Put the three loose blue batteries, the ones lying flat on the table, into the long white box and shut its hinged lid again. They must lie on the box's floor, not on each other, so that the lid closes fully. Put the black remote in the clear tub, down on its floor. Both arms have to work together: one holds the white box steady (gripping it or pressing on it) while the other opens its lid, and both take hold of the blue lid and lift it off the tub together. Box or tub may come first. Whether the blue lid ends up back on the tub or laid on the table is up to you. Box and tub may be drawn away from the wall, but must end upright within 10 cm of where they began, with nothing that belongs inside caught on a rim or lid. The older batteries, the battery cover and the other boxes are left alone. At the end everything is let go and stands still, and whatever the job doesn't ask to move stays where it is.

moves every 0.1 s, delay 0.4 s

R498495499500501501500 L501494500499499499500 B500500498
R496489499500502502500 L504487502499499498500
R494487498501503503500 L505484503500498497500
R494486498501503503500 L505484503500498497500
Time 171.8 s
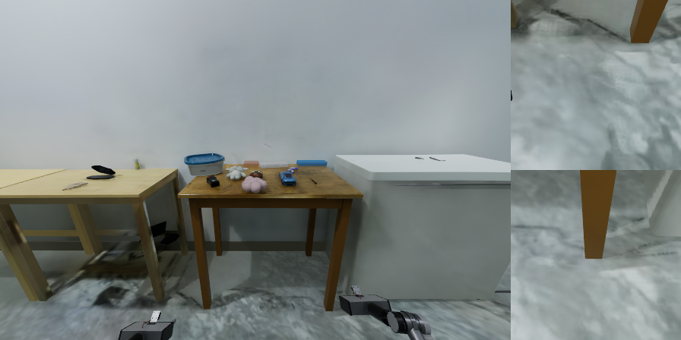C517 R605700397502566575600497500082e610663252 L400713380501568573600499499082e393665235 E500517

R494487498500502503500 L505484503499498497500
R495486499500503503500 L504484503499498497500
R495486498501503502500 L505484503500498497500
R495489499501502502500 L505487502
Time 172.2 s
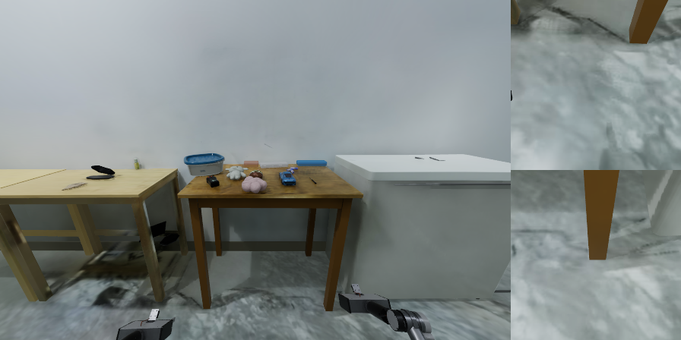C517 R603696396502566575600500498082e608663251 L400710379501570572600496501082e394665236 E500517

R496490499500502502500 L505487503500499498500
R495488499500502502500 L504486503499498497500
R494486499501503503500 L505484503499498497500
R495486498501503503500 L505484503500498497500
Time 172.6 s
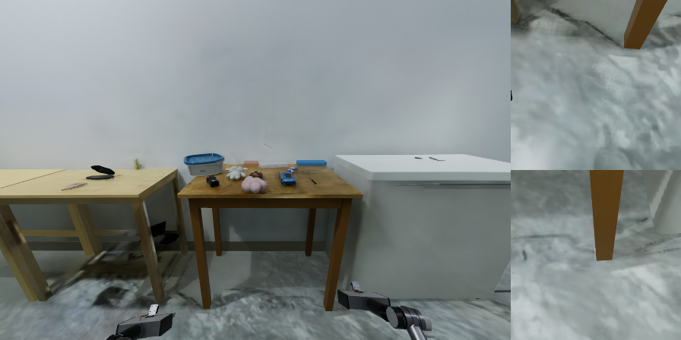C517 R601691394502566575600504494082e605663251 L401704379502571571600492505082e395665237 E500517

R495487498500502503500 L505484503500498497500
R495487498500503503500 L504484502499498497500
R495486499501503503500 L505483503499498497500
R495488499 L504486503
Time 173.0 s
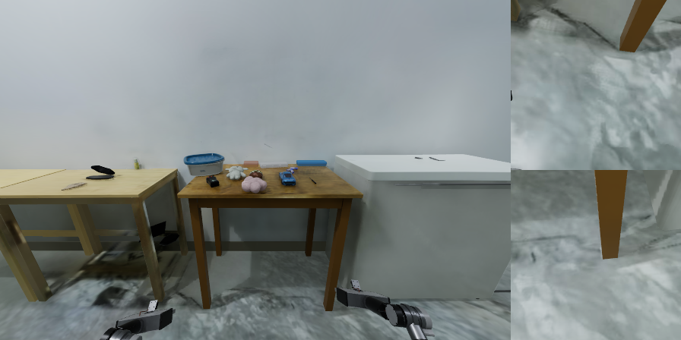C517 R598686393502567575599509490082e602663251 L402698379502572569599488509082e397665240 E500517

R496489499500502502500 L504487503500499498500
R495488499500503503500 L505486503500498497500
R494486499501503503500 L505483503500498497500
R495486498501503502500 L505484503499498498500
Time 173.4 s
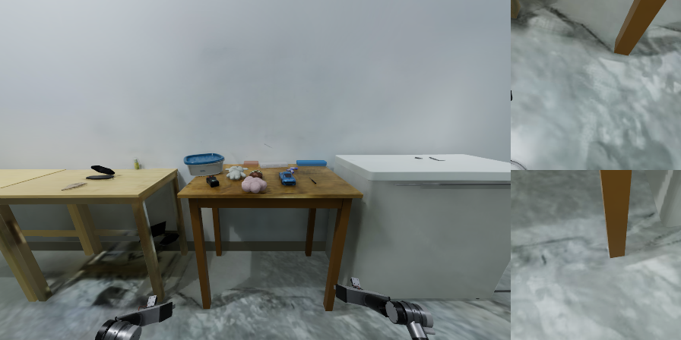C517 R597683391502567574598512487082e599663252 L402693378503573568598484513082e399665242 E500517

R495486498500503502500 L504483503499498497500e499499511
R494486498500502503500 L505483503500499497500e497499510
R494486499501502503500 L504484503500499498500
R496489500501502502500 L504487503500499498500
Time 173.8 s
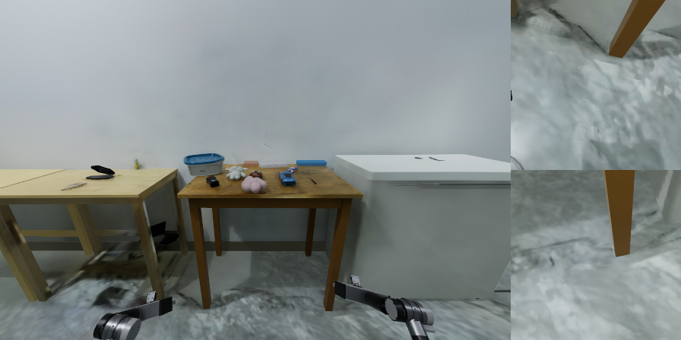C517 R594678390502567574597516483082e596663252 L404687378503574567597480517082e401665245 E500517

R496489500500502502500 L504486503500498498500
R496487499500503503500 L505486502499498497500
R495485499501503503500 L506484502499498497500e498498512
R495485499501503503500 L506483503500498497500e497498511
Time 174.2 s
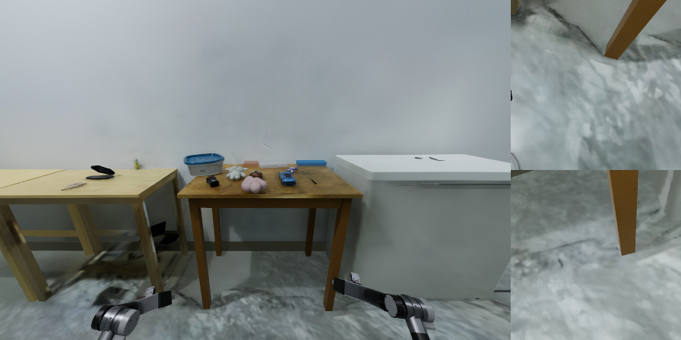C517 R592674389502568574596519480082e593663253 L404682378504575566595477520082e401665248 E500517

R495486499501503503500 L506483503500499498500
R495486499501503502500 L505484502499498498500
R495486499500503502500 L505484502500498497500
R496489499 L505487503
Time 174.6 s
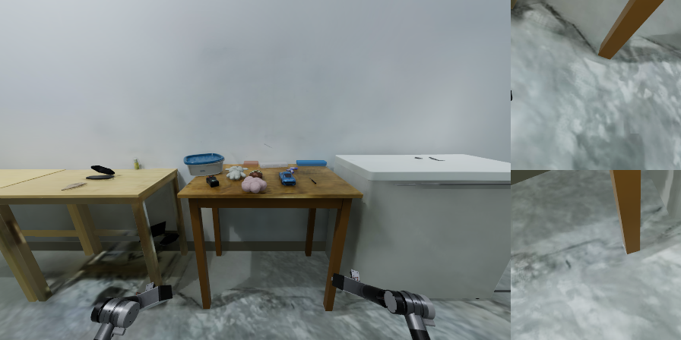C517 R590669388502568573594523476082e590662255 L405677378505576565593473524082e402664252 E500517

R496488500501502502500 L505487502500499498494e497498510
R496487500501503503500 L506486502499498497494e496497513
R495485500500503503500 L506484503499498497500
R495485499500502503500 L506484502499498497500
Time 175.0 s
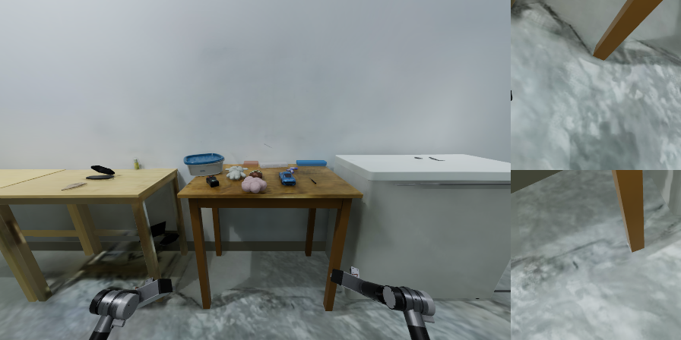C517 R588664387502568573592526472082e586662257 L407671378506576564592470527082e403663256 E500517

R495485500501502503500 L506483502500498498500
R496486499501503503500 L507483502500498498500
R496485499501503503500 L508484502500498496500
R497488500e503499507 L508487502500499496500
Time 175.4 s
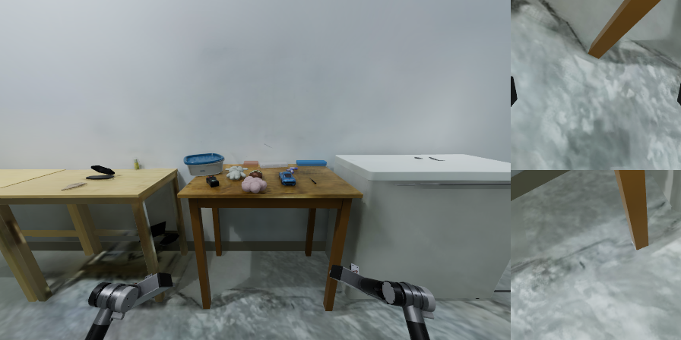C517 R586658386502568573590530469082e582661259 L408665377507578562589467532077e408661260 E500517

R497489500500502502492e505499508 L508487502499499496493e543481514
R498487500500503502492 L508485502499498497493e525483510
R496485501501503503500 L509483502500498497500
R495486500501503503500e500485497 L507484501500498497500e502484499
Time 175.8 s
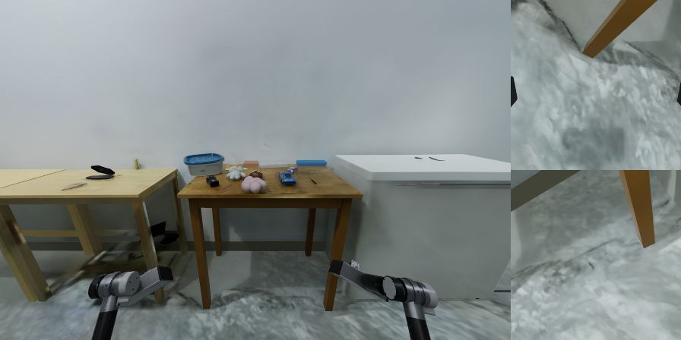C517 R584654385502568573588534466082e580659261 L410661377508578562587464534077e425658265 E500517

R496485499500503502500 L507483500499498497500
R497485499500502502500 L507483501499498497500
R496485500500502503500e500484498 L507482502500498497500e501483499
R497487500 L506485501
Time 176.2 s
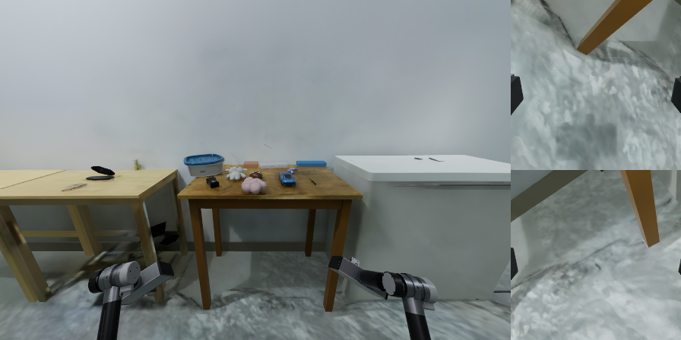C518 R582653381503568573584538462075e578662260 L410660376510579561584461537071e433656267 E500517

R497487500501502502495 L506486500500499499492
R497486500501503503495 L507485500500498498492
R496484499500503503500e503485500 L508483500499498497500
R496484499500503502500e505488503 L508484501499499497500e500486504
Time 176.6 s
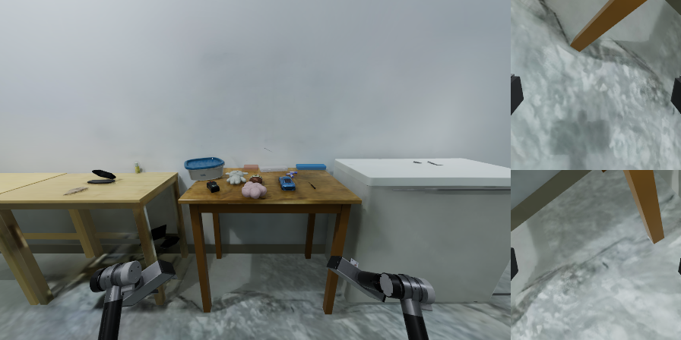C517 R581649385502568573582541459075e579657263 L412656378511579560581458541071e434651270 E500517

R498484500501502502500 L507484502500499497500
R497484500500502503500 L507483500499498497500
R496485500500503503500 L508483500499498498500
R497487501501502502500 L507486501500499498500
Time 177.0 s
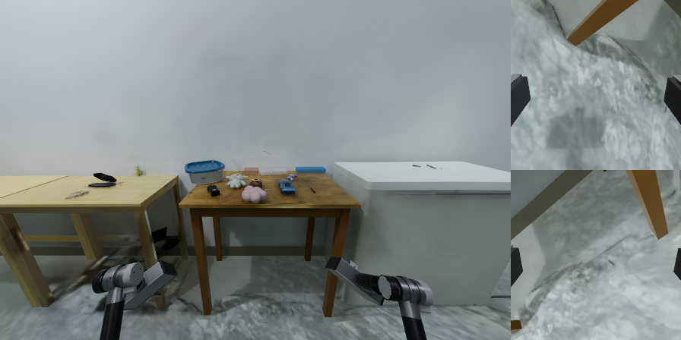C517 R581646386502569572578544456070e581653264 L417652378512580559577455546064e438647270 E500517

R497487500500502502495e506488501 L507486501500499498491
R497486499500503502495e507488502 L507485500499498498491e500486501
R497484501501503502500 L508483500499498497500
R496484501501503502500 L508483502500499497500e500483499
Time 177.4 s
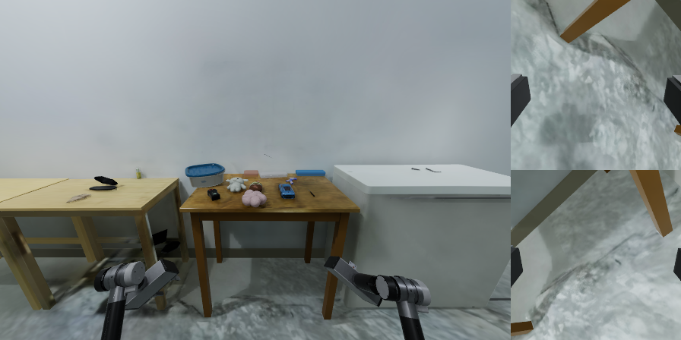C518 R581651386502569573575547454070e581659265 L421657380513580558574453548064e438653272 E500517

R496483500500502503500 L508483500500499497500
R496484500500502503500e504485501 L508483500499498498500
R496484499500503502500e506487502 L508483500499498498500
R498488500501502501500 L506486502500499498500
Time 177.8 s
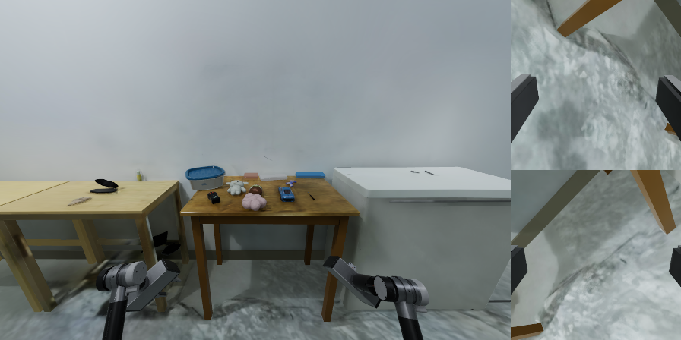C518 R579651382502569573572549451066e581658261 L421657374514581557570451552056e437652268 E500517

R498487500500502502494 L506486501500499498491
R497486501500503503494 L508485501500498497491
R496484500501503503500 L508482500499498497500
R496484500501502503500e505486500 L508483500499499498500
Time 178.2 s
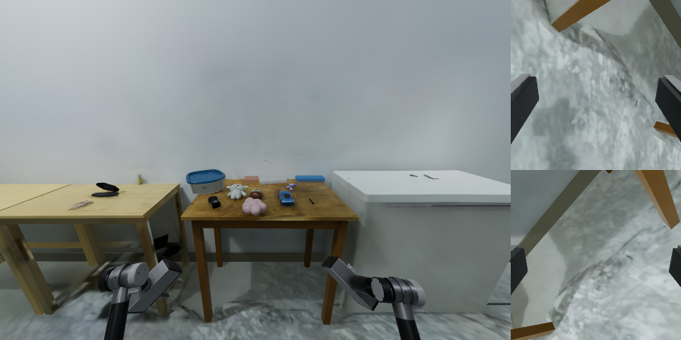C517 R576646385502569572568552448066e580653263 L423652377516581556567449554056e436647271 E500517

R497485500500502503500e508486502 L508483501500499498500
R498485500500503502500 L508484501500498497500
R497484500500503502500 L508484500499498497500
R497487500 L506486500
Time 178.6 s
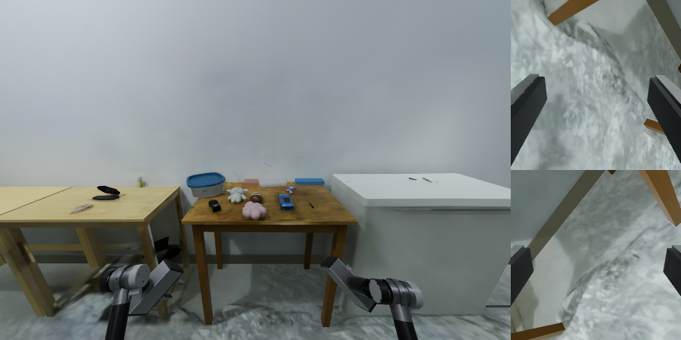C517 R575651382502569572564555446060e580657260 L426657374517581556563448558048e437652267 E500517

R497487501501502502495e505486499 L507485501500499498492e500486498
R497485500500503503495e506485500 L508485499499498497492
R497484500500503502500 L508484501500498497500
R496484500501502502500 L507483500499498497500
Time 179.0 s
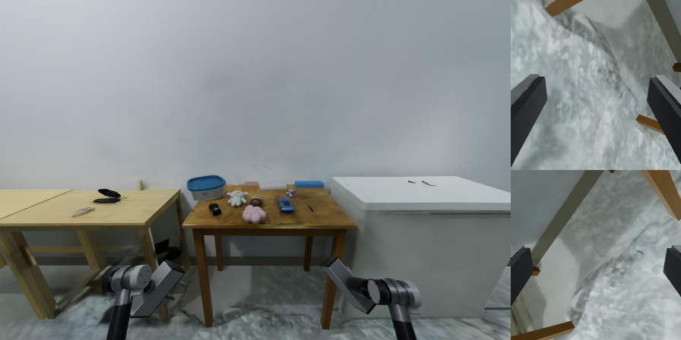C518 R574652387502570572560557444060e581657265 L428658377518582555558446561048e437652271 E500517

R496484500501502503500 L508483500499498497500
R497485500500503503500 L508483501500498498500
R497484500500503503500e505485503 L508483500499499498500
R497486500e508492506 L507486500499499498500
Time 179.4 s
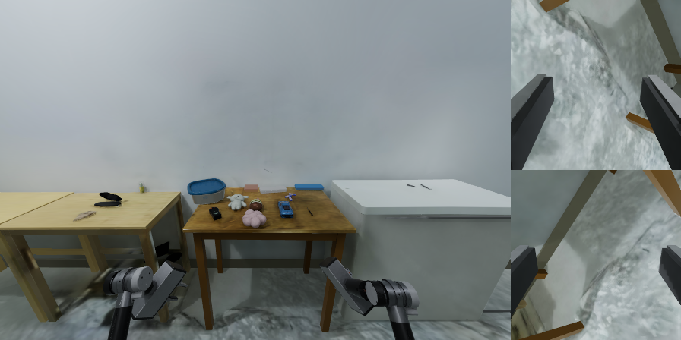C517 R568652382502569572556559441056e576658260 L426659373520582554554445563041e432652266 E500517

R498487501501502501495 L506486502501499498491e499487498
R497485500500503503495 L507485500500499497491
R497485499500503503500 L508484500499498497500
R496484500500503502500e504487502 L508483500499498497500
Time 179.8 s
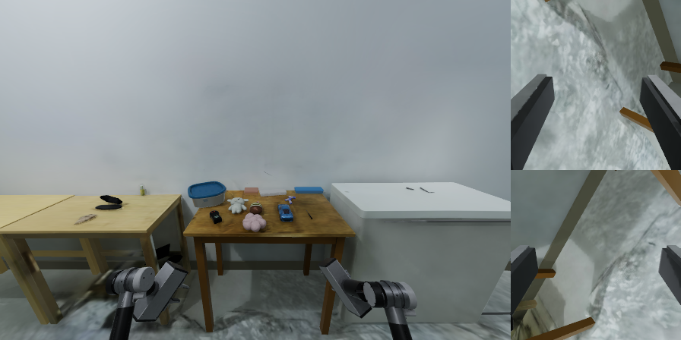C517 R571654376502570572551561439056e580658255 L433659367521582553549444566041e437653261 E500517

R496485501500503503500e507485501 L508483501500498498500
R497483501501502502500 L508483500500498498500
R497484500501502502500 L508484500499499497500
R497487500500502502500 L507486500499499498500
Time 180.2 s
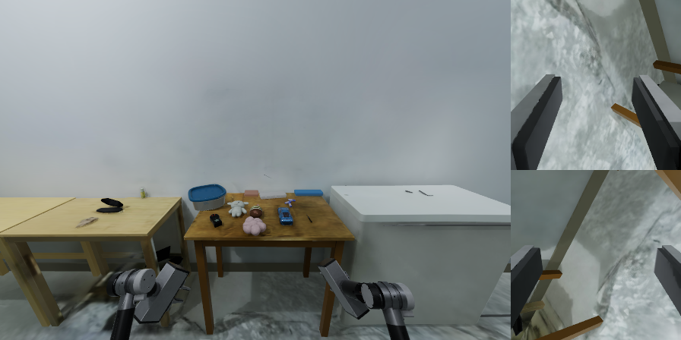C518 R568651379502571571545563436051e578655258 L433657370524582552545443569033e435650264 E500517

R498487501500502503495e503486500 L506486501500498498491e499487498
R497485500500503503495e505484499 L508484500500498497491
R497484500501503502500 L508483500500499497500
R497484500501502502500 L508483500499499497500
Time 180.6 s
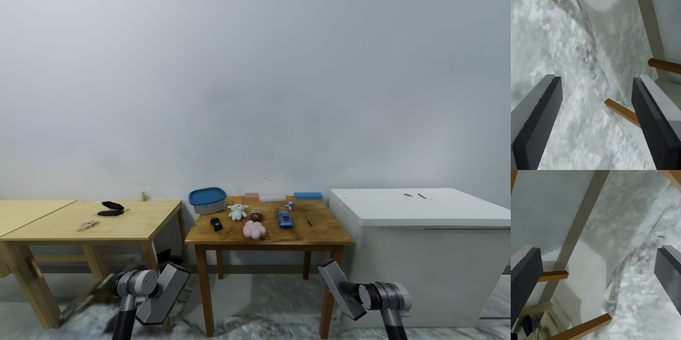C518 R569655384502570571542564436051e581658264 L438660376525582552540442571033e438653268 E500517

R497485499500502502500 L507484500499498498500e499487502
R496485500500503503500 L507483502500498498500
R496484500500503503500e504484501 L508483500499498497500
R497488501501502502500e508489503 L507486501e502488500
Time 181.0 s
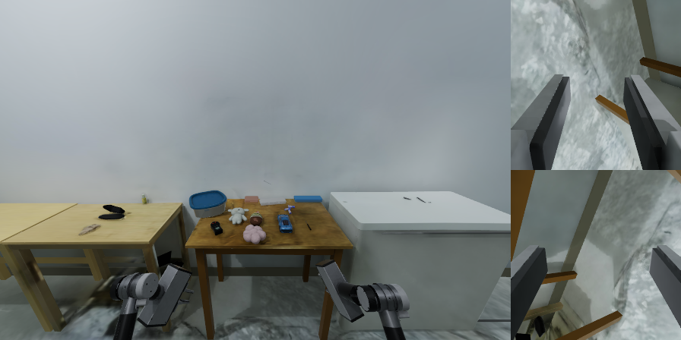C518 R566653378501570571538566435047e582657257 L439660367526582552535442574025e438652260 E500517

R498486500501502501494 L507486500500499498491
R497486500500502502494 L508485500499498497491
R496485500500502503500 L508484500499498497500
R497484500500503503500 L507483500500499498500
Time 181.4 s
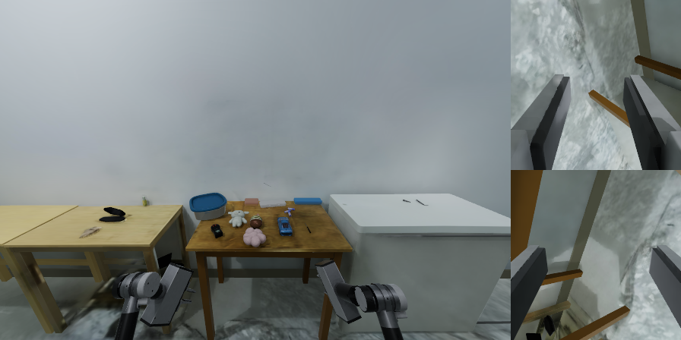C517 R565655378501570571531567433047e580658257 L442660368528581551531442575025e437653261 E500517

R497484500500503503500e505483501 L507483500500499498500
R496484500501503503500e507485502 L508483500499498497500
R497485500501503502500 L508484500499498497500
R498487500 L507487501
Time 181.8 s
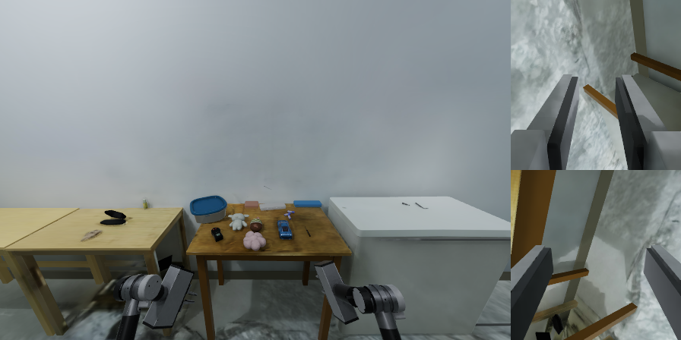C517 R561652372501570571527568432042e577655252 L442659363529581551526442577017e435651256 E500517

R497486501500502502495 L507486500500499498493
R497486501500502503495 L508485500500498497493
R496484500500502503500e505484501 L508483500499498497500
R496485500500503502500e507486503 L508484500499498497500
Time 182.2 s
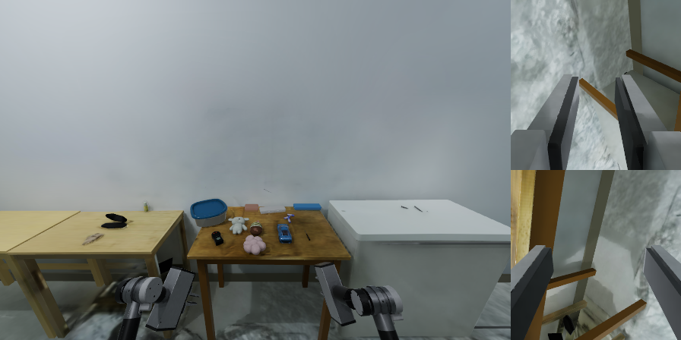C517 R566658378501570571521569431042e584660257 L449664368531581551521442579017e440656260 E500517

R497484501501503502500 L508483501500498497500e498485497
R497483500501503503500 L508483499499498497500
R497484500500503503500 L507483500500499498500
R497487500 L506486501500499498500
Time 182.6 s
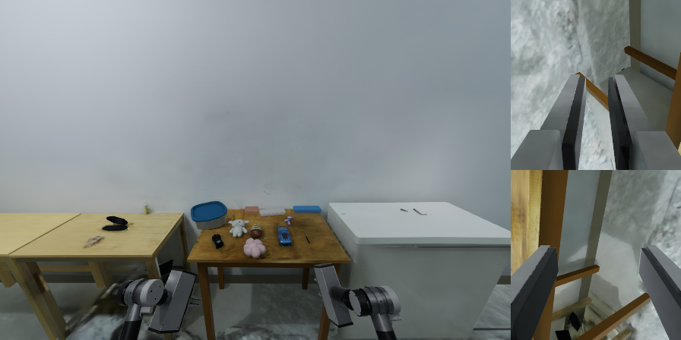C518 R556658380500571570516569429037e576659260 L444663370532580551515443581010e433655261 E500517

R497487500501502502495e506489503 L507486500499499498490
R497486500501502503495e508487502 L508485500500498498490
R497484500500502502500 L508483500500498497500
R496484500500503502500 L508484499499499497500e496486500
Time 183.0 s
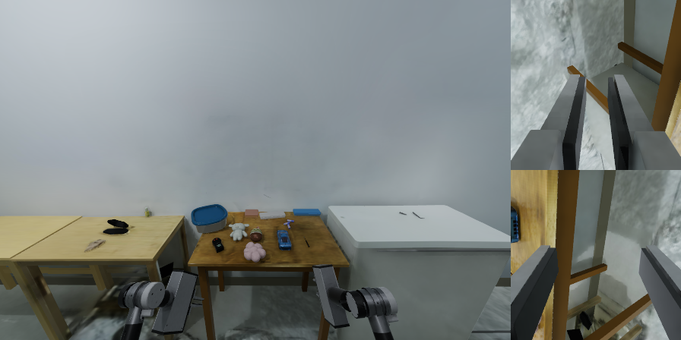C518 R558657377501571571511570430037e578658257 L449663367534580550511444582010e436655258 E500517

R496485500501503503500 L508484500499498497500e495488501
R496485500501503503500e503486502 L507484500499498498500
R497484500500502503500e505485504 L508483500500498498500
R498486501500501502500 L507486501500499498500
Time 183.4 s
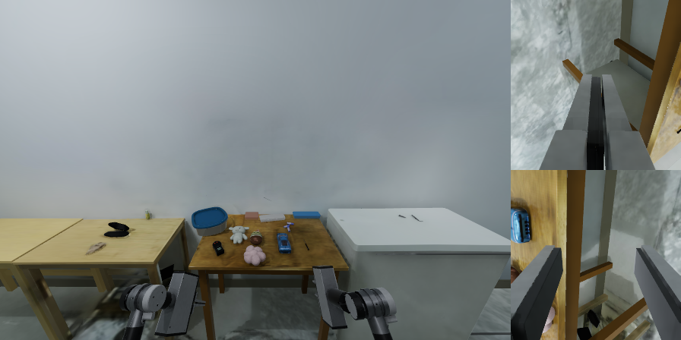C518 R557661377501571571505570429033e579662257 L452667367536579550506445583000e435658257 E500517

R499492501 L505492501e502495504
R500497502 L502496502
R500498502 L502497502
R500498501 L502497502
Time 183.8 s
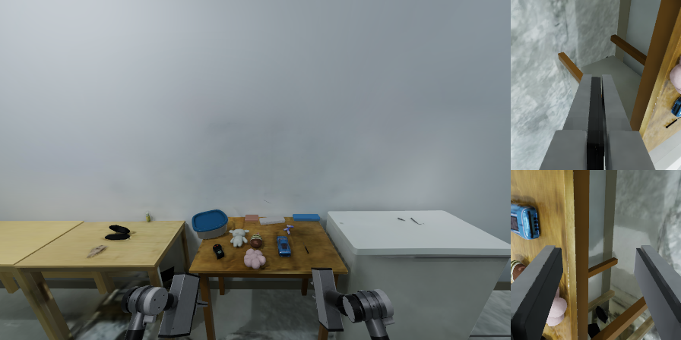C517 R554657377500571570500570429033e578658257 L453663367537578550501446584000e435655256 E500517

R500498501 L502497502
R500498501 L502497502
L502498501
L501498501
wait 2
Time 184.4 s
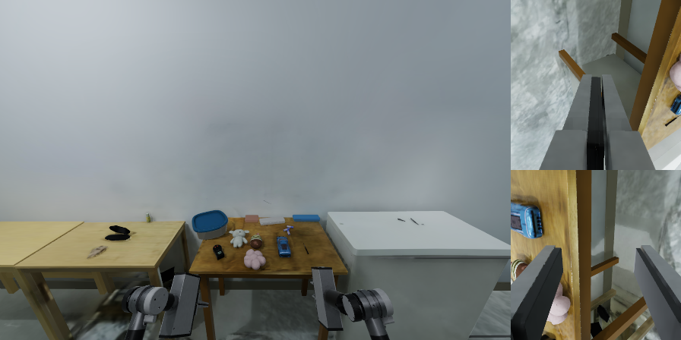C517 R554657377500571570500570429033e578658257 L454663366537578549500446584000e435655257 E500517

E500673
E500673
E500631
E500561
E500514
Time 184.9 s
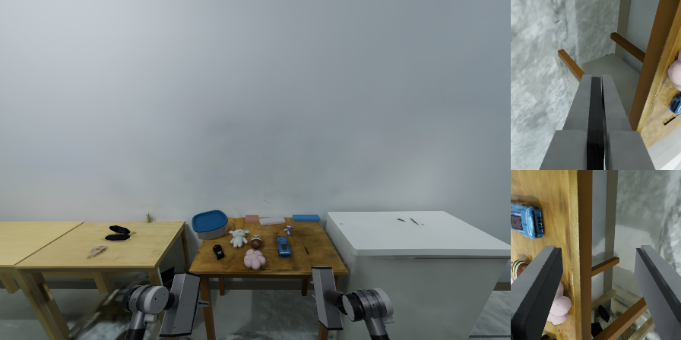C517 R554657377500571570500570429033e578658257 L454663367538578550500446584000e435654257 E500526

hold
hold
B505500500
B510499500
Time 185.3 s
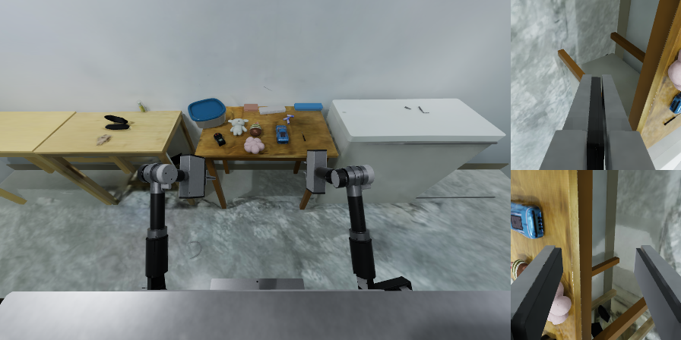C552 R553648369499571570500570429033e578649250 L454654358537578550500446584000e436645248 E500551

B515499500
B518499500
B519499500
B519498500
B519498500
B520498500
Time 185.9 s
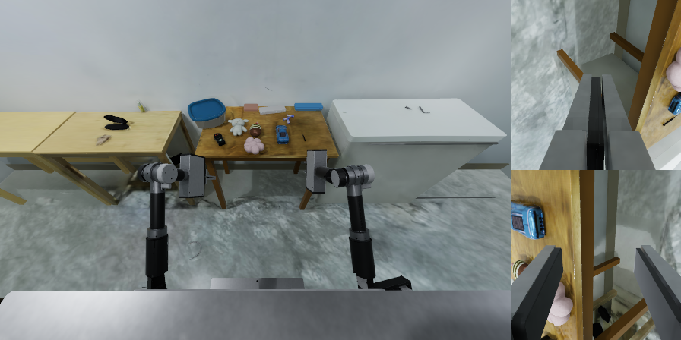C553 R558652365500571570499570429033e582652245 L459657355538578550501446584000e439649245 E500552

B520497500
B520497500
B520497500
B519497500
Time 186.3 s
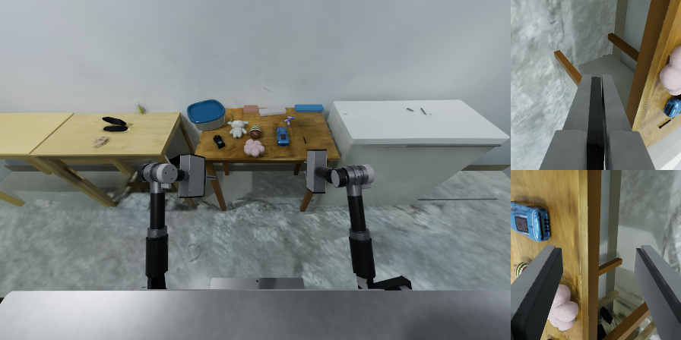C552 R554647371499571570500570429033e579648252 L454653360537578550500446584000e436644250 E500552

B519498500
B519498500
B519498500
B520497500
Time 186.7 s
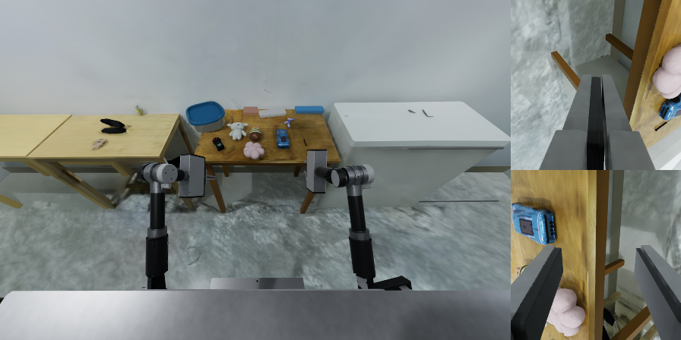C551 R554648371499571570500570429033e579649251 L455654360537578550500446584000e436645250 E500552

B520497500
B520497500
B520497500
B519498500
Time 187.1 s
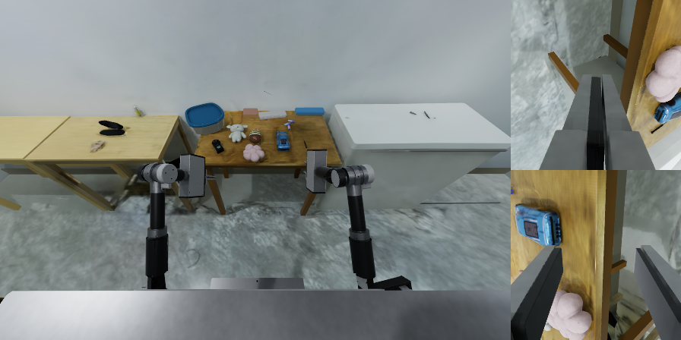C552 R553647372499571570500570429033e578647252 L454652360537578550500446584000e436644250 E500552

B519498500
B519498500
B519497500
B520497500
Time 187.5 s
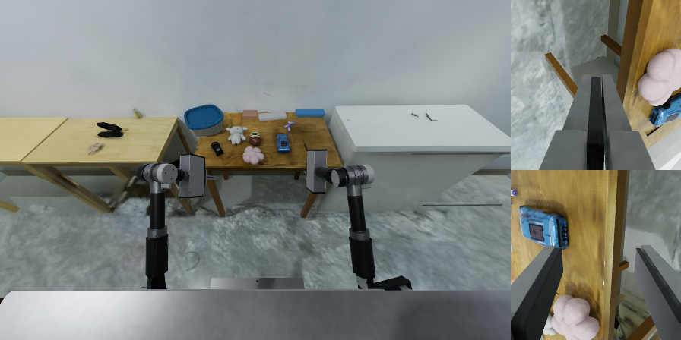C552 R554646372499571570500570429033e578647252 L454652361537578550500446584000e436643251 E500552

B520497500
B520497500
B520497500
B519498500
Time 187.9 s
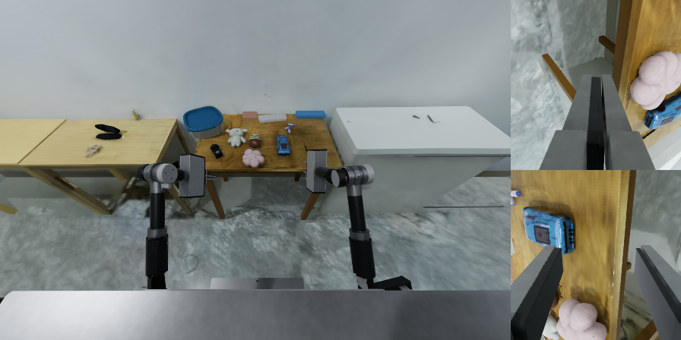C552 R554650371499571570500570429033e579651251 L455656360537578550500446584000e436647250 E500552

B519498500
B519498500
B519497500
B520497500
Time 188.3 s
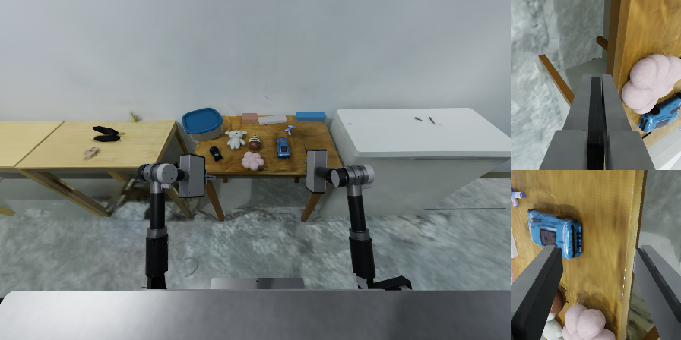C552 R555649371499571570500570429033e580649251 L456654360537578550500446584000e437646250 E500552

B520497500
B520497500
B520498500
B519498500
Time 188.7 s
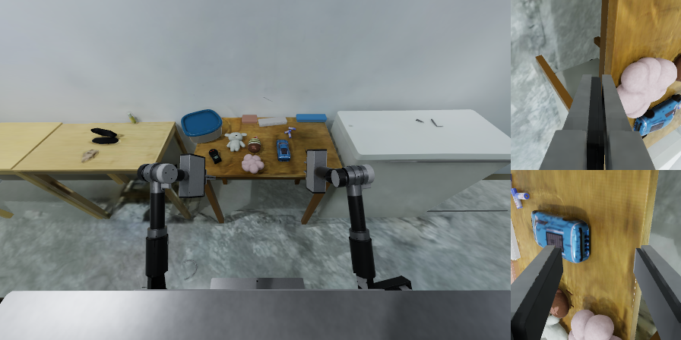C552 R555652372498571570501570429033e581652253 L456657360537578550499446584000e438649250 E500552

B519498500
B519497500
B519497500
B520497500
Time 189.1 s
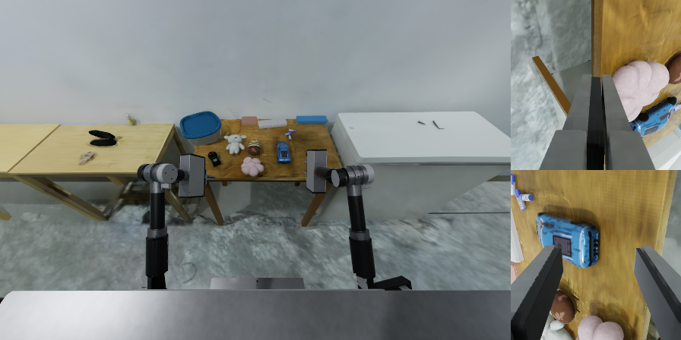C552 R552648368499571570500570429033e576649248 L452654357537578550500446584000e434645248 E500552

B520497500
B520497500
B520497500
B519498500
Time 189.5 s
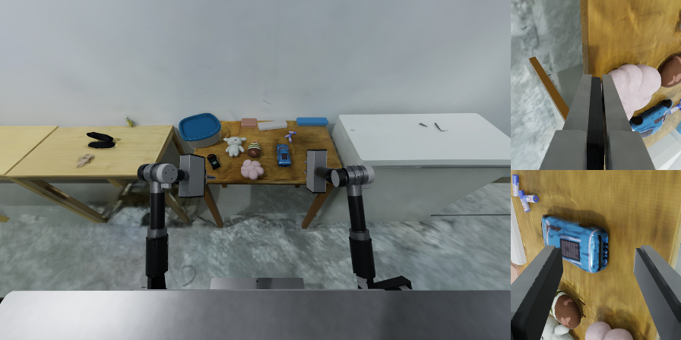C552 R553651368500571570500570429033e577651248 L453656357538578550500446584000e434648247 E500552

B519498500
B519498500
B519497500
B520497500
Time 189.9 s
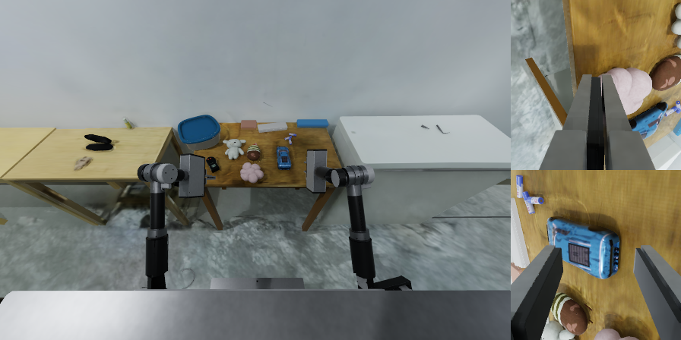C552 R553646371499571570500570429033e578647251 L454652359537578550499446584000e436643249 E500552

B520497500
B520497500
B520498500
B519498500
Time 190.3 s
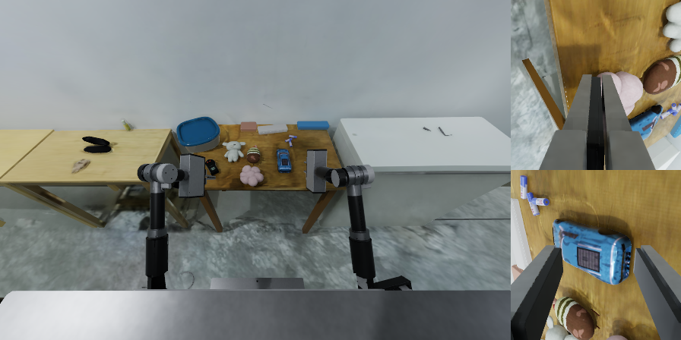C552 R556646372499571570500570429033e581646252 L457651361537578550500446584000e438643251 E500552

B519498500
B519497500
B520497500
B520497500
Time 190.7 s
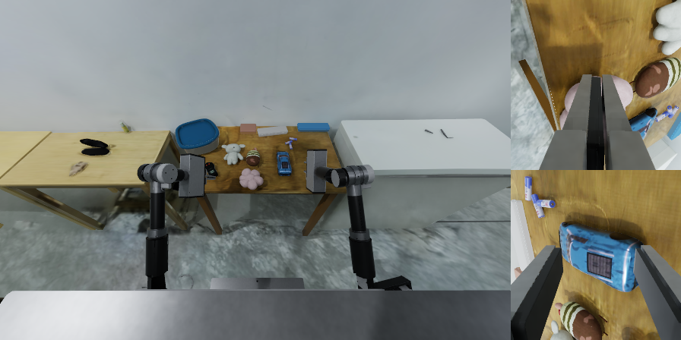C552 R553645373499571570500570429033e578646253 L453651362537578550500446584000e435642252 E500552

B520497500
B520498500
B519498500
B519498500
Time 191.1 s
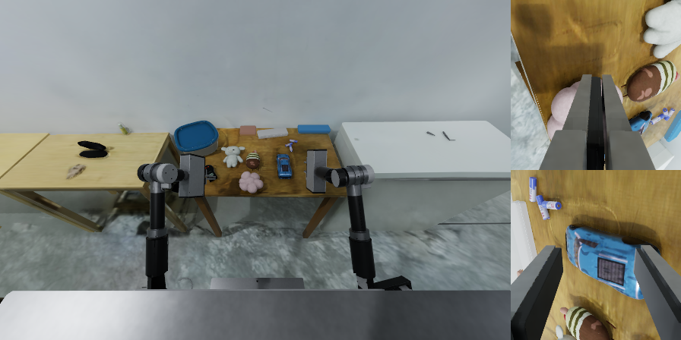C552 R556647371499571570500570429033e581648252 L457653360537578550500446584000e439644250 E500552

B519497500
B519497500
B520497500
B520497500
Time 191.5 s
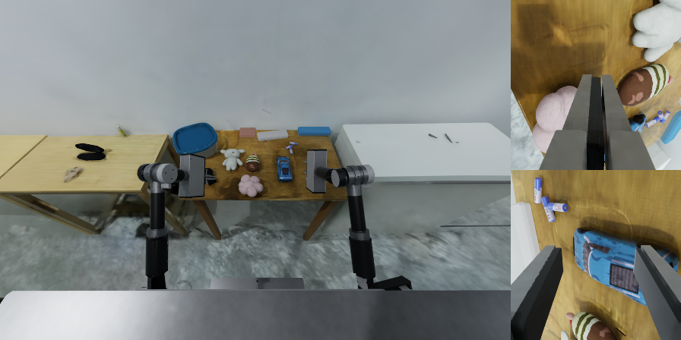C552 R556646368499571570500570429033e580646248 L456651357537578550500446584000e438643247 E500552

B520497500
B520497500
B519498500
B519498500
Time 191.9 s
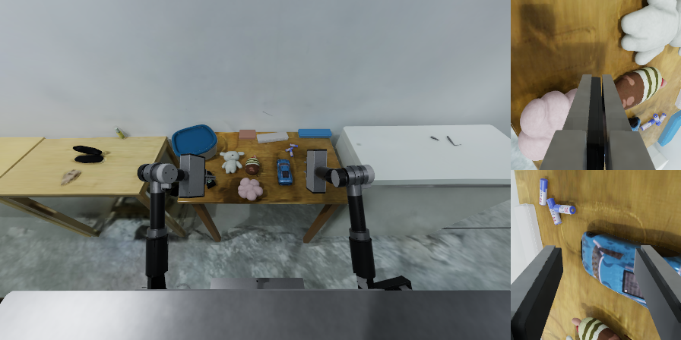C553 R553650372499571570500570429033e578650252 L454655361537578550500446584000e435647251 E500552

B519498500
B519497500
B520497500
B520497500
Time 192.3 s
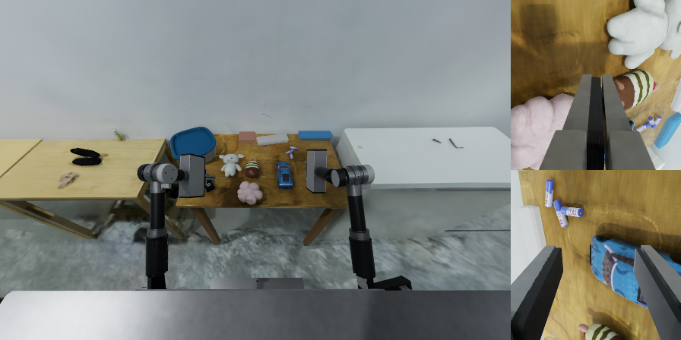C552 R556648370500571570500570429033e580648251 L456653360537578550500446584000e437645250 E500552

B520497500
B520498500
B519498500
B519498500
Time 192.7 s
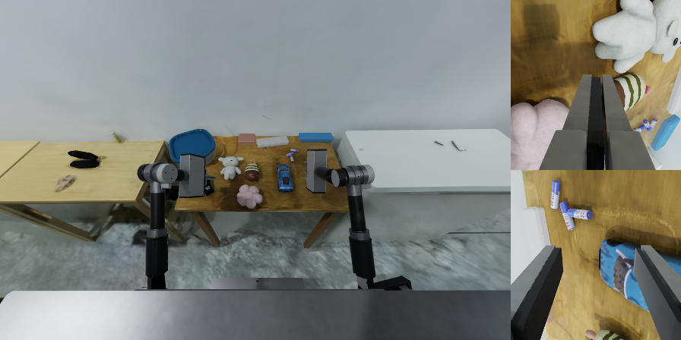C552 R554648372499571570500570429033e578649252 L454654361537578550500446584000e435645251 E500552

B519497500
B519497500
B520497500
B520497500
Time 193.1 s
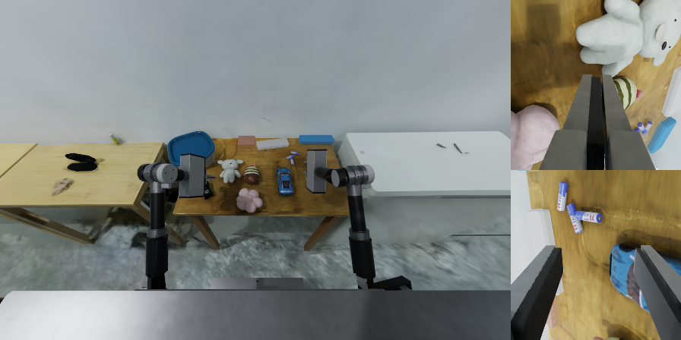C552 R554648372499571570500570429033e579648252 L454653360537578550500446584000e436645250 E500552

B520498500
B520498500
B519498500
B519497500
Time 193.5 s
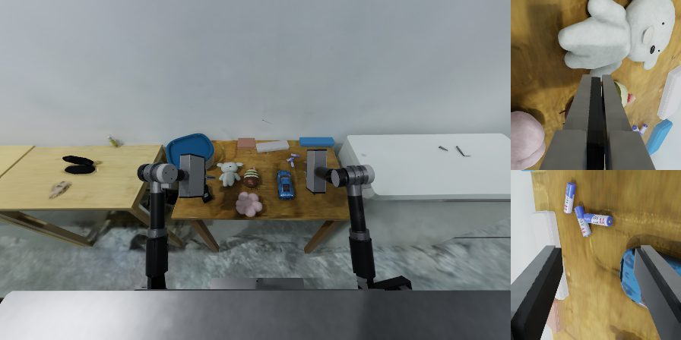C552 R549645373500571570500570429033e573646253 L449651362538578550501446584000e430642252 E500552

B519497500
B519497500
B520497500
B520497500
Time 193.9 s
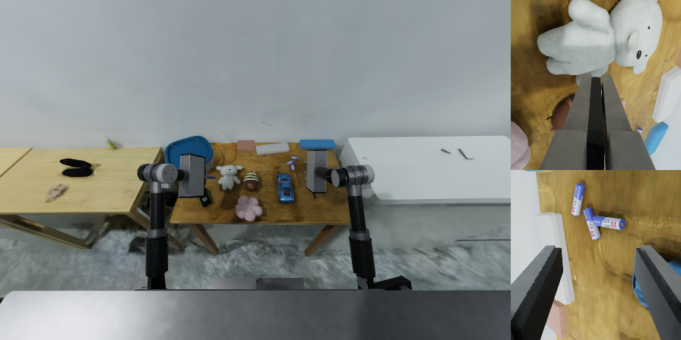C552 R550651372498571570501570429033e576651253 L450656360537578551499446584000e434648250 E500552

B520497500
B520498500
B519498500
B519498500
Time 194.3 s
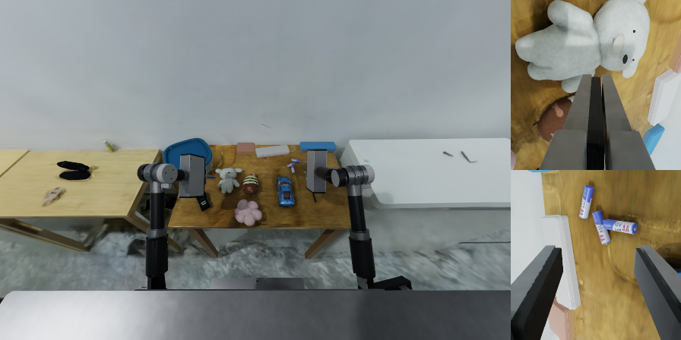C552 R558648372500571570499570429033e582649253 L458654362538578550501446584000e439645253 E500552

B519497500
B519497500
B520497500
B520497500
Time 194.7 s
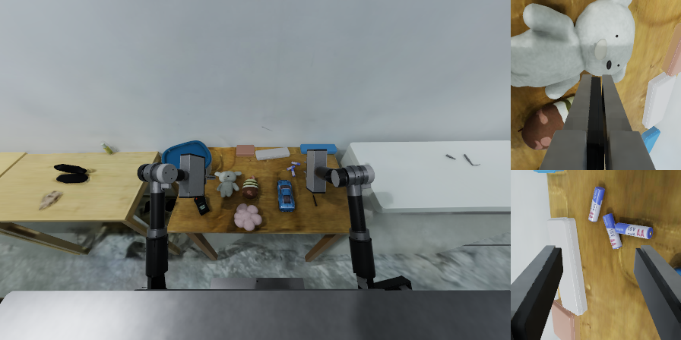C552 R554649372499571570500570429033e579649252 L454654360537578550500446584000e437646250 E500552

B520498500
B520498500
B519498500
B519497500
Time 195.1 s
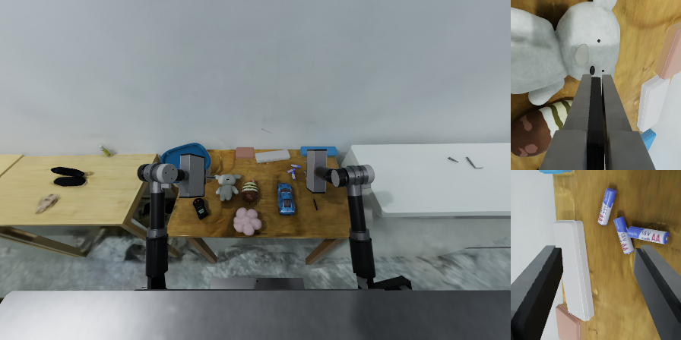C552 R550652371499571570500570429033e575653251 L450658359537578550500446584000e432649249 E500552

B519497500
B519497500
B520497500
B520497500
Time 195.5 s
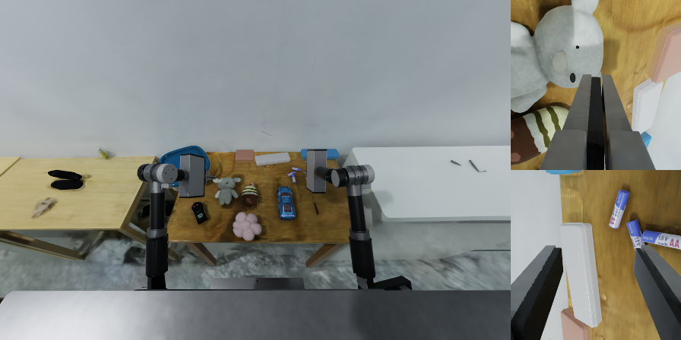C552 R557648371500571570500570429033e581649251 L457654360538578550500446584000e438646250 E500552

B520497500
B520498500
B520498500
B519498500
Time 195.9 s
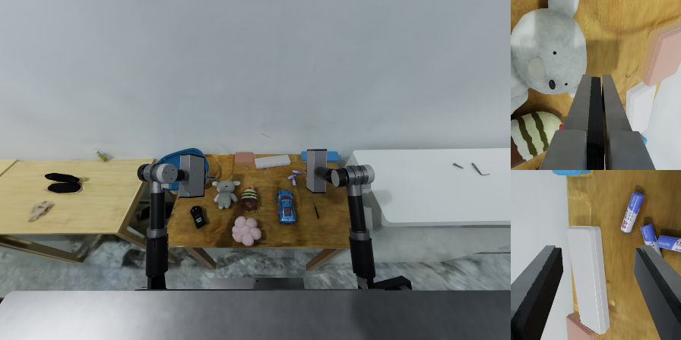C552 R548647373499571570501570429033e574648254 L449653362537578550499446584000e431644251 E500552

B519497500
B519497500
B519497500
B520497500
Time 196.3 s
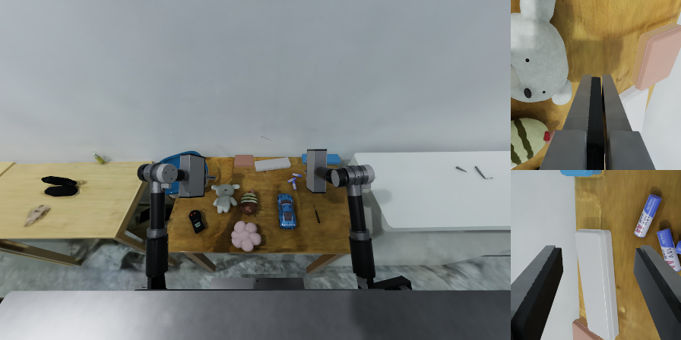C552 R555650371499571570501570429033e581650252 L455655359537578550499446584000e438647249 E500552

B515498500
B510498500
B505499500
hold
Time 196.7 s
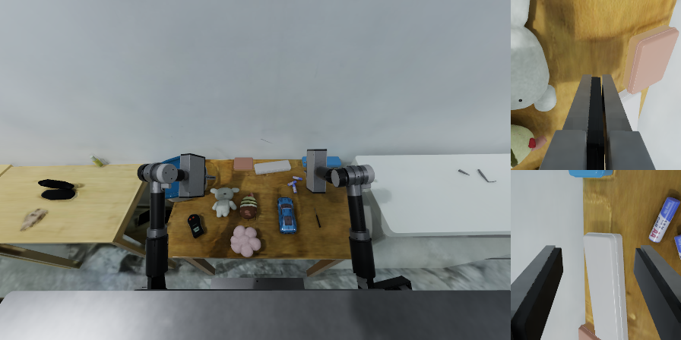C552 R553647370500571570500570429033e578647250 L454652359537578550500446584000e435644249 E500552

hold
hold
L506499504e499499502
L523498513501501498500e497499509
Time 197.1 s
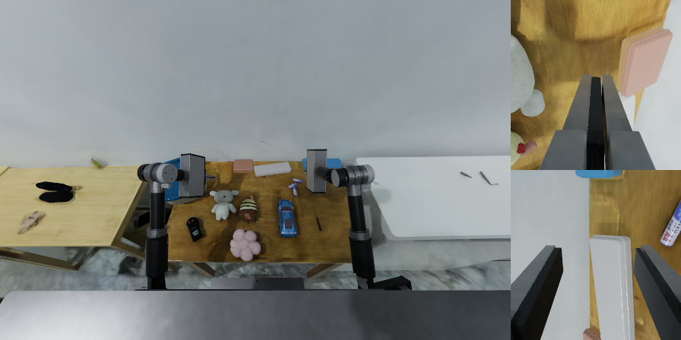C552 R557648369499571570500570429033e582649249 L458654358537578550500446584000e440645248 E500552

L546497522501501497500e494498517
L565498527501502498500e491496527
L579501527501503499500e490493533
L584508523e489491538
L582517517500502500500e488488539
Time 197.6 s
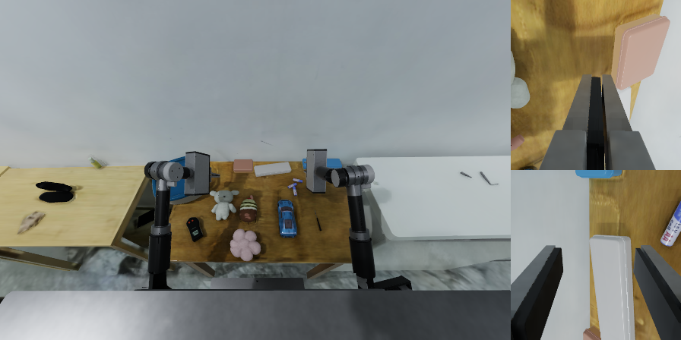C552 R557648369499571570500570429033e582649249 L465653362539577550499446584000e439645251 E500552

L574526511e488487538
L560533506499500503500e489485537
L544537504499499504500e490484534
L529535504500499504500e491486527
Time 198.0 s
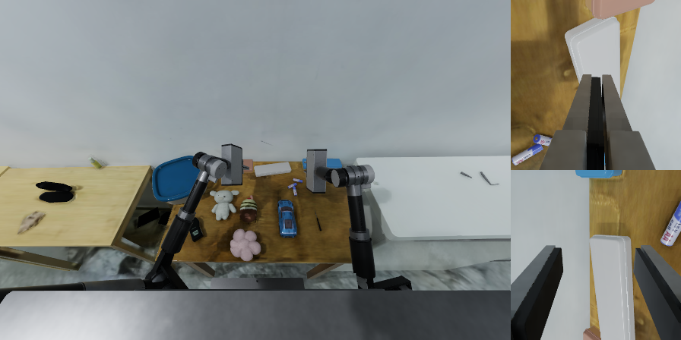C552 R557648369499571570500570429033e582649249 L498656372542576550499445584000e435642264 E500552

L515530503500499503500e493489519
L507518503e496493511
L501507502e498497505
L500500500
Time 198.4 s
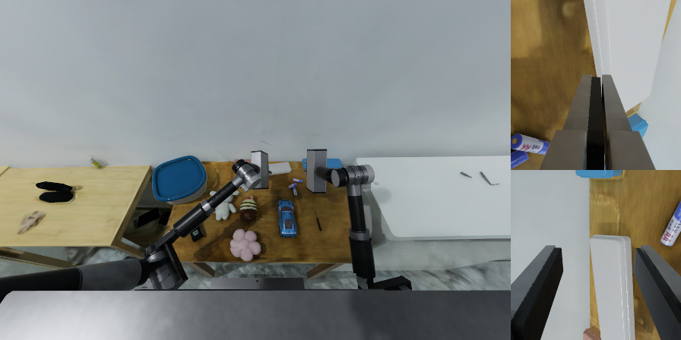C552 R557648369499571570500570429033e582649249 L523672375539577550499446584000e430636278 E500552

hold
hold
hold
hold
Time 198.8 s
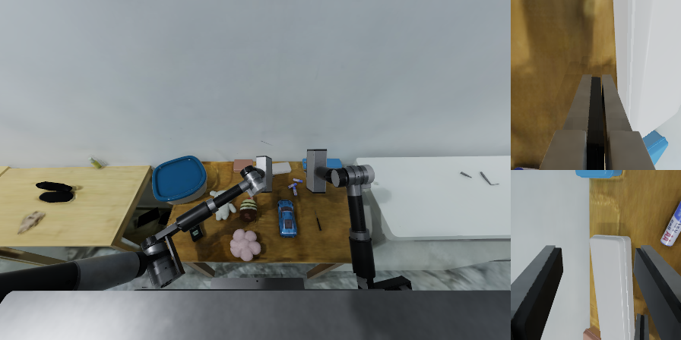C552 R557648369499571570500570429033e582649249 L525676376538578550500446584000e429634282 E500552

R496507506e500499502
R485523519e502498508
R473542531e504497514
R470553534e505496517
R475551528e505496516
R485536517e503497511
R495514506e501498505
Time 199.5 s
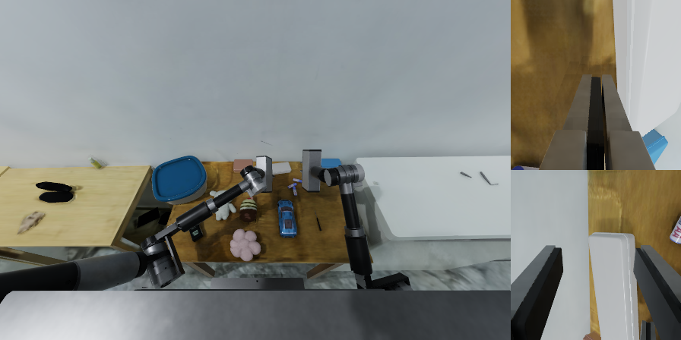C552 R551658377499571571499571429033e583648252 L525676376538578550500446584000e429634282 E500552

R499502501
hold
hold
hold
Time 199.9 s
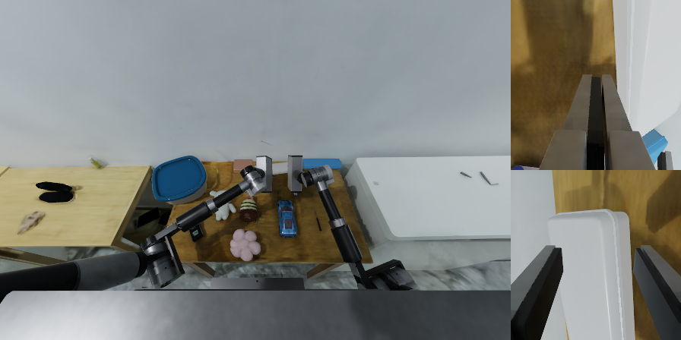C552 R544673384499571570500570429033e584647256 L525676376538578550500446584000e429634282 E500552

R495501500 L499502502
R490504501 L499504504
R487505501 L499505504
R487504501 L499505504
R487504501 L499504504e496496507
R487505501e500497507 L499504504e496496507
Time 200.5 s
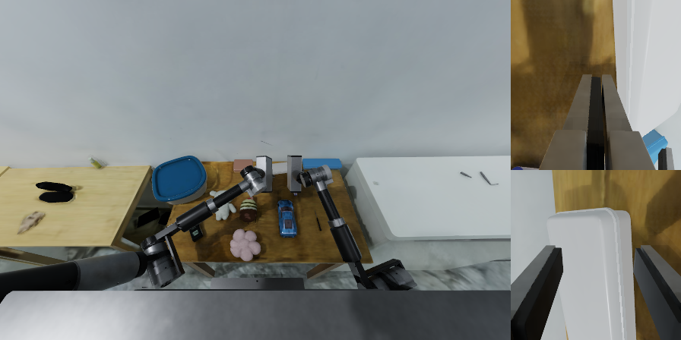C552 R543673385500571570500570429032e584647257 L525677376538578550500446584000e429634283 E500552

R492503504e504497511 L498502508
R498500508 L498500511
R500499508 L498499512
R500499507 L498499511
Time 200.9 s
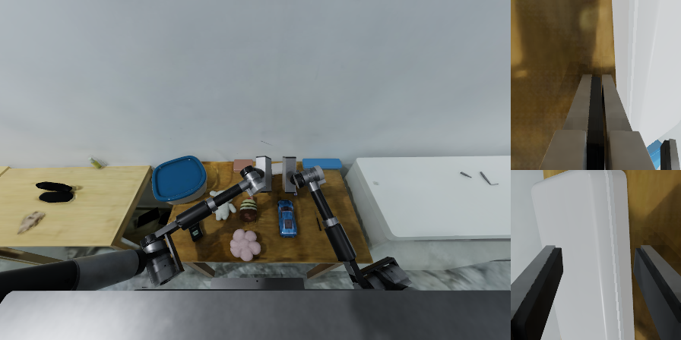C552 R538675385499571570500570429032e581646258 L524679378538578550500446584000e428633284 E500552

R499499505 L498499507
R499499505e505497509 L499499506
R499499505e507497510 L499499507
R501499506 L499499507e497493510
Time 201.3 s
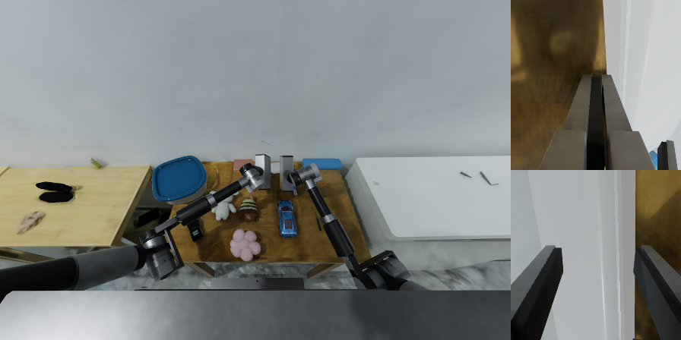C552 R536676388500571570500570429032e582645261 L523680382538578550500446584000e428631287 E500552

R501500503 L499499505e496494508
R500499503 L499499505
R499499504 L499499505
R499499504 L499499505
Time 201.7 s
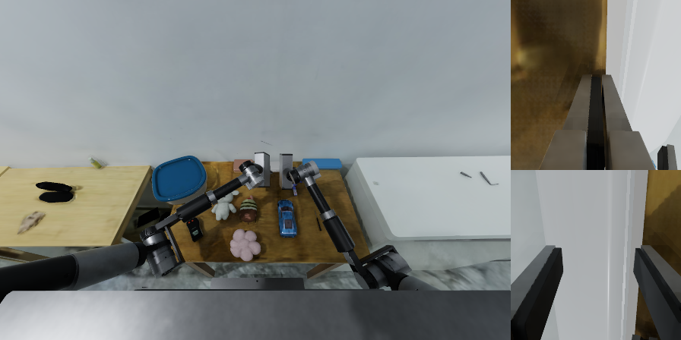C552 R536676390499571571500571429032e583645264 L523680385538578550500446584000e428630288 E500552

R500499503 L500499505
R500500502e506498507 L500499504
R500500503e506497508 L499499504
R501499504 L499499504
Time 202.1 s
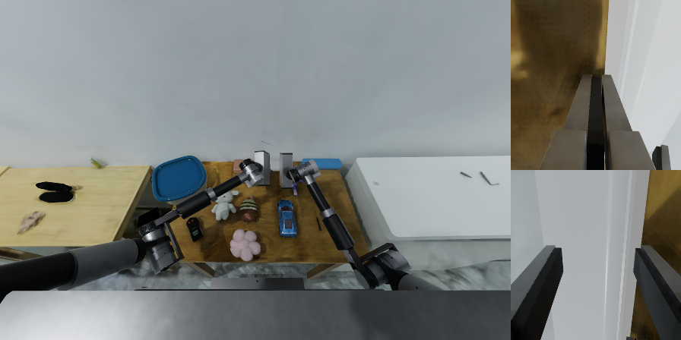C552 R536676391500571570500570429032e584644266 L523680387538578550500446584000e427628291 E500552

R500499504 L499500504
R499499503 L500500504
R499499503 L500499504
R500499502 L500499503e497495506
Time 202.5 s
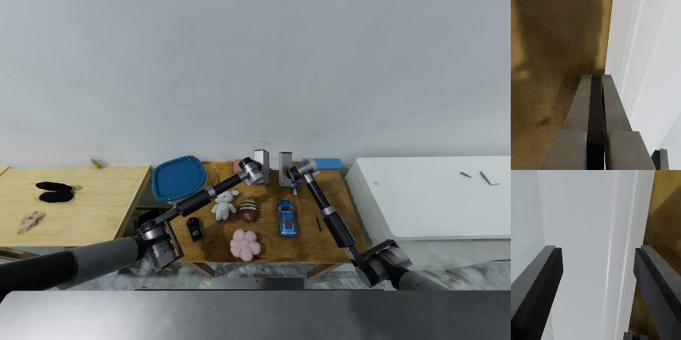C552 R536676392499571571500571429032e585643267 L522680388538578550500446584000e427627292 E500552

R500500503 L499499502e497495505
R499500504 L500498502
R499499504e504497508 L500500503
R499499504e505497508 L500500503
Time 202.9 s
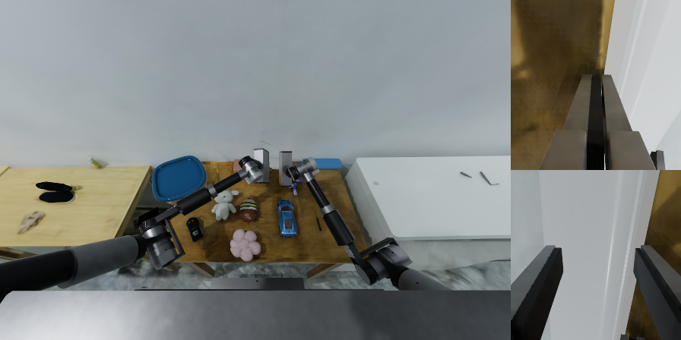C552 R536676394500571570500570429032e585643269 L523680390538578550500446584000e428627293 E500552

R501499503
hold
hold
hold
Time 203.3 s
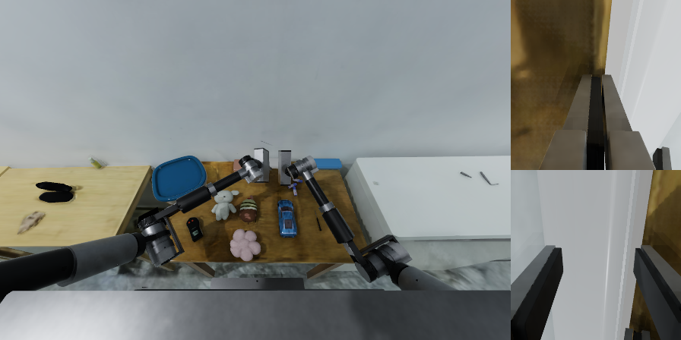C552 R535676395499571571500571429032e585642270 L522680391538578550500446584000e427625294 E500552

hold
R500500501
R500500503 L500499501
R500500503 L500499502
R500500503 L500499502
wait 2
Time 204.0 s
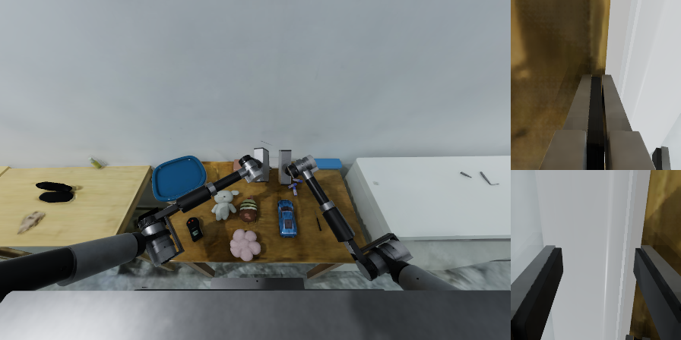C552 R535676396499571570500570429032e586642271 L522680391538578550500446584000e427625294 E500552

hold
hold
R500498500
R500496500
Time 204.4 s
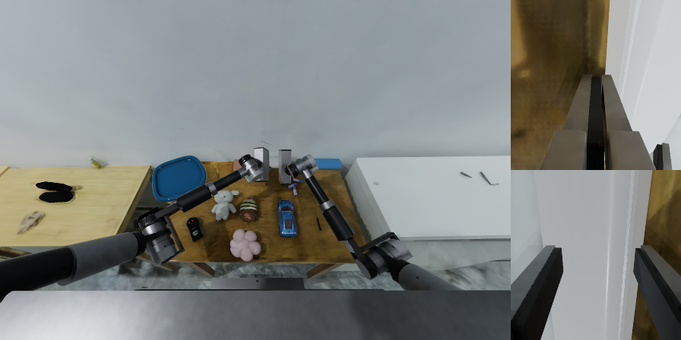C552 R536676397499571570500570429032e586642272 L522680391538578550500447585000e427625295 E500552

R500495500
R500494501
R500492501
R500491501
R499491502
R500490503
R500489503
R500489504
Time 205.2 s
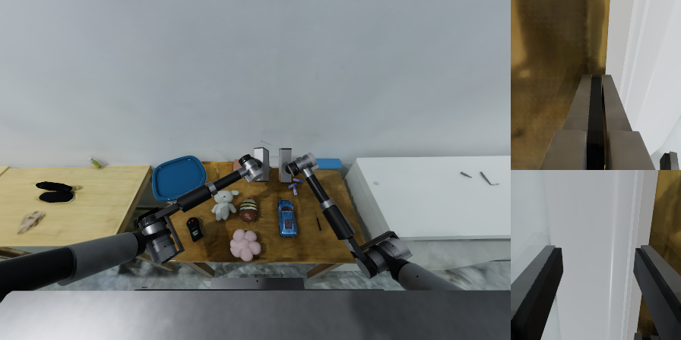C552 R536674397500571570500570429032e585641273 L522680391538578550500447585000e427625295 E500552

R500494502e503496507
R499497501e504498505
hold
hold
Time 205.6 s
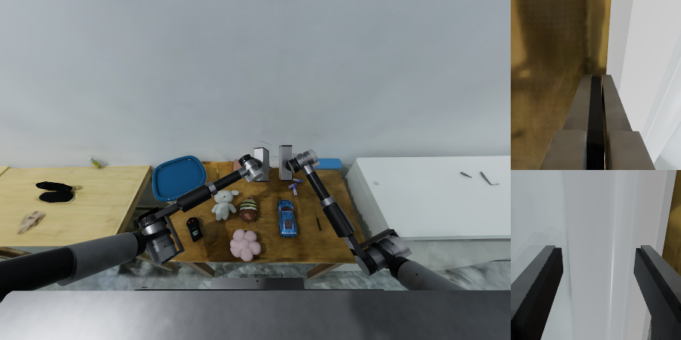C552 R536671397500572570500570428032e585640274 L522680391538578550500447585000e427625295 E500552

hold
hold
L500499496
L500499493
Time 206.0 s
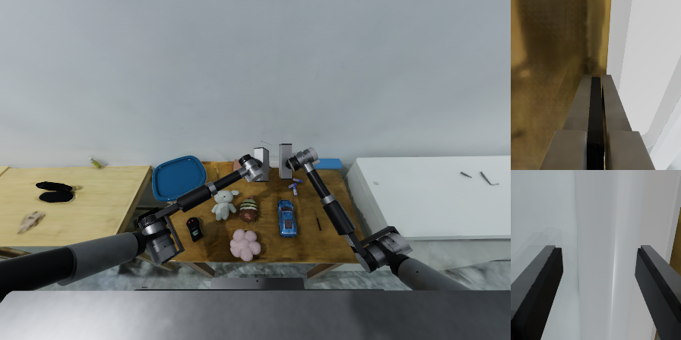C552 R535670398500572570500570428032e586640275 L522680391538578549500447585000e427625295 E500552

L500497493
L500494495
L500490500
L500488504
L500493509
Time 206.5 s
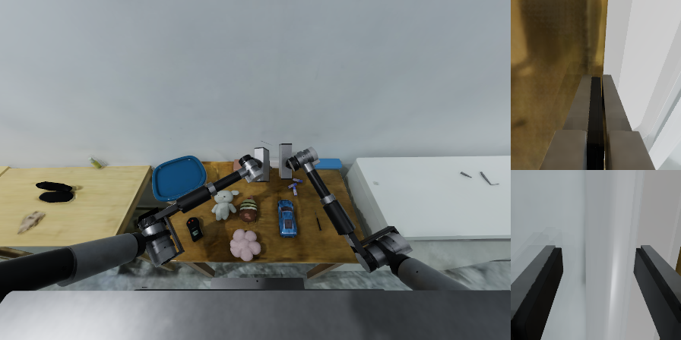C552 R535669398499571570500570429032e586640276 L523679390538578550500446584000e427625294 E500552

L500497513
L499502513
L501503511
L500506508
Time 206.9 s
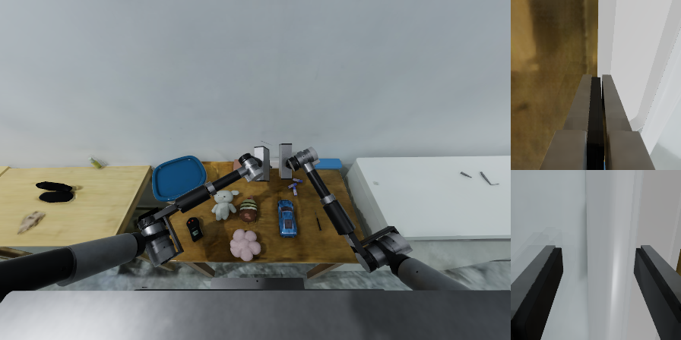C552 R535669398499571570500570429032e586640276 L522676390538578550500446584000e427625295 E500552

L500507506
Re504498504 L500508504e499494505
Re505498504 L500507504e499494506
L499505504
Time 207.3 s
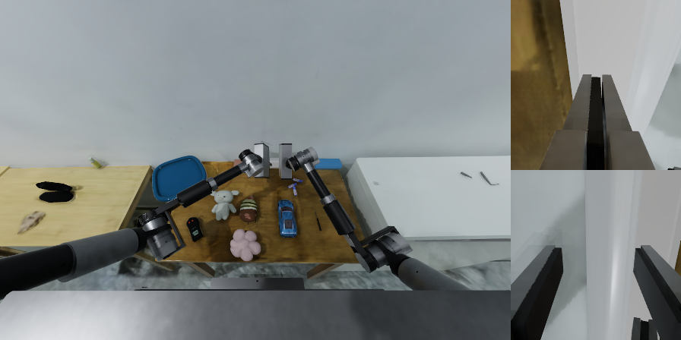C552 R535669398499571570500570429032e586640276 L523677395538578550500446584000e428622297 E500552

R500498500 L499502498
R500496500 L500500494
R500496501 L500501494
R500496501 L500500494
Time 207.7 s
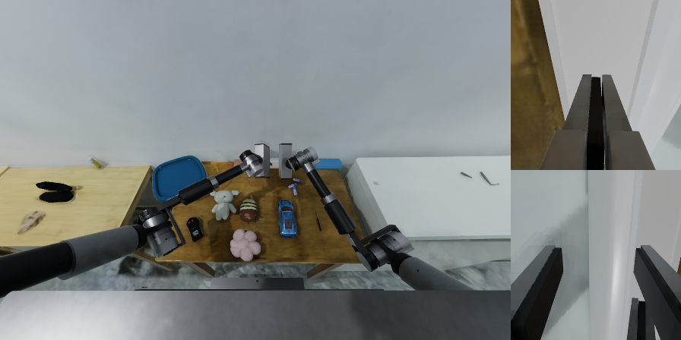C552 R535669398499571570500570429032e587639276 L523679397539577550500446584000e429621299 E500552

R500497501 L500500494
R500497501 L500500495
R500497501 L500500496
R500497500 L500501496
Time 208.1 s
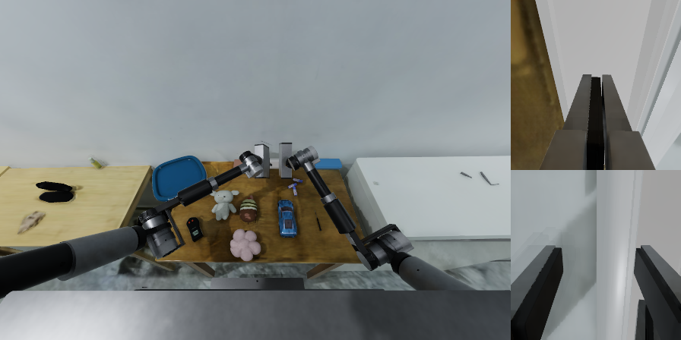C552 R535668399499571570500570429032e587639277 L523679396539577550500445584000e428621298 E500552

R500497500 L500501495
R500496501 L500500495
R500497501 L499500495
R500497500 L499500496
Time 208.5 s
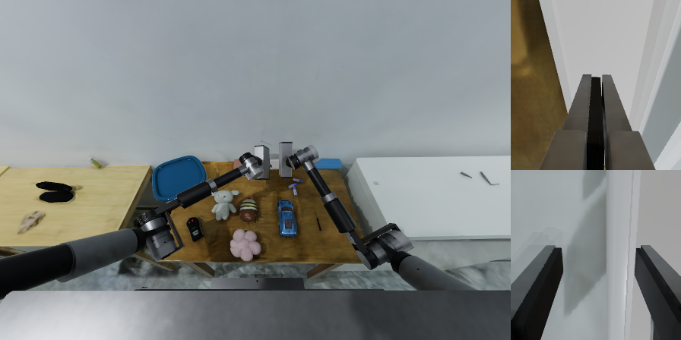C552 R535667399499571570500570429032e587639277 L523679394539577550500445584000e427623297 E500552

R500497501 L500501496
R500497501 L500501496
R500497501 L500500496
R499497501 L500500495e503505494
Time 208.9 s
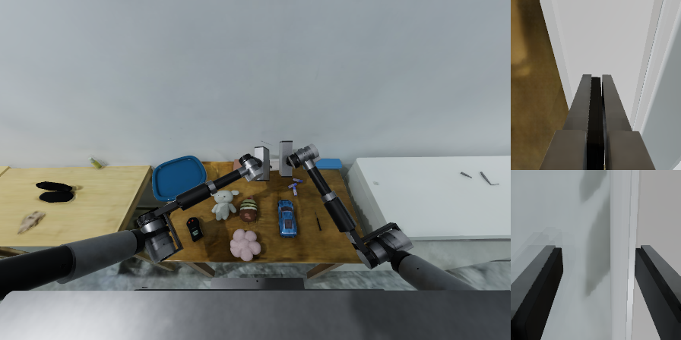C552 R536666399500571570500570429032e587639278 L523679392539577550500446584000e427624296 E500552

R500497501 L500500496e504504494
L500501497
hold
hold
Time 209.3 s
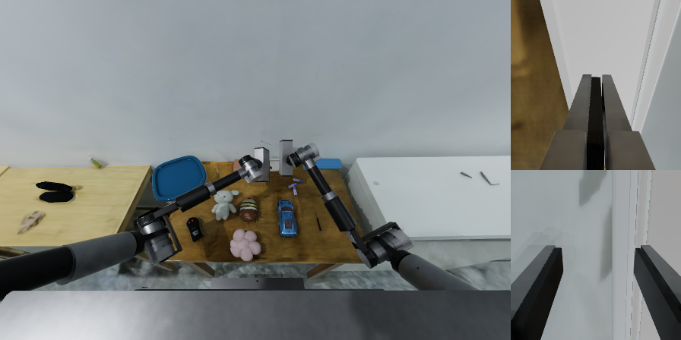C552 R535665400499571571500571429032e587638278 L523679391538577551500445584000e426625295 E500552

hold
hold
R500499496 L500494501
R501499492 L500488502
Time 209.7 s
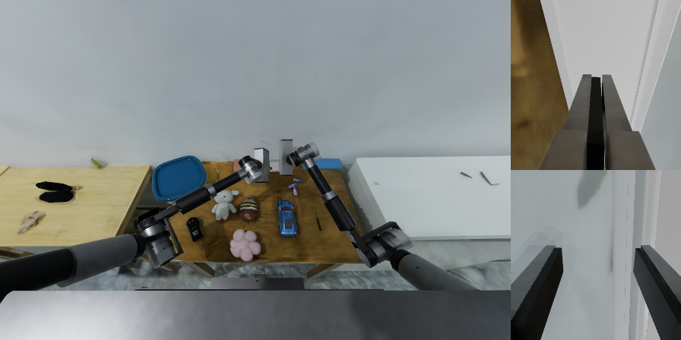C552 R535665400499571570500570429032e587638278 L523679390538577551499445584000e427626294 E500552

R502500491 L500485503
R502500493 L501488503
R502496495 L499489499
R501493496 L497487495
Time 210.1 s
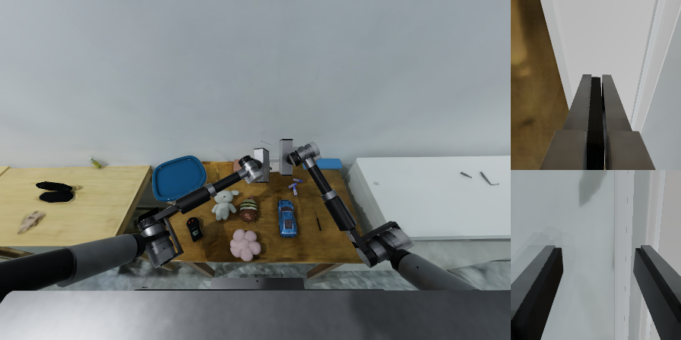C552 R535664399499571571500571429032e587638278 L522679390538578550499446584000e427626294 E500552

R501491497 L497486494
R501491497 L497487494
R501491497 L497487494
R501491497 L496487494
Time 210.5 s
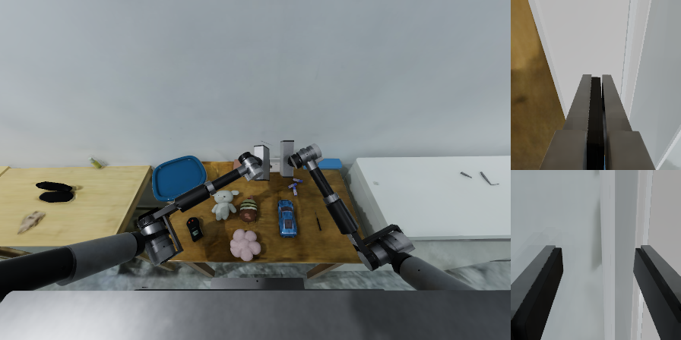C552 R536663396499571571499571429032e588639277 L522674390538578550500446584000e426625295 E500552

R501491497 L496486495
R501492497 L497488495
R501495499 L499493498
L500497500
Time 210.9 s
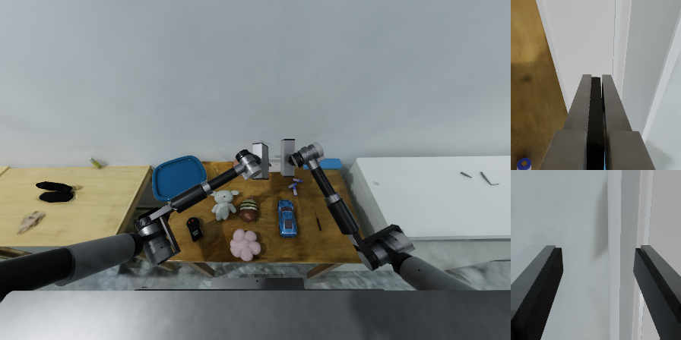C552 R536659395499571571500571429032e588639277 L521668387538578550500446584000e424626294 E500552

hold
hold
L499499500500500501500e500499501
L497499500500502503500e500497502
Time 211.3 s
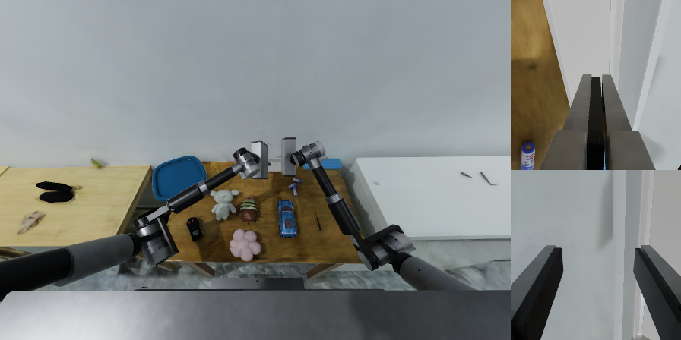C552 R536657394499571570500570429032e588639277 L520665385538578550500446584000e423627294 E500552

L494499500501505505500e498496504
L490498500501508508500e497494507
L486498500500510510500e497491509
L485495499500512512500e497489511
L482495498499514513500e496487513
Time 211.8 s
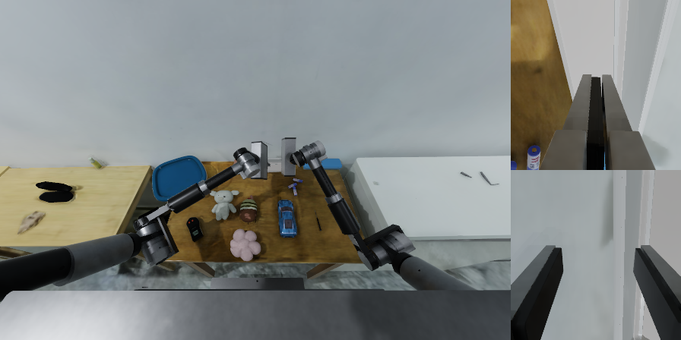C552 R537657394499571570500570429032e588639277 L519665385537579549503446584000e423626295 E500552

L480493498499516514500e495486514
L479491497499518514500e494485514
L478489495498520514500e494484515
L476488494497522515500e494483515
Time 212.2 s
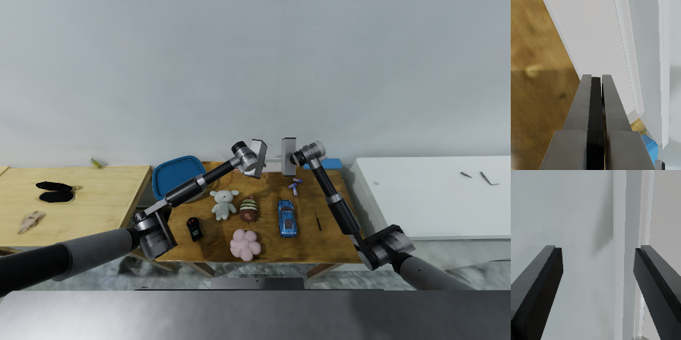C552 R537657394499571570500570429032e588639277 L513665384532585543526449582000e421623298 E500552

L476486493497523514500e494481515
L476484491497523513500e493481514
L475483491496524513500e493481514
L476481490495524511500e494480513
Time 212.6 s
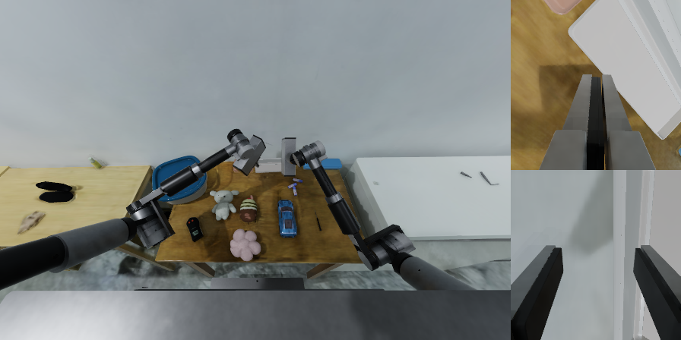C552 R537657394499571570500570429032e588639277 L504662381524592532559461571000e419617304 E500552

L478480490495523510500e494481512
L478480490495523509500e495482511
L479479490495522508500e495482510
L480481491495520507500e495483509
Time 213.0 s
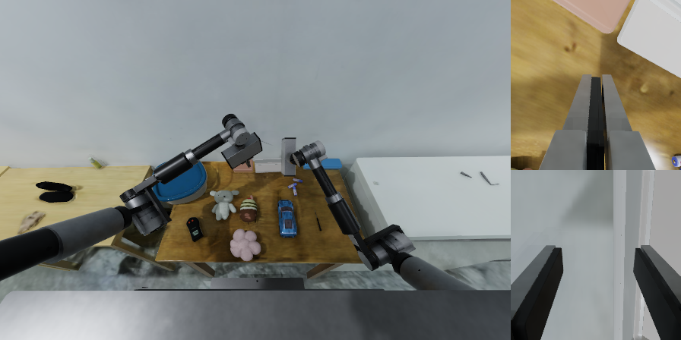C552 R537657394499571570500570429032e588639277 L492655376513598517589481541000e416609310 E500552

L483482492496518506500e495485508
L486484493496515504500e496487507
L488487494496512503500e497490505
L491490496498509503500e498492504
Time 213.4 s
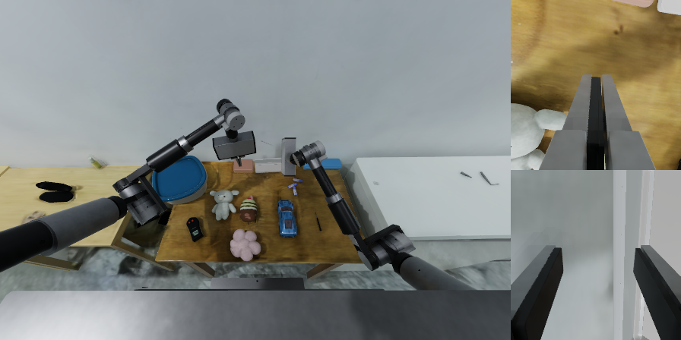C552 R537657394499571570500570429032e588639277 L485648371506600507599493514000e414603314 E500552

L495493498499505502500e499495502
L498497499e500498501
hold
hold
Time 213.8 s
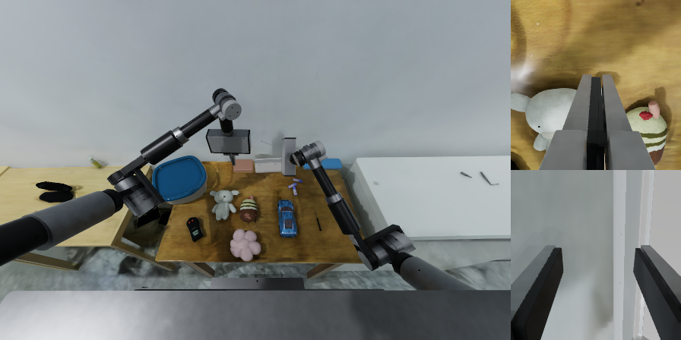C552 R537657394499571570500570429032e588639277 L479643368501600500600499493000e413598317 E500552

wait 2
R500501499500500499500e499499500
R500503498498498497500e499498502
R500505496496495495500e501497504
R500507495495492493500e503497506
R501509493494489491500e505496507
R502511491492487490500e506495508
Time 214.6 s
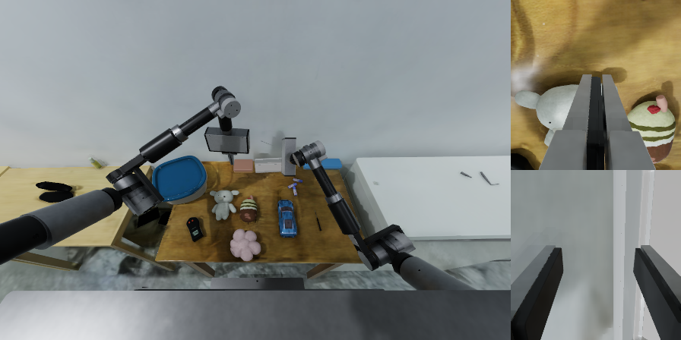C552 R537658393500572570502570428032e588639277 L478642368500600499600500491000e412597317 E500552

R503512489491485489500e506494509
R504512488490483488500e506494510
R504512486489481487500e507493512
R505511485489479487500e508492512
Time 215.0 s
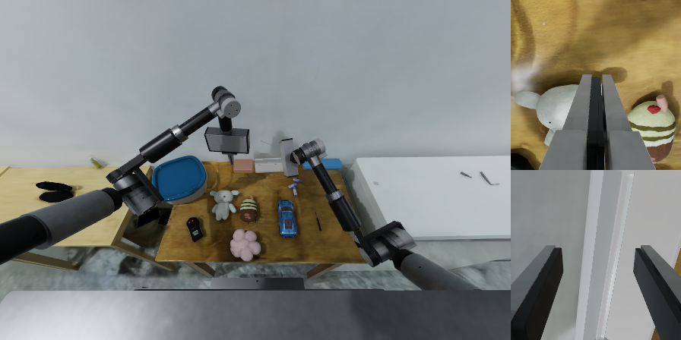C552 R537661391499577564519563424032e589638279 L478642368500600499600500491000e412597317 E500552

R506510484488478488500e508492512
R507509482488477489500e508492512
R507506482488476490500e509492511
R508505481488475491500e508491512
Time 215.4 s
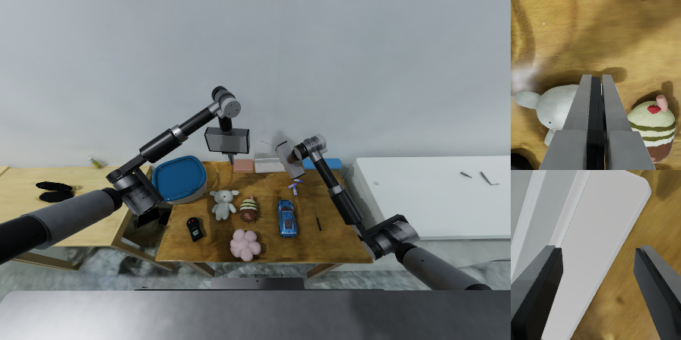C552 R538667383498588548555541427032e592635284 L478642368500600499600500491000e412597317 E500552

R509503481488475492500e508491511
R510502482488476493500e508491511
R509500483489477494500e508491511
R509498483490478496500e508492509
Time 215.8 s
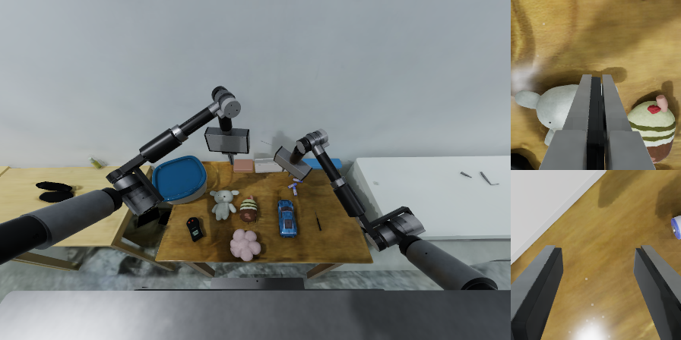C552 R541671376498595532580521444032e595632288 L478642368500600499600500491000e412597317 E500552

R508497485491480497500e507493508
R508497487492483498500e506493507
R507496489493485499500e505494506
R506497491494488499500e504495505
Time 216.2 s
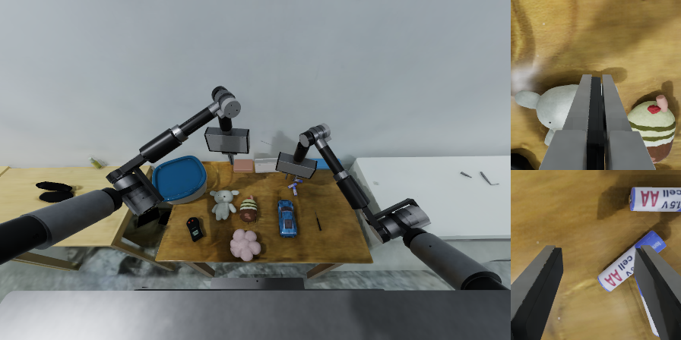C552 R544672367499599515597505475032e598629293 L478642368500600499600500491000e412597317 E500552

R504497493496491499500e503496504
R502498496498495500500e502498502
Re501499501
hold
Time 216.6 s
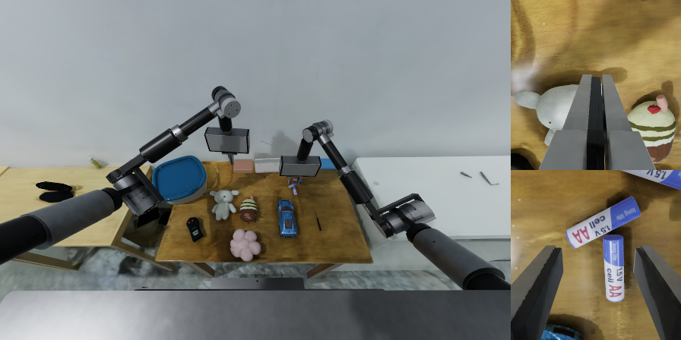C552 R547671362499600503600501500032e601627295 L478642368500600499600500491000e412597317 E500552

hold
hold
hold
R502508497e502504496
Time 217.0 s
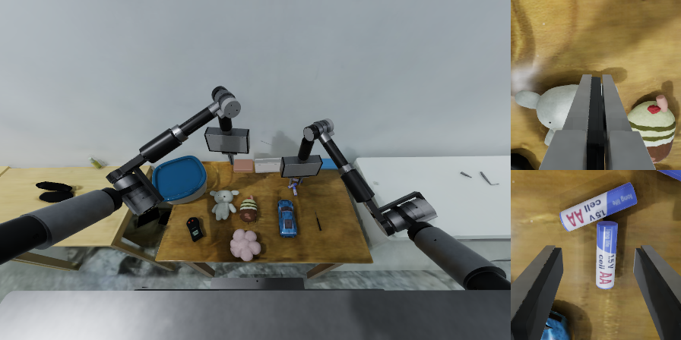C552 R548670360499600500600501507032e602627295 L478642368500600499600500491000e412597317 E500552

R504523490500501500500e506512487
R505526487e506514484
R503514491e503507491
R501503497
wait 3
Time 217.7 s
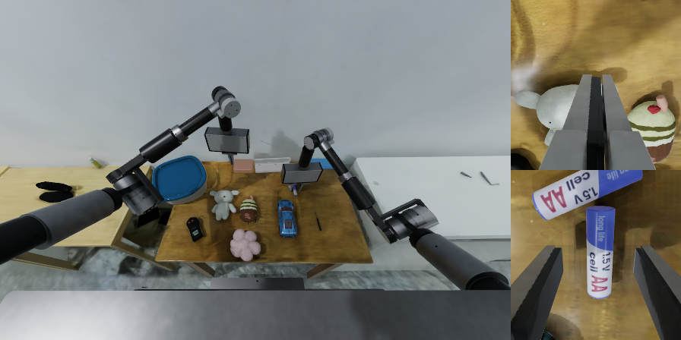C552 R550679356500600499600500506032e603630292 L478642368500600499600500491000e412597317 E500552

R499503501
R499506502
R500506502
R500504501
R500502500500501500467
R500500500500501500467
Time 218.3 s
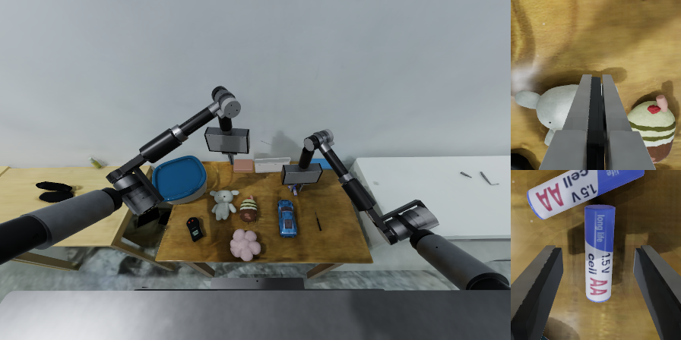C552 R550679357499600500600501506032e604630291 L478642368500600499600500491000e412597317 E500552

R500499500500500500488
R500500500500500500488
R500500500500500500488
R500493500
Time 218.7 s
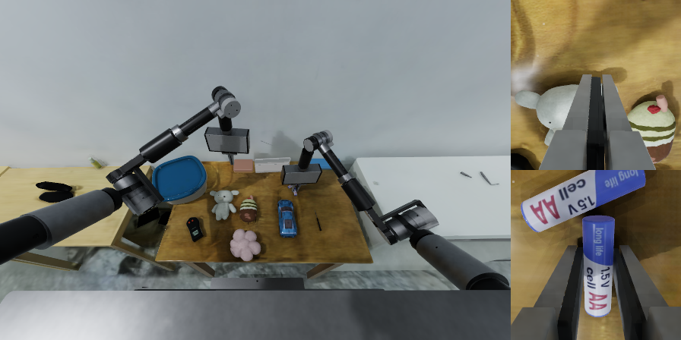C552 R550680358499600500600501505013e604630291 L478642368500600499600500491000e412597317 E500552

R500488500
R500485500
R500485500
R500485501
R499485501
R499485501
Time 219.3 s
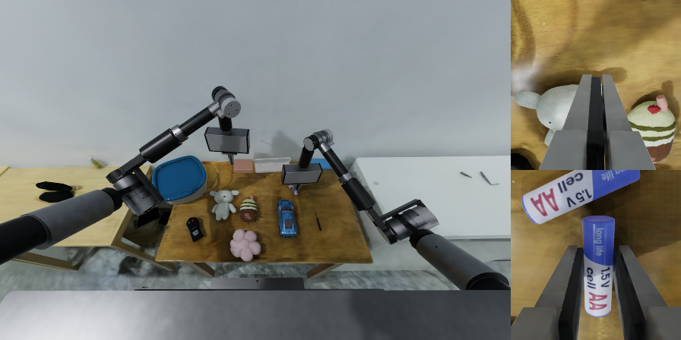C552 R550678357500600499600500505013e603630292 L478642368500600499600500491000e412597317 E500552

R500485501
R500490501
R500496501
hold
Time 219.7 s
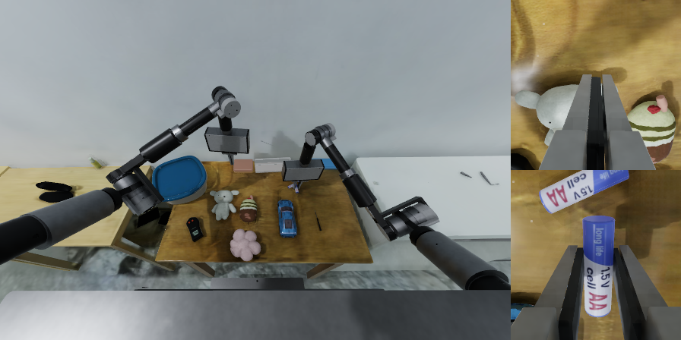C552 R550672357500600499600500505013e603628294 L478642368500600499600500491000e412597317 E500552

hold
hold
R499499501e499499501
R497500503501503500490e497499501
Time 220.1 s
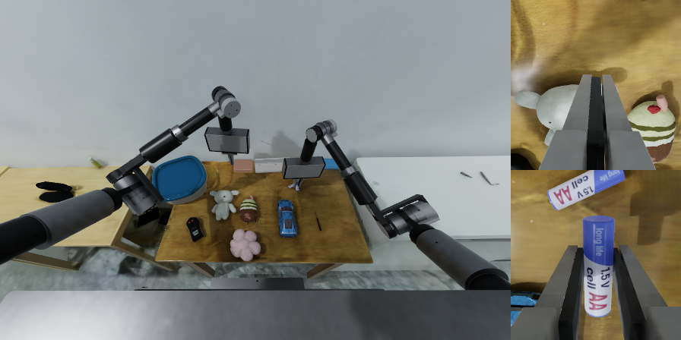C552 R550669357500600500600500505013e603627295 L478642368500600499600500491000e412597317 E500552

R494501505502507500490e495499500
R491503508503511500490e493500500
R489503511504514500490e492499500
R487503512505516501490e490499500
R485504514505518502490e489500499
R483505515505520502490e487499499
R481504516506521503490e486499499
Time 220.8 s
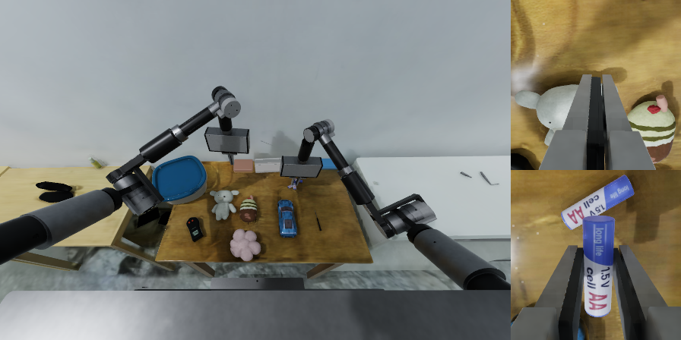C552 R547670360500600503600501492013e601627295 L478642368500600499600500491000e412597317 E500552

R480503517507522503490e485500498
R480503517507523504490e484499498
R478503517508523505490e485499498
R478502517508524506490e484499498
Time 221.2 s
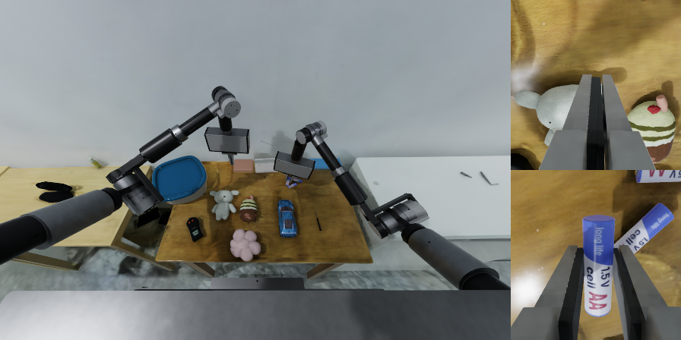C552 R541671367499599512593505464013e596627295 L478642368500600499600500491000e412597317 E500552

R478501517507523506490e483498498
R478500516507522507490e483498498
R478499515508521508490e485498497
R479499514507520508490e486498497
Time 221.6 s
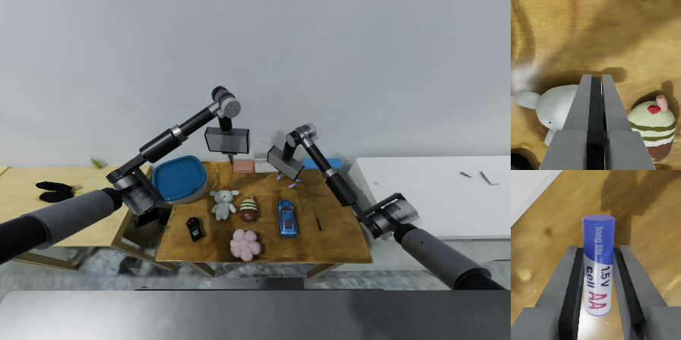C552 R532672375499597524573517434013e590627294 L478642368500600499600500491000e412597317 E500552

R480499513506519508490e485497498
R480498512506517508490e486498498
R482497510506515507490e488498498
R484497508505513506490e489498498
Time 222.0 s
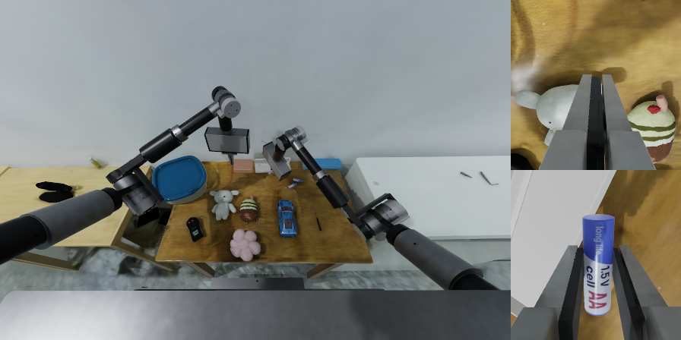C552 R522673383498593536541534415013e583626293 L478642368500600499600500491000e412597317 E500552

R486498507504511506490e491498498
R489498505503508505490e493499498
R492498503502506504490e495499498
R495499502502504502490e497500499
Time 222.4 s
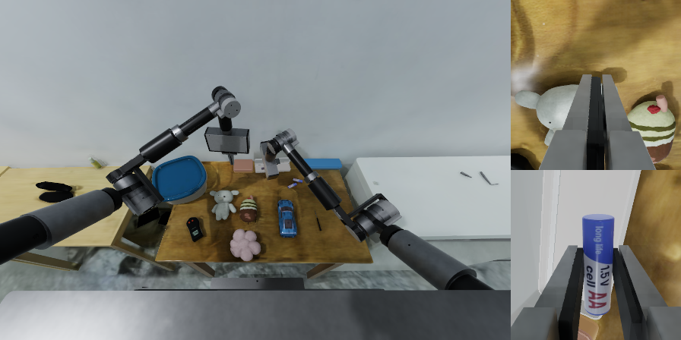C552 R516672387498590544518543412013e578626292 L478642368500600499600500491000e412597317 E500552

R498499501e499500500
hold
hold
hold
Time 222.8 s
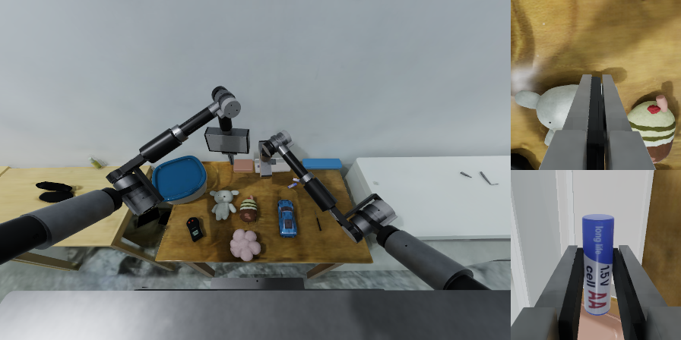C552 R512671389497588548505548412013e575625292 L478642368500600499600500491000e412597317 E500552

hold
R500505503
R500510506
R500513506
R499512506
R499512505
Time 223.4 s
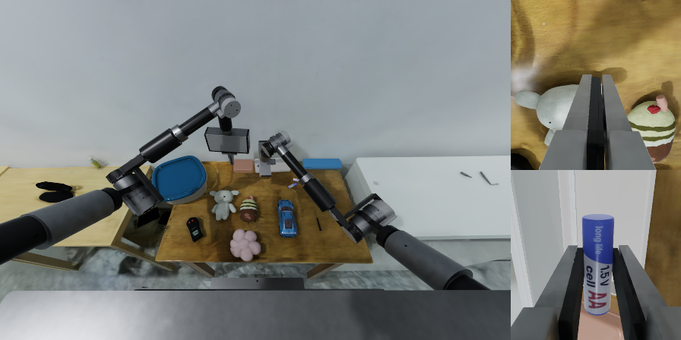C552 R511672389498587548504548413013e575625292 L478642368500600499600500491000e412597317 E500552

R500508504e503496505
R501503502500500500514e505497505
R502499502500500500509
hold
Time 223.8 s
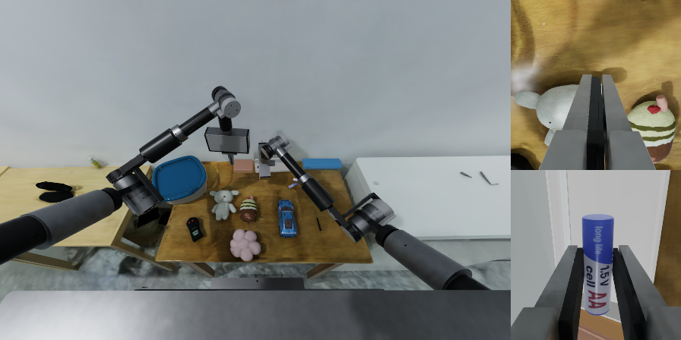C552 R511677392498587548504548413013e574625292 L478642368500600499600500491000e412597317 E500552

hold
hold
hold
hold
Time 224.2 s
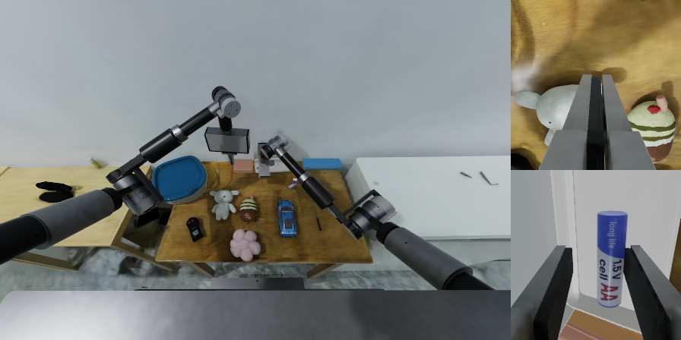C552 R511678393497587549504549413022e575624294 L478642368500600499600500491000e412597317 E500552

R500495497
R500490494
R500487494
R500487493
R500487493
R500487493
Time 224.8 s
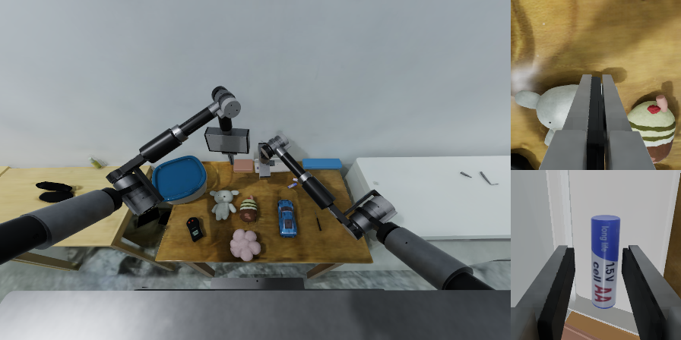C552 R511676392497588548505548413021e575624293 L478642368500600499600500491000e412597317 E500552

R500488495500500500509
R500489495500500500509
R500493497e506498504
R500497499e505498504
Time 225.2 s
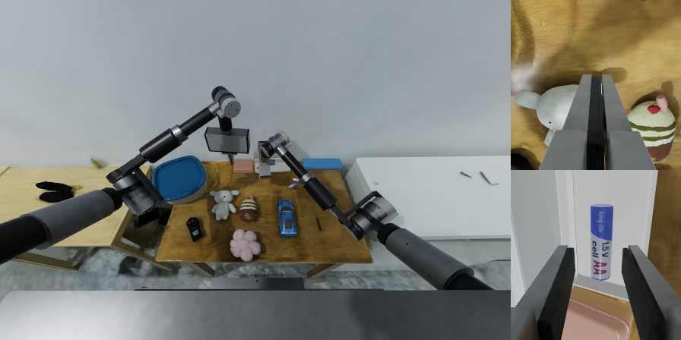C552 R511671389497588548505548413021e576625293 L478642368500600499600500491000e412597317 E500552

hold
hold
hold
R505501499499499499500e503500501
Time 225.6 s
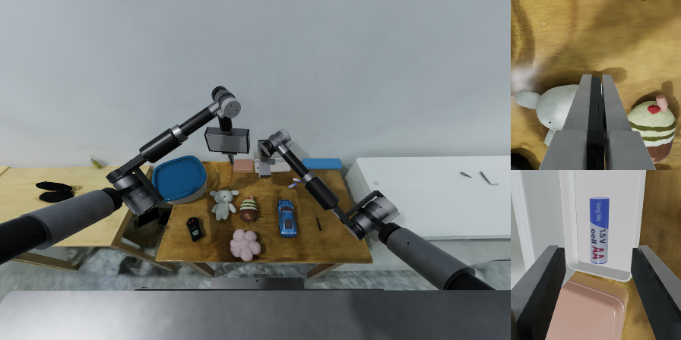C552 R511669387497588548504548412030e578625293 L478642368500600499600500491000e412597317 E500552

R518506494494496496500e509500503
R534509487488492494500e517500505
R547509482484488493500e525500507
R554507477482486493500e530499508
R555502473481484494500e531498507
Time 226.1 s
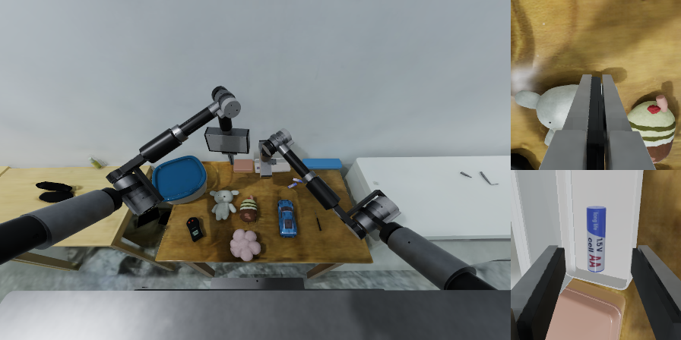C552 R513670386498589546506546411030e579625294 L478642368500600499600500491000e412597317 E500552

R551497473481483497500e530497506
R544494475484484499500e527497505
R535493480488487500500e523497503
R521494488493492501500e514498502
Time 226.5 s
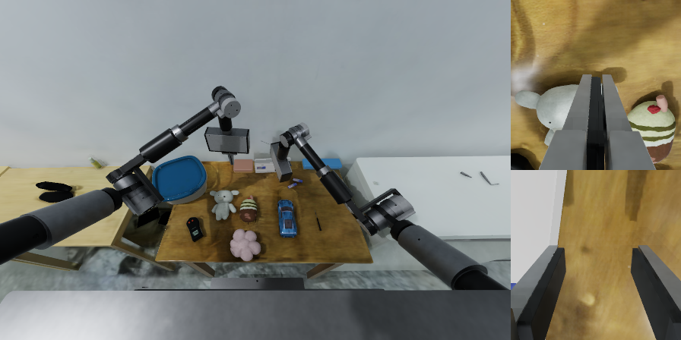C552 R532673376501597522528521406030e589625297 L478642368500600499600500491000e412597317 E500552

R508497496497497500500e505498501
hold
hold
hold
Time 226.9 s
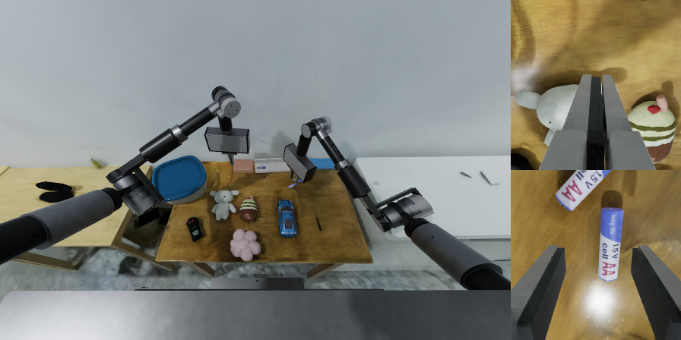C552 R550671366500600500549500413030e599624299 L478642368500600499600500491000e412597317 E500552

hold
R497507499500502500500e497504495
R493522495500505500500e489512487
R491526493500506500500e488513485
R494514494e494507491
R498503498
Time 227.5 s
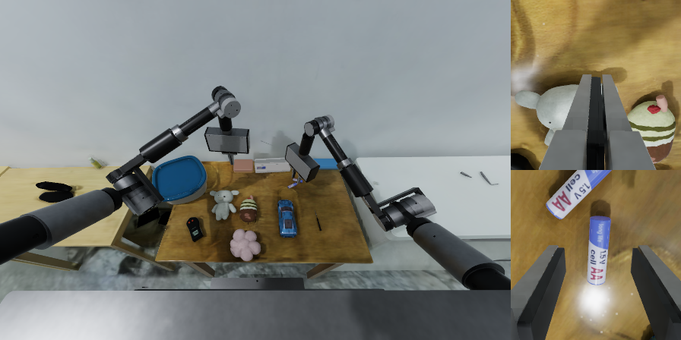C552 R550671366500600500549500413030e599624298 L478642368500600499600500491000e412597317 E500552

hold
hold
hold
hold
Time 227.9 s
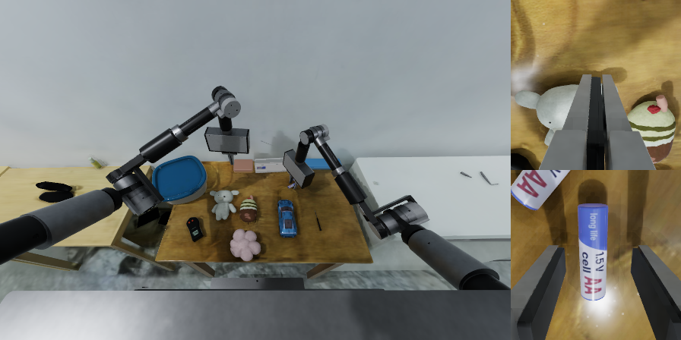C552 R548679364500600499545499410030e596627295 L478642368500600499600500491000e412597317 E500552

R500504501
R501508501
R501507501
R501504501
R500502500500500500470
R500501500500499500470
R500500500500500500488
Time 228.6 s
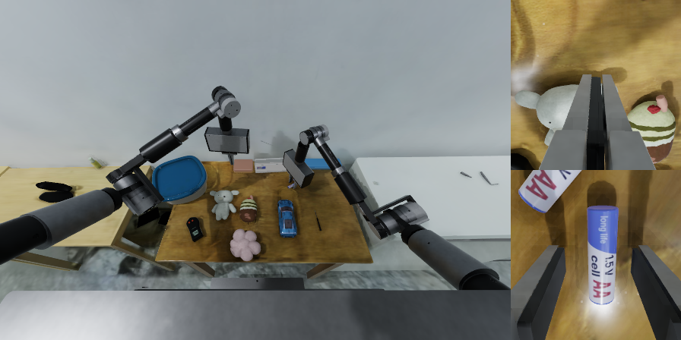C552 R547680365500600500544500410030e596627295 L478642368500600499600500491000e412597317 E500552

R500500500500500500488
R500500500500500500488
R500493500
R500488500
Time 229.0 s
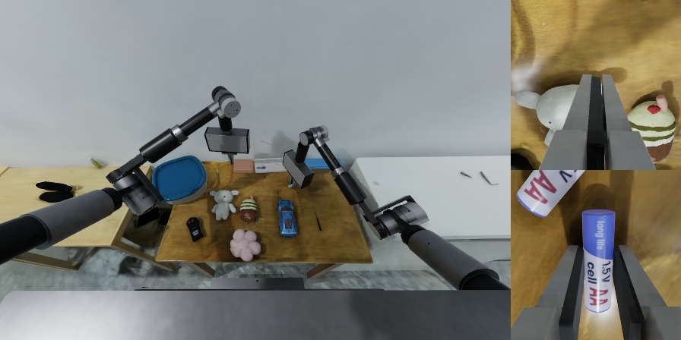C552 R548680365500600500544500410012e596627294 L478642368500600499600500491000e412597317 E500552

R500486500
R500485501
R500485501
R500485501
R500487500
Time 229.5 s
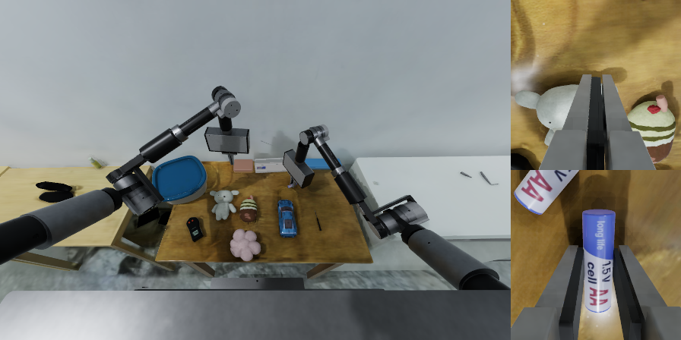C552 R548679364500600500545499411012e596627295 L478642368500600499600500491000e412597317 E500552

R500492501
R500497501
hold
hold
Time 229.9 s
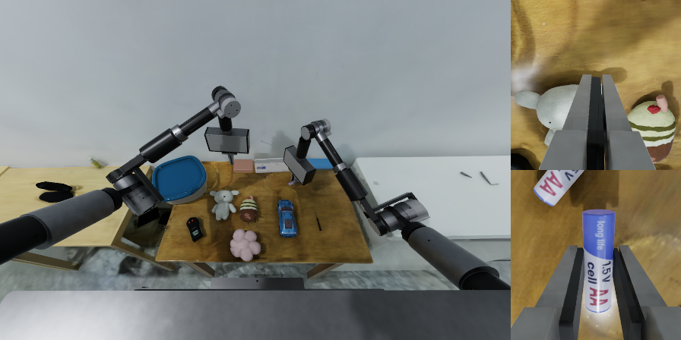C552 R548673365500600500545499411012e596626296 L478642368500600499600500491000e412597317 E500552

hold
R497501504502502500490e499500499
R490505513507506500490e495502497
R481508524513512501490e490504494
R473507532518515502490e487505492
R467504536521516504490e485506492
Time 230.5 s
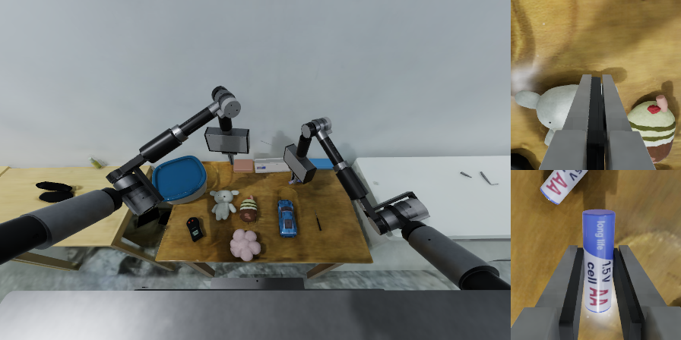C552 R548671365500600500544500410012e596625297 L478642368500600499600500491000e412597317 E500552

R464499535521515506490e484506491
R466495529519512507490e485505491
R471493522515509506490e488504493
R481495512509505504490e492502496
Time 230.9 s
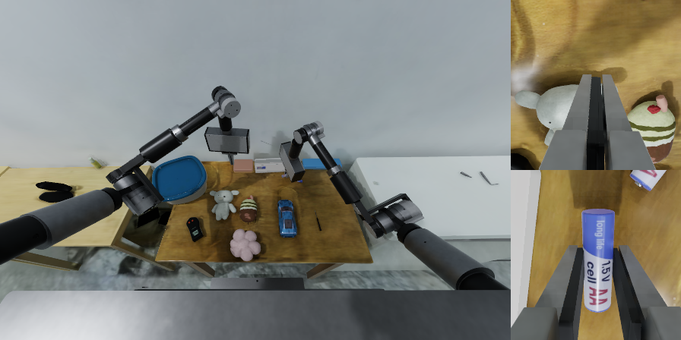C552 R539674378500597523525522406012e592627295 L478642368500600499600500491000e412597317 E500552

R492498503503502502490e497500498
hold
hold
hold
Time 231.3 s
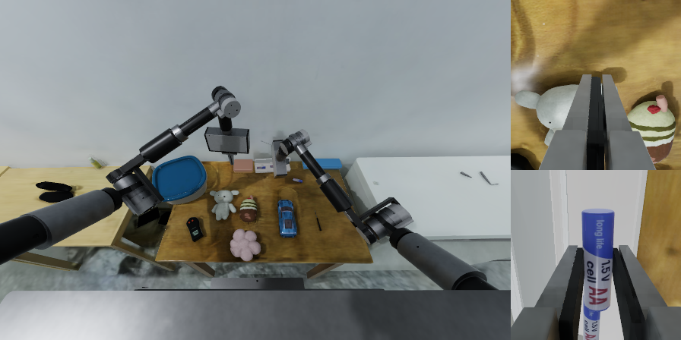C552 R526671389497588547507547412012e587629292 L478642368500600499600500491000e412597317 E500552

hold
R500505503
R500510505
R500512505
R499513505
R499512505
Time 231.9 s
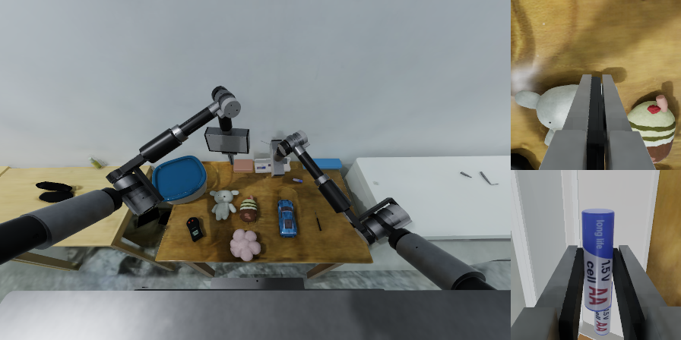C552 R525671390497587548505549413012e586629291 L478642368500600499600500491000e412597317 E500552

R500507503
R500503501500501500514
R500500500500501500509
R499499500
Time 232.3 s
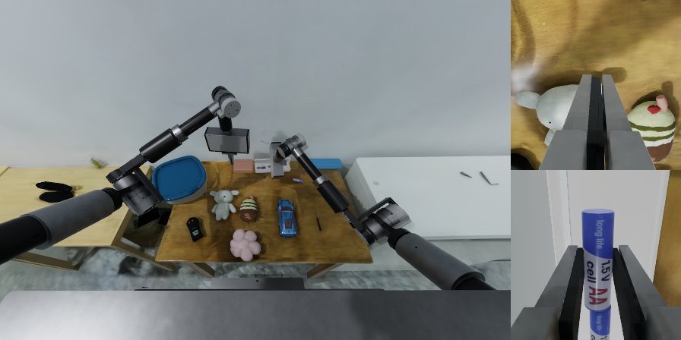C552 R525678392497588548505548412012e586629291 L478642368500600499600500491000e412597317 E500552

hold
hold
hold
hold
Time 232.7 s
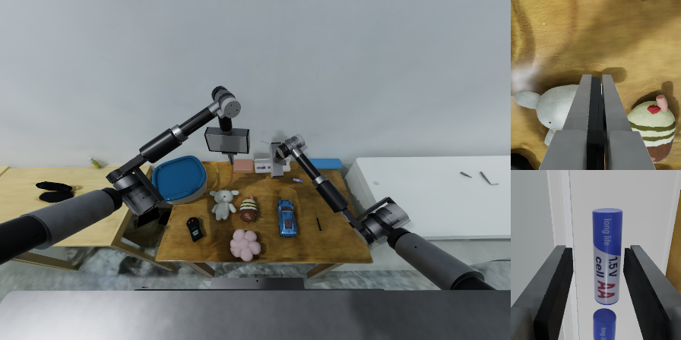C552 R525678393497587549504549413022e585629291 L478642368500600499600500491000e412597317 E500552

R500494497
R500489494
R500487494
R500487494
R500487494
R501487494e506499503
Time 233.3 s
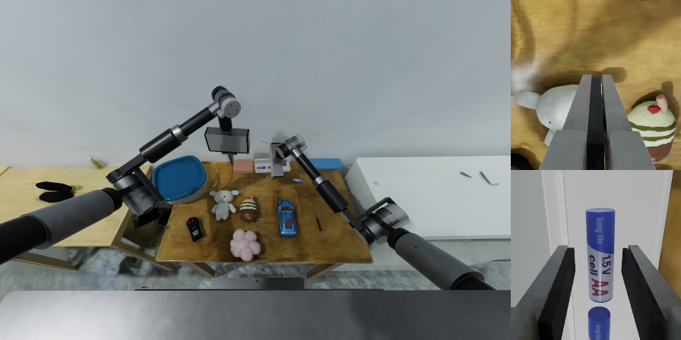C552 R525677392498588548504548413021e585629291 L478642368500600499600500491000e412597317 E500552

R501492496e506498503
R501493497500500500510
R500491496500500500510
R500493498
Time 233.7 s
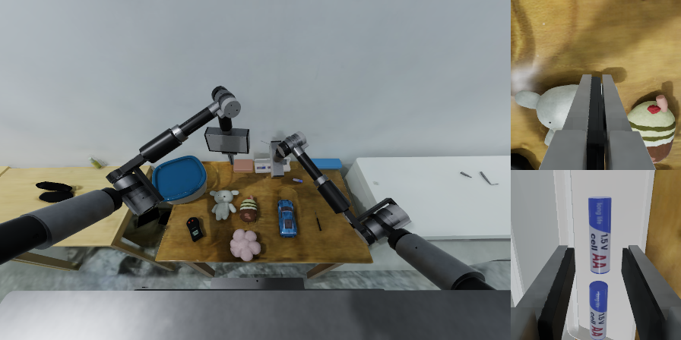C552 R525672389497588548504548412021e586629291 L478642368500600499600500491000e412597317 E500552

R500498500
hold
hold
R510502498497502500500e503499501
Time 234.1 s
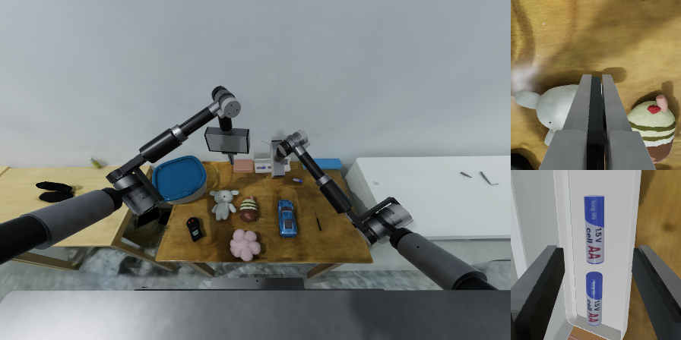C552 R525669387497588548504548412031e587629291 L478642368500600499600500491000e412597317 E500552

R532507492489508500500e508497505
R555510483480514501500e513493509
R565506475474516502500e517491511
R561499471473516503500e518490512
R547493473478513504500e516491510
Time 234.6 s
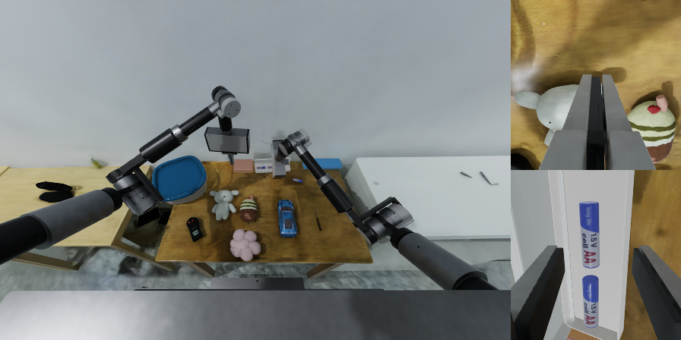C552 R528670386498590544502544410031e589629292 L478642368500600499600500491000e412597317 E500552

R529493482486508503500e512495506
R512497494495503502500e505497502
R502499500
hold
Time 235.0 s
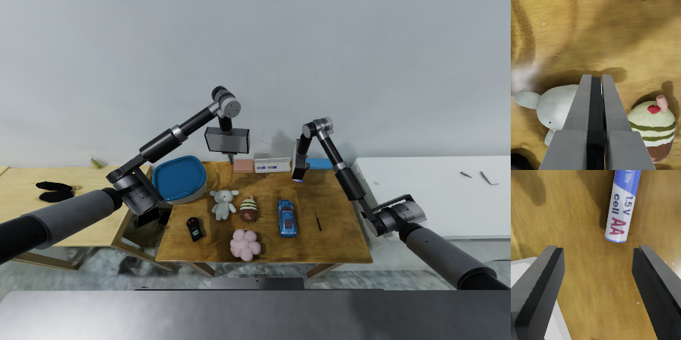C552 R553672374502600508481509402031e594626296 L478642368500600499600500491000e412597317 E500552

hold
hold
R497507501500502500500e497501499
R492522502500505500500e493503496
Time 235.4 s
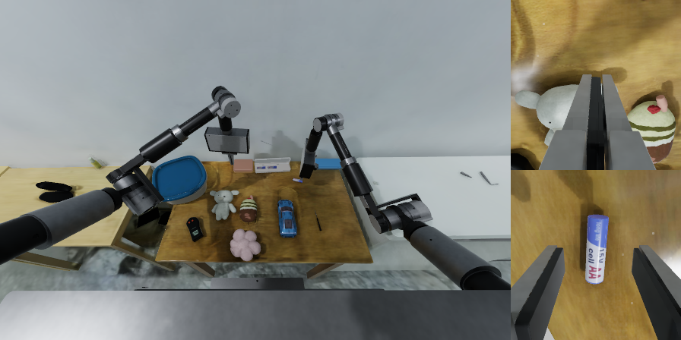C552 R558670371500600500475500403031e597625297 L478642368500600499600500491000e412597317 E500552

R491526501500505500500e492504495
R495514499e495502497
R499502499
hold
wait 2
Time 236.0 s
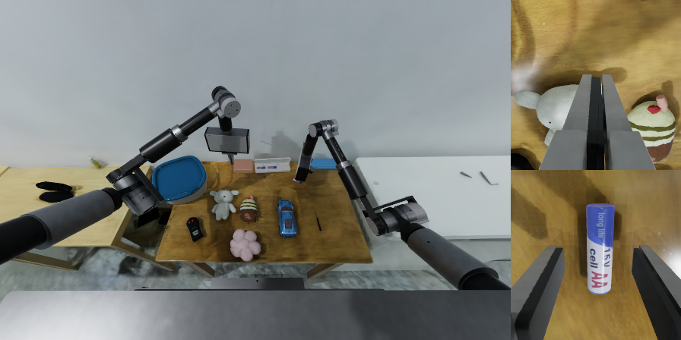C552 R555678372499600500470500405031e595626296 L478642368500600499600500491000e412597317 E500552

R500504500
R501508501
R501507500
R501505500
R500502500499500500469
R500500500499500500469
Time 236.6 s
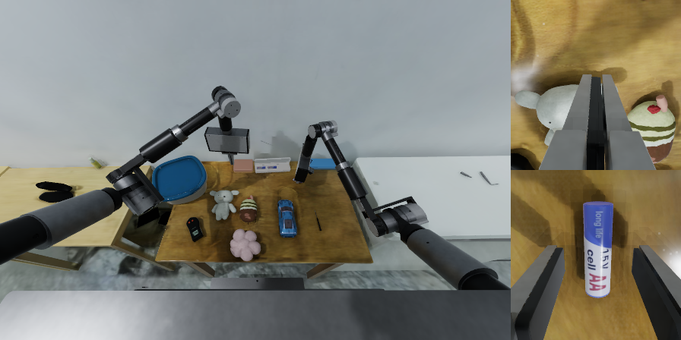C552 R555679372499600501470500405031e595626296 L478642368500600499600500491000e412597317 E500552

R500499500500500500488
R500499500500500500488
R500500500500500500488
R500494500
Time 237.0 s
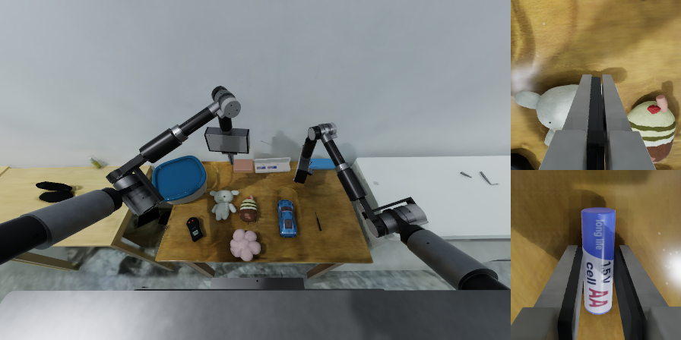C552 R556681372499600500469500405013e595626295 L478642368500600499600500491000e412597317 E500552

R500488500
R500485500
R500485500
R500485501
R500485501
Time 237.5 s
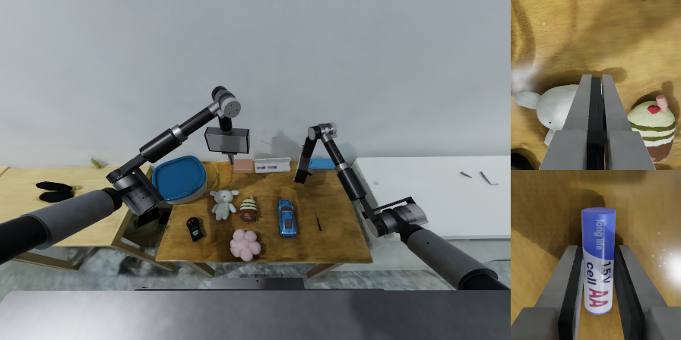C552 R556680372500600499470499405013e595626296 L478642368500600499600500491000e412597317 E500552

R500487501
R500493500
R500497500
hold
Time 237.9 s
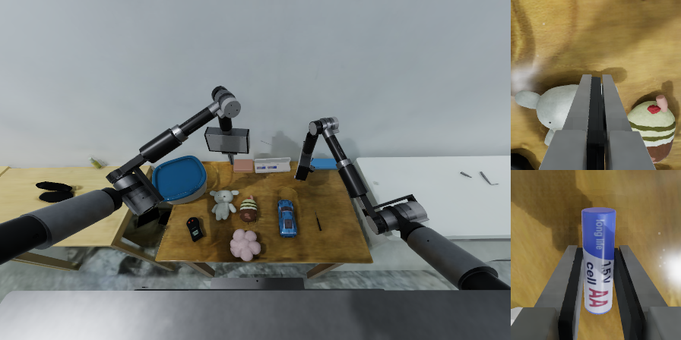C552 R556674372500600499470499405013e595625297 L478642368500600499600500491000e412597317 E500552

hold
hold
R497502505504498499490e500502498
R491506518512493498490e500506494
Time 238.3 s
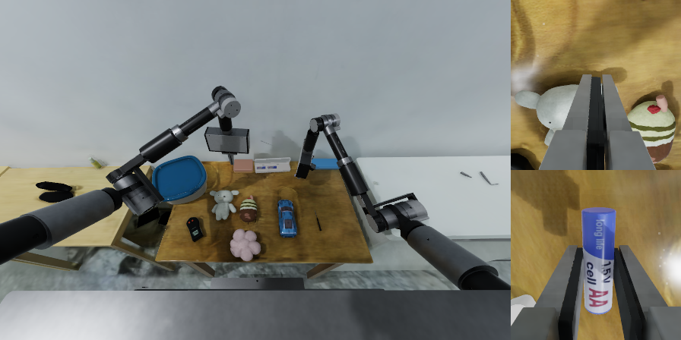C552 R556671372500600499470499405013e595624297 L478642368500600499600500491000e412597317 E500552

R481507531521487497490e501510489
R472505535526482496490e501514486
R465500530526480496490e501514485
R464496521522482497490e501511487
R475495511514488498490e501507492
R490498503505495499490e500502497
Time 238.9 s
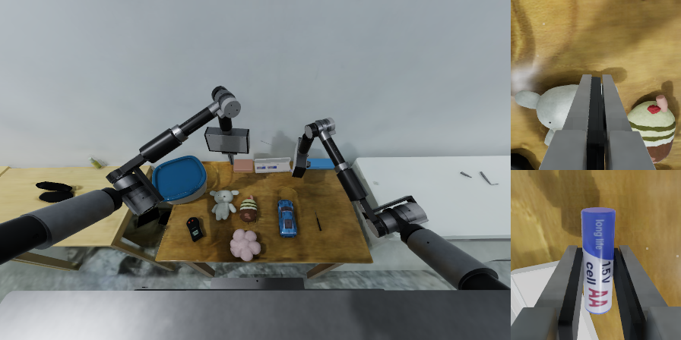C552 R550673382501597523483523404013e595627295 L478642368500600499600500491000e412597317 E500552

hold
hold
hold
hold
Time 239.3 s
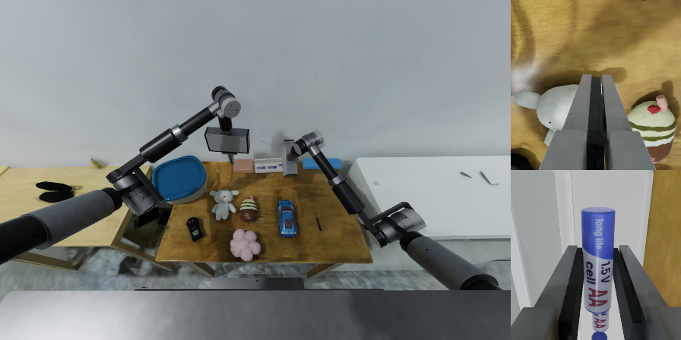C552 R537672390496588548505548413013e596631290 L478642368500600499600500491000e412597317 E500552

R500505503
R500510505
R500512506
R500512506500501499490
R500511506
R499508504
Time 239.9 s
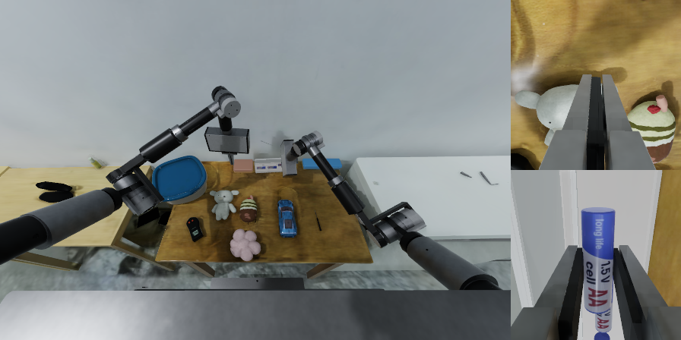C552 R538673391496587548505549413013e596631290 L478642368500600499600500491000e412597317 E500552

R500503502500500500514
R500500500500500500509
hold
hold
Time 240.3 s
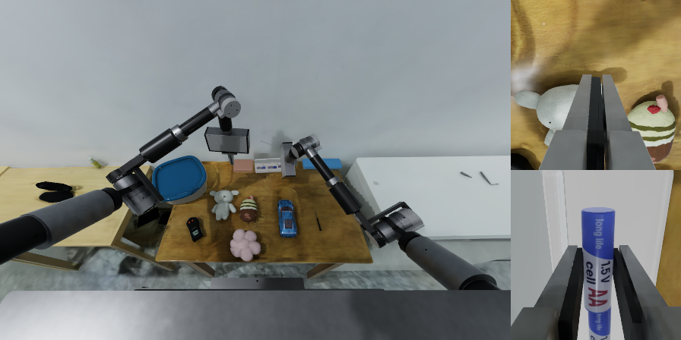C552 R538678393497588548505548412013e595631290 L478642368500600499600500491000e412597317 E500552

hold
hold
hold
R500495497
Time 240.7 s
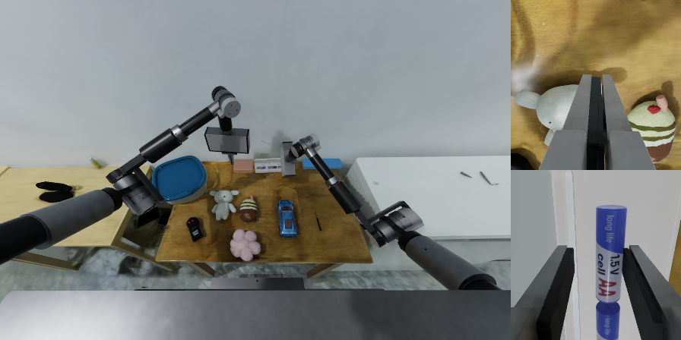C552 R538678395498587549505549413022e595631290 L478642368500600499600500491000e412597317 E500552

R500489494
R500487494
R501487494
R500487493
R500488493
R500493497
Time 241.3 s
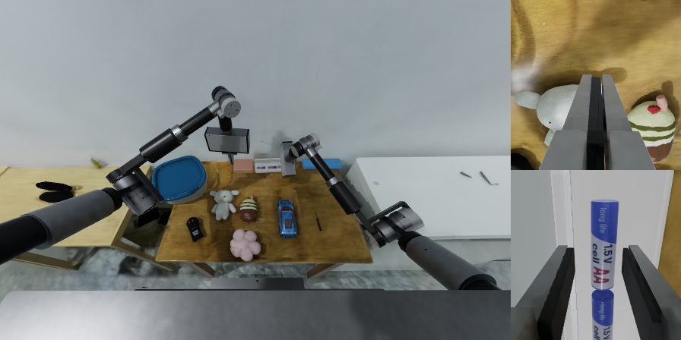C552 R537676393498587548505549413021e595631290 L478642368500600499600500491000e412597317 E500552

R501493497500500501478
R500491495500500501478
R500493497
R500498499
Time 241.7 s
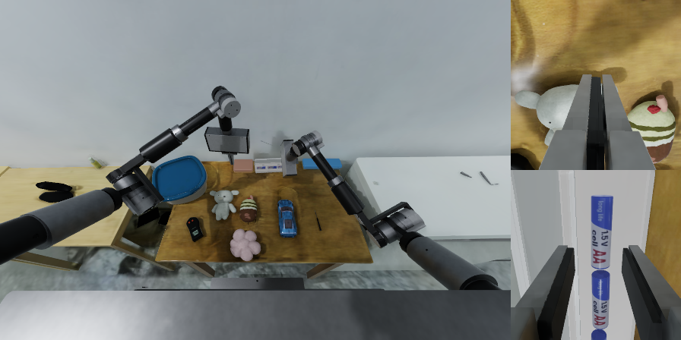C552 R537671390498587549505549413021e596632290 L478642368500600499600500491000e412597317 E500552

hold
hold
hold
R496496502504500500500 L500499500500500500514
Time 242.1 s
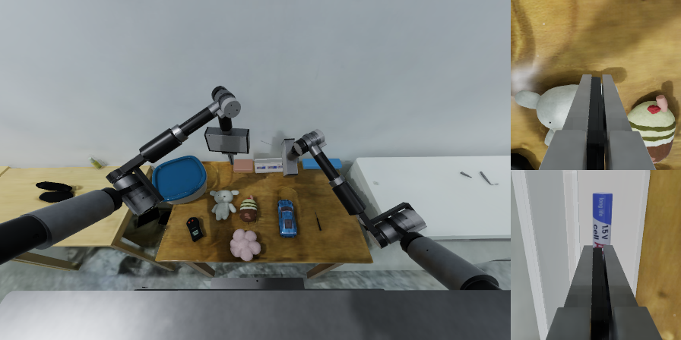C552 R538668389497587549505549413000e596632289 L478642368500600499600500491000e412597317 E500552

R491492505509500500500 L500499500500500500507
R489491505510500500500
R492494502507500500500
R492494503507500500500
R491492505509500501500
R489492505509500501500
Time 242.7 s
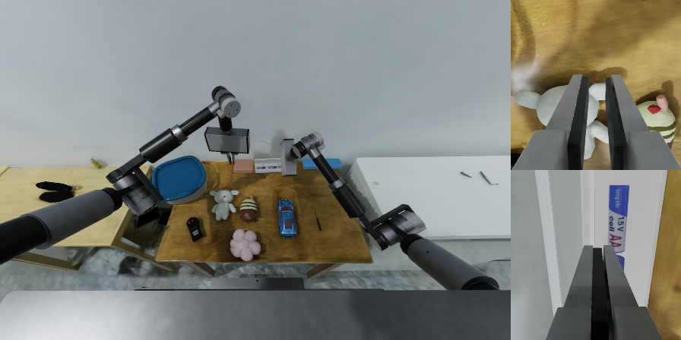C552 R535666390497582557504557418000e596633288 L478642368500600499600500491005e412597317 E500552

R493495503506500500500
R494498506503499500500 L500500500500500500506
R493499510502500500500 L500499500500500500506
R493498512502500500500
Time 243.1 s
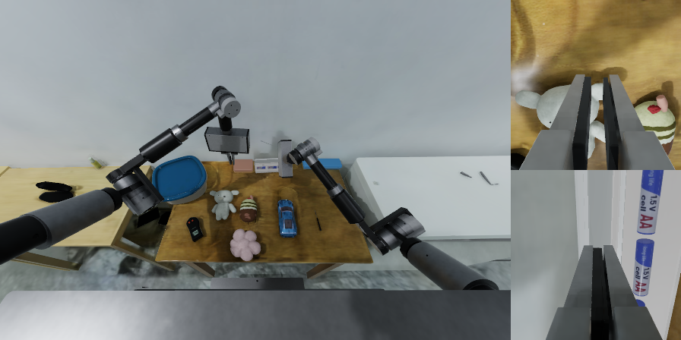C552 R532663392497576565503566425000e596635286 L478642368500600499600500491005e412597317 E500552

R492497510
R494500510
R494502512
R494503512
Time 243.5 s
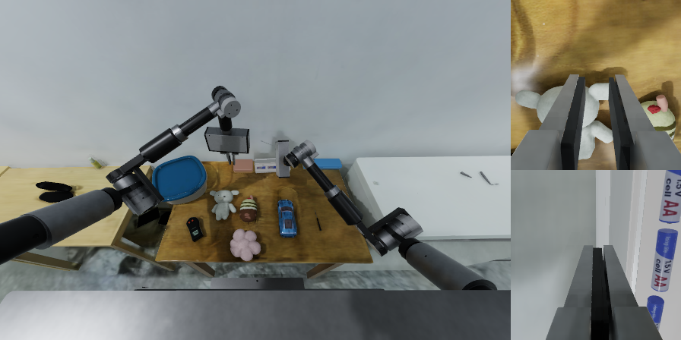C552 R529662395496572569503569428000e595635286 L478642368500600499600500491011e412597317 E500552

R496502507
R498506503 L500500500500500500508
R499511502 L500500500500500500508
R500508500
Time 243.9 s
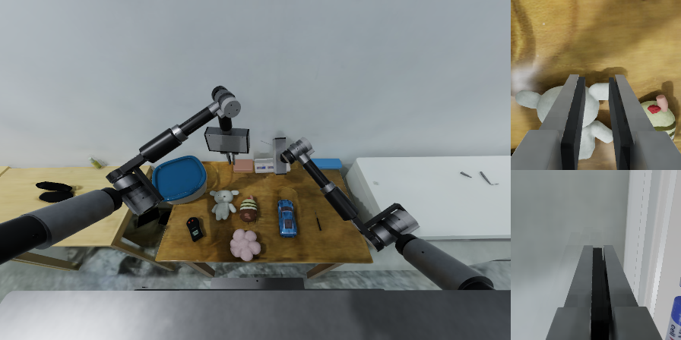C552 R527663400496572570503570428000e592633288 L478642368500600499600500491011e412597317 E500552

R500504494
R500503489
R500503487 L500500500500500500507
R501504488 L500500500500500500507
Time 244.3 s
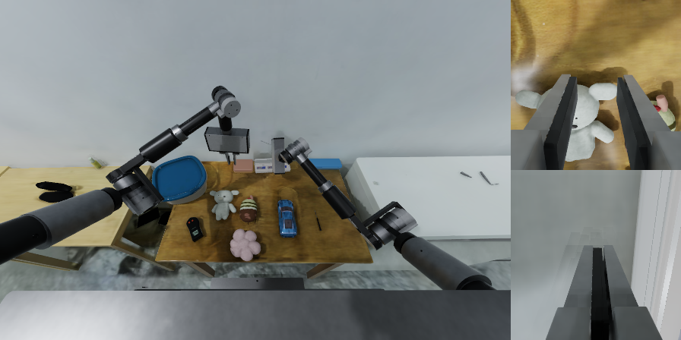C552 R526666402496571570504570429000e592633288 L478642368500600499600500491018e412597317 E500552

R500503490
R500504492
R500505493
R501505493
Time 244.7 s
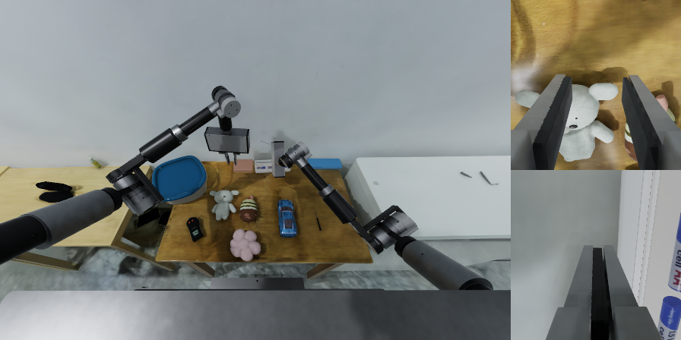C552 R526667397496571570504570429000e592634286 L478642368500600499600500491025e412597317 E500552

R501504493
R500503496
R500503497 L500499500500500500508
R500504497 L500499500500500500508
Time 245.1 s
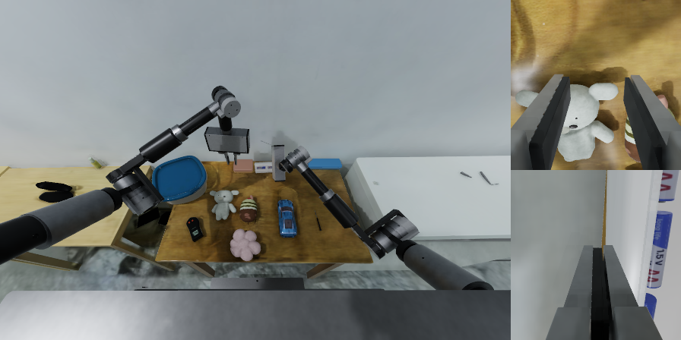C552 R526669394496571570504570429000e593636284 L478642368500600499600500491025e412597317 E500552

R500504497
R500504497
R500503497
R500503497
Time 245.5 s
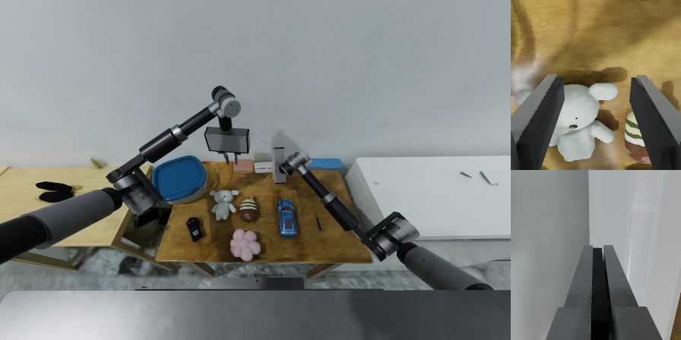C552 R526670393496572570504570429000e594637282 L478642368500600499600500491032e412597317 E500552

R500502498
R500503498
R500503499
R500504499
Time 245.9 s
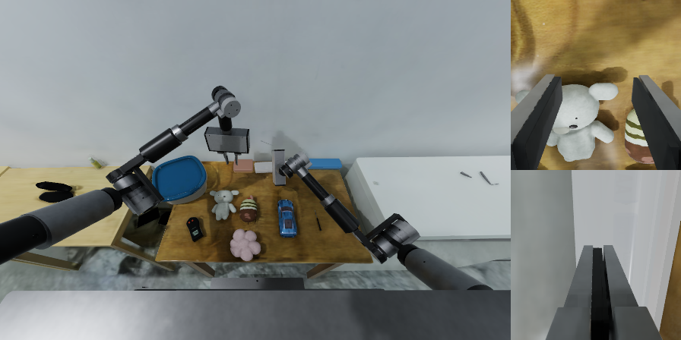C552 R526672391496572570504570428000e594638281 L478642368500600499600500491033e412597317 E500552

R500504498
R500504498
R500502499
R500502500 L500500500500500500507
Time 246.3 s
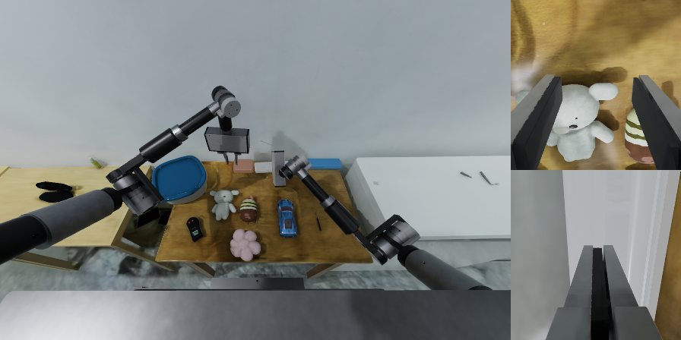C552 R526673391496571570504570429000e594638280 L478642368500600499600500491033e412597317 E500552

R500503500 L500500500500500500507
R501503499
hold
hold
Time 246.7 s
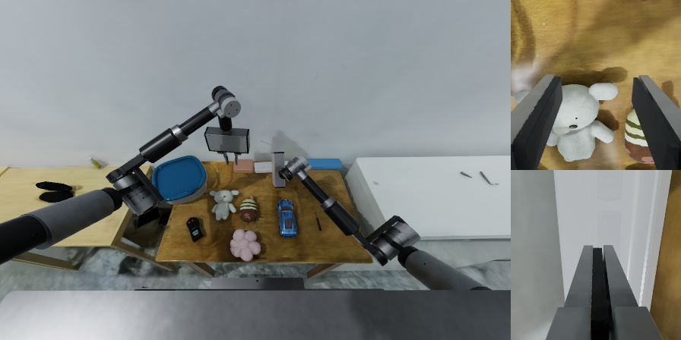C552 R526674390496571570504570429000e595639279 L478642368500600499600500491035e412597317 E500552

hold
hold
R500494500
R500488500
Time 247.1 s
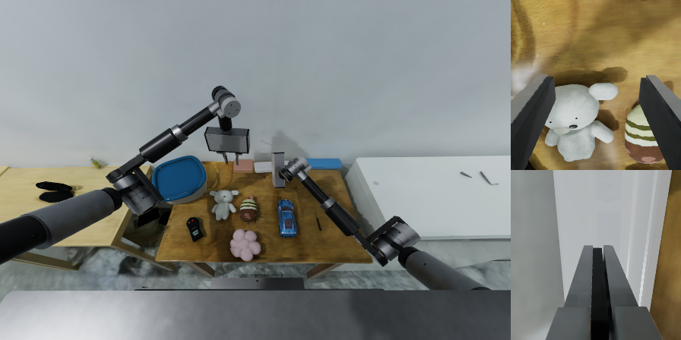C552 R526674391495571571504571429000e595639279 L478642368500600499600500491040e412597317 E500552

R500485500
R499487501
R499487500501500500540
R500485498501500500540
R500484497501500500520
R500485497
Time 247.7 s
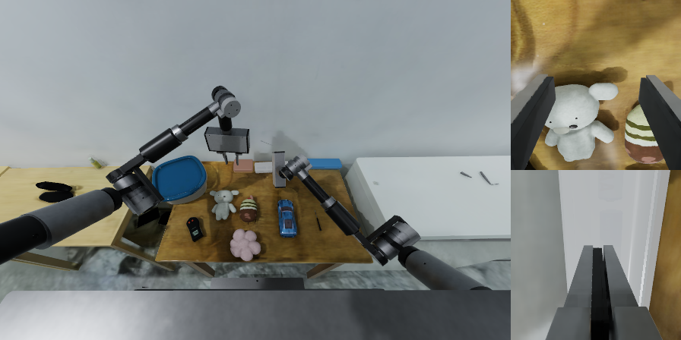C552 R527672390496572570504570428000e595639280 L478642368500600499600500491040e412597317 E500552

R499485497
R499485498
R499484498
R500485498
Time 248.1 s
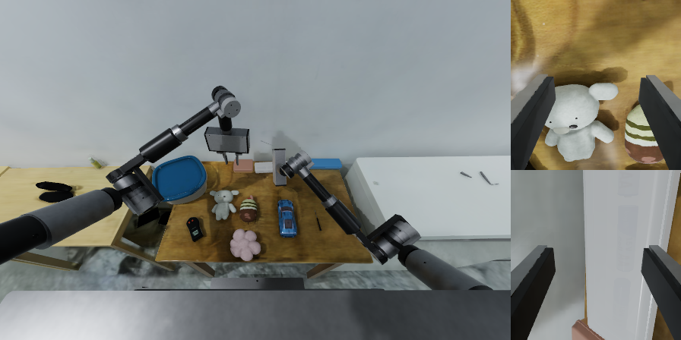C552 R526667388496571570503570429040e595638281 L478642368500600499600500491040e412597317 E500552

R500491499
R499497500
hold
hold
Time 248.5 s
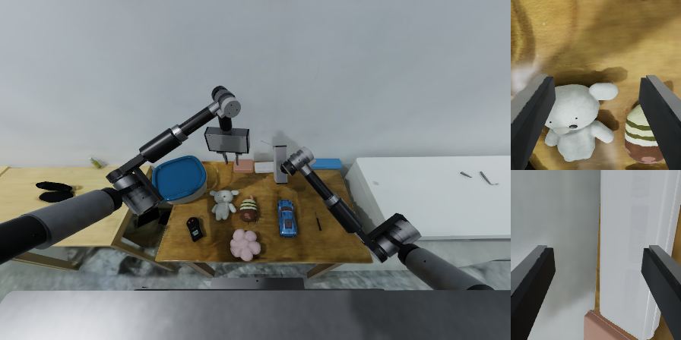C552 R527660387497571570503570429040e595637282 L478642368500600499600500491040e412597317 E500552

R500499501e500499501
R502499502499498498500e499498502
R504500504498497496500e498497504
R506500505497497494500e497495506
R508500506497495492500e496494508
R509500508496494491500e495493509
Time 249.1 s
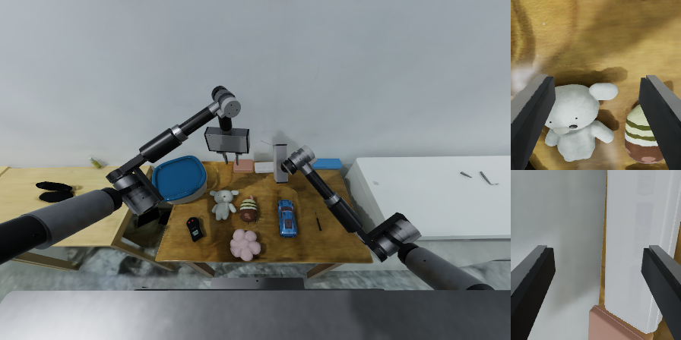C552 R527659387496571570505570429040e594637282 L478642368500600499600500491040e412597317 E500552

R510501508494493490500e494491510
R510499509493492490500e493490512
R510499508493491489500e493489512
R510499507492489488500e493488512
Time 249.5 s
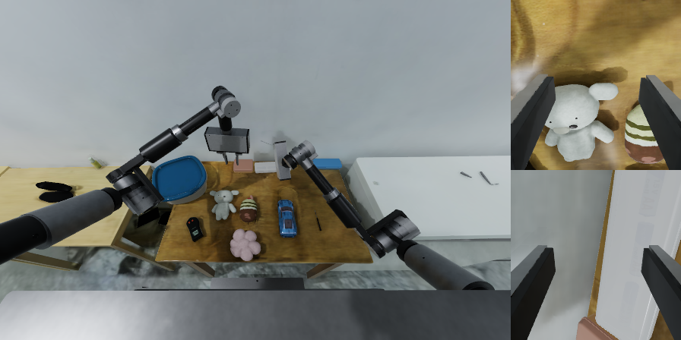C552 R530660389499574567516566427040e593635285 L478642368500600499600500491040e412597317 E500552

R510499506491487489500e492487513
R509498505490486489500e492487513
R508498503489486489500e491485514
R506496502489485491500e491484514
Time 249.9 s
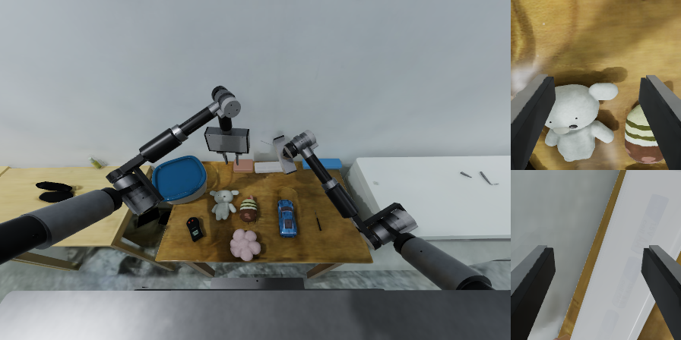C552 R535661392504581559537553424040e590631289 L478642368500600499600500491040e412597317 E500552

R505495501489483492500e492485513
R504495499489482492500e492484513
R502495497488481493500e491483513
R500494495488481494500e491483513
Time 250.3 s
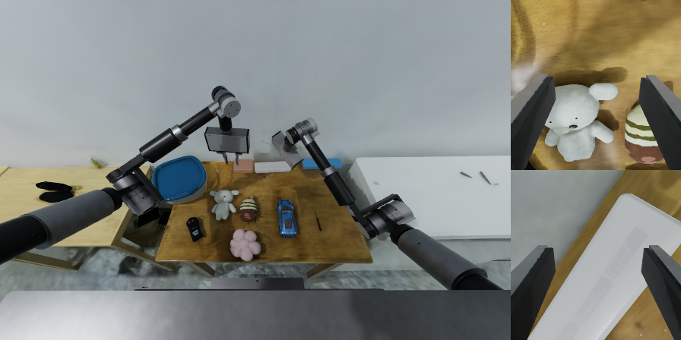C552 R539661393507588546560533428040e587626295 L478642368500600499600500491040e412597317 E500552

R498493494489481495500e491483512
R497492494489481497500e491483511
R496492493489481498500e492484510
R496491492490482499500e493484509
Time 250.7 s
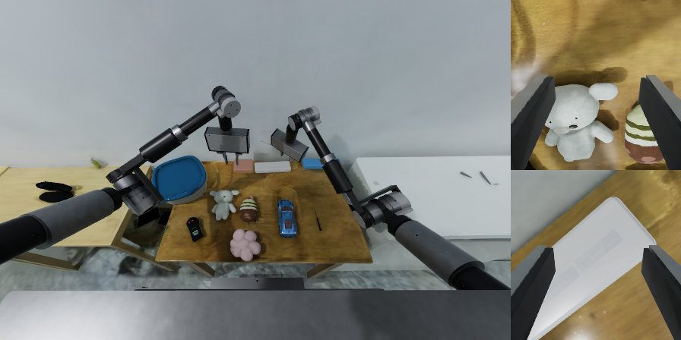C552 R540659392507595532582513444040e583619300 L478642368500600499600500491040e412597317 E500552

R496491491491483499500e493486508
R495491492492483500500e494486507
R494492492492484501500e494487507
R495492493493487501500e495488506
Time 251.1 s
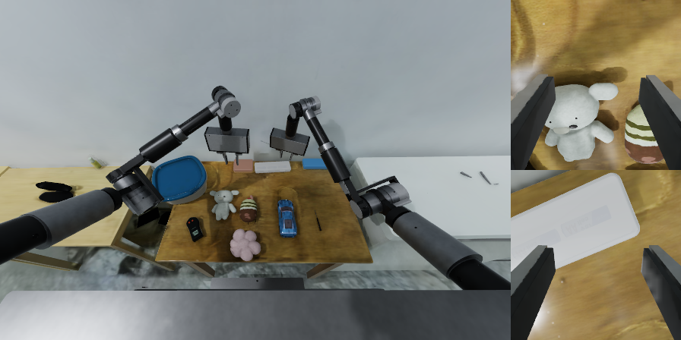C552 R539657389505598517595501469040e580613305 L478642368500600499600500491040e412597317 E500552

R496493494495489501500e496490505
R497494495496491501500e497493503
R497496496497494501500e497494502
R498497498498497501500e498496502
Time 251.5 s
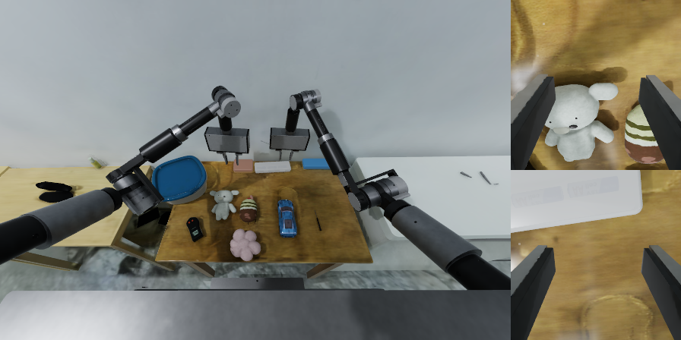C552 R537654385502600506600499493040e577608307 L478642368500600499600500491040e412597317 E500552

Re499498501
hold
hold
hold
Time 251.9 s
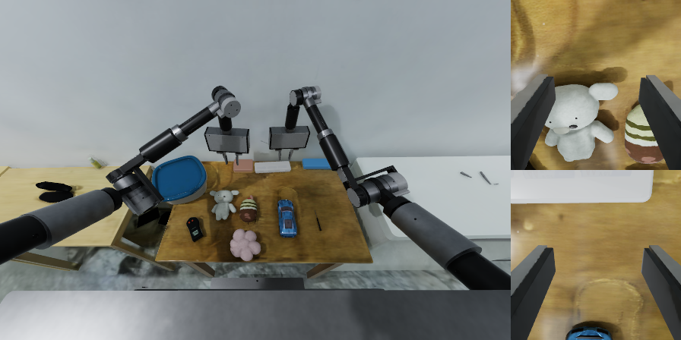C552 R536652383500600500600500504040e576605309 L478642368500600499600500491040e412597317 E500552

hold
B501499506
B502500512
B502501517
B503501519
B503502521
B503502521
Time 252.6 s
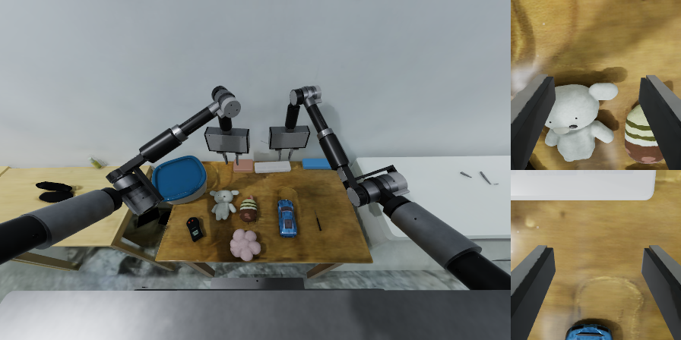C552 R536652383500600499600500505040e576605309 L478642368500600499600500491040e412597317 E500552

B503503521
B503503521
B503504521
B503504522
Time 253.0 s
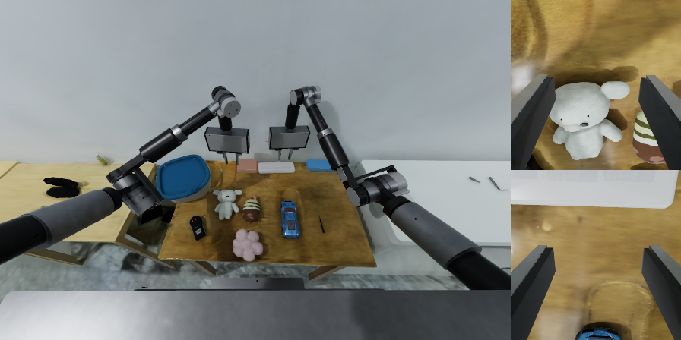C552 R534652381500600499600500507040e575605308 L476642365500600499600500492040e411598314 E500552

B503504522
B503504521
B502503522
B502503521
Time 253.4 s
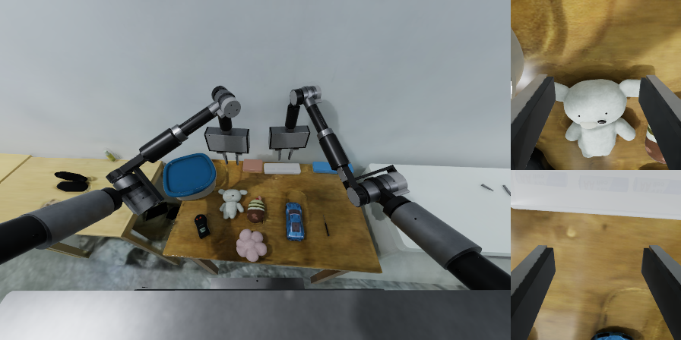C553 R534652384500600499600500505040e574605310 L476642369500600499600500491040e411597318 E500552

B503503521
B503504521
B503504521
B503504522
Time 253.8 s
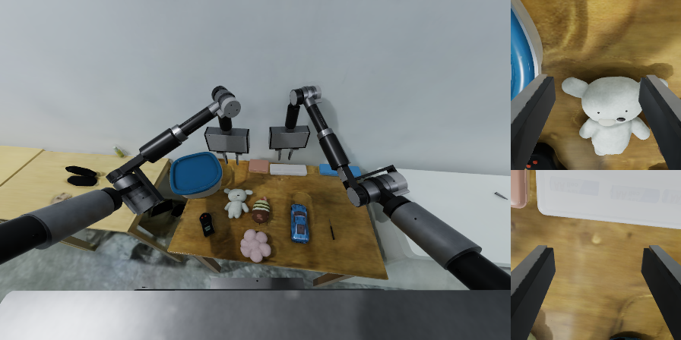C552 R530652386500600499600500505040e571605312 L472641371500600499600500491040e407597320 E500552

B503503522
B503503522
B503503522
B503504521
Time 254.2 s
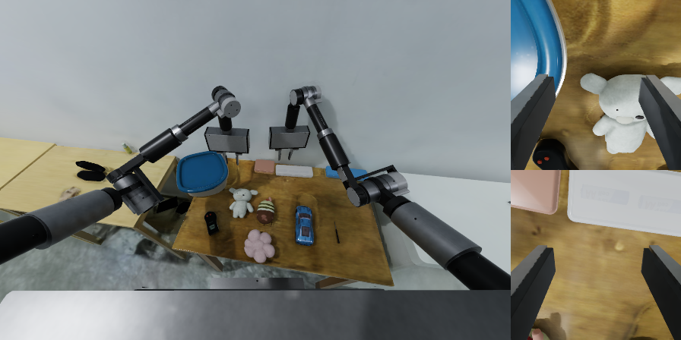C552 R530650387500600499600500506040e571604314 L472640371500600499600500492040e407596320 E500552

B503504521
B503504521
B503503521
B503503522
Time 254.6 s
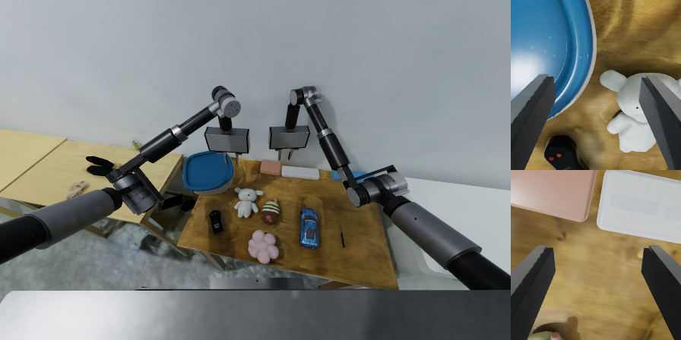C552 R530654386500600499600500506040e571607313 L472644371500600499600500492040e407599320 E500552

B503503522
B503503521
B503503521
B503503521
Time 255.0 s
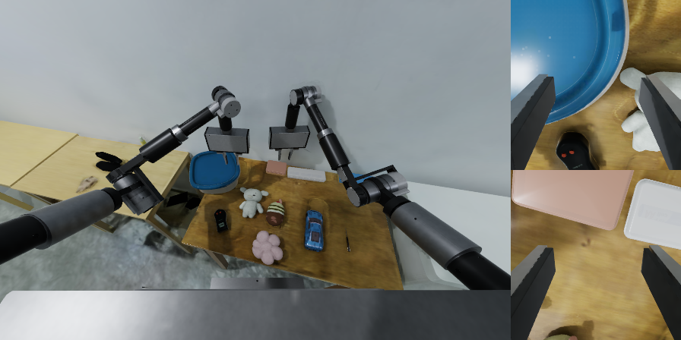C552 R531651386500600499600500506040e572604313 L473641372500600499600500491040e408597321 E500552

B503504521
B503504522
B503504522
B503503522
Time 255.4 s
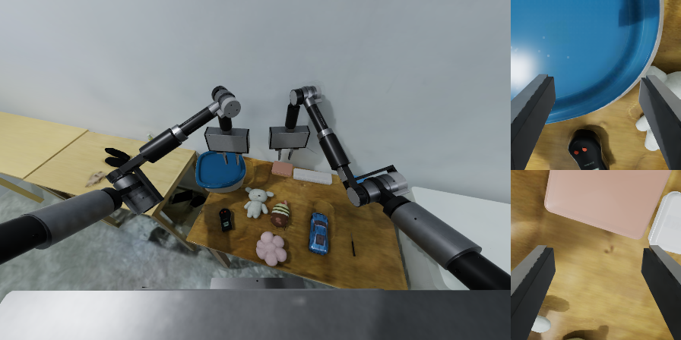C552 R531651386500600499600500505040e572604313 L473641372500600499600500491040e408597321 E500552

B503503522
B503503521
B504503521
B504503521
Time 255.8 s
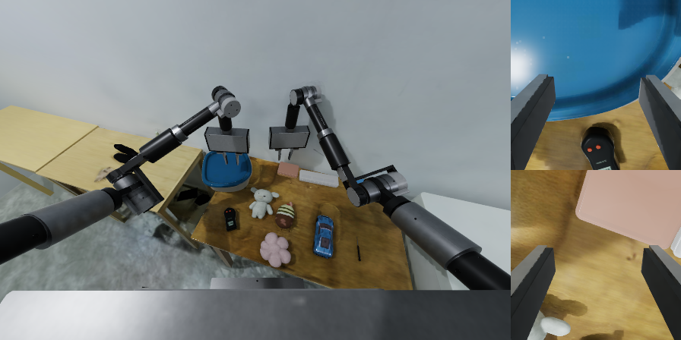C552 R534651387500600499600500505040e574604314 L476641372500600499600500491040e410596321 E500552

B504503521
B503503522
B503503522
B503503522
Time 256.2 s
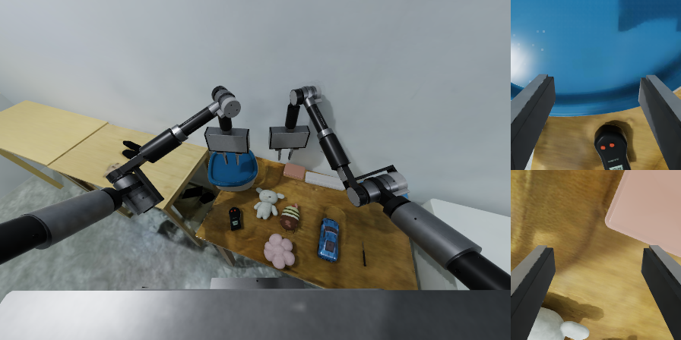C551 R531650387500600499600500506040e572603314 L473640372500600499600500492040e408595321 E500552

B503503522
B503504521
B503504521
B503504521
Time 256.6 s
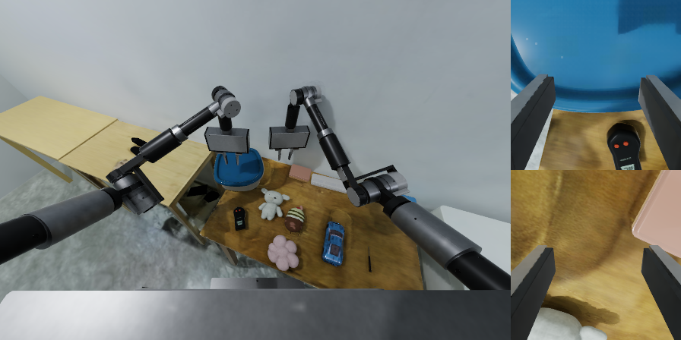C552 R529652386500600499600500505040e569605312 L471642371500600499600500491040e405597320 E500552

B503503521
B504503521
B504503522
B504503522
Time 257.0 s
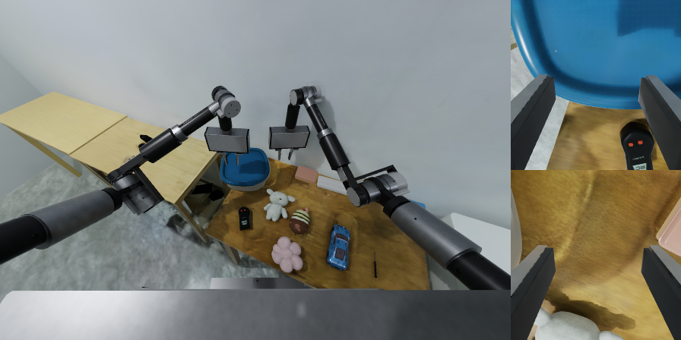C552 R530652385500600499600500507040e572605311 L473642369500600499600500492040e408597317 E500552

B503503522
B503503522
B503502516
B502502510
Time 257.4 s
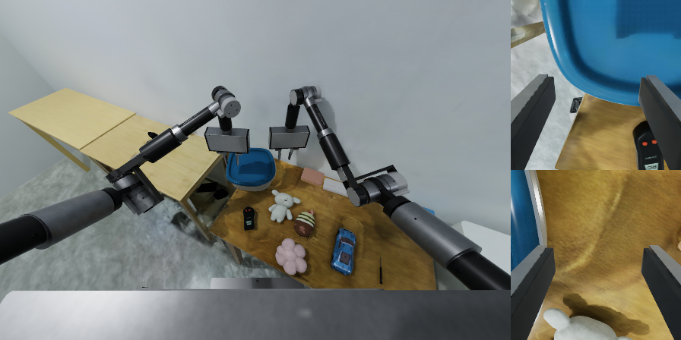C552 R531653385500600499600500506040e572606312 L473643370500600499600500491040e408598319 E500552

B502501505
hold
hold
hold
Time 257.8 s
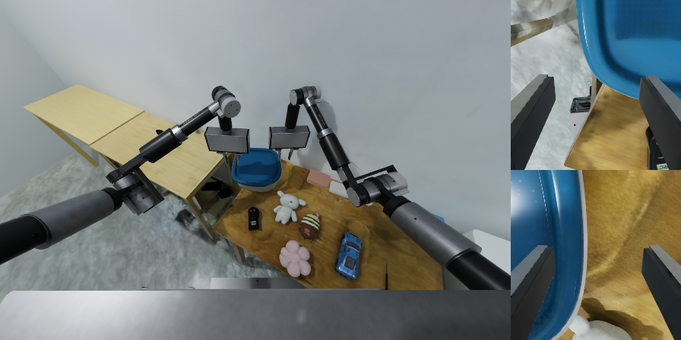C552 R540654386500600499600500506040e581607312 L482644371500600499600500491040e418599320 E500552

R496499504501498500500e493495500
R488499510501495500500e480487500
R485500508500494500500e477484500
R490499502499497500500e487491500
R496499500
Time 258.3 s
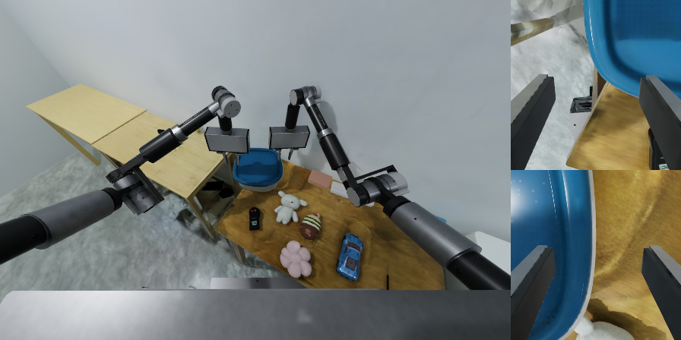C552 R541654386500600500600500506040e580606312 L483644371500600499600500491040e418599320 E500552

hold
hold
hold
hold
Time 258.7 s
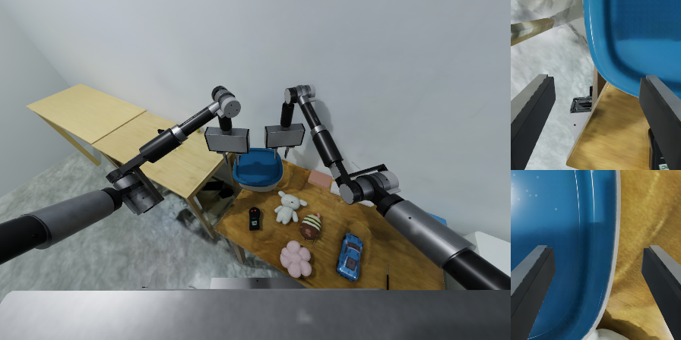C552 R537654388500600500599500511040e575603312 L483644371500600499600500491040e418599320 E500552

L501502505e501498501
L502509516500499499500e506494502
L502517527500497499500e511491503
L500521532500496500500e514488504
L498520529500496501500e514487504
L498513519e510491503
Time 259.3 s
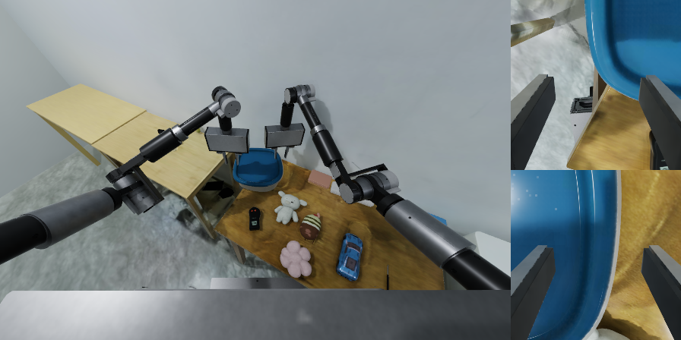C552 R537654388500600499599500511040e575602312 L483646374500600499600500491040e419598321 E500552

L499504507e504496501
hold
hold
hold
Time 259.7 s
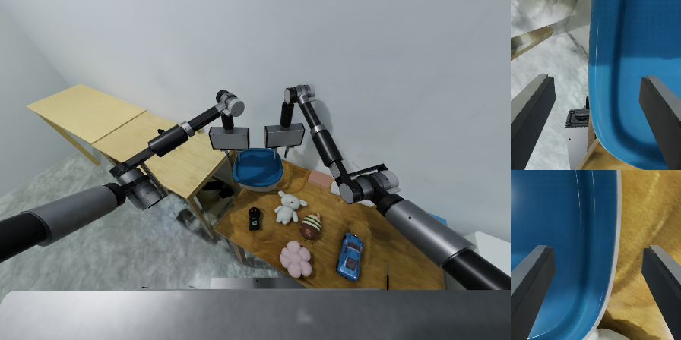C552 R537654388500600499599500511040e575602312 L483654385500600499600500496040e423595322 E500552

hold
R501504500 L500504500
R501508500 L501508500500501500500
R500508500 L502509499
R500508499500501500500 L501508499500501500500
R500507499 L501507499
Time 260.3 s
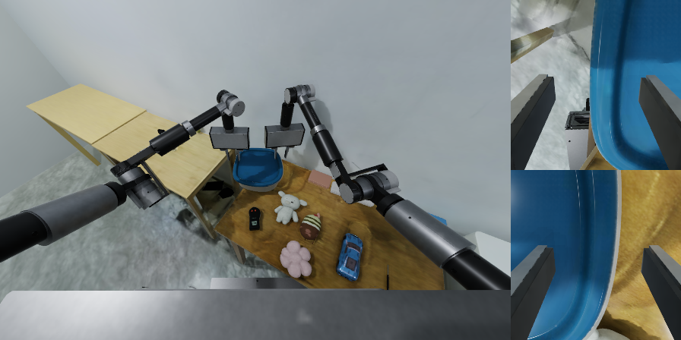C552 R537654389500600500599500511040e575603312 L483654386500600499600500496040e423594322 E500552

R501507500 L501507499500502500500
R501506500 L501506500
R500505500500501500500 L501505500
R500504500 L501504499
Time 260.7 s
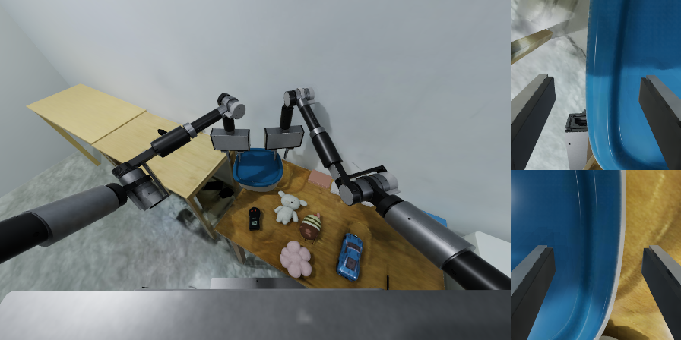C552 R537657388500600500599500511040e575604311 L483657386500600500600500495040e424595322 E500552

R501504500 L501504499
R500504499 L501504500499501500500
R500504499 L500504500
R501504500 L500504500
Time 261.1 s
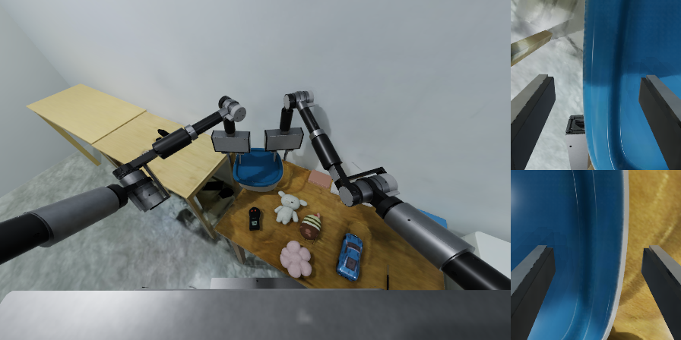C552 R537659389500600500599500510040e575605311 L484659386500600500600500493040e424596321 E500552

R501503500500501500500 L501504499500501500500
R501504500 L501503499
R500504500 L501504500
R500504500 L501504500
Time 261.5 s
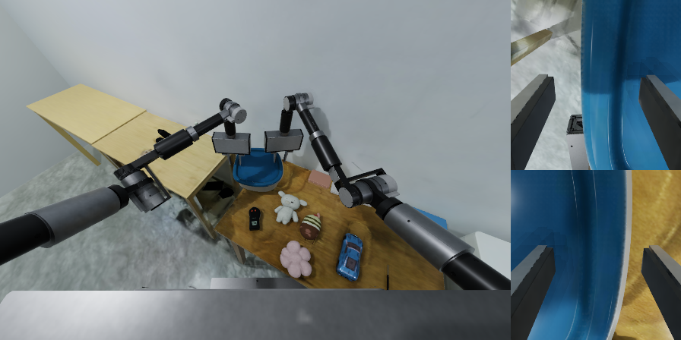C552 R537661389500600500600500510040e575605310 L484661386500600499600500493040e425596321 E500552

R500504500 L501504499500501500500
R500503500500501500500 L501503500
hold
hold
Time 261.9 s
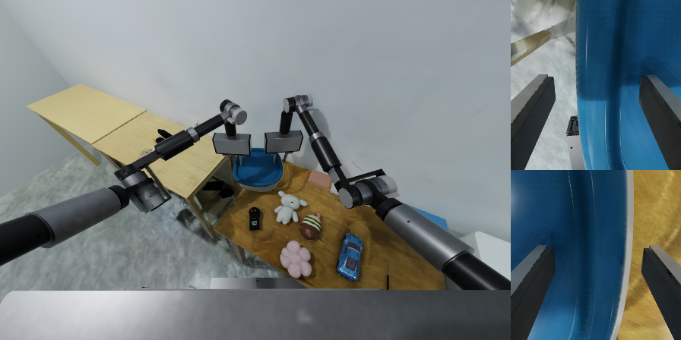C552 R537663389500600500600500509040e575606310 L484663386500600499600500492040e425597321 E500552

hold
hold
R501500500500500500460 L500500500500500500460
R501500500500500500460 L500500500500500500460
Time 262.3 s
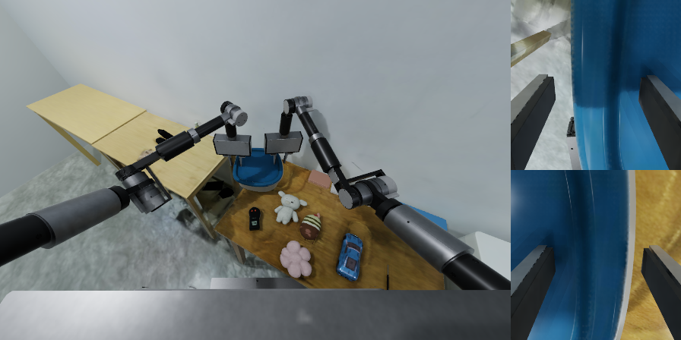C552 R537664389500600500600500508040e575606310 L485664386500600499600500491040e425597321 E500552

R500500500500500500478 L500500500500500500479
R500500500500500500479 L500500499500500500479
R500499500500500500479 L500500500500500500479
R500493500 L500494500
R500488500 L500487500
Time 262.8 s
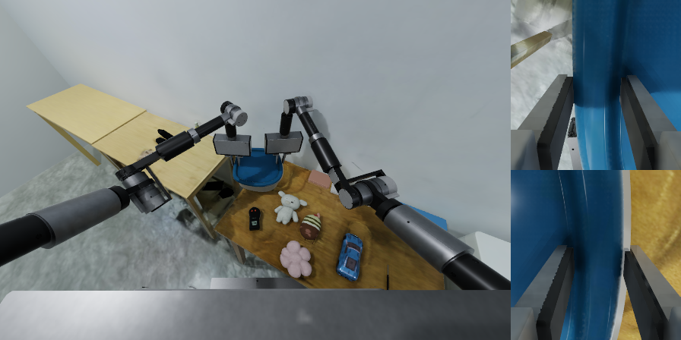C552 R538664389500600500600500508022e575606310 L484664386500600499600500491021e425597321 E500552

R500490500 L500489500
R500489501 L500489501
R500486500 L500487500
R500485501 L500484501
R500485501 L500485501
R500485500 L500485500
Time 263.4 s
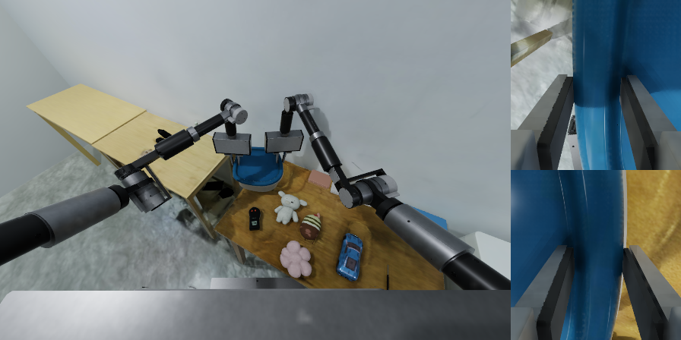C552 R538661388500600499600500508022e575605310 L484661385500600499600500491021e425596321 E500552

R500485500 L500485500
R499485501 L499485501
R499487501 L499486501
R500493500 L500493500
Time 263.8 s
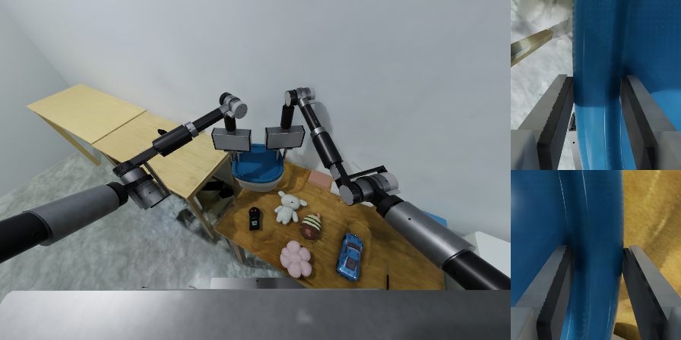C552 R538655388500600499600500508022e575603311 L485655385500600499600500491021e425594322 E500552

hold
hold
hold
hold
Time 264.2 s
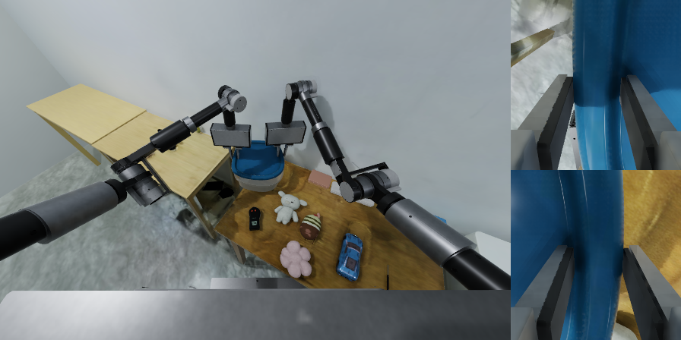C552 R538650388500600499600500508022e575601312 L485650385500600499600500491021e425592323 E500552

L500499500500500500515
L500499500500500500515
L500499501500500500509
L499500500
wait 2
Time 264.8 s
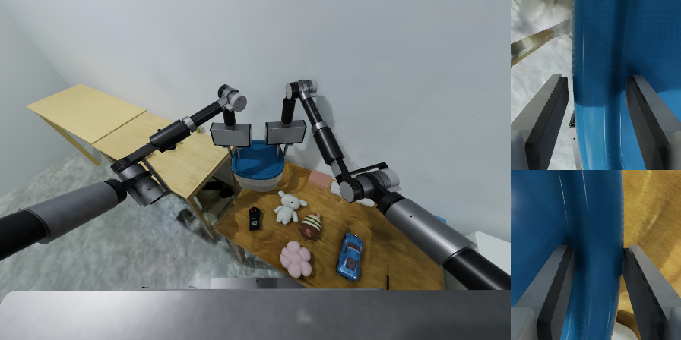C552 R538650388500600499600500508022e575601312 L485650385500600499600500491037e425591323 E500552

L499494498500500500527
L498488496500500500527
L497487495500500500508
L497487495
L497487495
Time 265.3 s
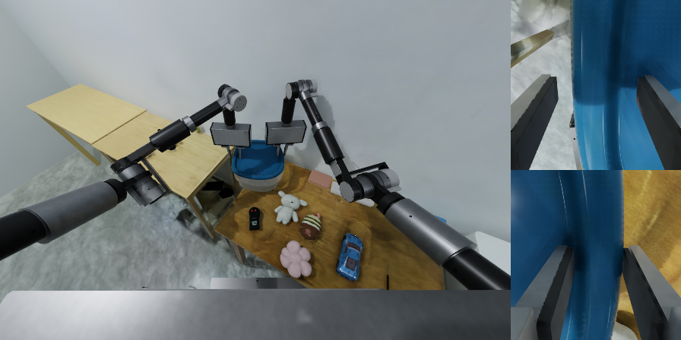C552 R538650388500600500600500508022e575601312 L485649385500600499600500490047e425591323 E500552

L497487495
L496487495
L497488496
L498494498
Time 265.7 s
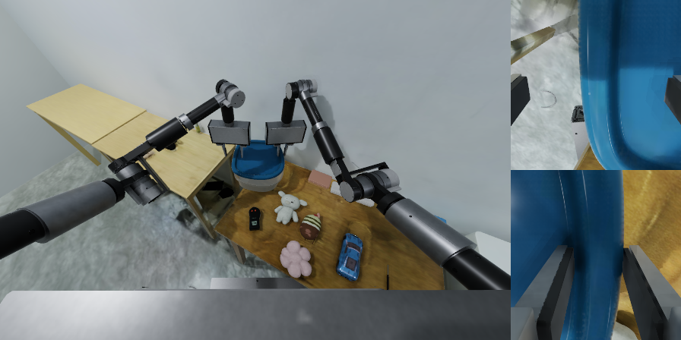C552 R538650388500600500600500508022e575601312 L484644383500600499599500490064e423591323 E500552

hold
hold
hold
R505498500e504502501
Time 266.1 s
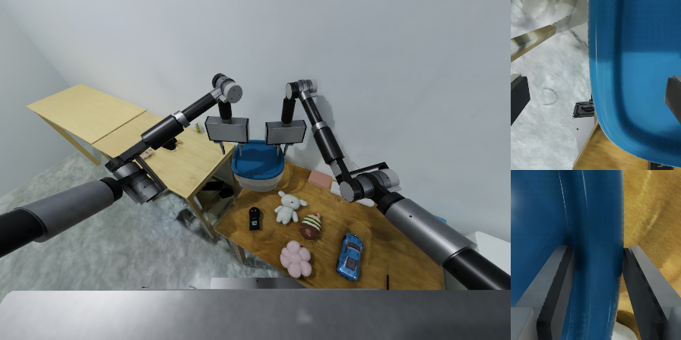C552 R538650388500600500600500508022e575601312 L483639381500600499599500490064e421591324 E500552

R517497498500501501490e515510500
R532496494501502502490e530520499
R544497487e541528495
R549500478501499500490e548531492
R547503470500496499490e550531488
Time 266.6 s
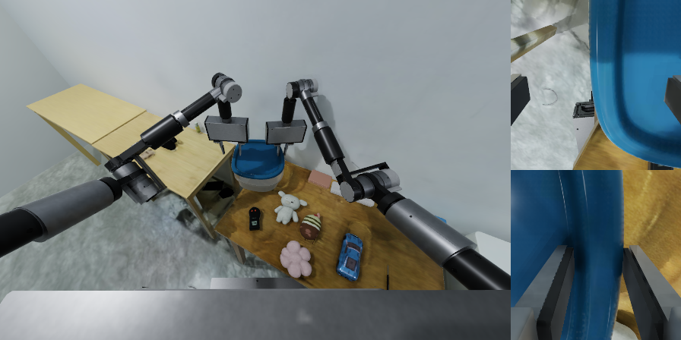C552 R539649388500600500600500508022e577603312 L483639381500600499599500490064e421591324 E500552

R542505465500495497490e546527486
R533506467499495497490e538521486
R521505478499497498490e524513491
R509502492e509505496
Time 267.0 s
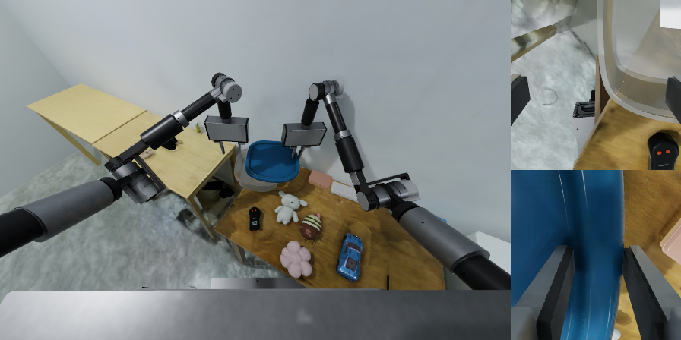C552 R556647381498600501600502509022e592613310 L483639381500600499599500490064e421591324 E500552

R502501498
hold
hold
hold
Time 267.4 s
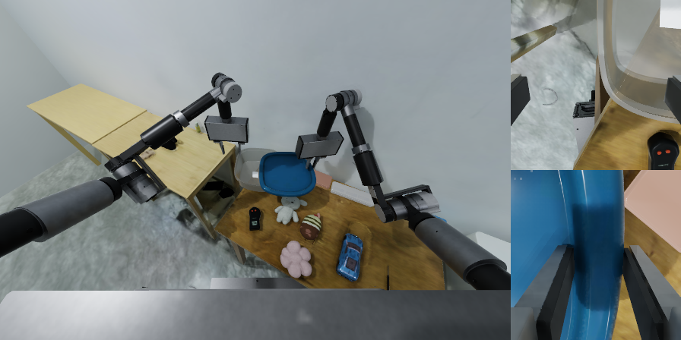C552 R568650369501600499599499515022e606621306 L483639381500600499599500490064e421591324 E500552

R505499500e506499500
R517497500502499500490e523499500
R533496497504499500490e545498498
R545496491503498499490e561496495
R552499483501497498490e569492490
R552501475500497498490e571490485
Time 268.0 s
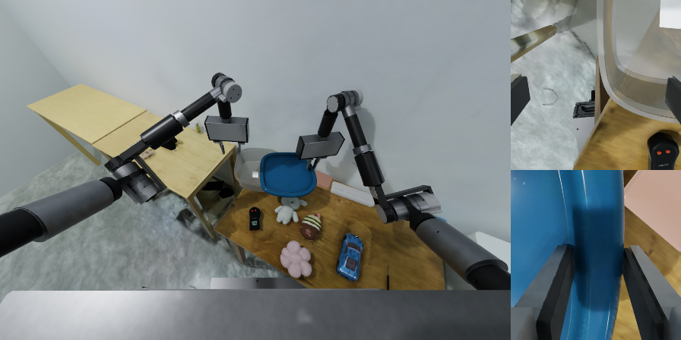C552 R569649369501600500599500516022e610621305 L483639381500600499600500490064e421591324 E500552

R548503469498498498490e565489481
R540504471497498498490e551490482
R525503481e531493488
R511501492e513497495
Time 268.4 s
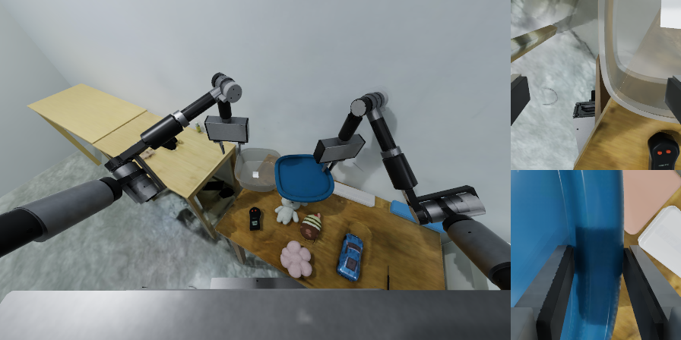C552 R586648363501600503598499520022e632619303 L483639381500600499599500490064e421591324 E500552

R503500498
hold
hold
hold
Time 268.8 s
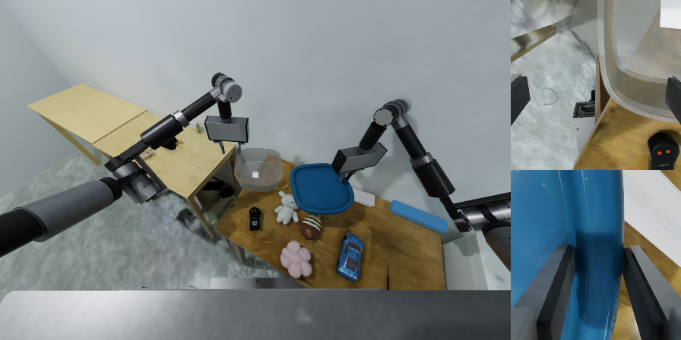C552 R599650353503600500598498522022e651616297 L483639381500600499599500490064e421591324 E500552

L503503495501500500500e500505498
L509512479502500501500e500520492
L515523458503499502500e500537484
L520527443504499501500e500547477
L520525438504499499500e500547474
L517518443503498498500e500540475
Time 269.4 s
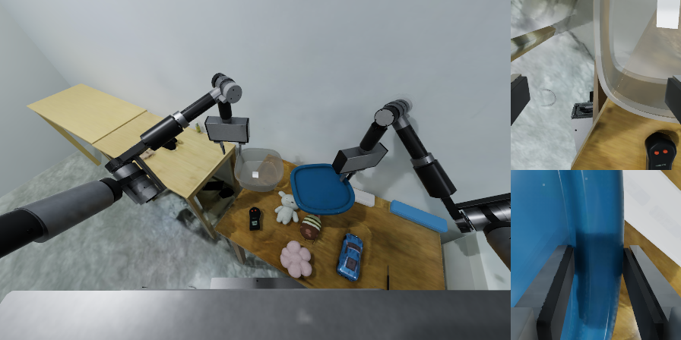C552 R599650353503600500598497522022e651616297 L484639379500600500600500491064e421593322 E500552

L511511461e500525483
L505504483e500510492
L500501497
hold
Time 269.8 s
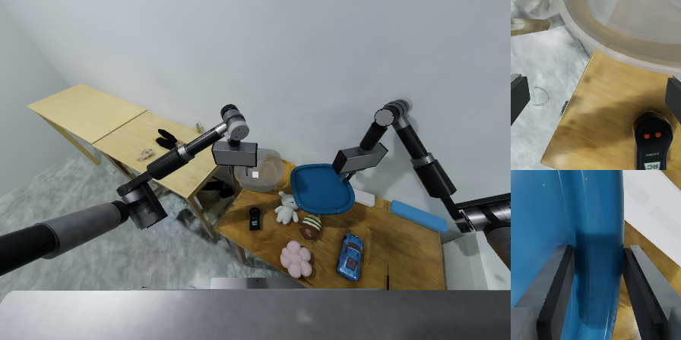C552 R599650353503600500598497522022e651616297 L491649357499600506600501494064e421609314 E500552

hold
hold
L502504496e501505496
L507514486501500500500e507517486
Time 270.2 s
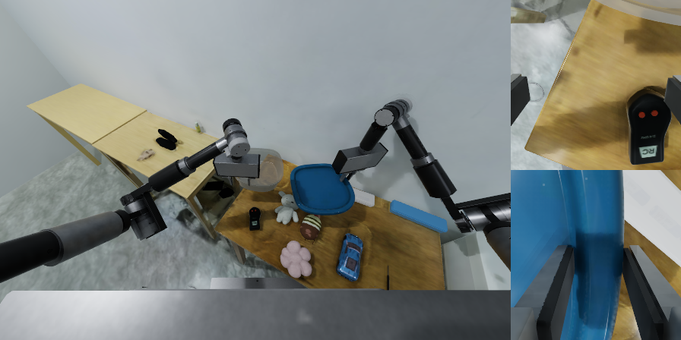C552 R599650353503600500598497522022e651616297 L493651350499600507600501494064e422617309 E500552

L514526472503500501500e515531472
L520532459503500501500e521539460
L523531451502500500500e525541452
L523525449502499499500e525538448
L521518452502498498500e523532449
L517511461501497497500e518523458
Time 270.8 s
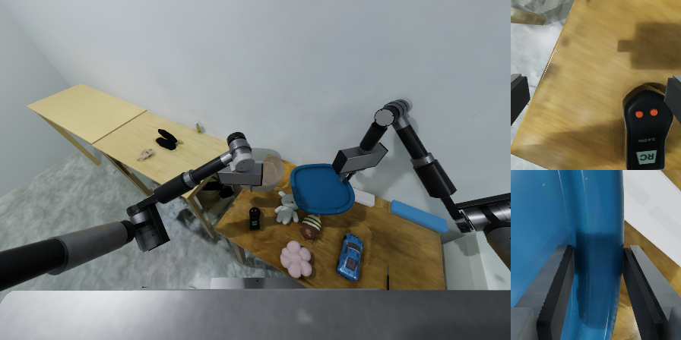C552 R599650353503600500598497522022e651616297 L496658343498599511600502495064e425623303 E500552

L510506475e511513473
L504502490e505505489
L501500498
hold
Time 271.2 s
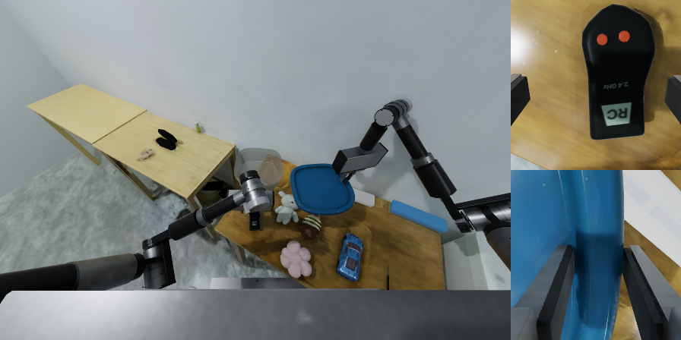C552 R599650353503600500598497522022e651616297 L504667324499599515600501498064e435637284 E500552

hold
hold
L502511503e501503493
L503533508500498500500e502510479
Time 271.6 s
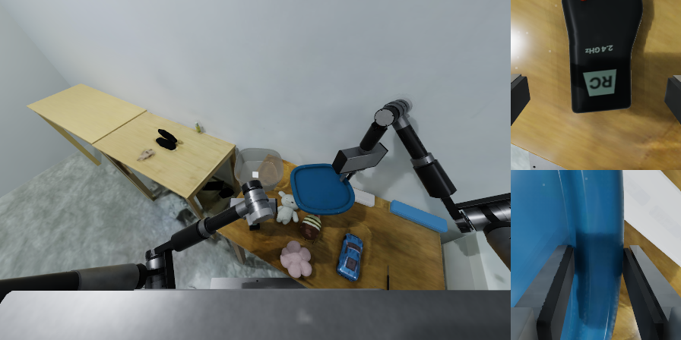C552 R599650353503600500598497522022e651616297 L506668320500599515600500499064e437641277 E500552

L501539507e502511476
L499521501e501506487
L500504499
hold
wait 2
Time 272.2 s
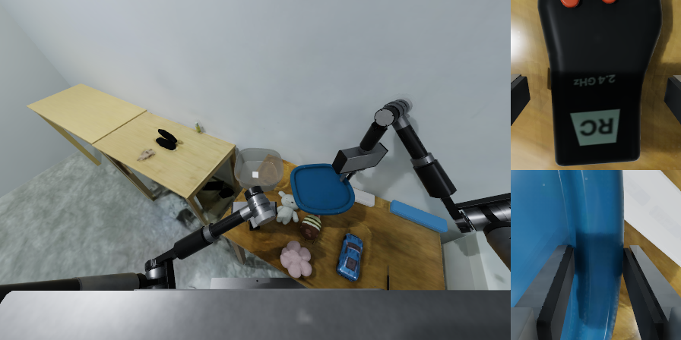C552 R599650353503600500598497522022e651616297 L507679322500599515600500501064e438643272 E500552

L500505500
L500510500
L499506500500500500460
L499501500500500500460
L500500500500500500460
L500500500500500500460
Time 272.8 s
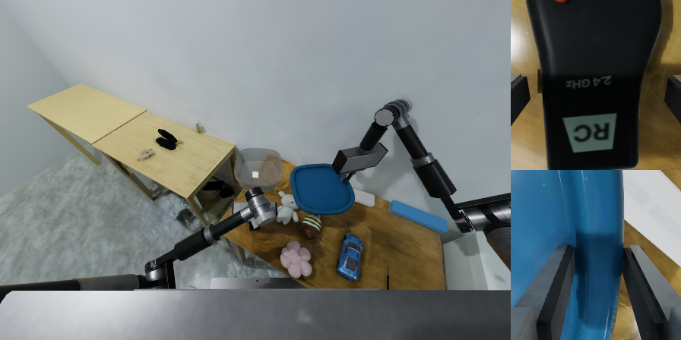C552 R599650353503600500598497522022e651616297 L508681322500599515600500501064e438644271 E500552

L500500500500500500460
L500494500
L500488501
L501485502
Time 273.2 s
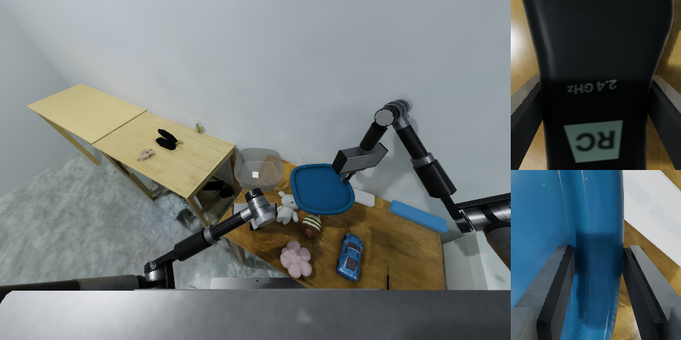C552 R599650353503600500598497522022e651616297 L507682322500599515600500501043e438644271 E500552

L501485502
L501485501
L501485501
L501485502
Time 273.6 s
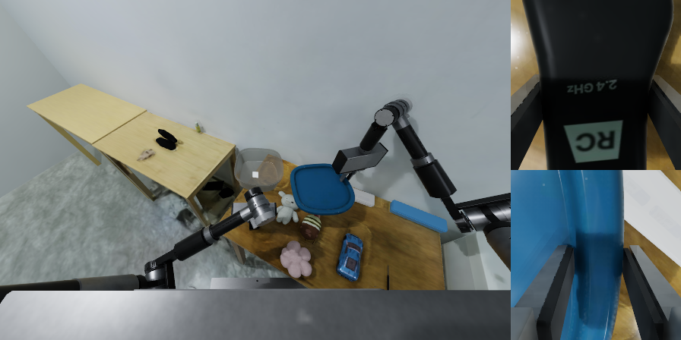C552 R599650353503600500598497522022e651616297 L507680322500599514600500501043e438644271 E500552

L501485502
L501489501
L501490502
L501487503
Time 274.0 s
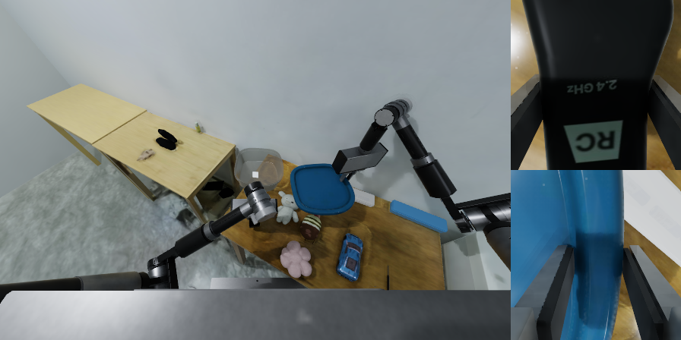C552 R599650353503600500598497522022e651616297 L507674323500599514600500501043e440642273 E500552

L501485504e501493513
L501485504e499492514
L500485505
L500485504
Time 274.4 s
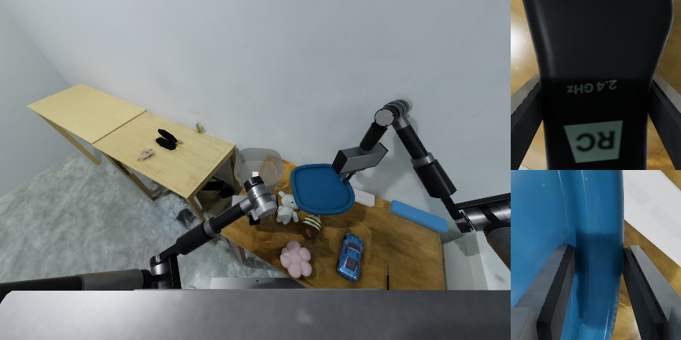C552 R599650353503600500598497522022e651616297 L507669323500599514600500501043e442641275 E500552

L501485504
L501485504
L501491503e497493512
L501497501e495496509
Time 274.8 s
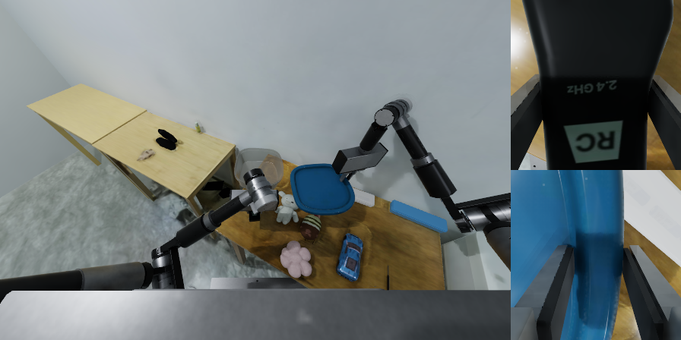C552 R599650353503600500598497522022e651616297 L507662325500599514600500501043e443638280 E500552

L499499501
hold
hold
L502500506501502500490e499497505
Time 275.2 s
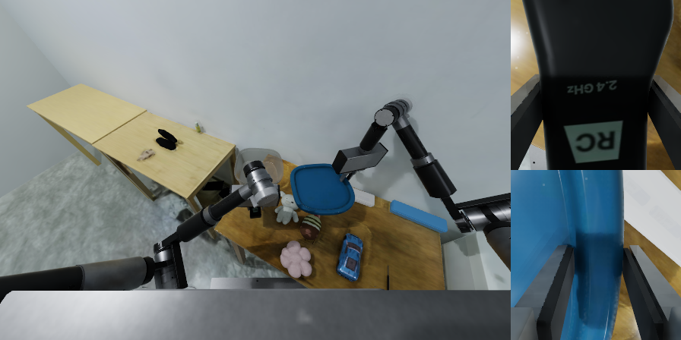C552 R599650353503600500598497522022e651616297 L508658326500599514600499501043e444636282 E500552

L507501521502508501490e496489517
L511502540502515502490e494478532
L512500558502519502490e491468542
L509495570503520501490e489459548
L505488576503519500490e487453548
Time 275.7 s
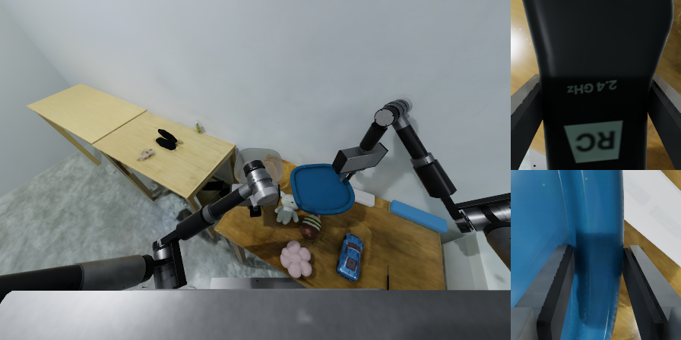C552 R599650353503600500598497522022e651616297 L509658328501599515600500497043e443634285 E500552

L501482576503517499490e488451544
L498477570504514498490e489453536
L496478556504509497490e491462527
L497484535502505498490e494475516
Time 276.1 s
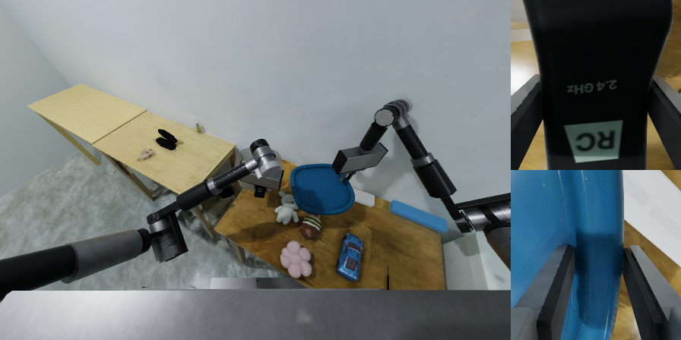C552 R599650353503600500598497522022e651616297 L514659352505598517595501468043e439621301 E500552

L498493513e498489506
L499497503
hold
hold
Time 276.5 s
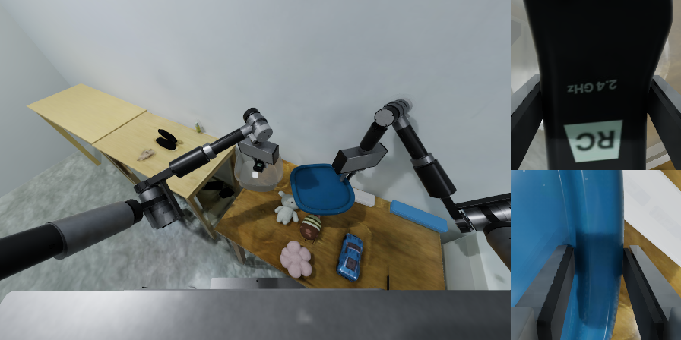C552 R599650353503600500598497522022e651616297 L514651377512597520587499452043e435605315 E500552

hold
L500506500
L500512500
L500514499
L500514499
L500514500
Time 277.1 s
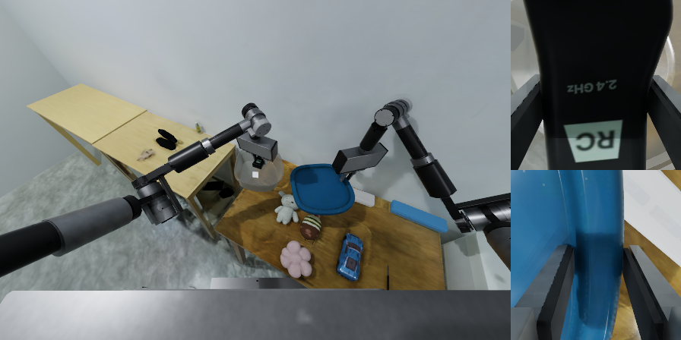C552 R599650353503600500598497522022e651616297 L514650380512597520587499451043e434603316 E500552

L500514500
L499513499
L499513499
L500514500
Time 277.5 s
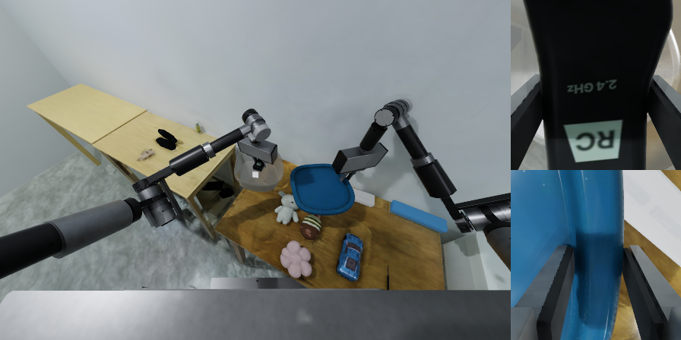C552 R599650353503600500598497522022e651616297 L514656380512597520587499451043e434604315 E500552

L500514500
L499514500
L500514500e503510493
L500514499e504510492
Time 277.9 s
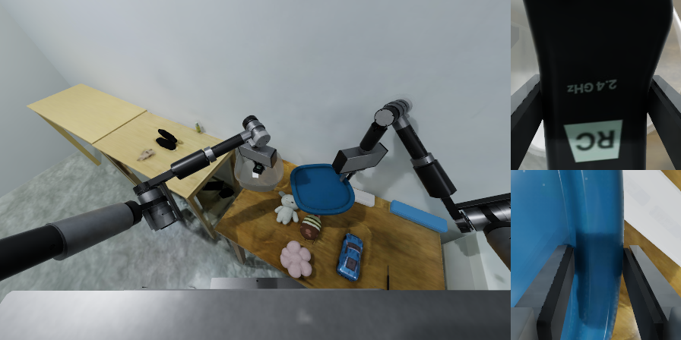C552 R599650353503600500598497522022e651616297 L514661380512597520587499451043e434607314 E500552

L501513498
L500513499
L499514500
L500514500
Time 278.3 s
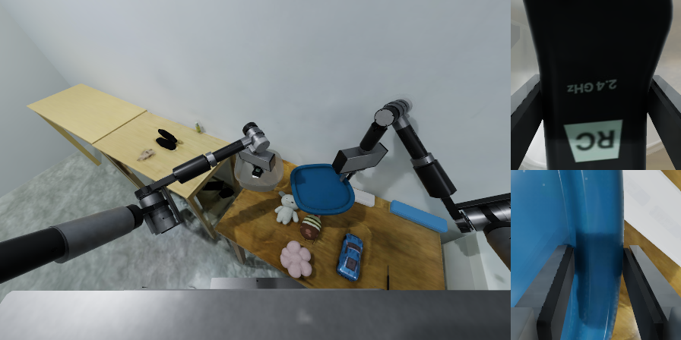C552 R599650353503600500598497522022e651616297 L513669380512597520587500451043e434610312 E500552

L500514500
L500514499
L500514499
L500513500
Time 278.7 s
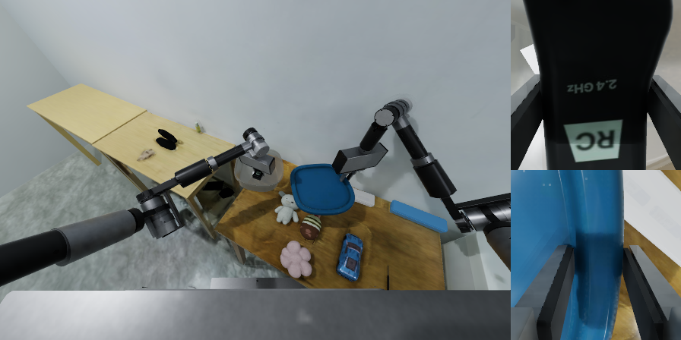C552 R599650353503600500598497522022e651616297 L513673380512597520587499451043e435612310 E500552

L500507500500500500519
L500501500500500500519e502504496
L500499500500500500513e502503497
hold
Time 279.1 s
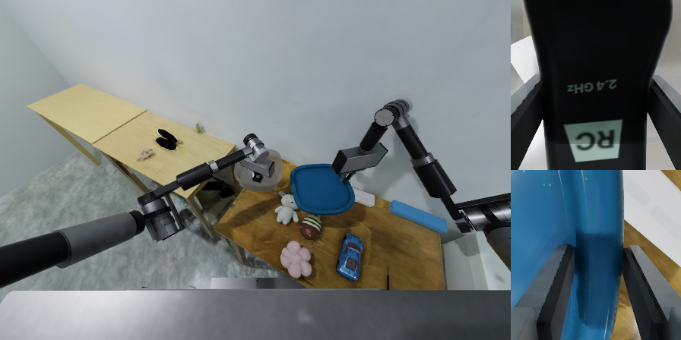C552 R599650353503600500598497522022e651616297 L513679380512597520587499451043e435613309 E500552

hold
hold
L499494500
L500488500
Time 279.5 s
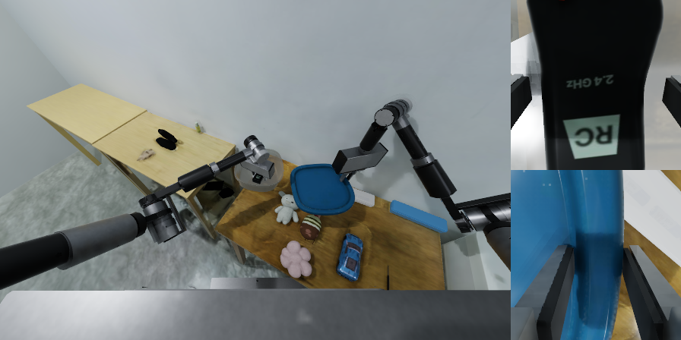C552 R599650353503600500598497522022e651616297 L513680380512597520587500451062e436614308 E500552

L500485500
L500485500
L501485501
L500485501
L500485500
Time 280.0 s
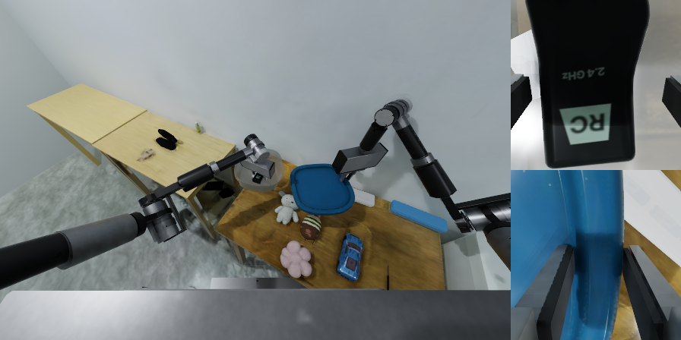C552 R599650353503600500598497522022e651616297 L514677379512597520587500450062e436614309 E500552

L500485500
L500489501
L500489501
L500487500
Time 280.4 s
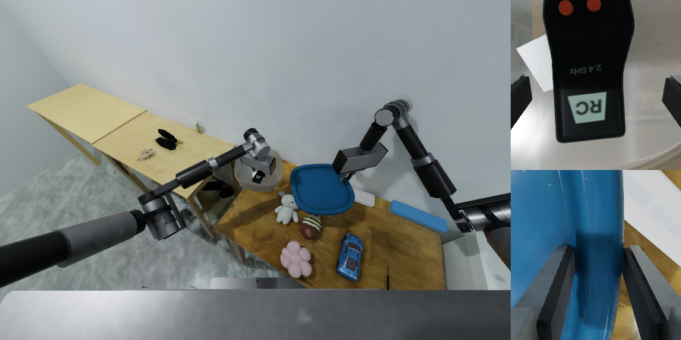C552 R599650353503600500598497522022e651616297 L514672379512597520587500450062e436612310 E500552

L501485500
L501485501
L500485501
L500485500
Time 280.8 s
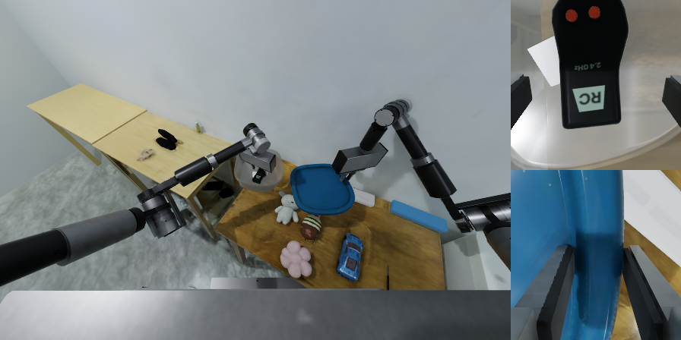C552 R599650353503600500598497522022e651616297 L514666379512597520587500450062e436610311 E500552

L500485500
L500485501
L501489501e497491506
L501495500e496494505
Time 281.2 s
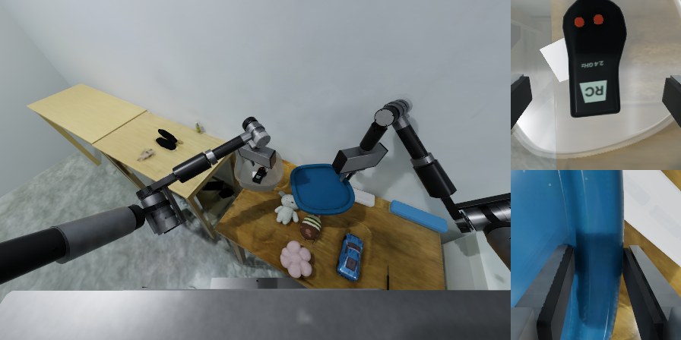C552 R599650353503600500598497522022e651616297 L513661380512597520587500450062e436609312 E500552

hold
hold
hold
hold
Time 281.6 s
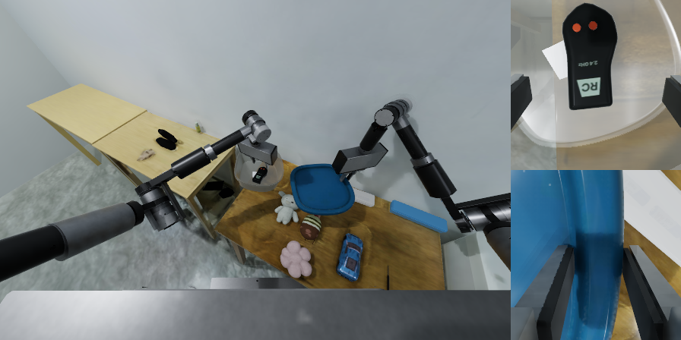C552 R599650353503600500598497522022e651616297 L514656379513597520587499450062e435606314 E500552

L494499500e495502500
L479497499e482507500
L461493496498500499500e465512500
L444490493498501498500e451516498
L432486490499502499500e441517495
L425483486500502500500e438515492
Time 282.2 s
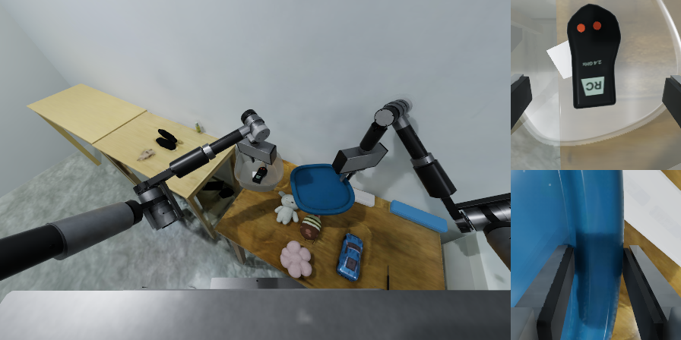C552 R599650353503600500598497522022e651616297 L512655379512597520587499450062e432607314 E500552

L426481483501503500500e438511489
L433483481501503501500e445508488
L447486483501502502500e458504489
L468491489e474502493
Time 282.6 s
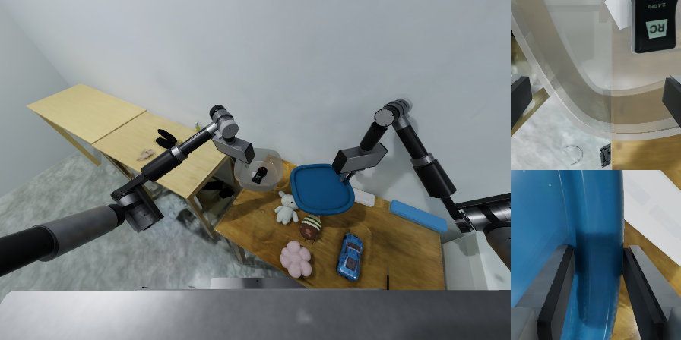C552 R599650353503600500598497522022e651616297 L484648374514597518585497448062e410612312 E500552

L488496496e490500497
L498499499
hold
hold
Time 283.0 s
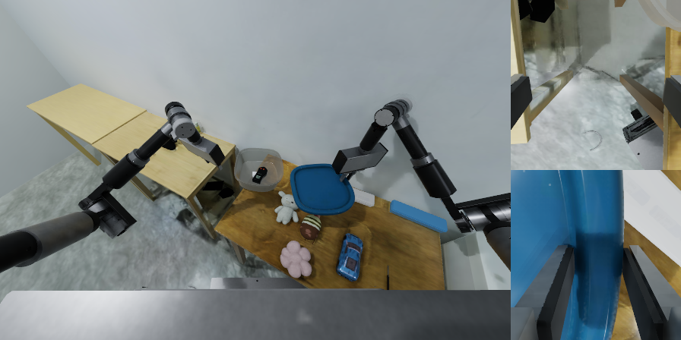C552 R599650353503600500597497522022e651616297 L464643368513597518584499446062e394615309 E500552

hold
R491500507499501501490e490500506
R469500522500503502490e467501518
R443500535500504502490e442501528
R427501535500504502490e428498531
R428500526499502501490e431496524
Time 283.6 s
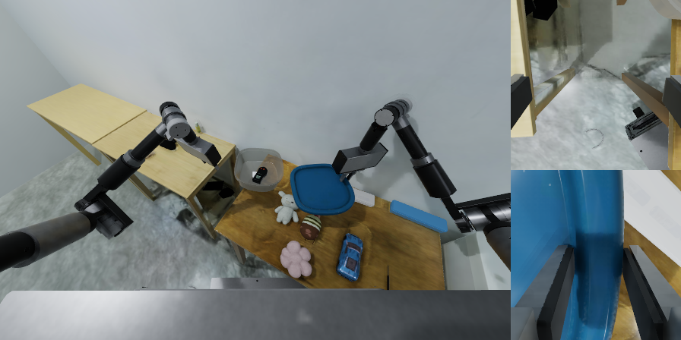C552 R599650354502600500598498522022e649616298 L462642367513597519584499445062e391615308 E500552

R450500514e452496514
R478499505e480498505
R495499500
hold
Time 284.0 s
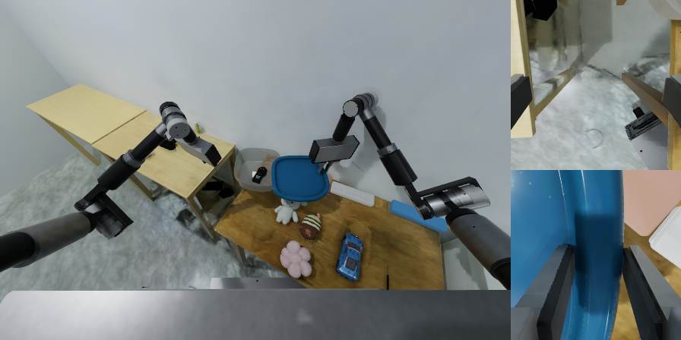C552 R577651366501600500599499516022e630616307 L462642367513597519584499445062e391615308 E500552

hold
hold
R496498506501502501490e494498502
R486494521502504502490e479495506
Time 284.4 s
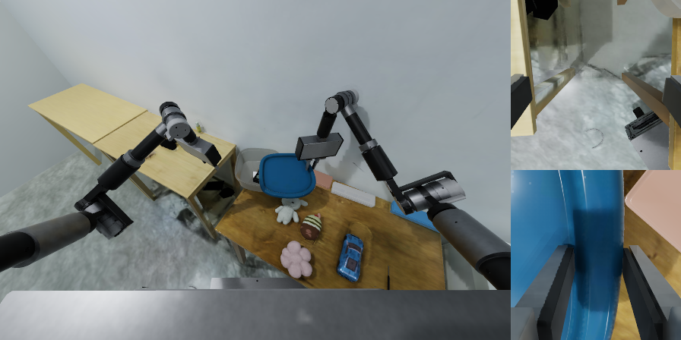C552 R567651369500600499599500516022e617615310 L462642367513597519584499445062e391615308 E500552

R474491535503505503490e460489510
R462491541503506503490e445484511
R454495535500505503490e438480509
R450501523498502502490e437477505
R451507510497499500490e442478501
R458509500496497499490e453481498
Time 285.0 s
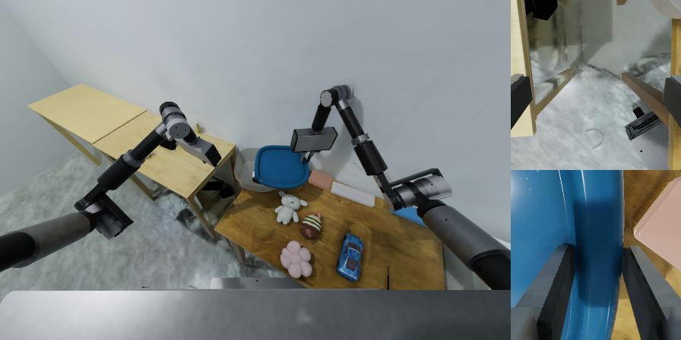C552 R559648382498600503600502507022e604611312 L462642367513597519584499445062e391615308 E500552

R472506496497497499490e471487498
R487501498e489495499
R497500500
hold
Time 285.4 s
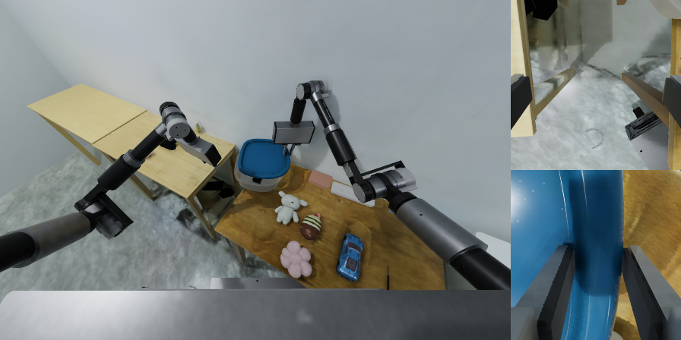C552 R543651389498600500600502506022e585605314 L462642367513597519584499445062e391615308 E500552

hold
hold
R500505500
R500511500
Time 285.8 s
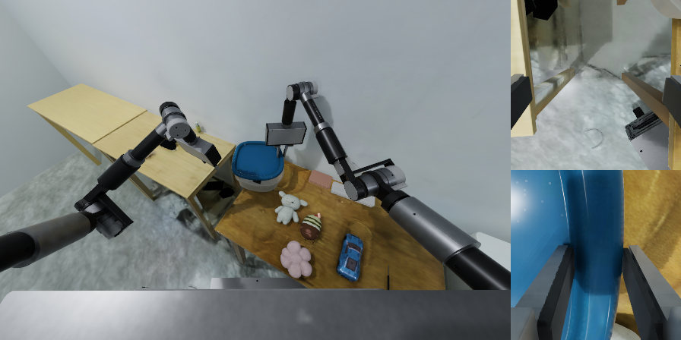C552 R538651388498600499600502508022e578602314 L462642367513597519584499445062e391615308 E500552

R500514500
R500515499
R501514499
R501514499
R500514500
R500514500
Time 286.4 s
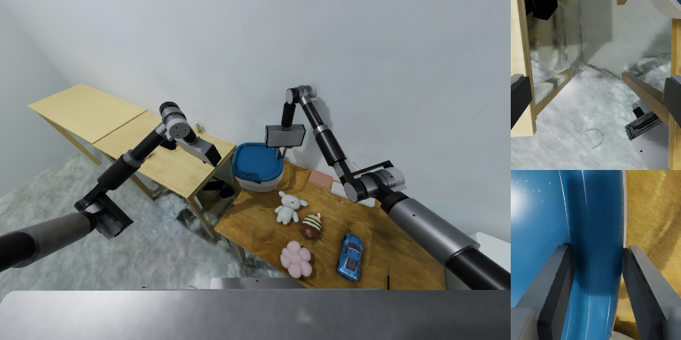C552 R537655389498600499600502508022e578603313 L462642367513597519584499445062e391615308 E500552

R500508499
R500502499500500500514
R500501500500500500512
R501501500500500500505
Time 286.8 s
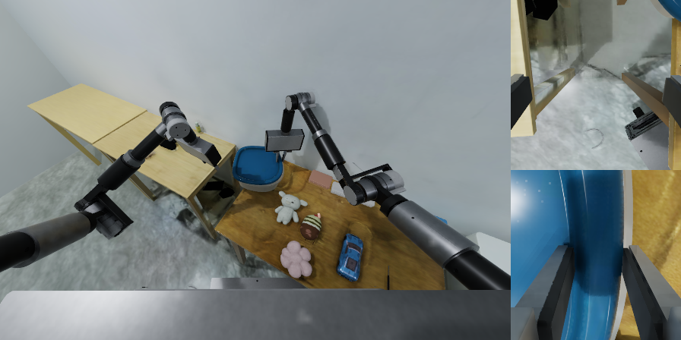C552 R537661389498600499600502508022e579605312 L462642367513597519584499445062e391615308 E500552

hold
hold
hold
hold
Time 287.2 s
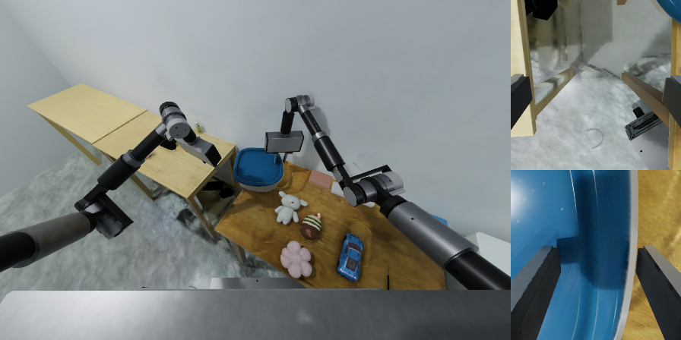C552 R537663388498600499600502508034e579606311 L462642367513597519584499445062e391615308 E500552

R500494500
R500488500
R500485500
R500485501
R500485501
R500485500
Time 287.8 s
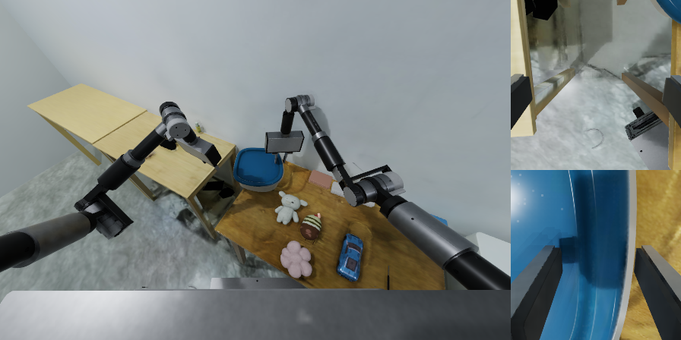C552 R538662388498600499600502508033e579606312 L462642367513597519584499445062e391615308 E500552

R500485500
R500488501
R502490498500500500507
R505489494500500500507
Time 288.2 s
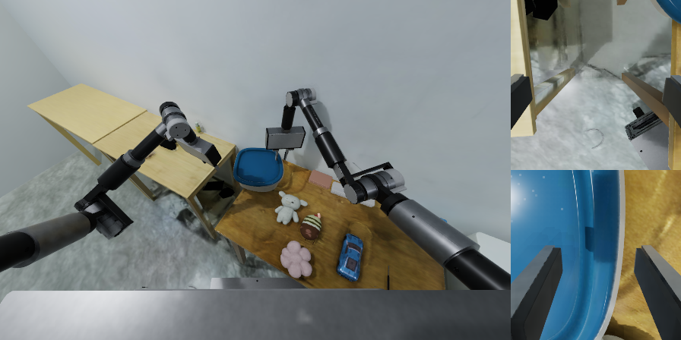C552 R538656388498600499600502508033e579604313 L462642367513597519584499445062e391615308 E500552

R506489492
R506490492
R505490492
R505490492
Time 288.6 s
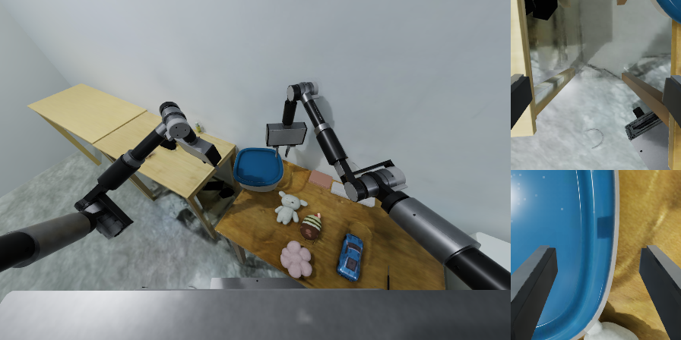C552 R538651388499600499600502509039e579603313 L462642367513597519584499445062e391615308 E500552

R506490492
R506490493
R503494496e497503497
R501498499e496501498
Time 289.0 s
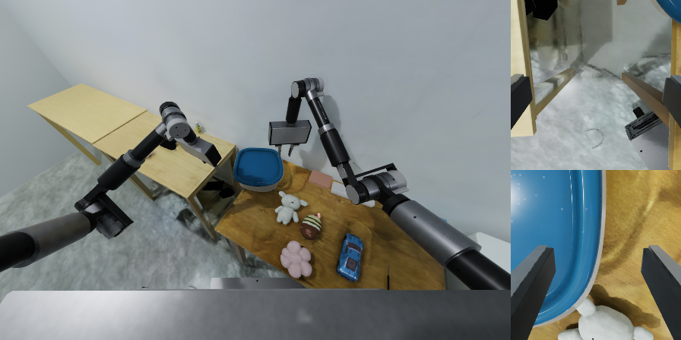C552 R541646384499600499600502509040e581605312 L462642367513597519584499445062e391615308 E500552

hold
hold
hold
hold
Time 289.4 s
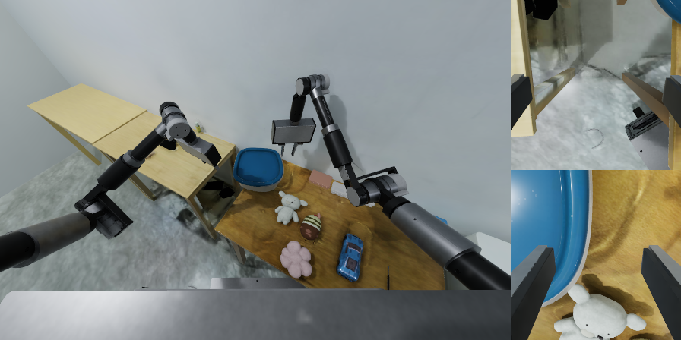C552 R543643382499600499600501508040e581607312 L462642367513597519584499445062e391615308 E500552

hold
hold
hold
hold
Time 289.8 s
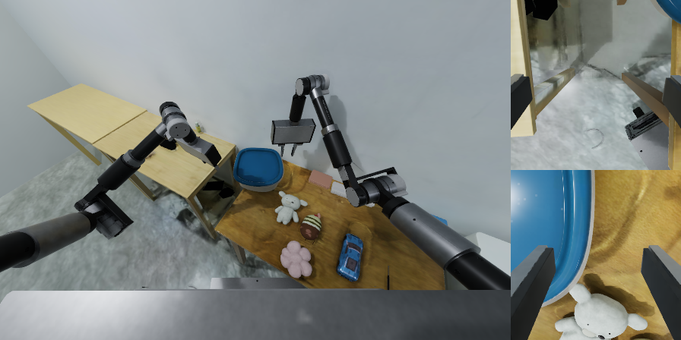C552 R543643382498600499600502508040e581607312 L462642367513597519584499445062e391615308 E500552

hold
hold
hold
hold
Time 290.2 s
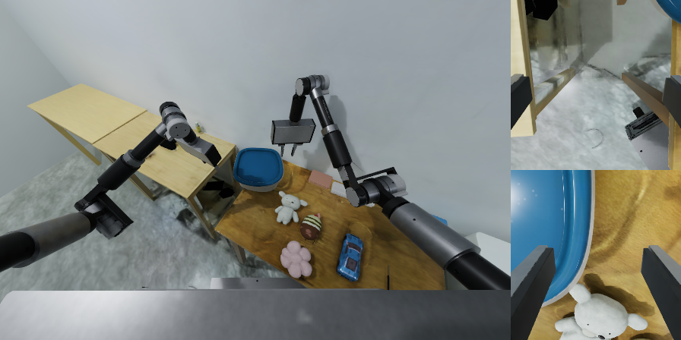C552 R543643382498600499600502508040e581607312 L462642367513597519584499445062e391615308 E500552

hold
hold
hold
hold
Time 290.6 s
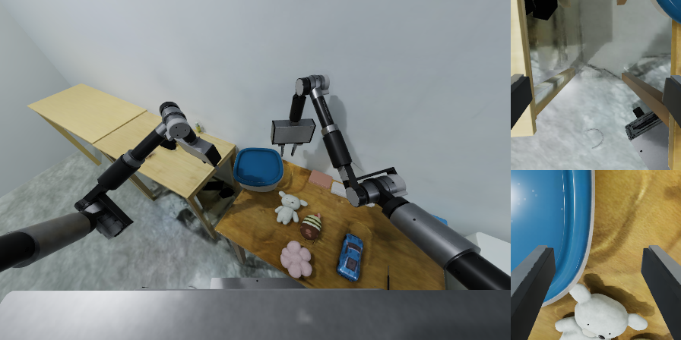C552 R543643382498600499600502508040e581607312 L462642367513597519584499445062e391615308 E500552

done
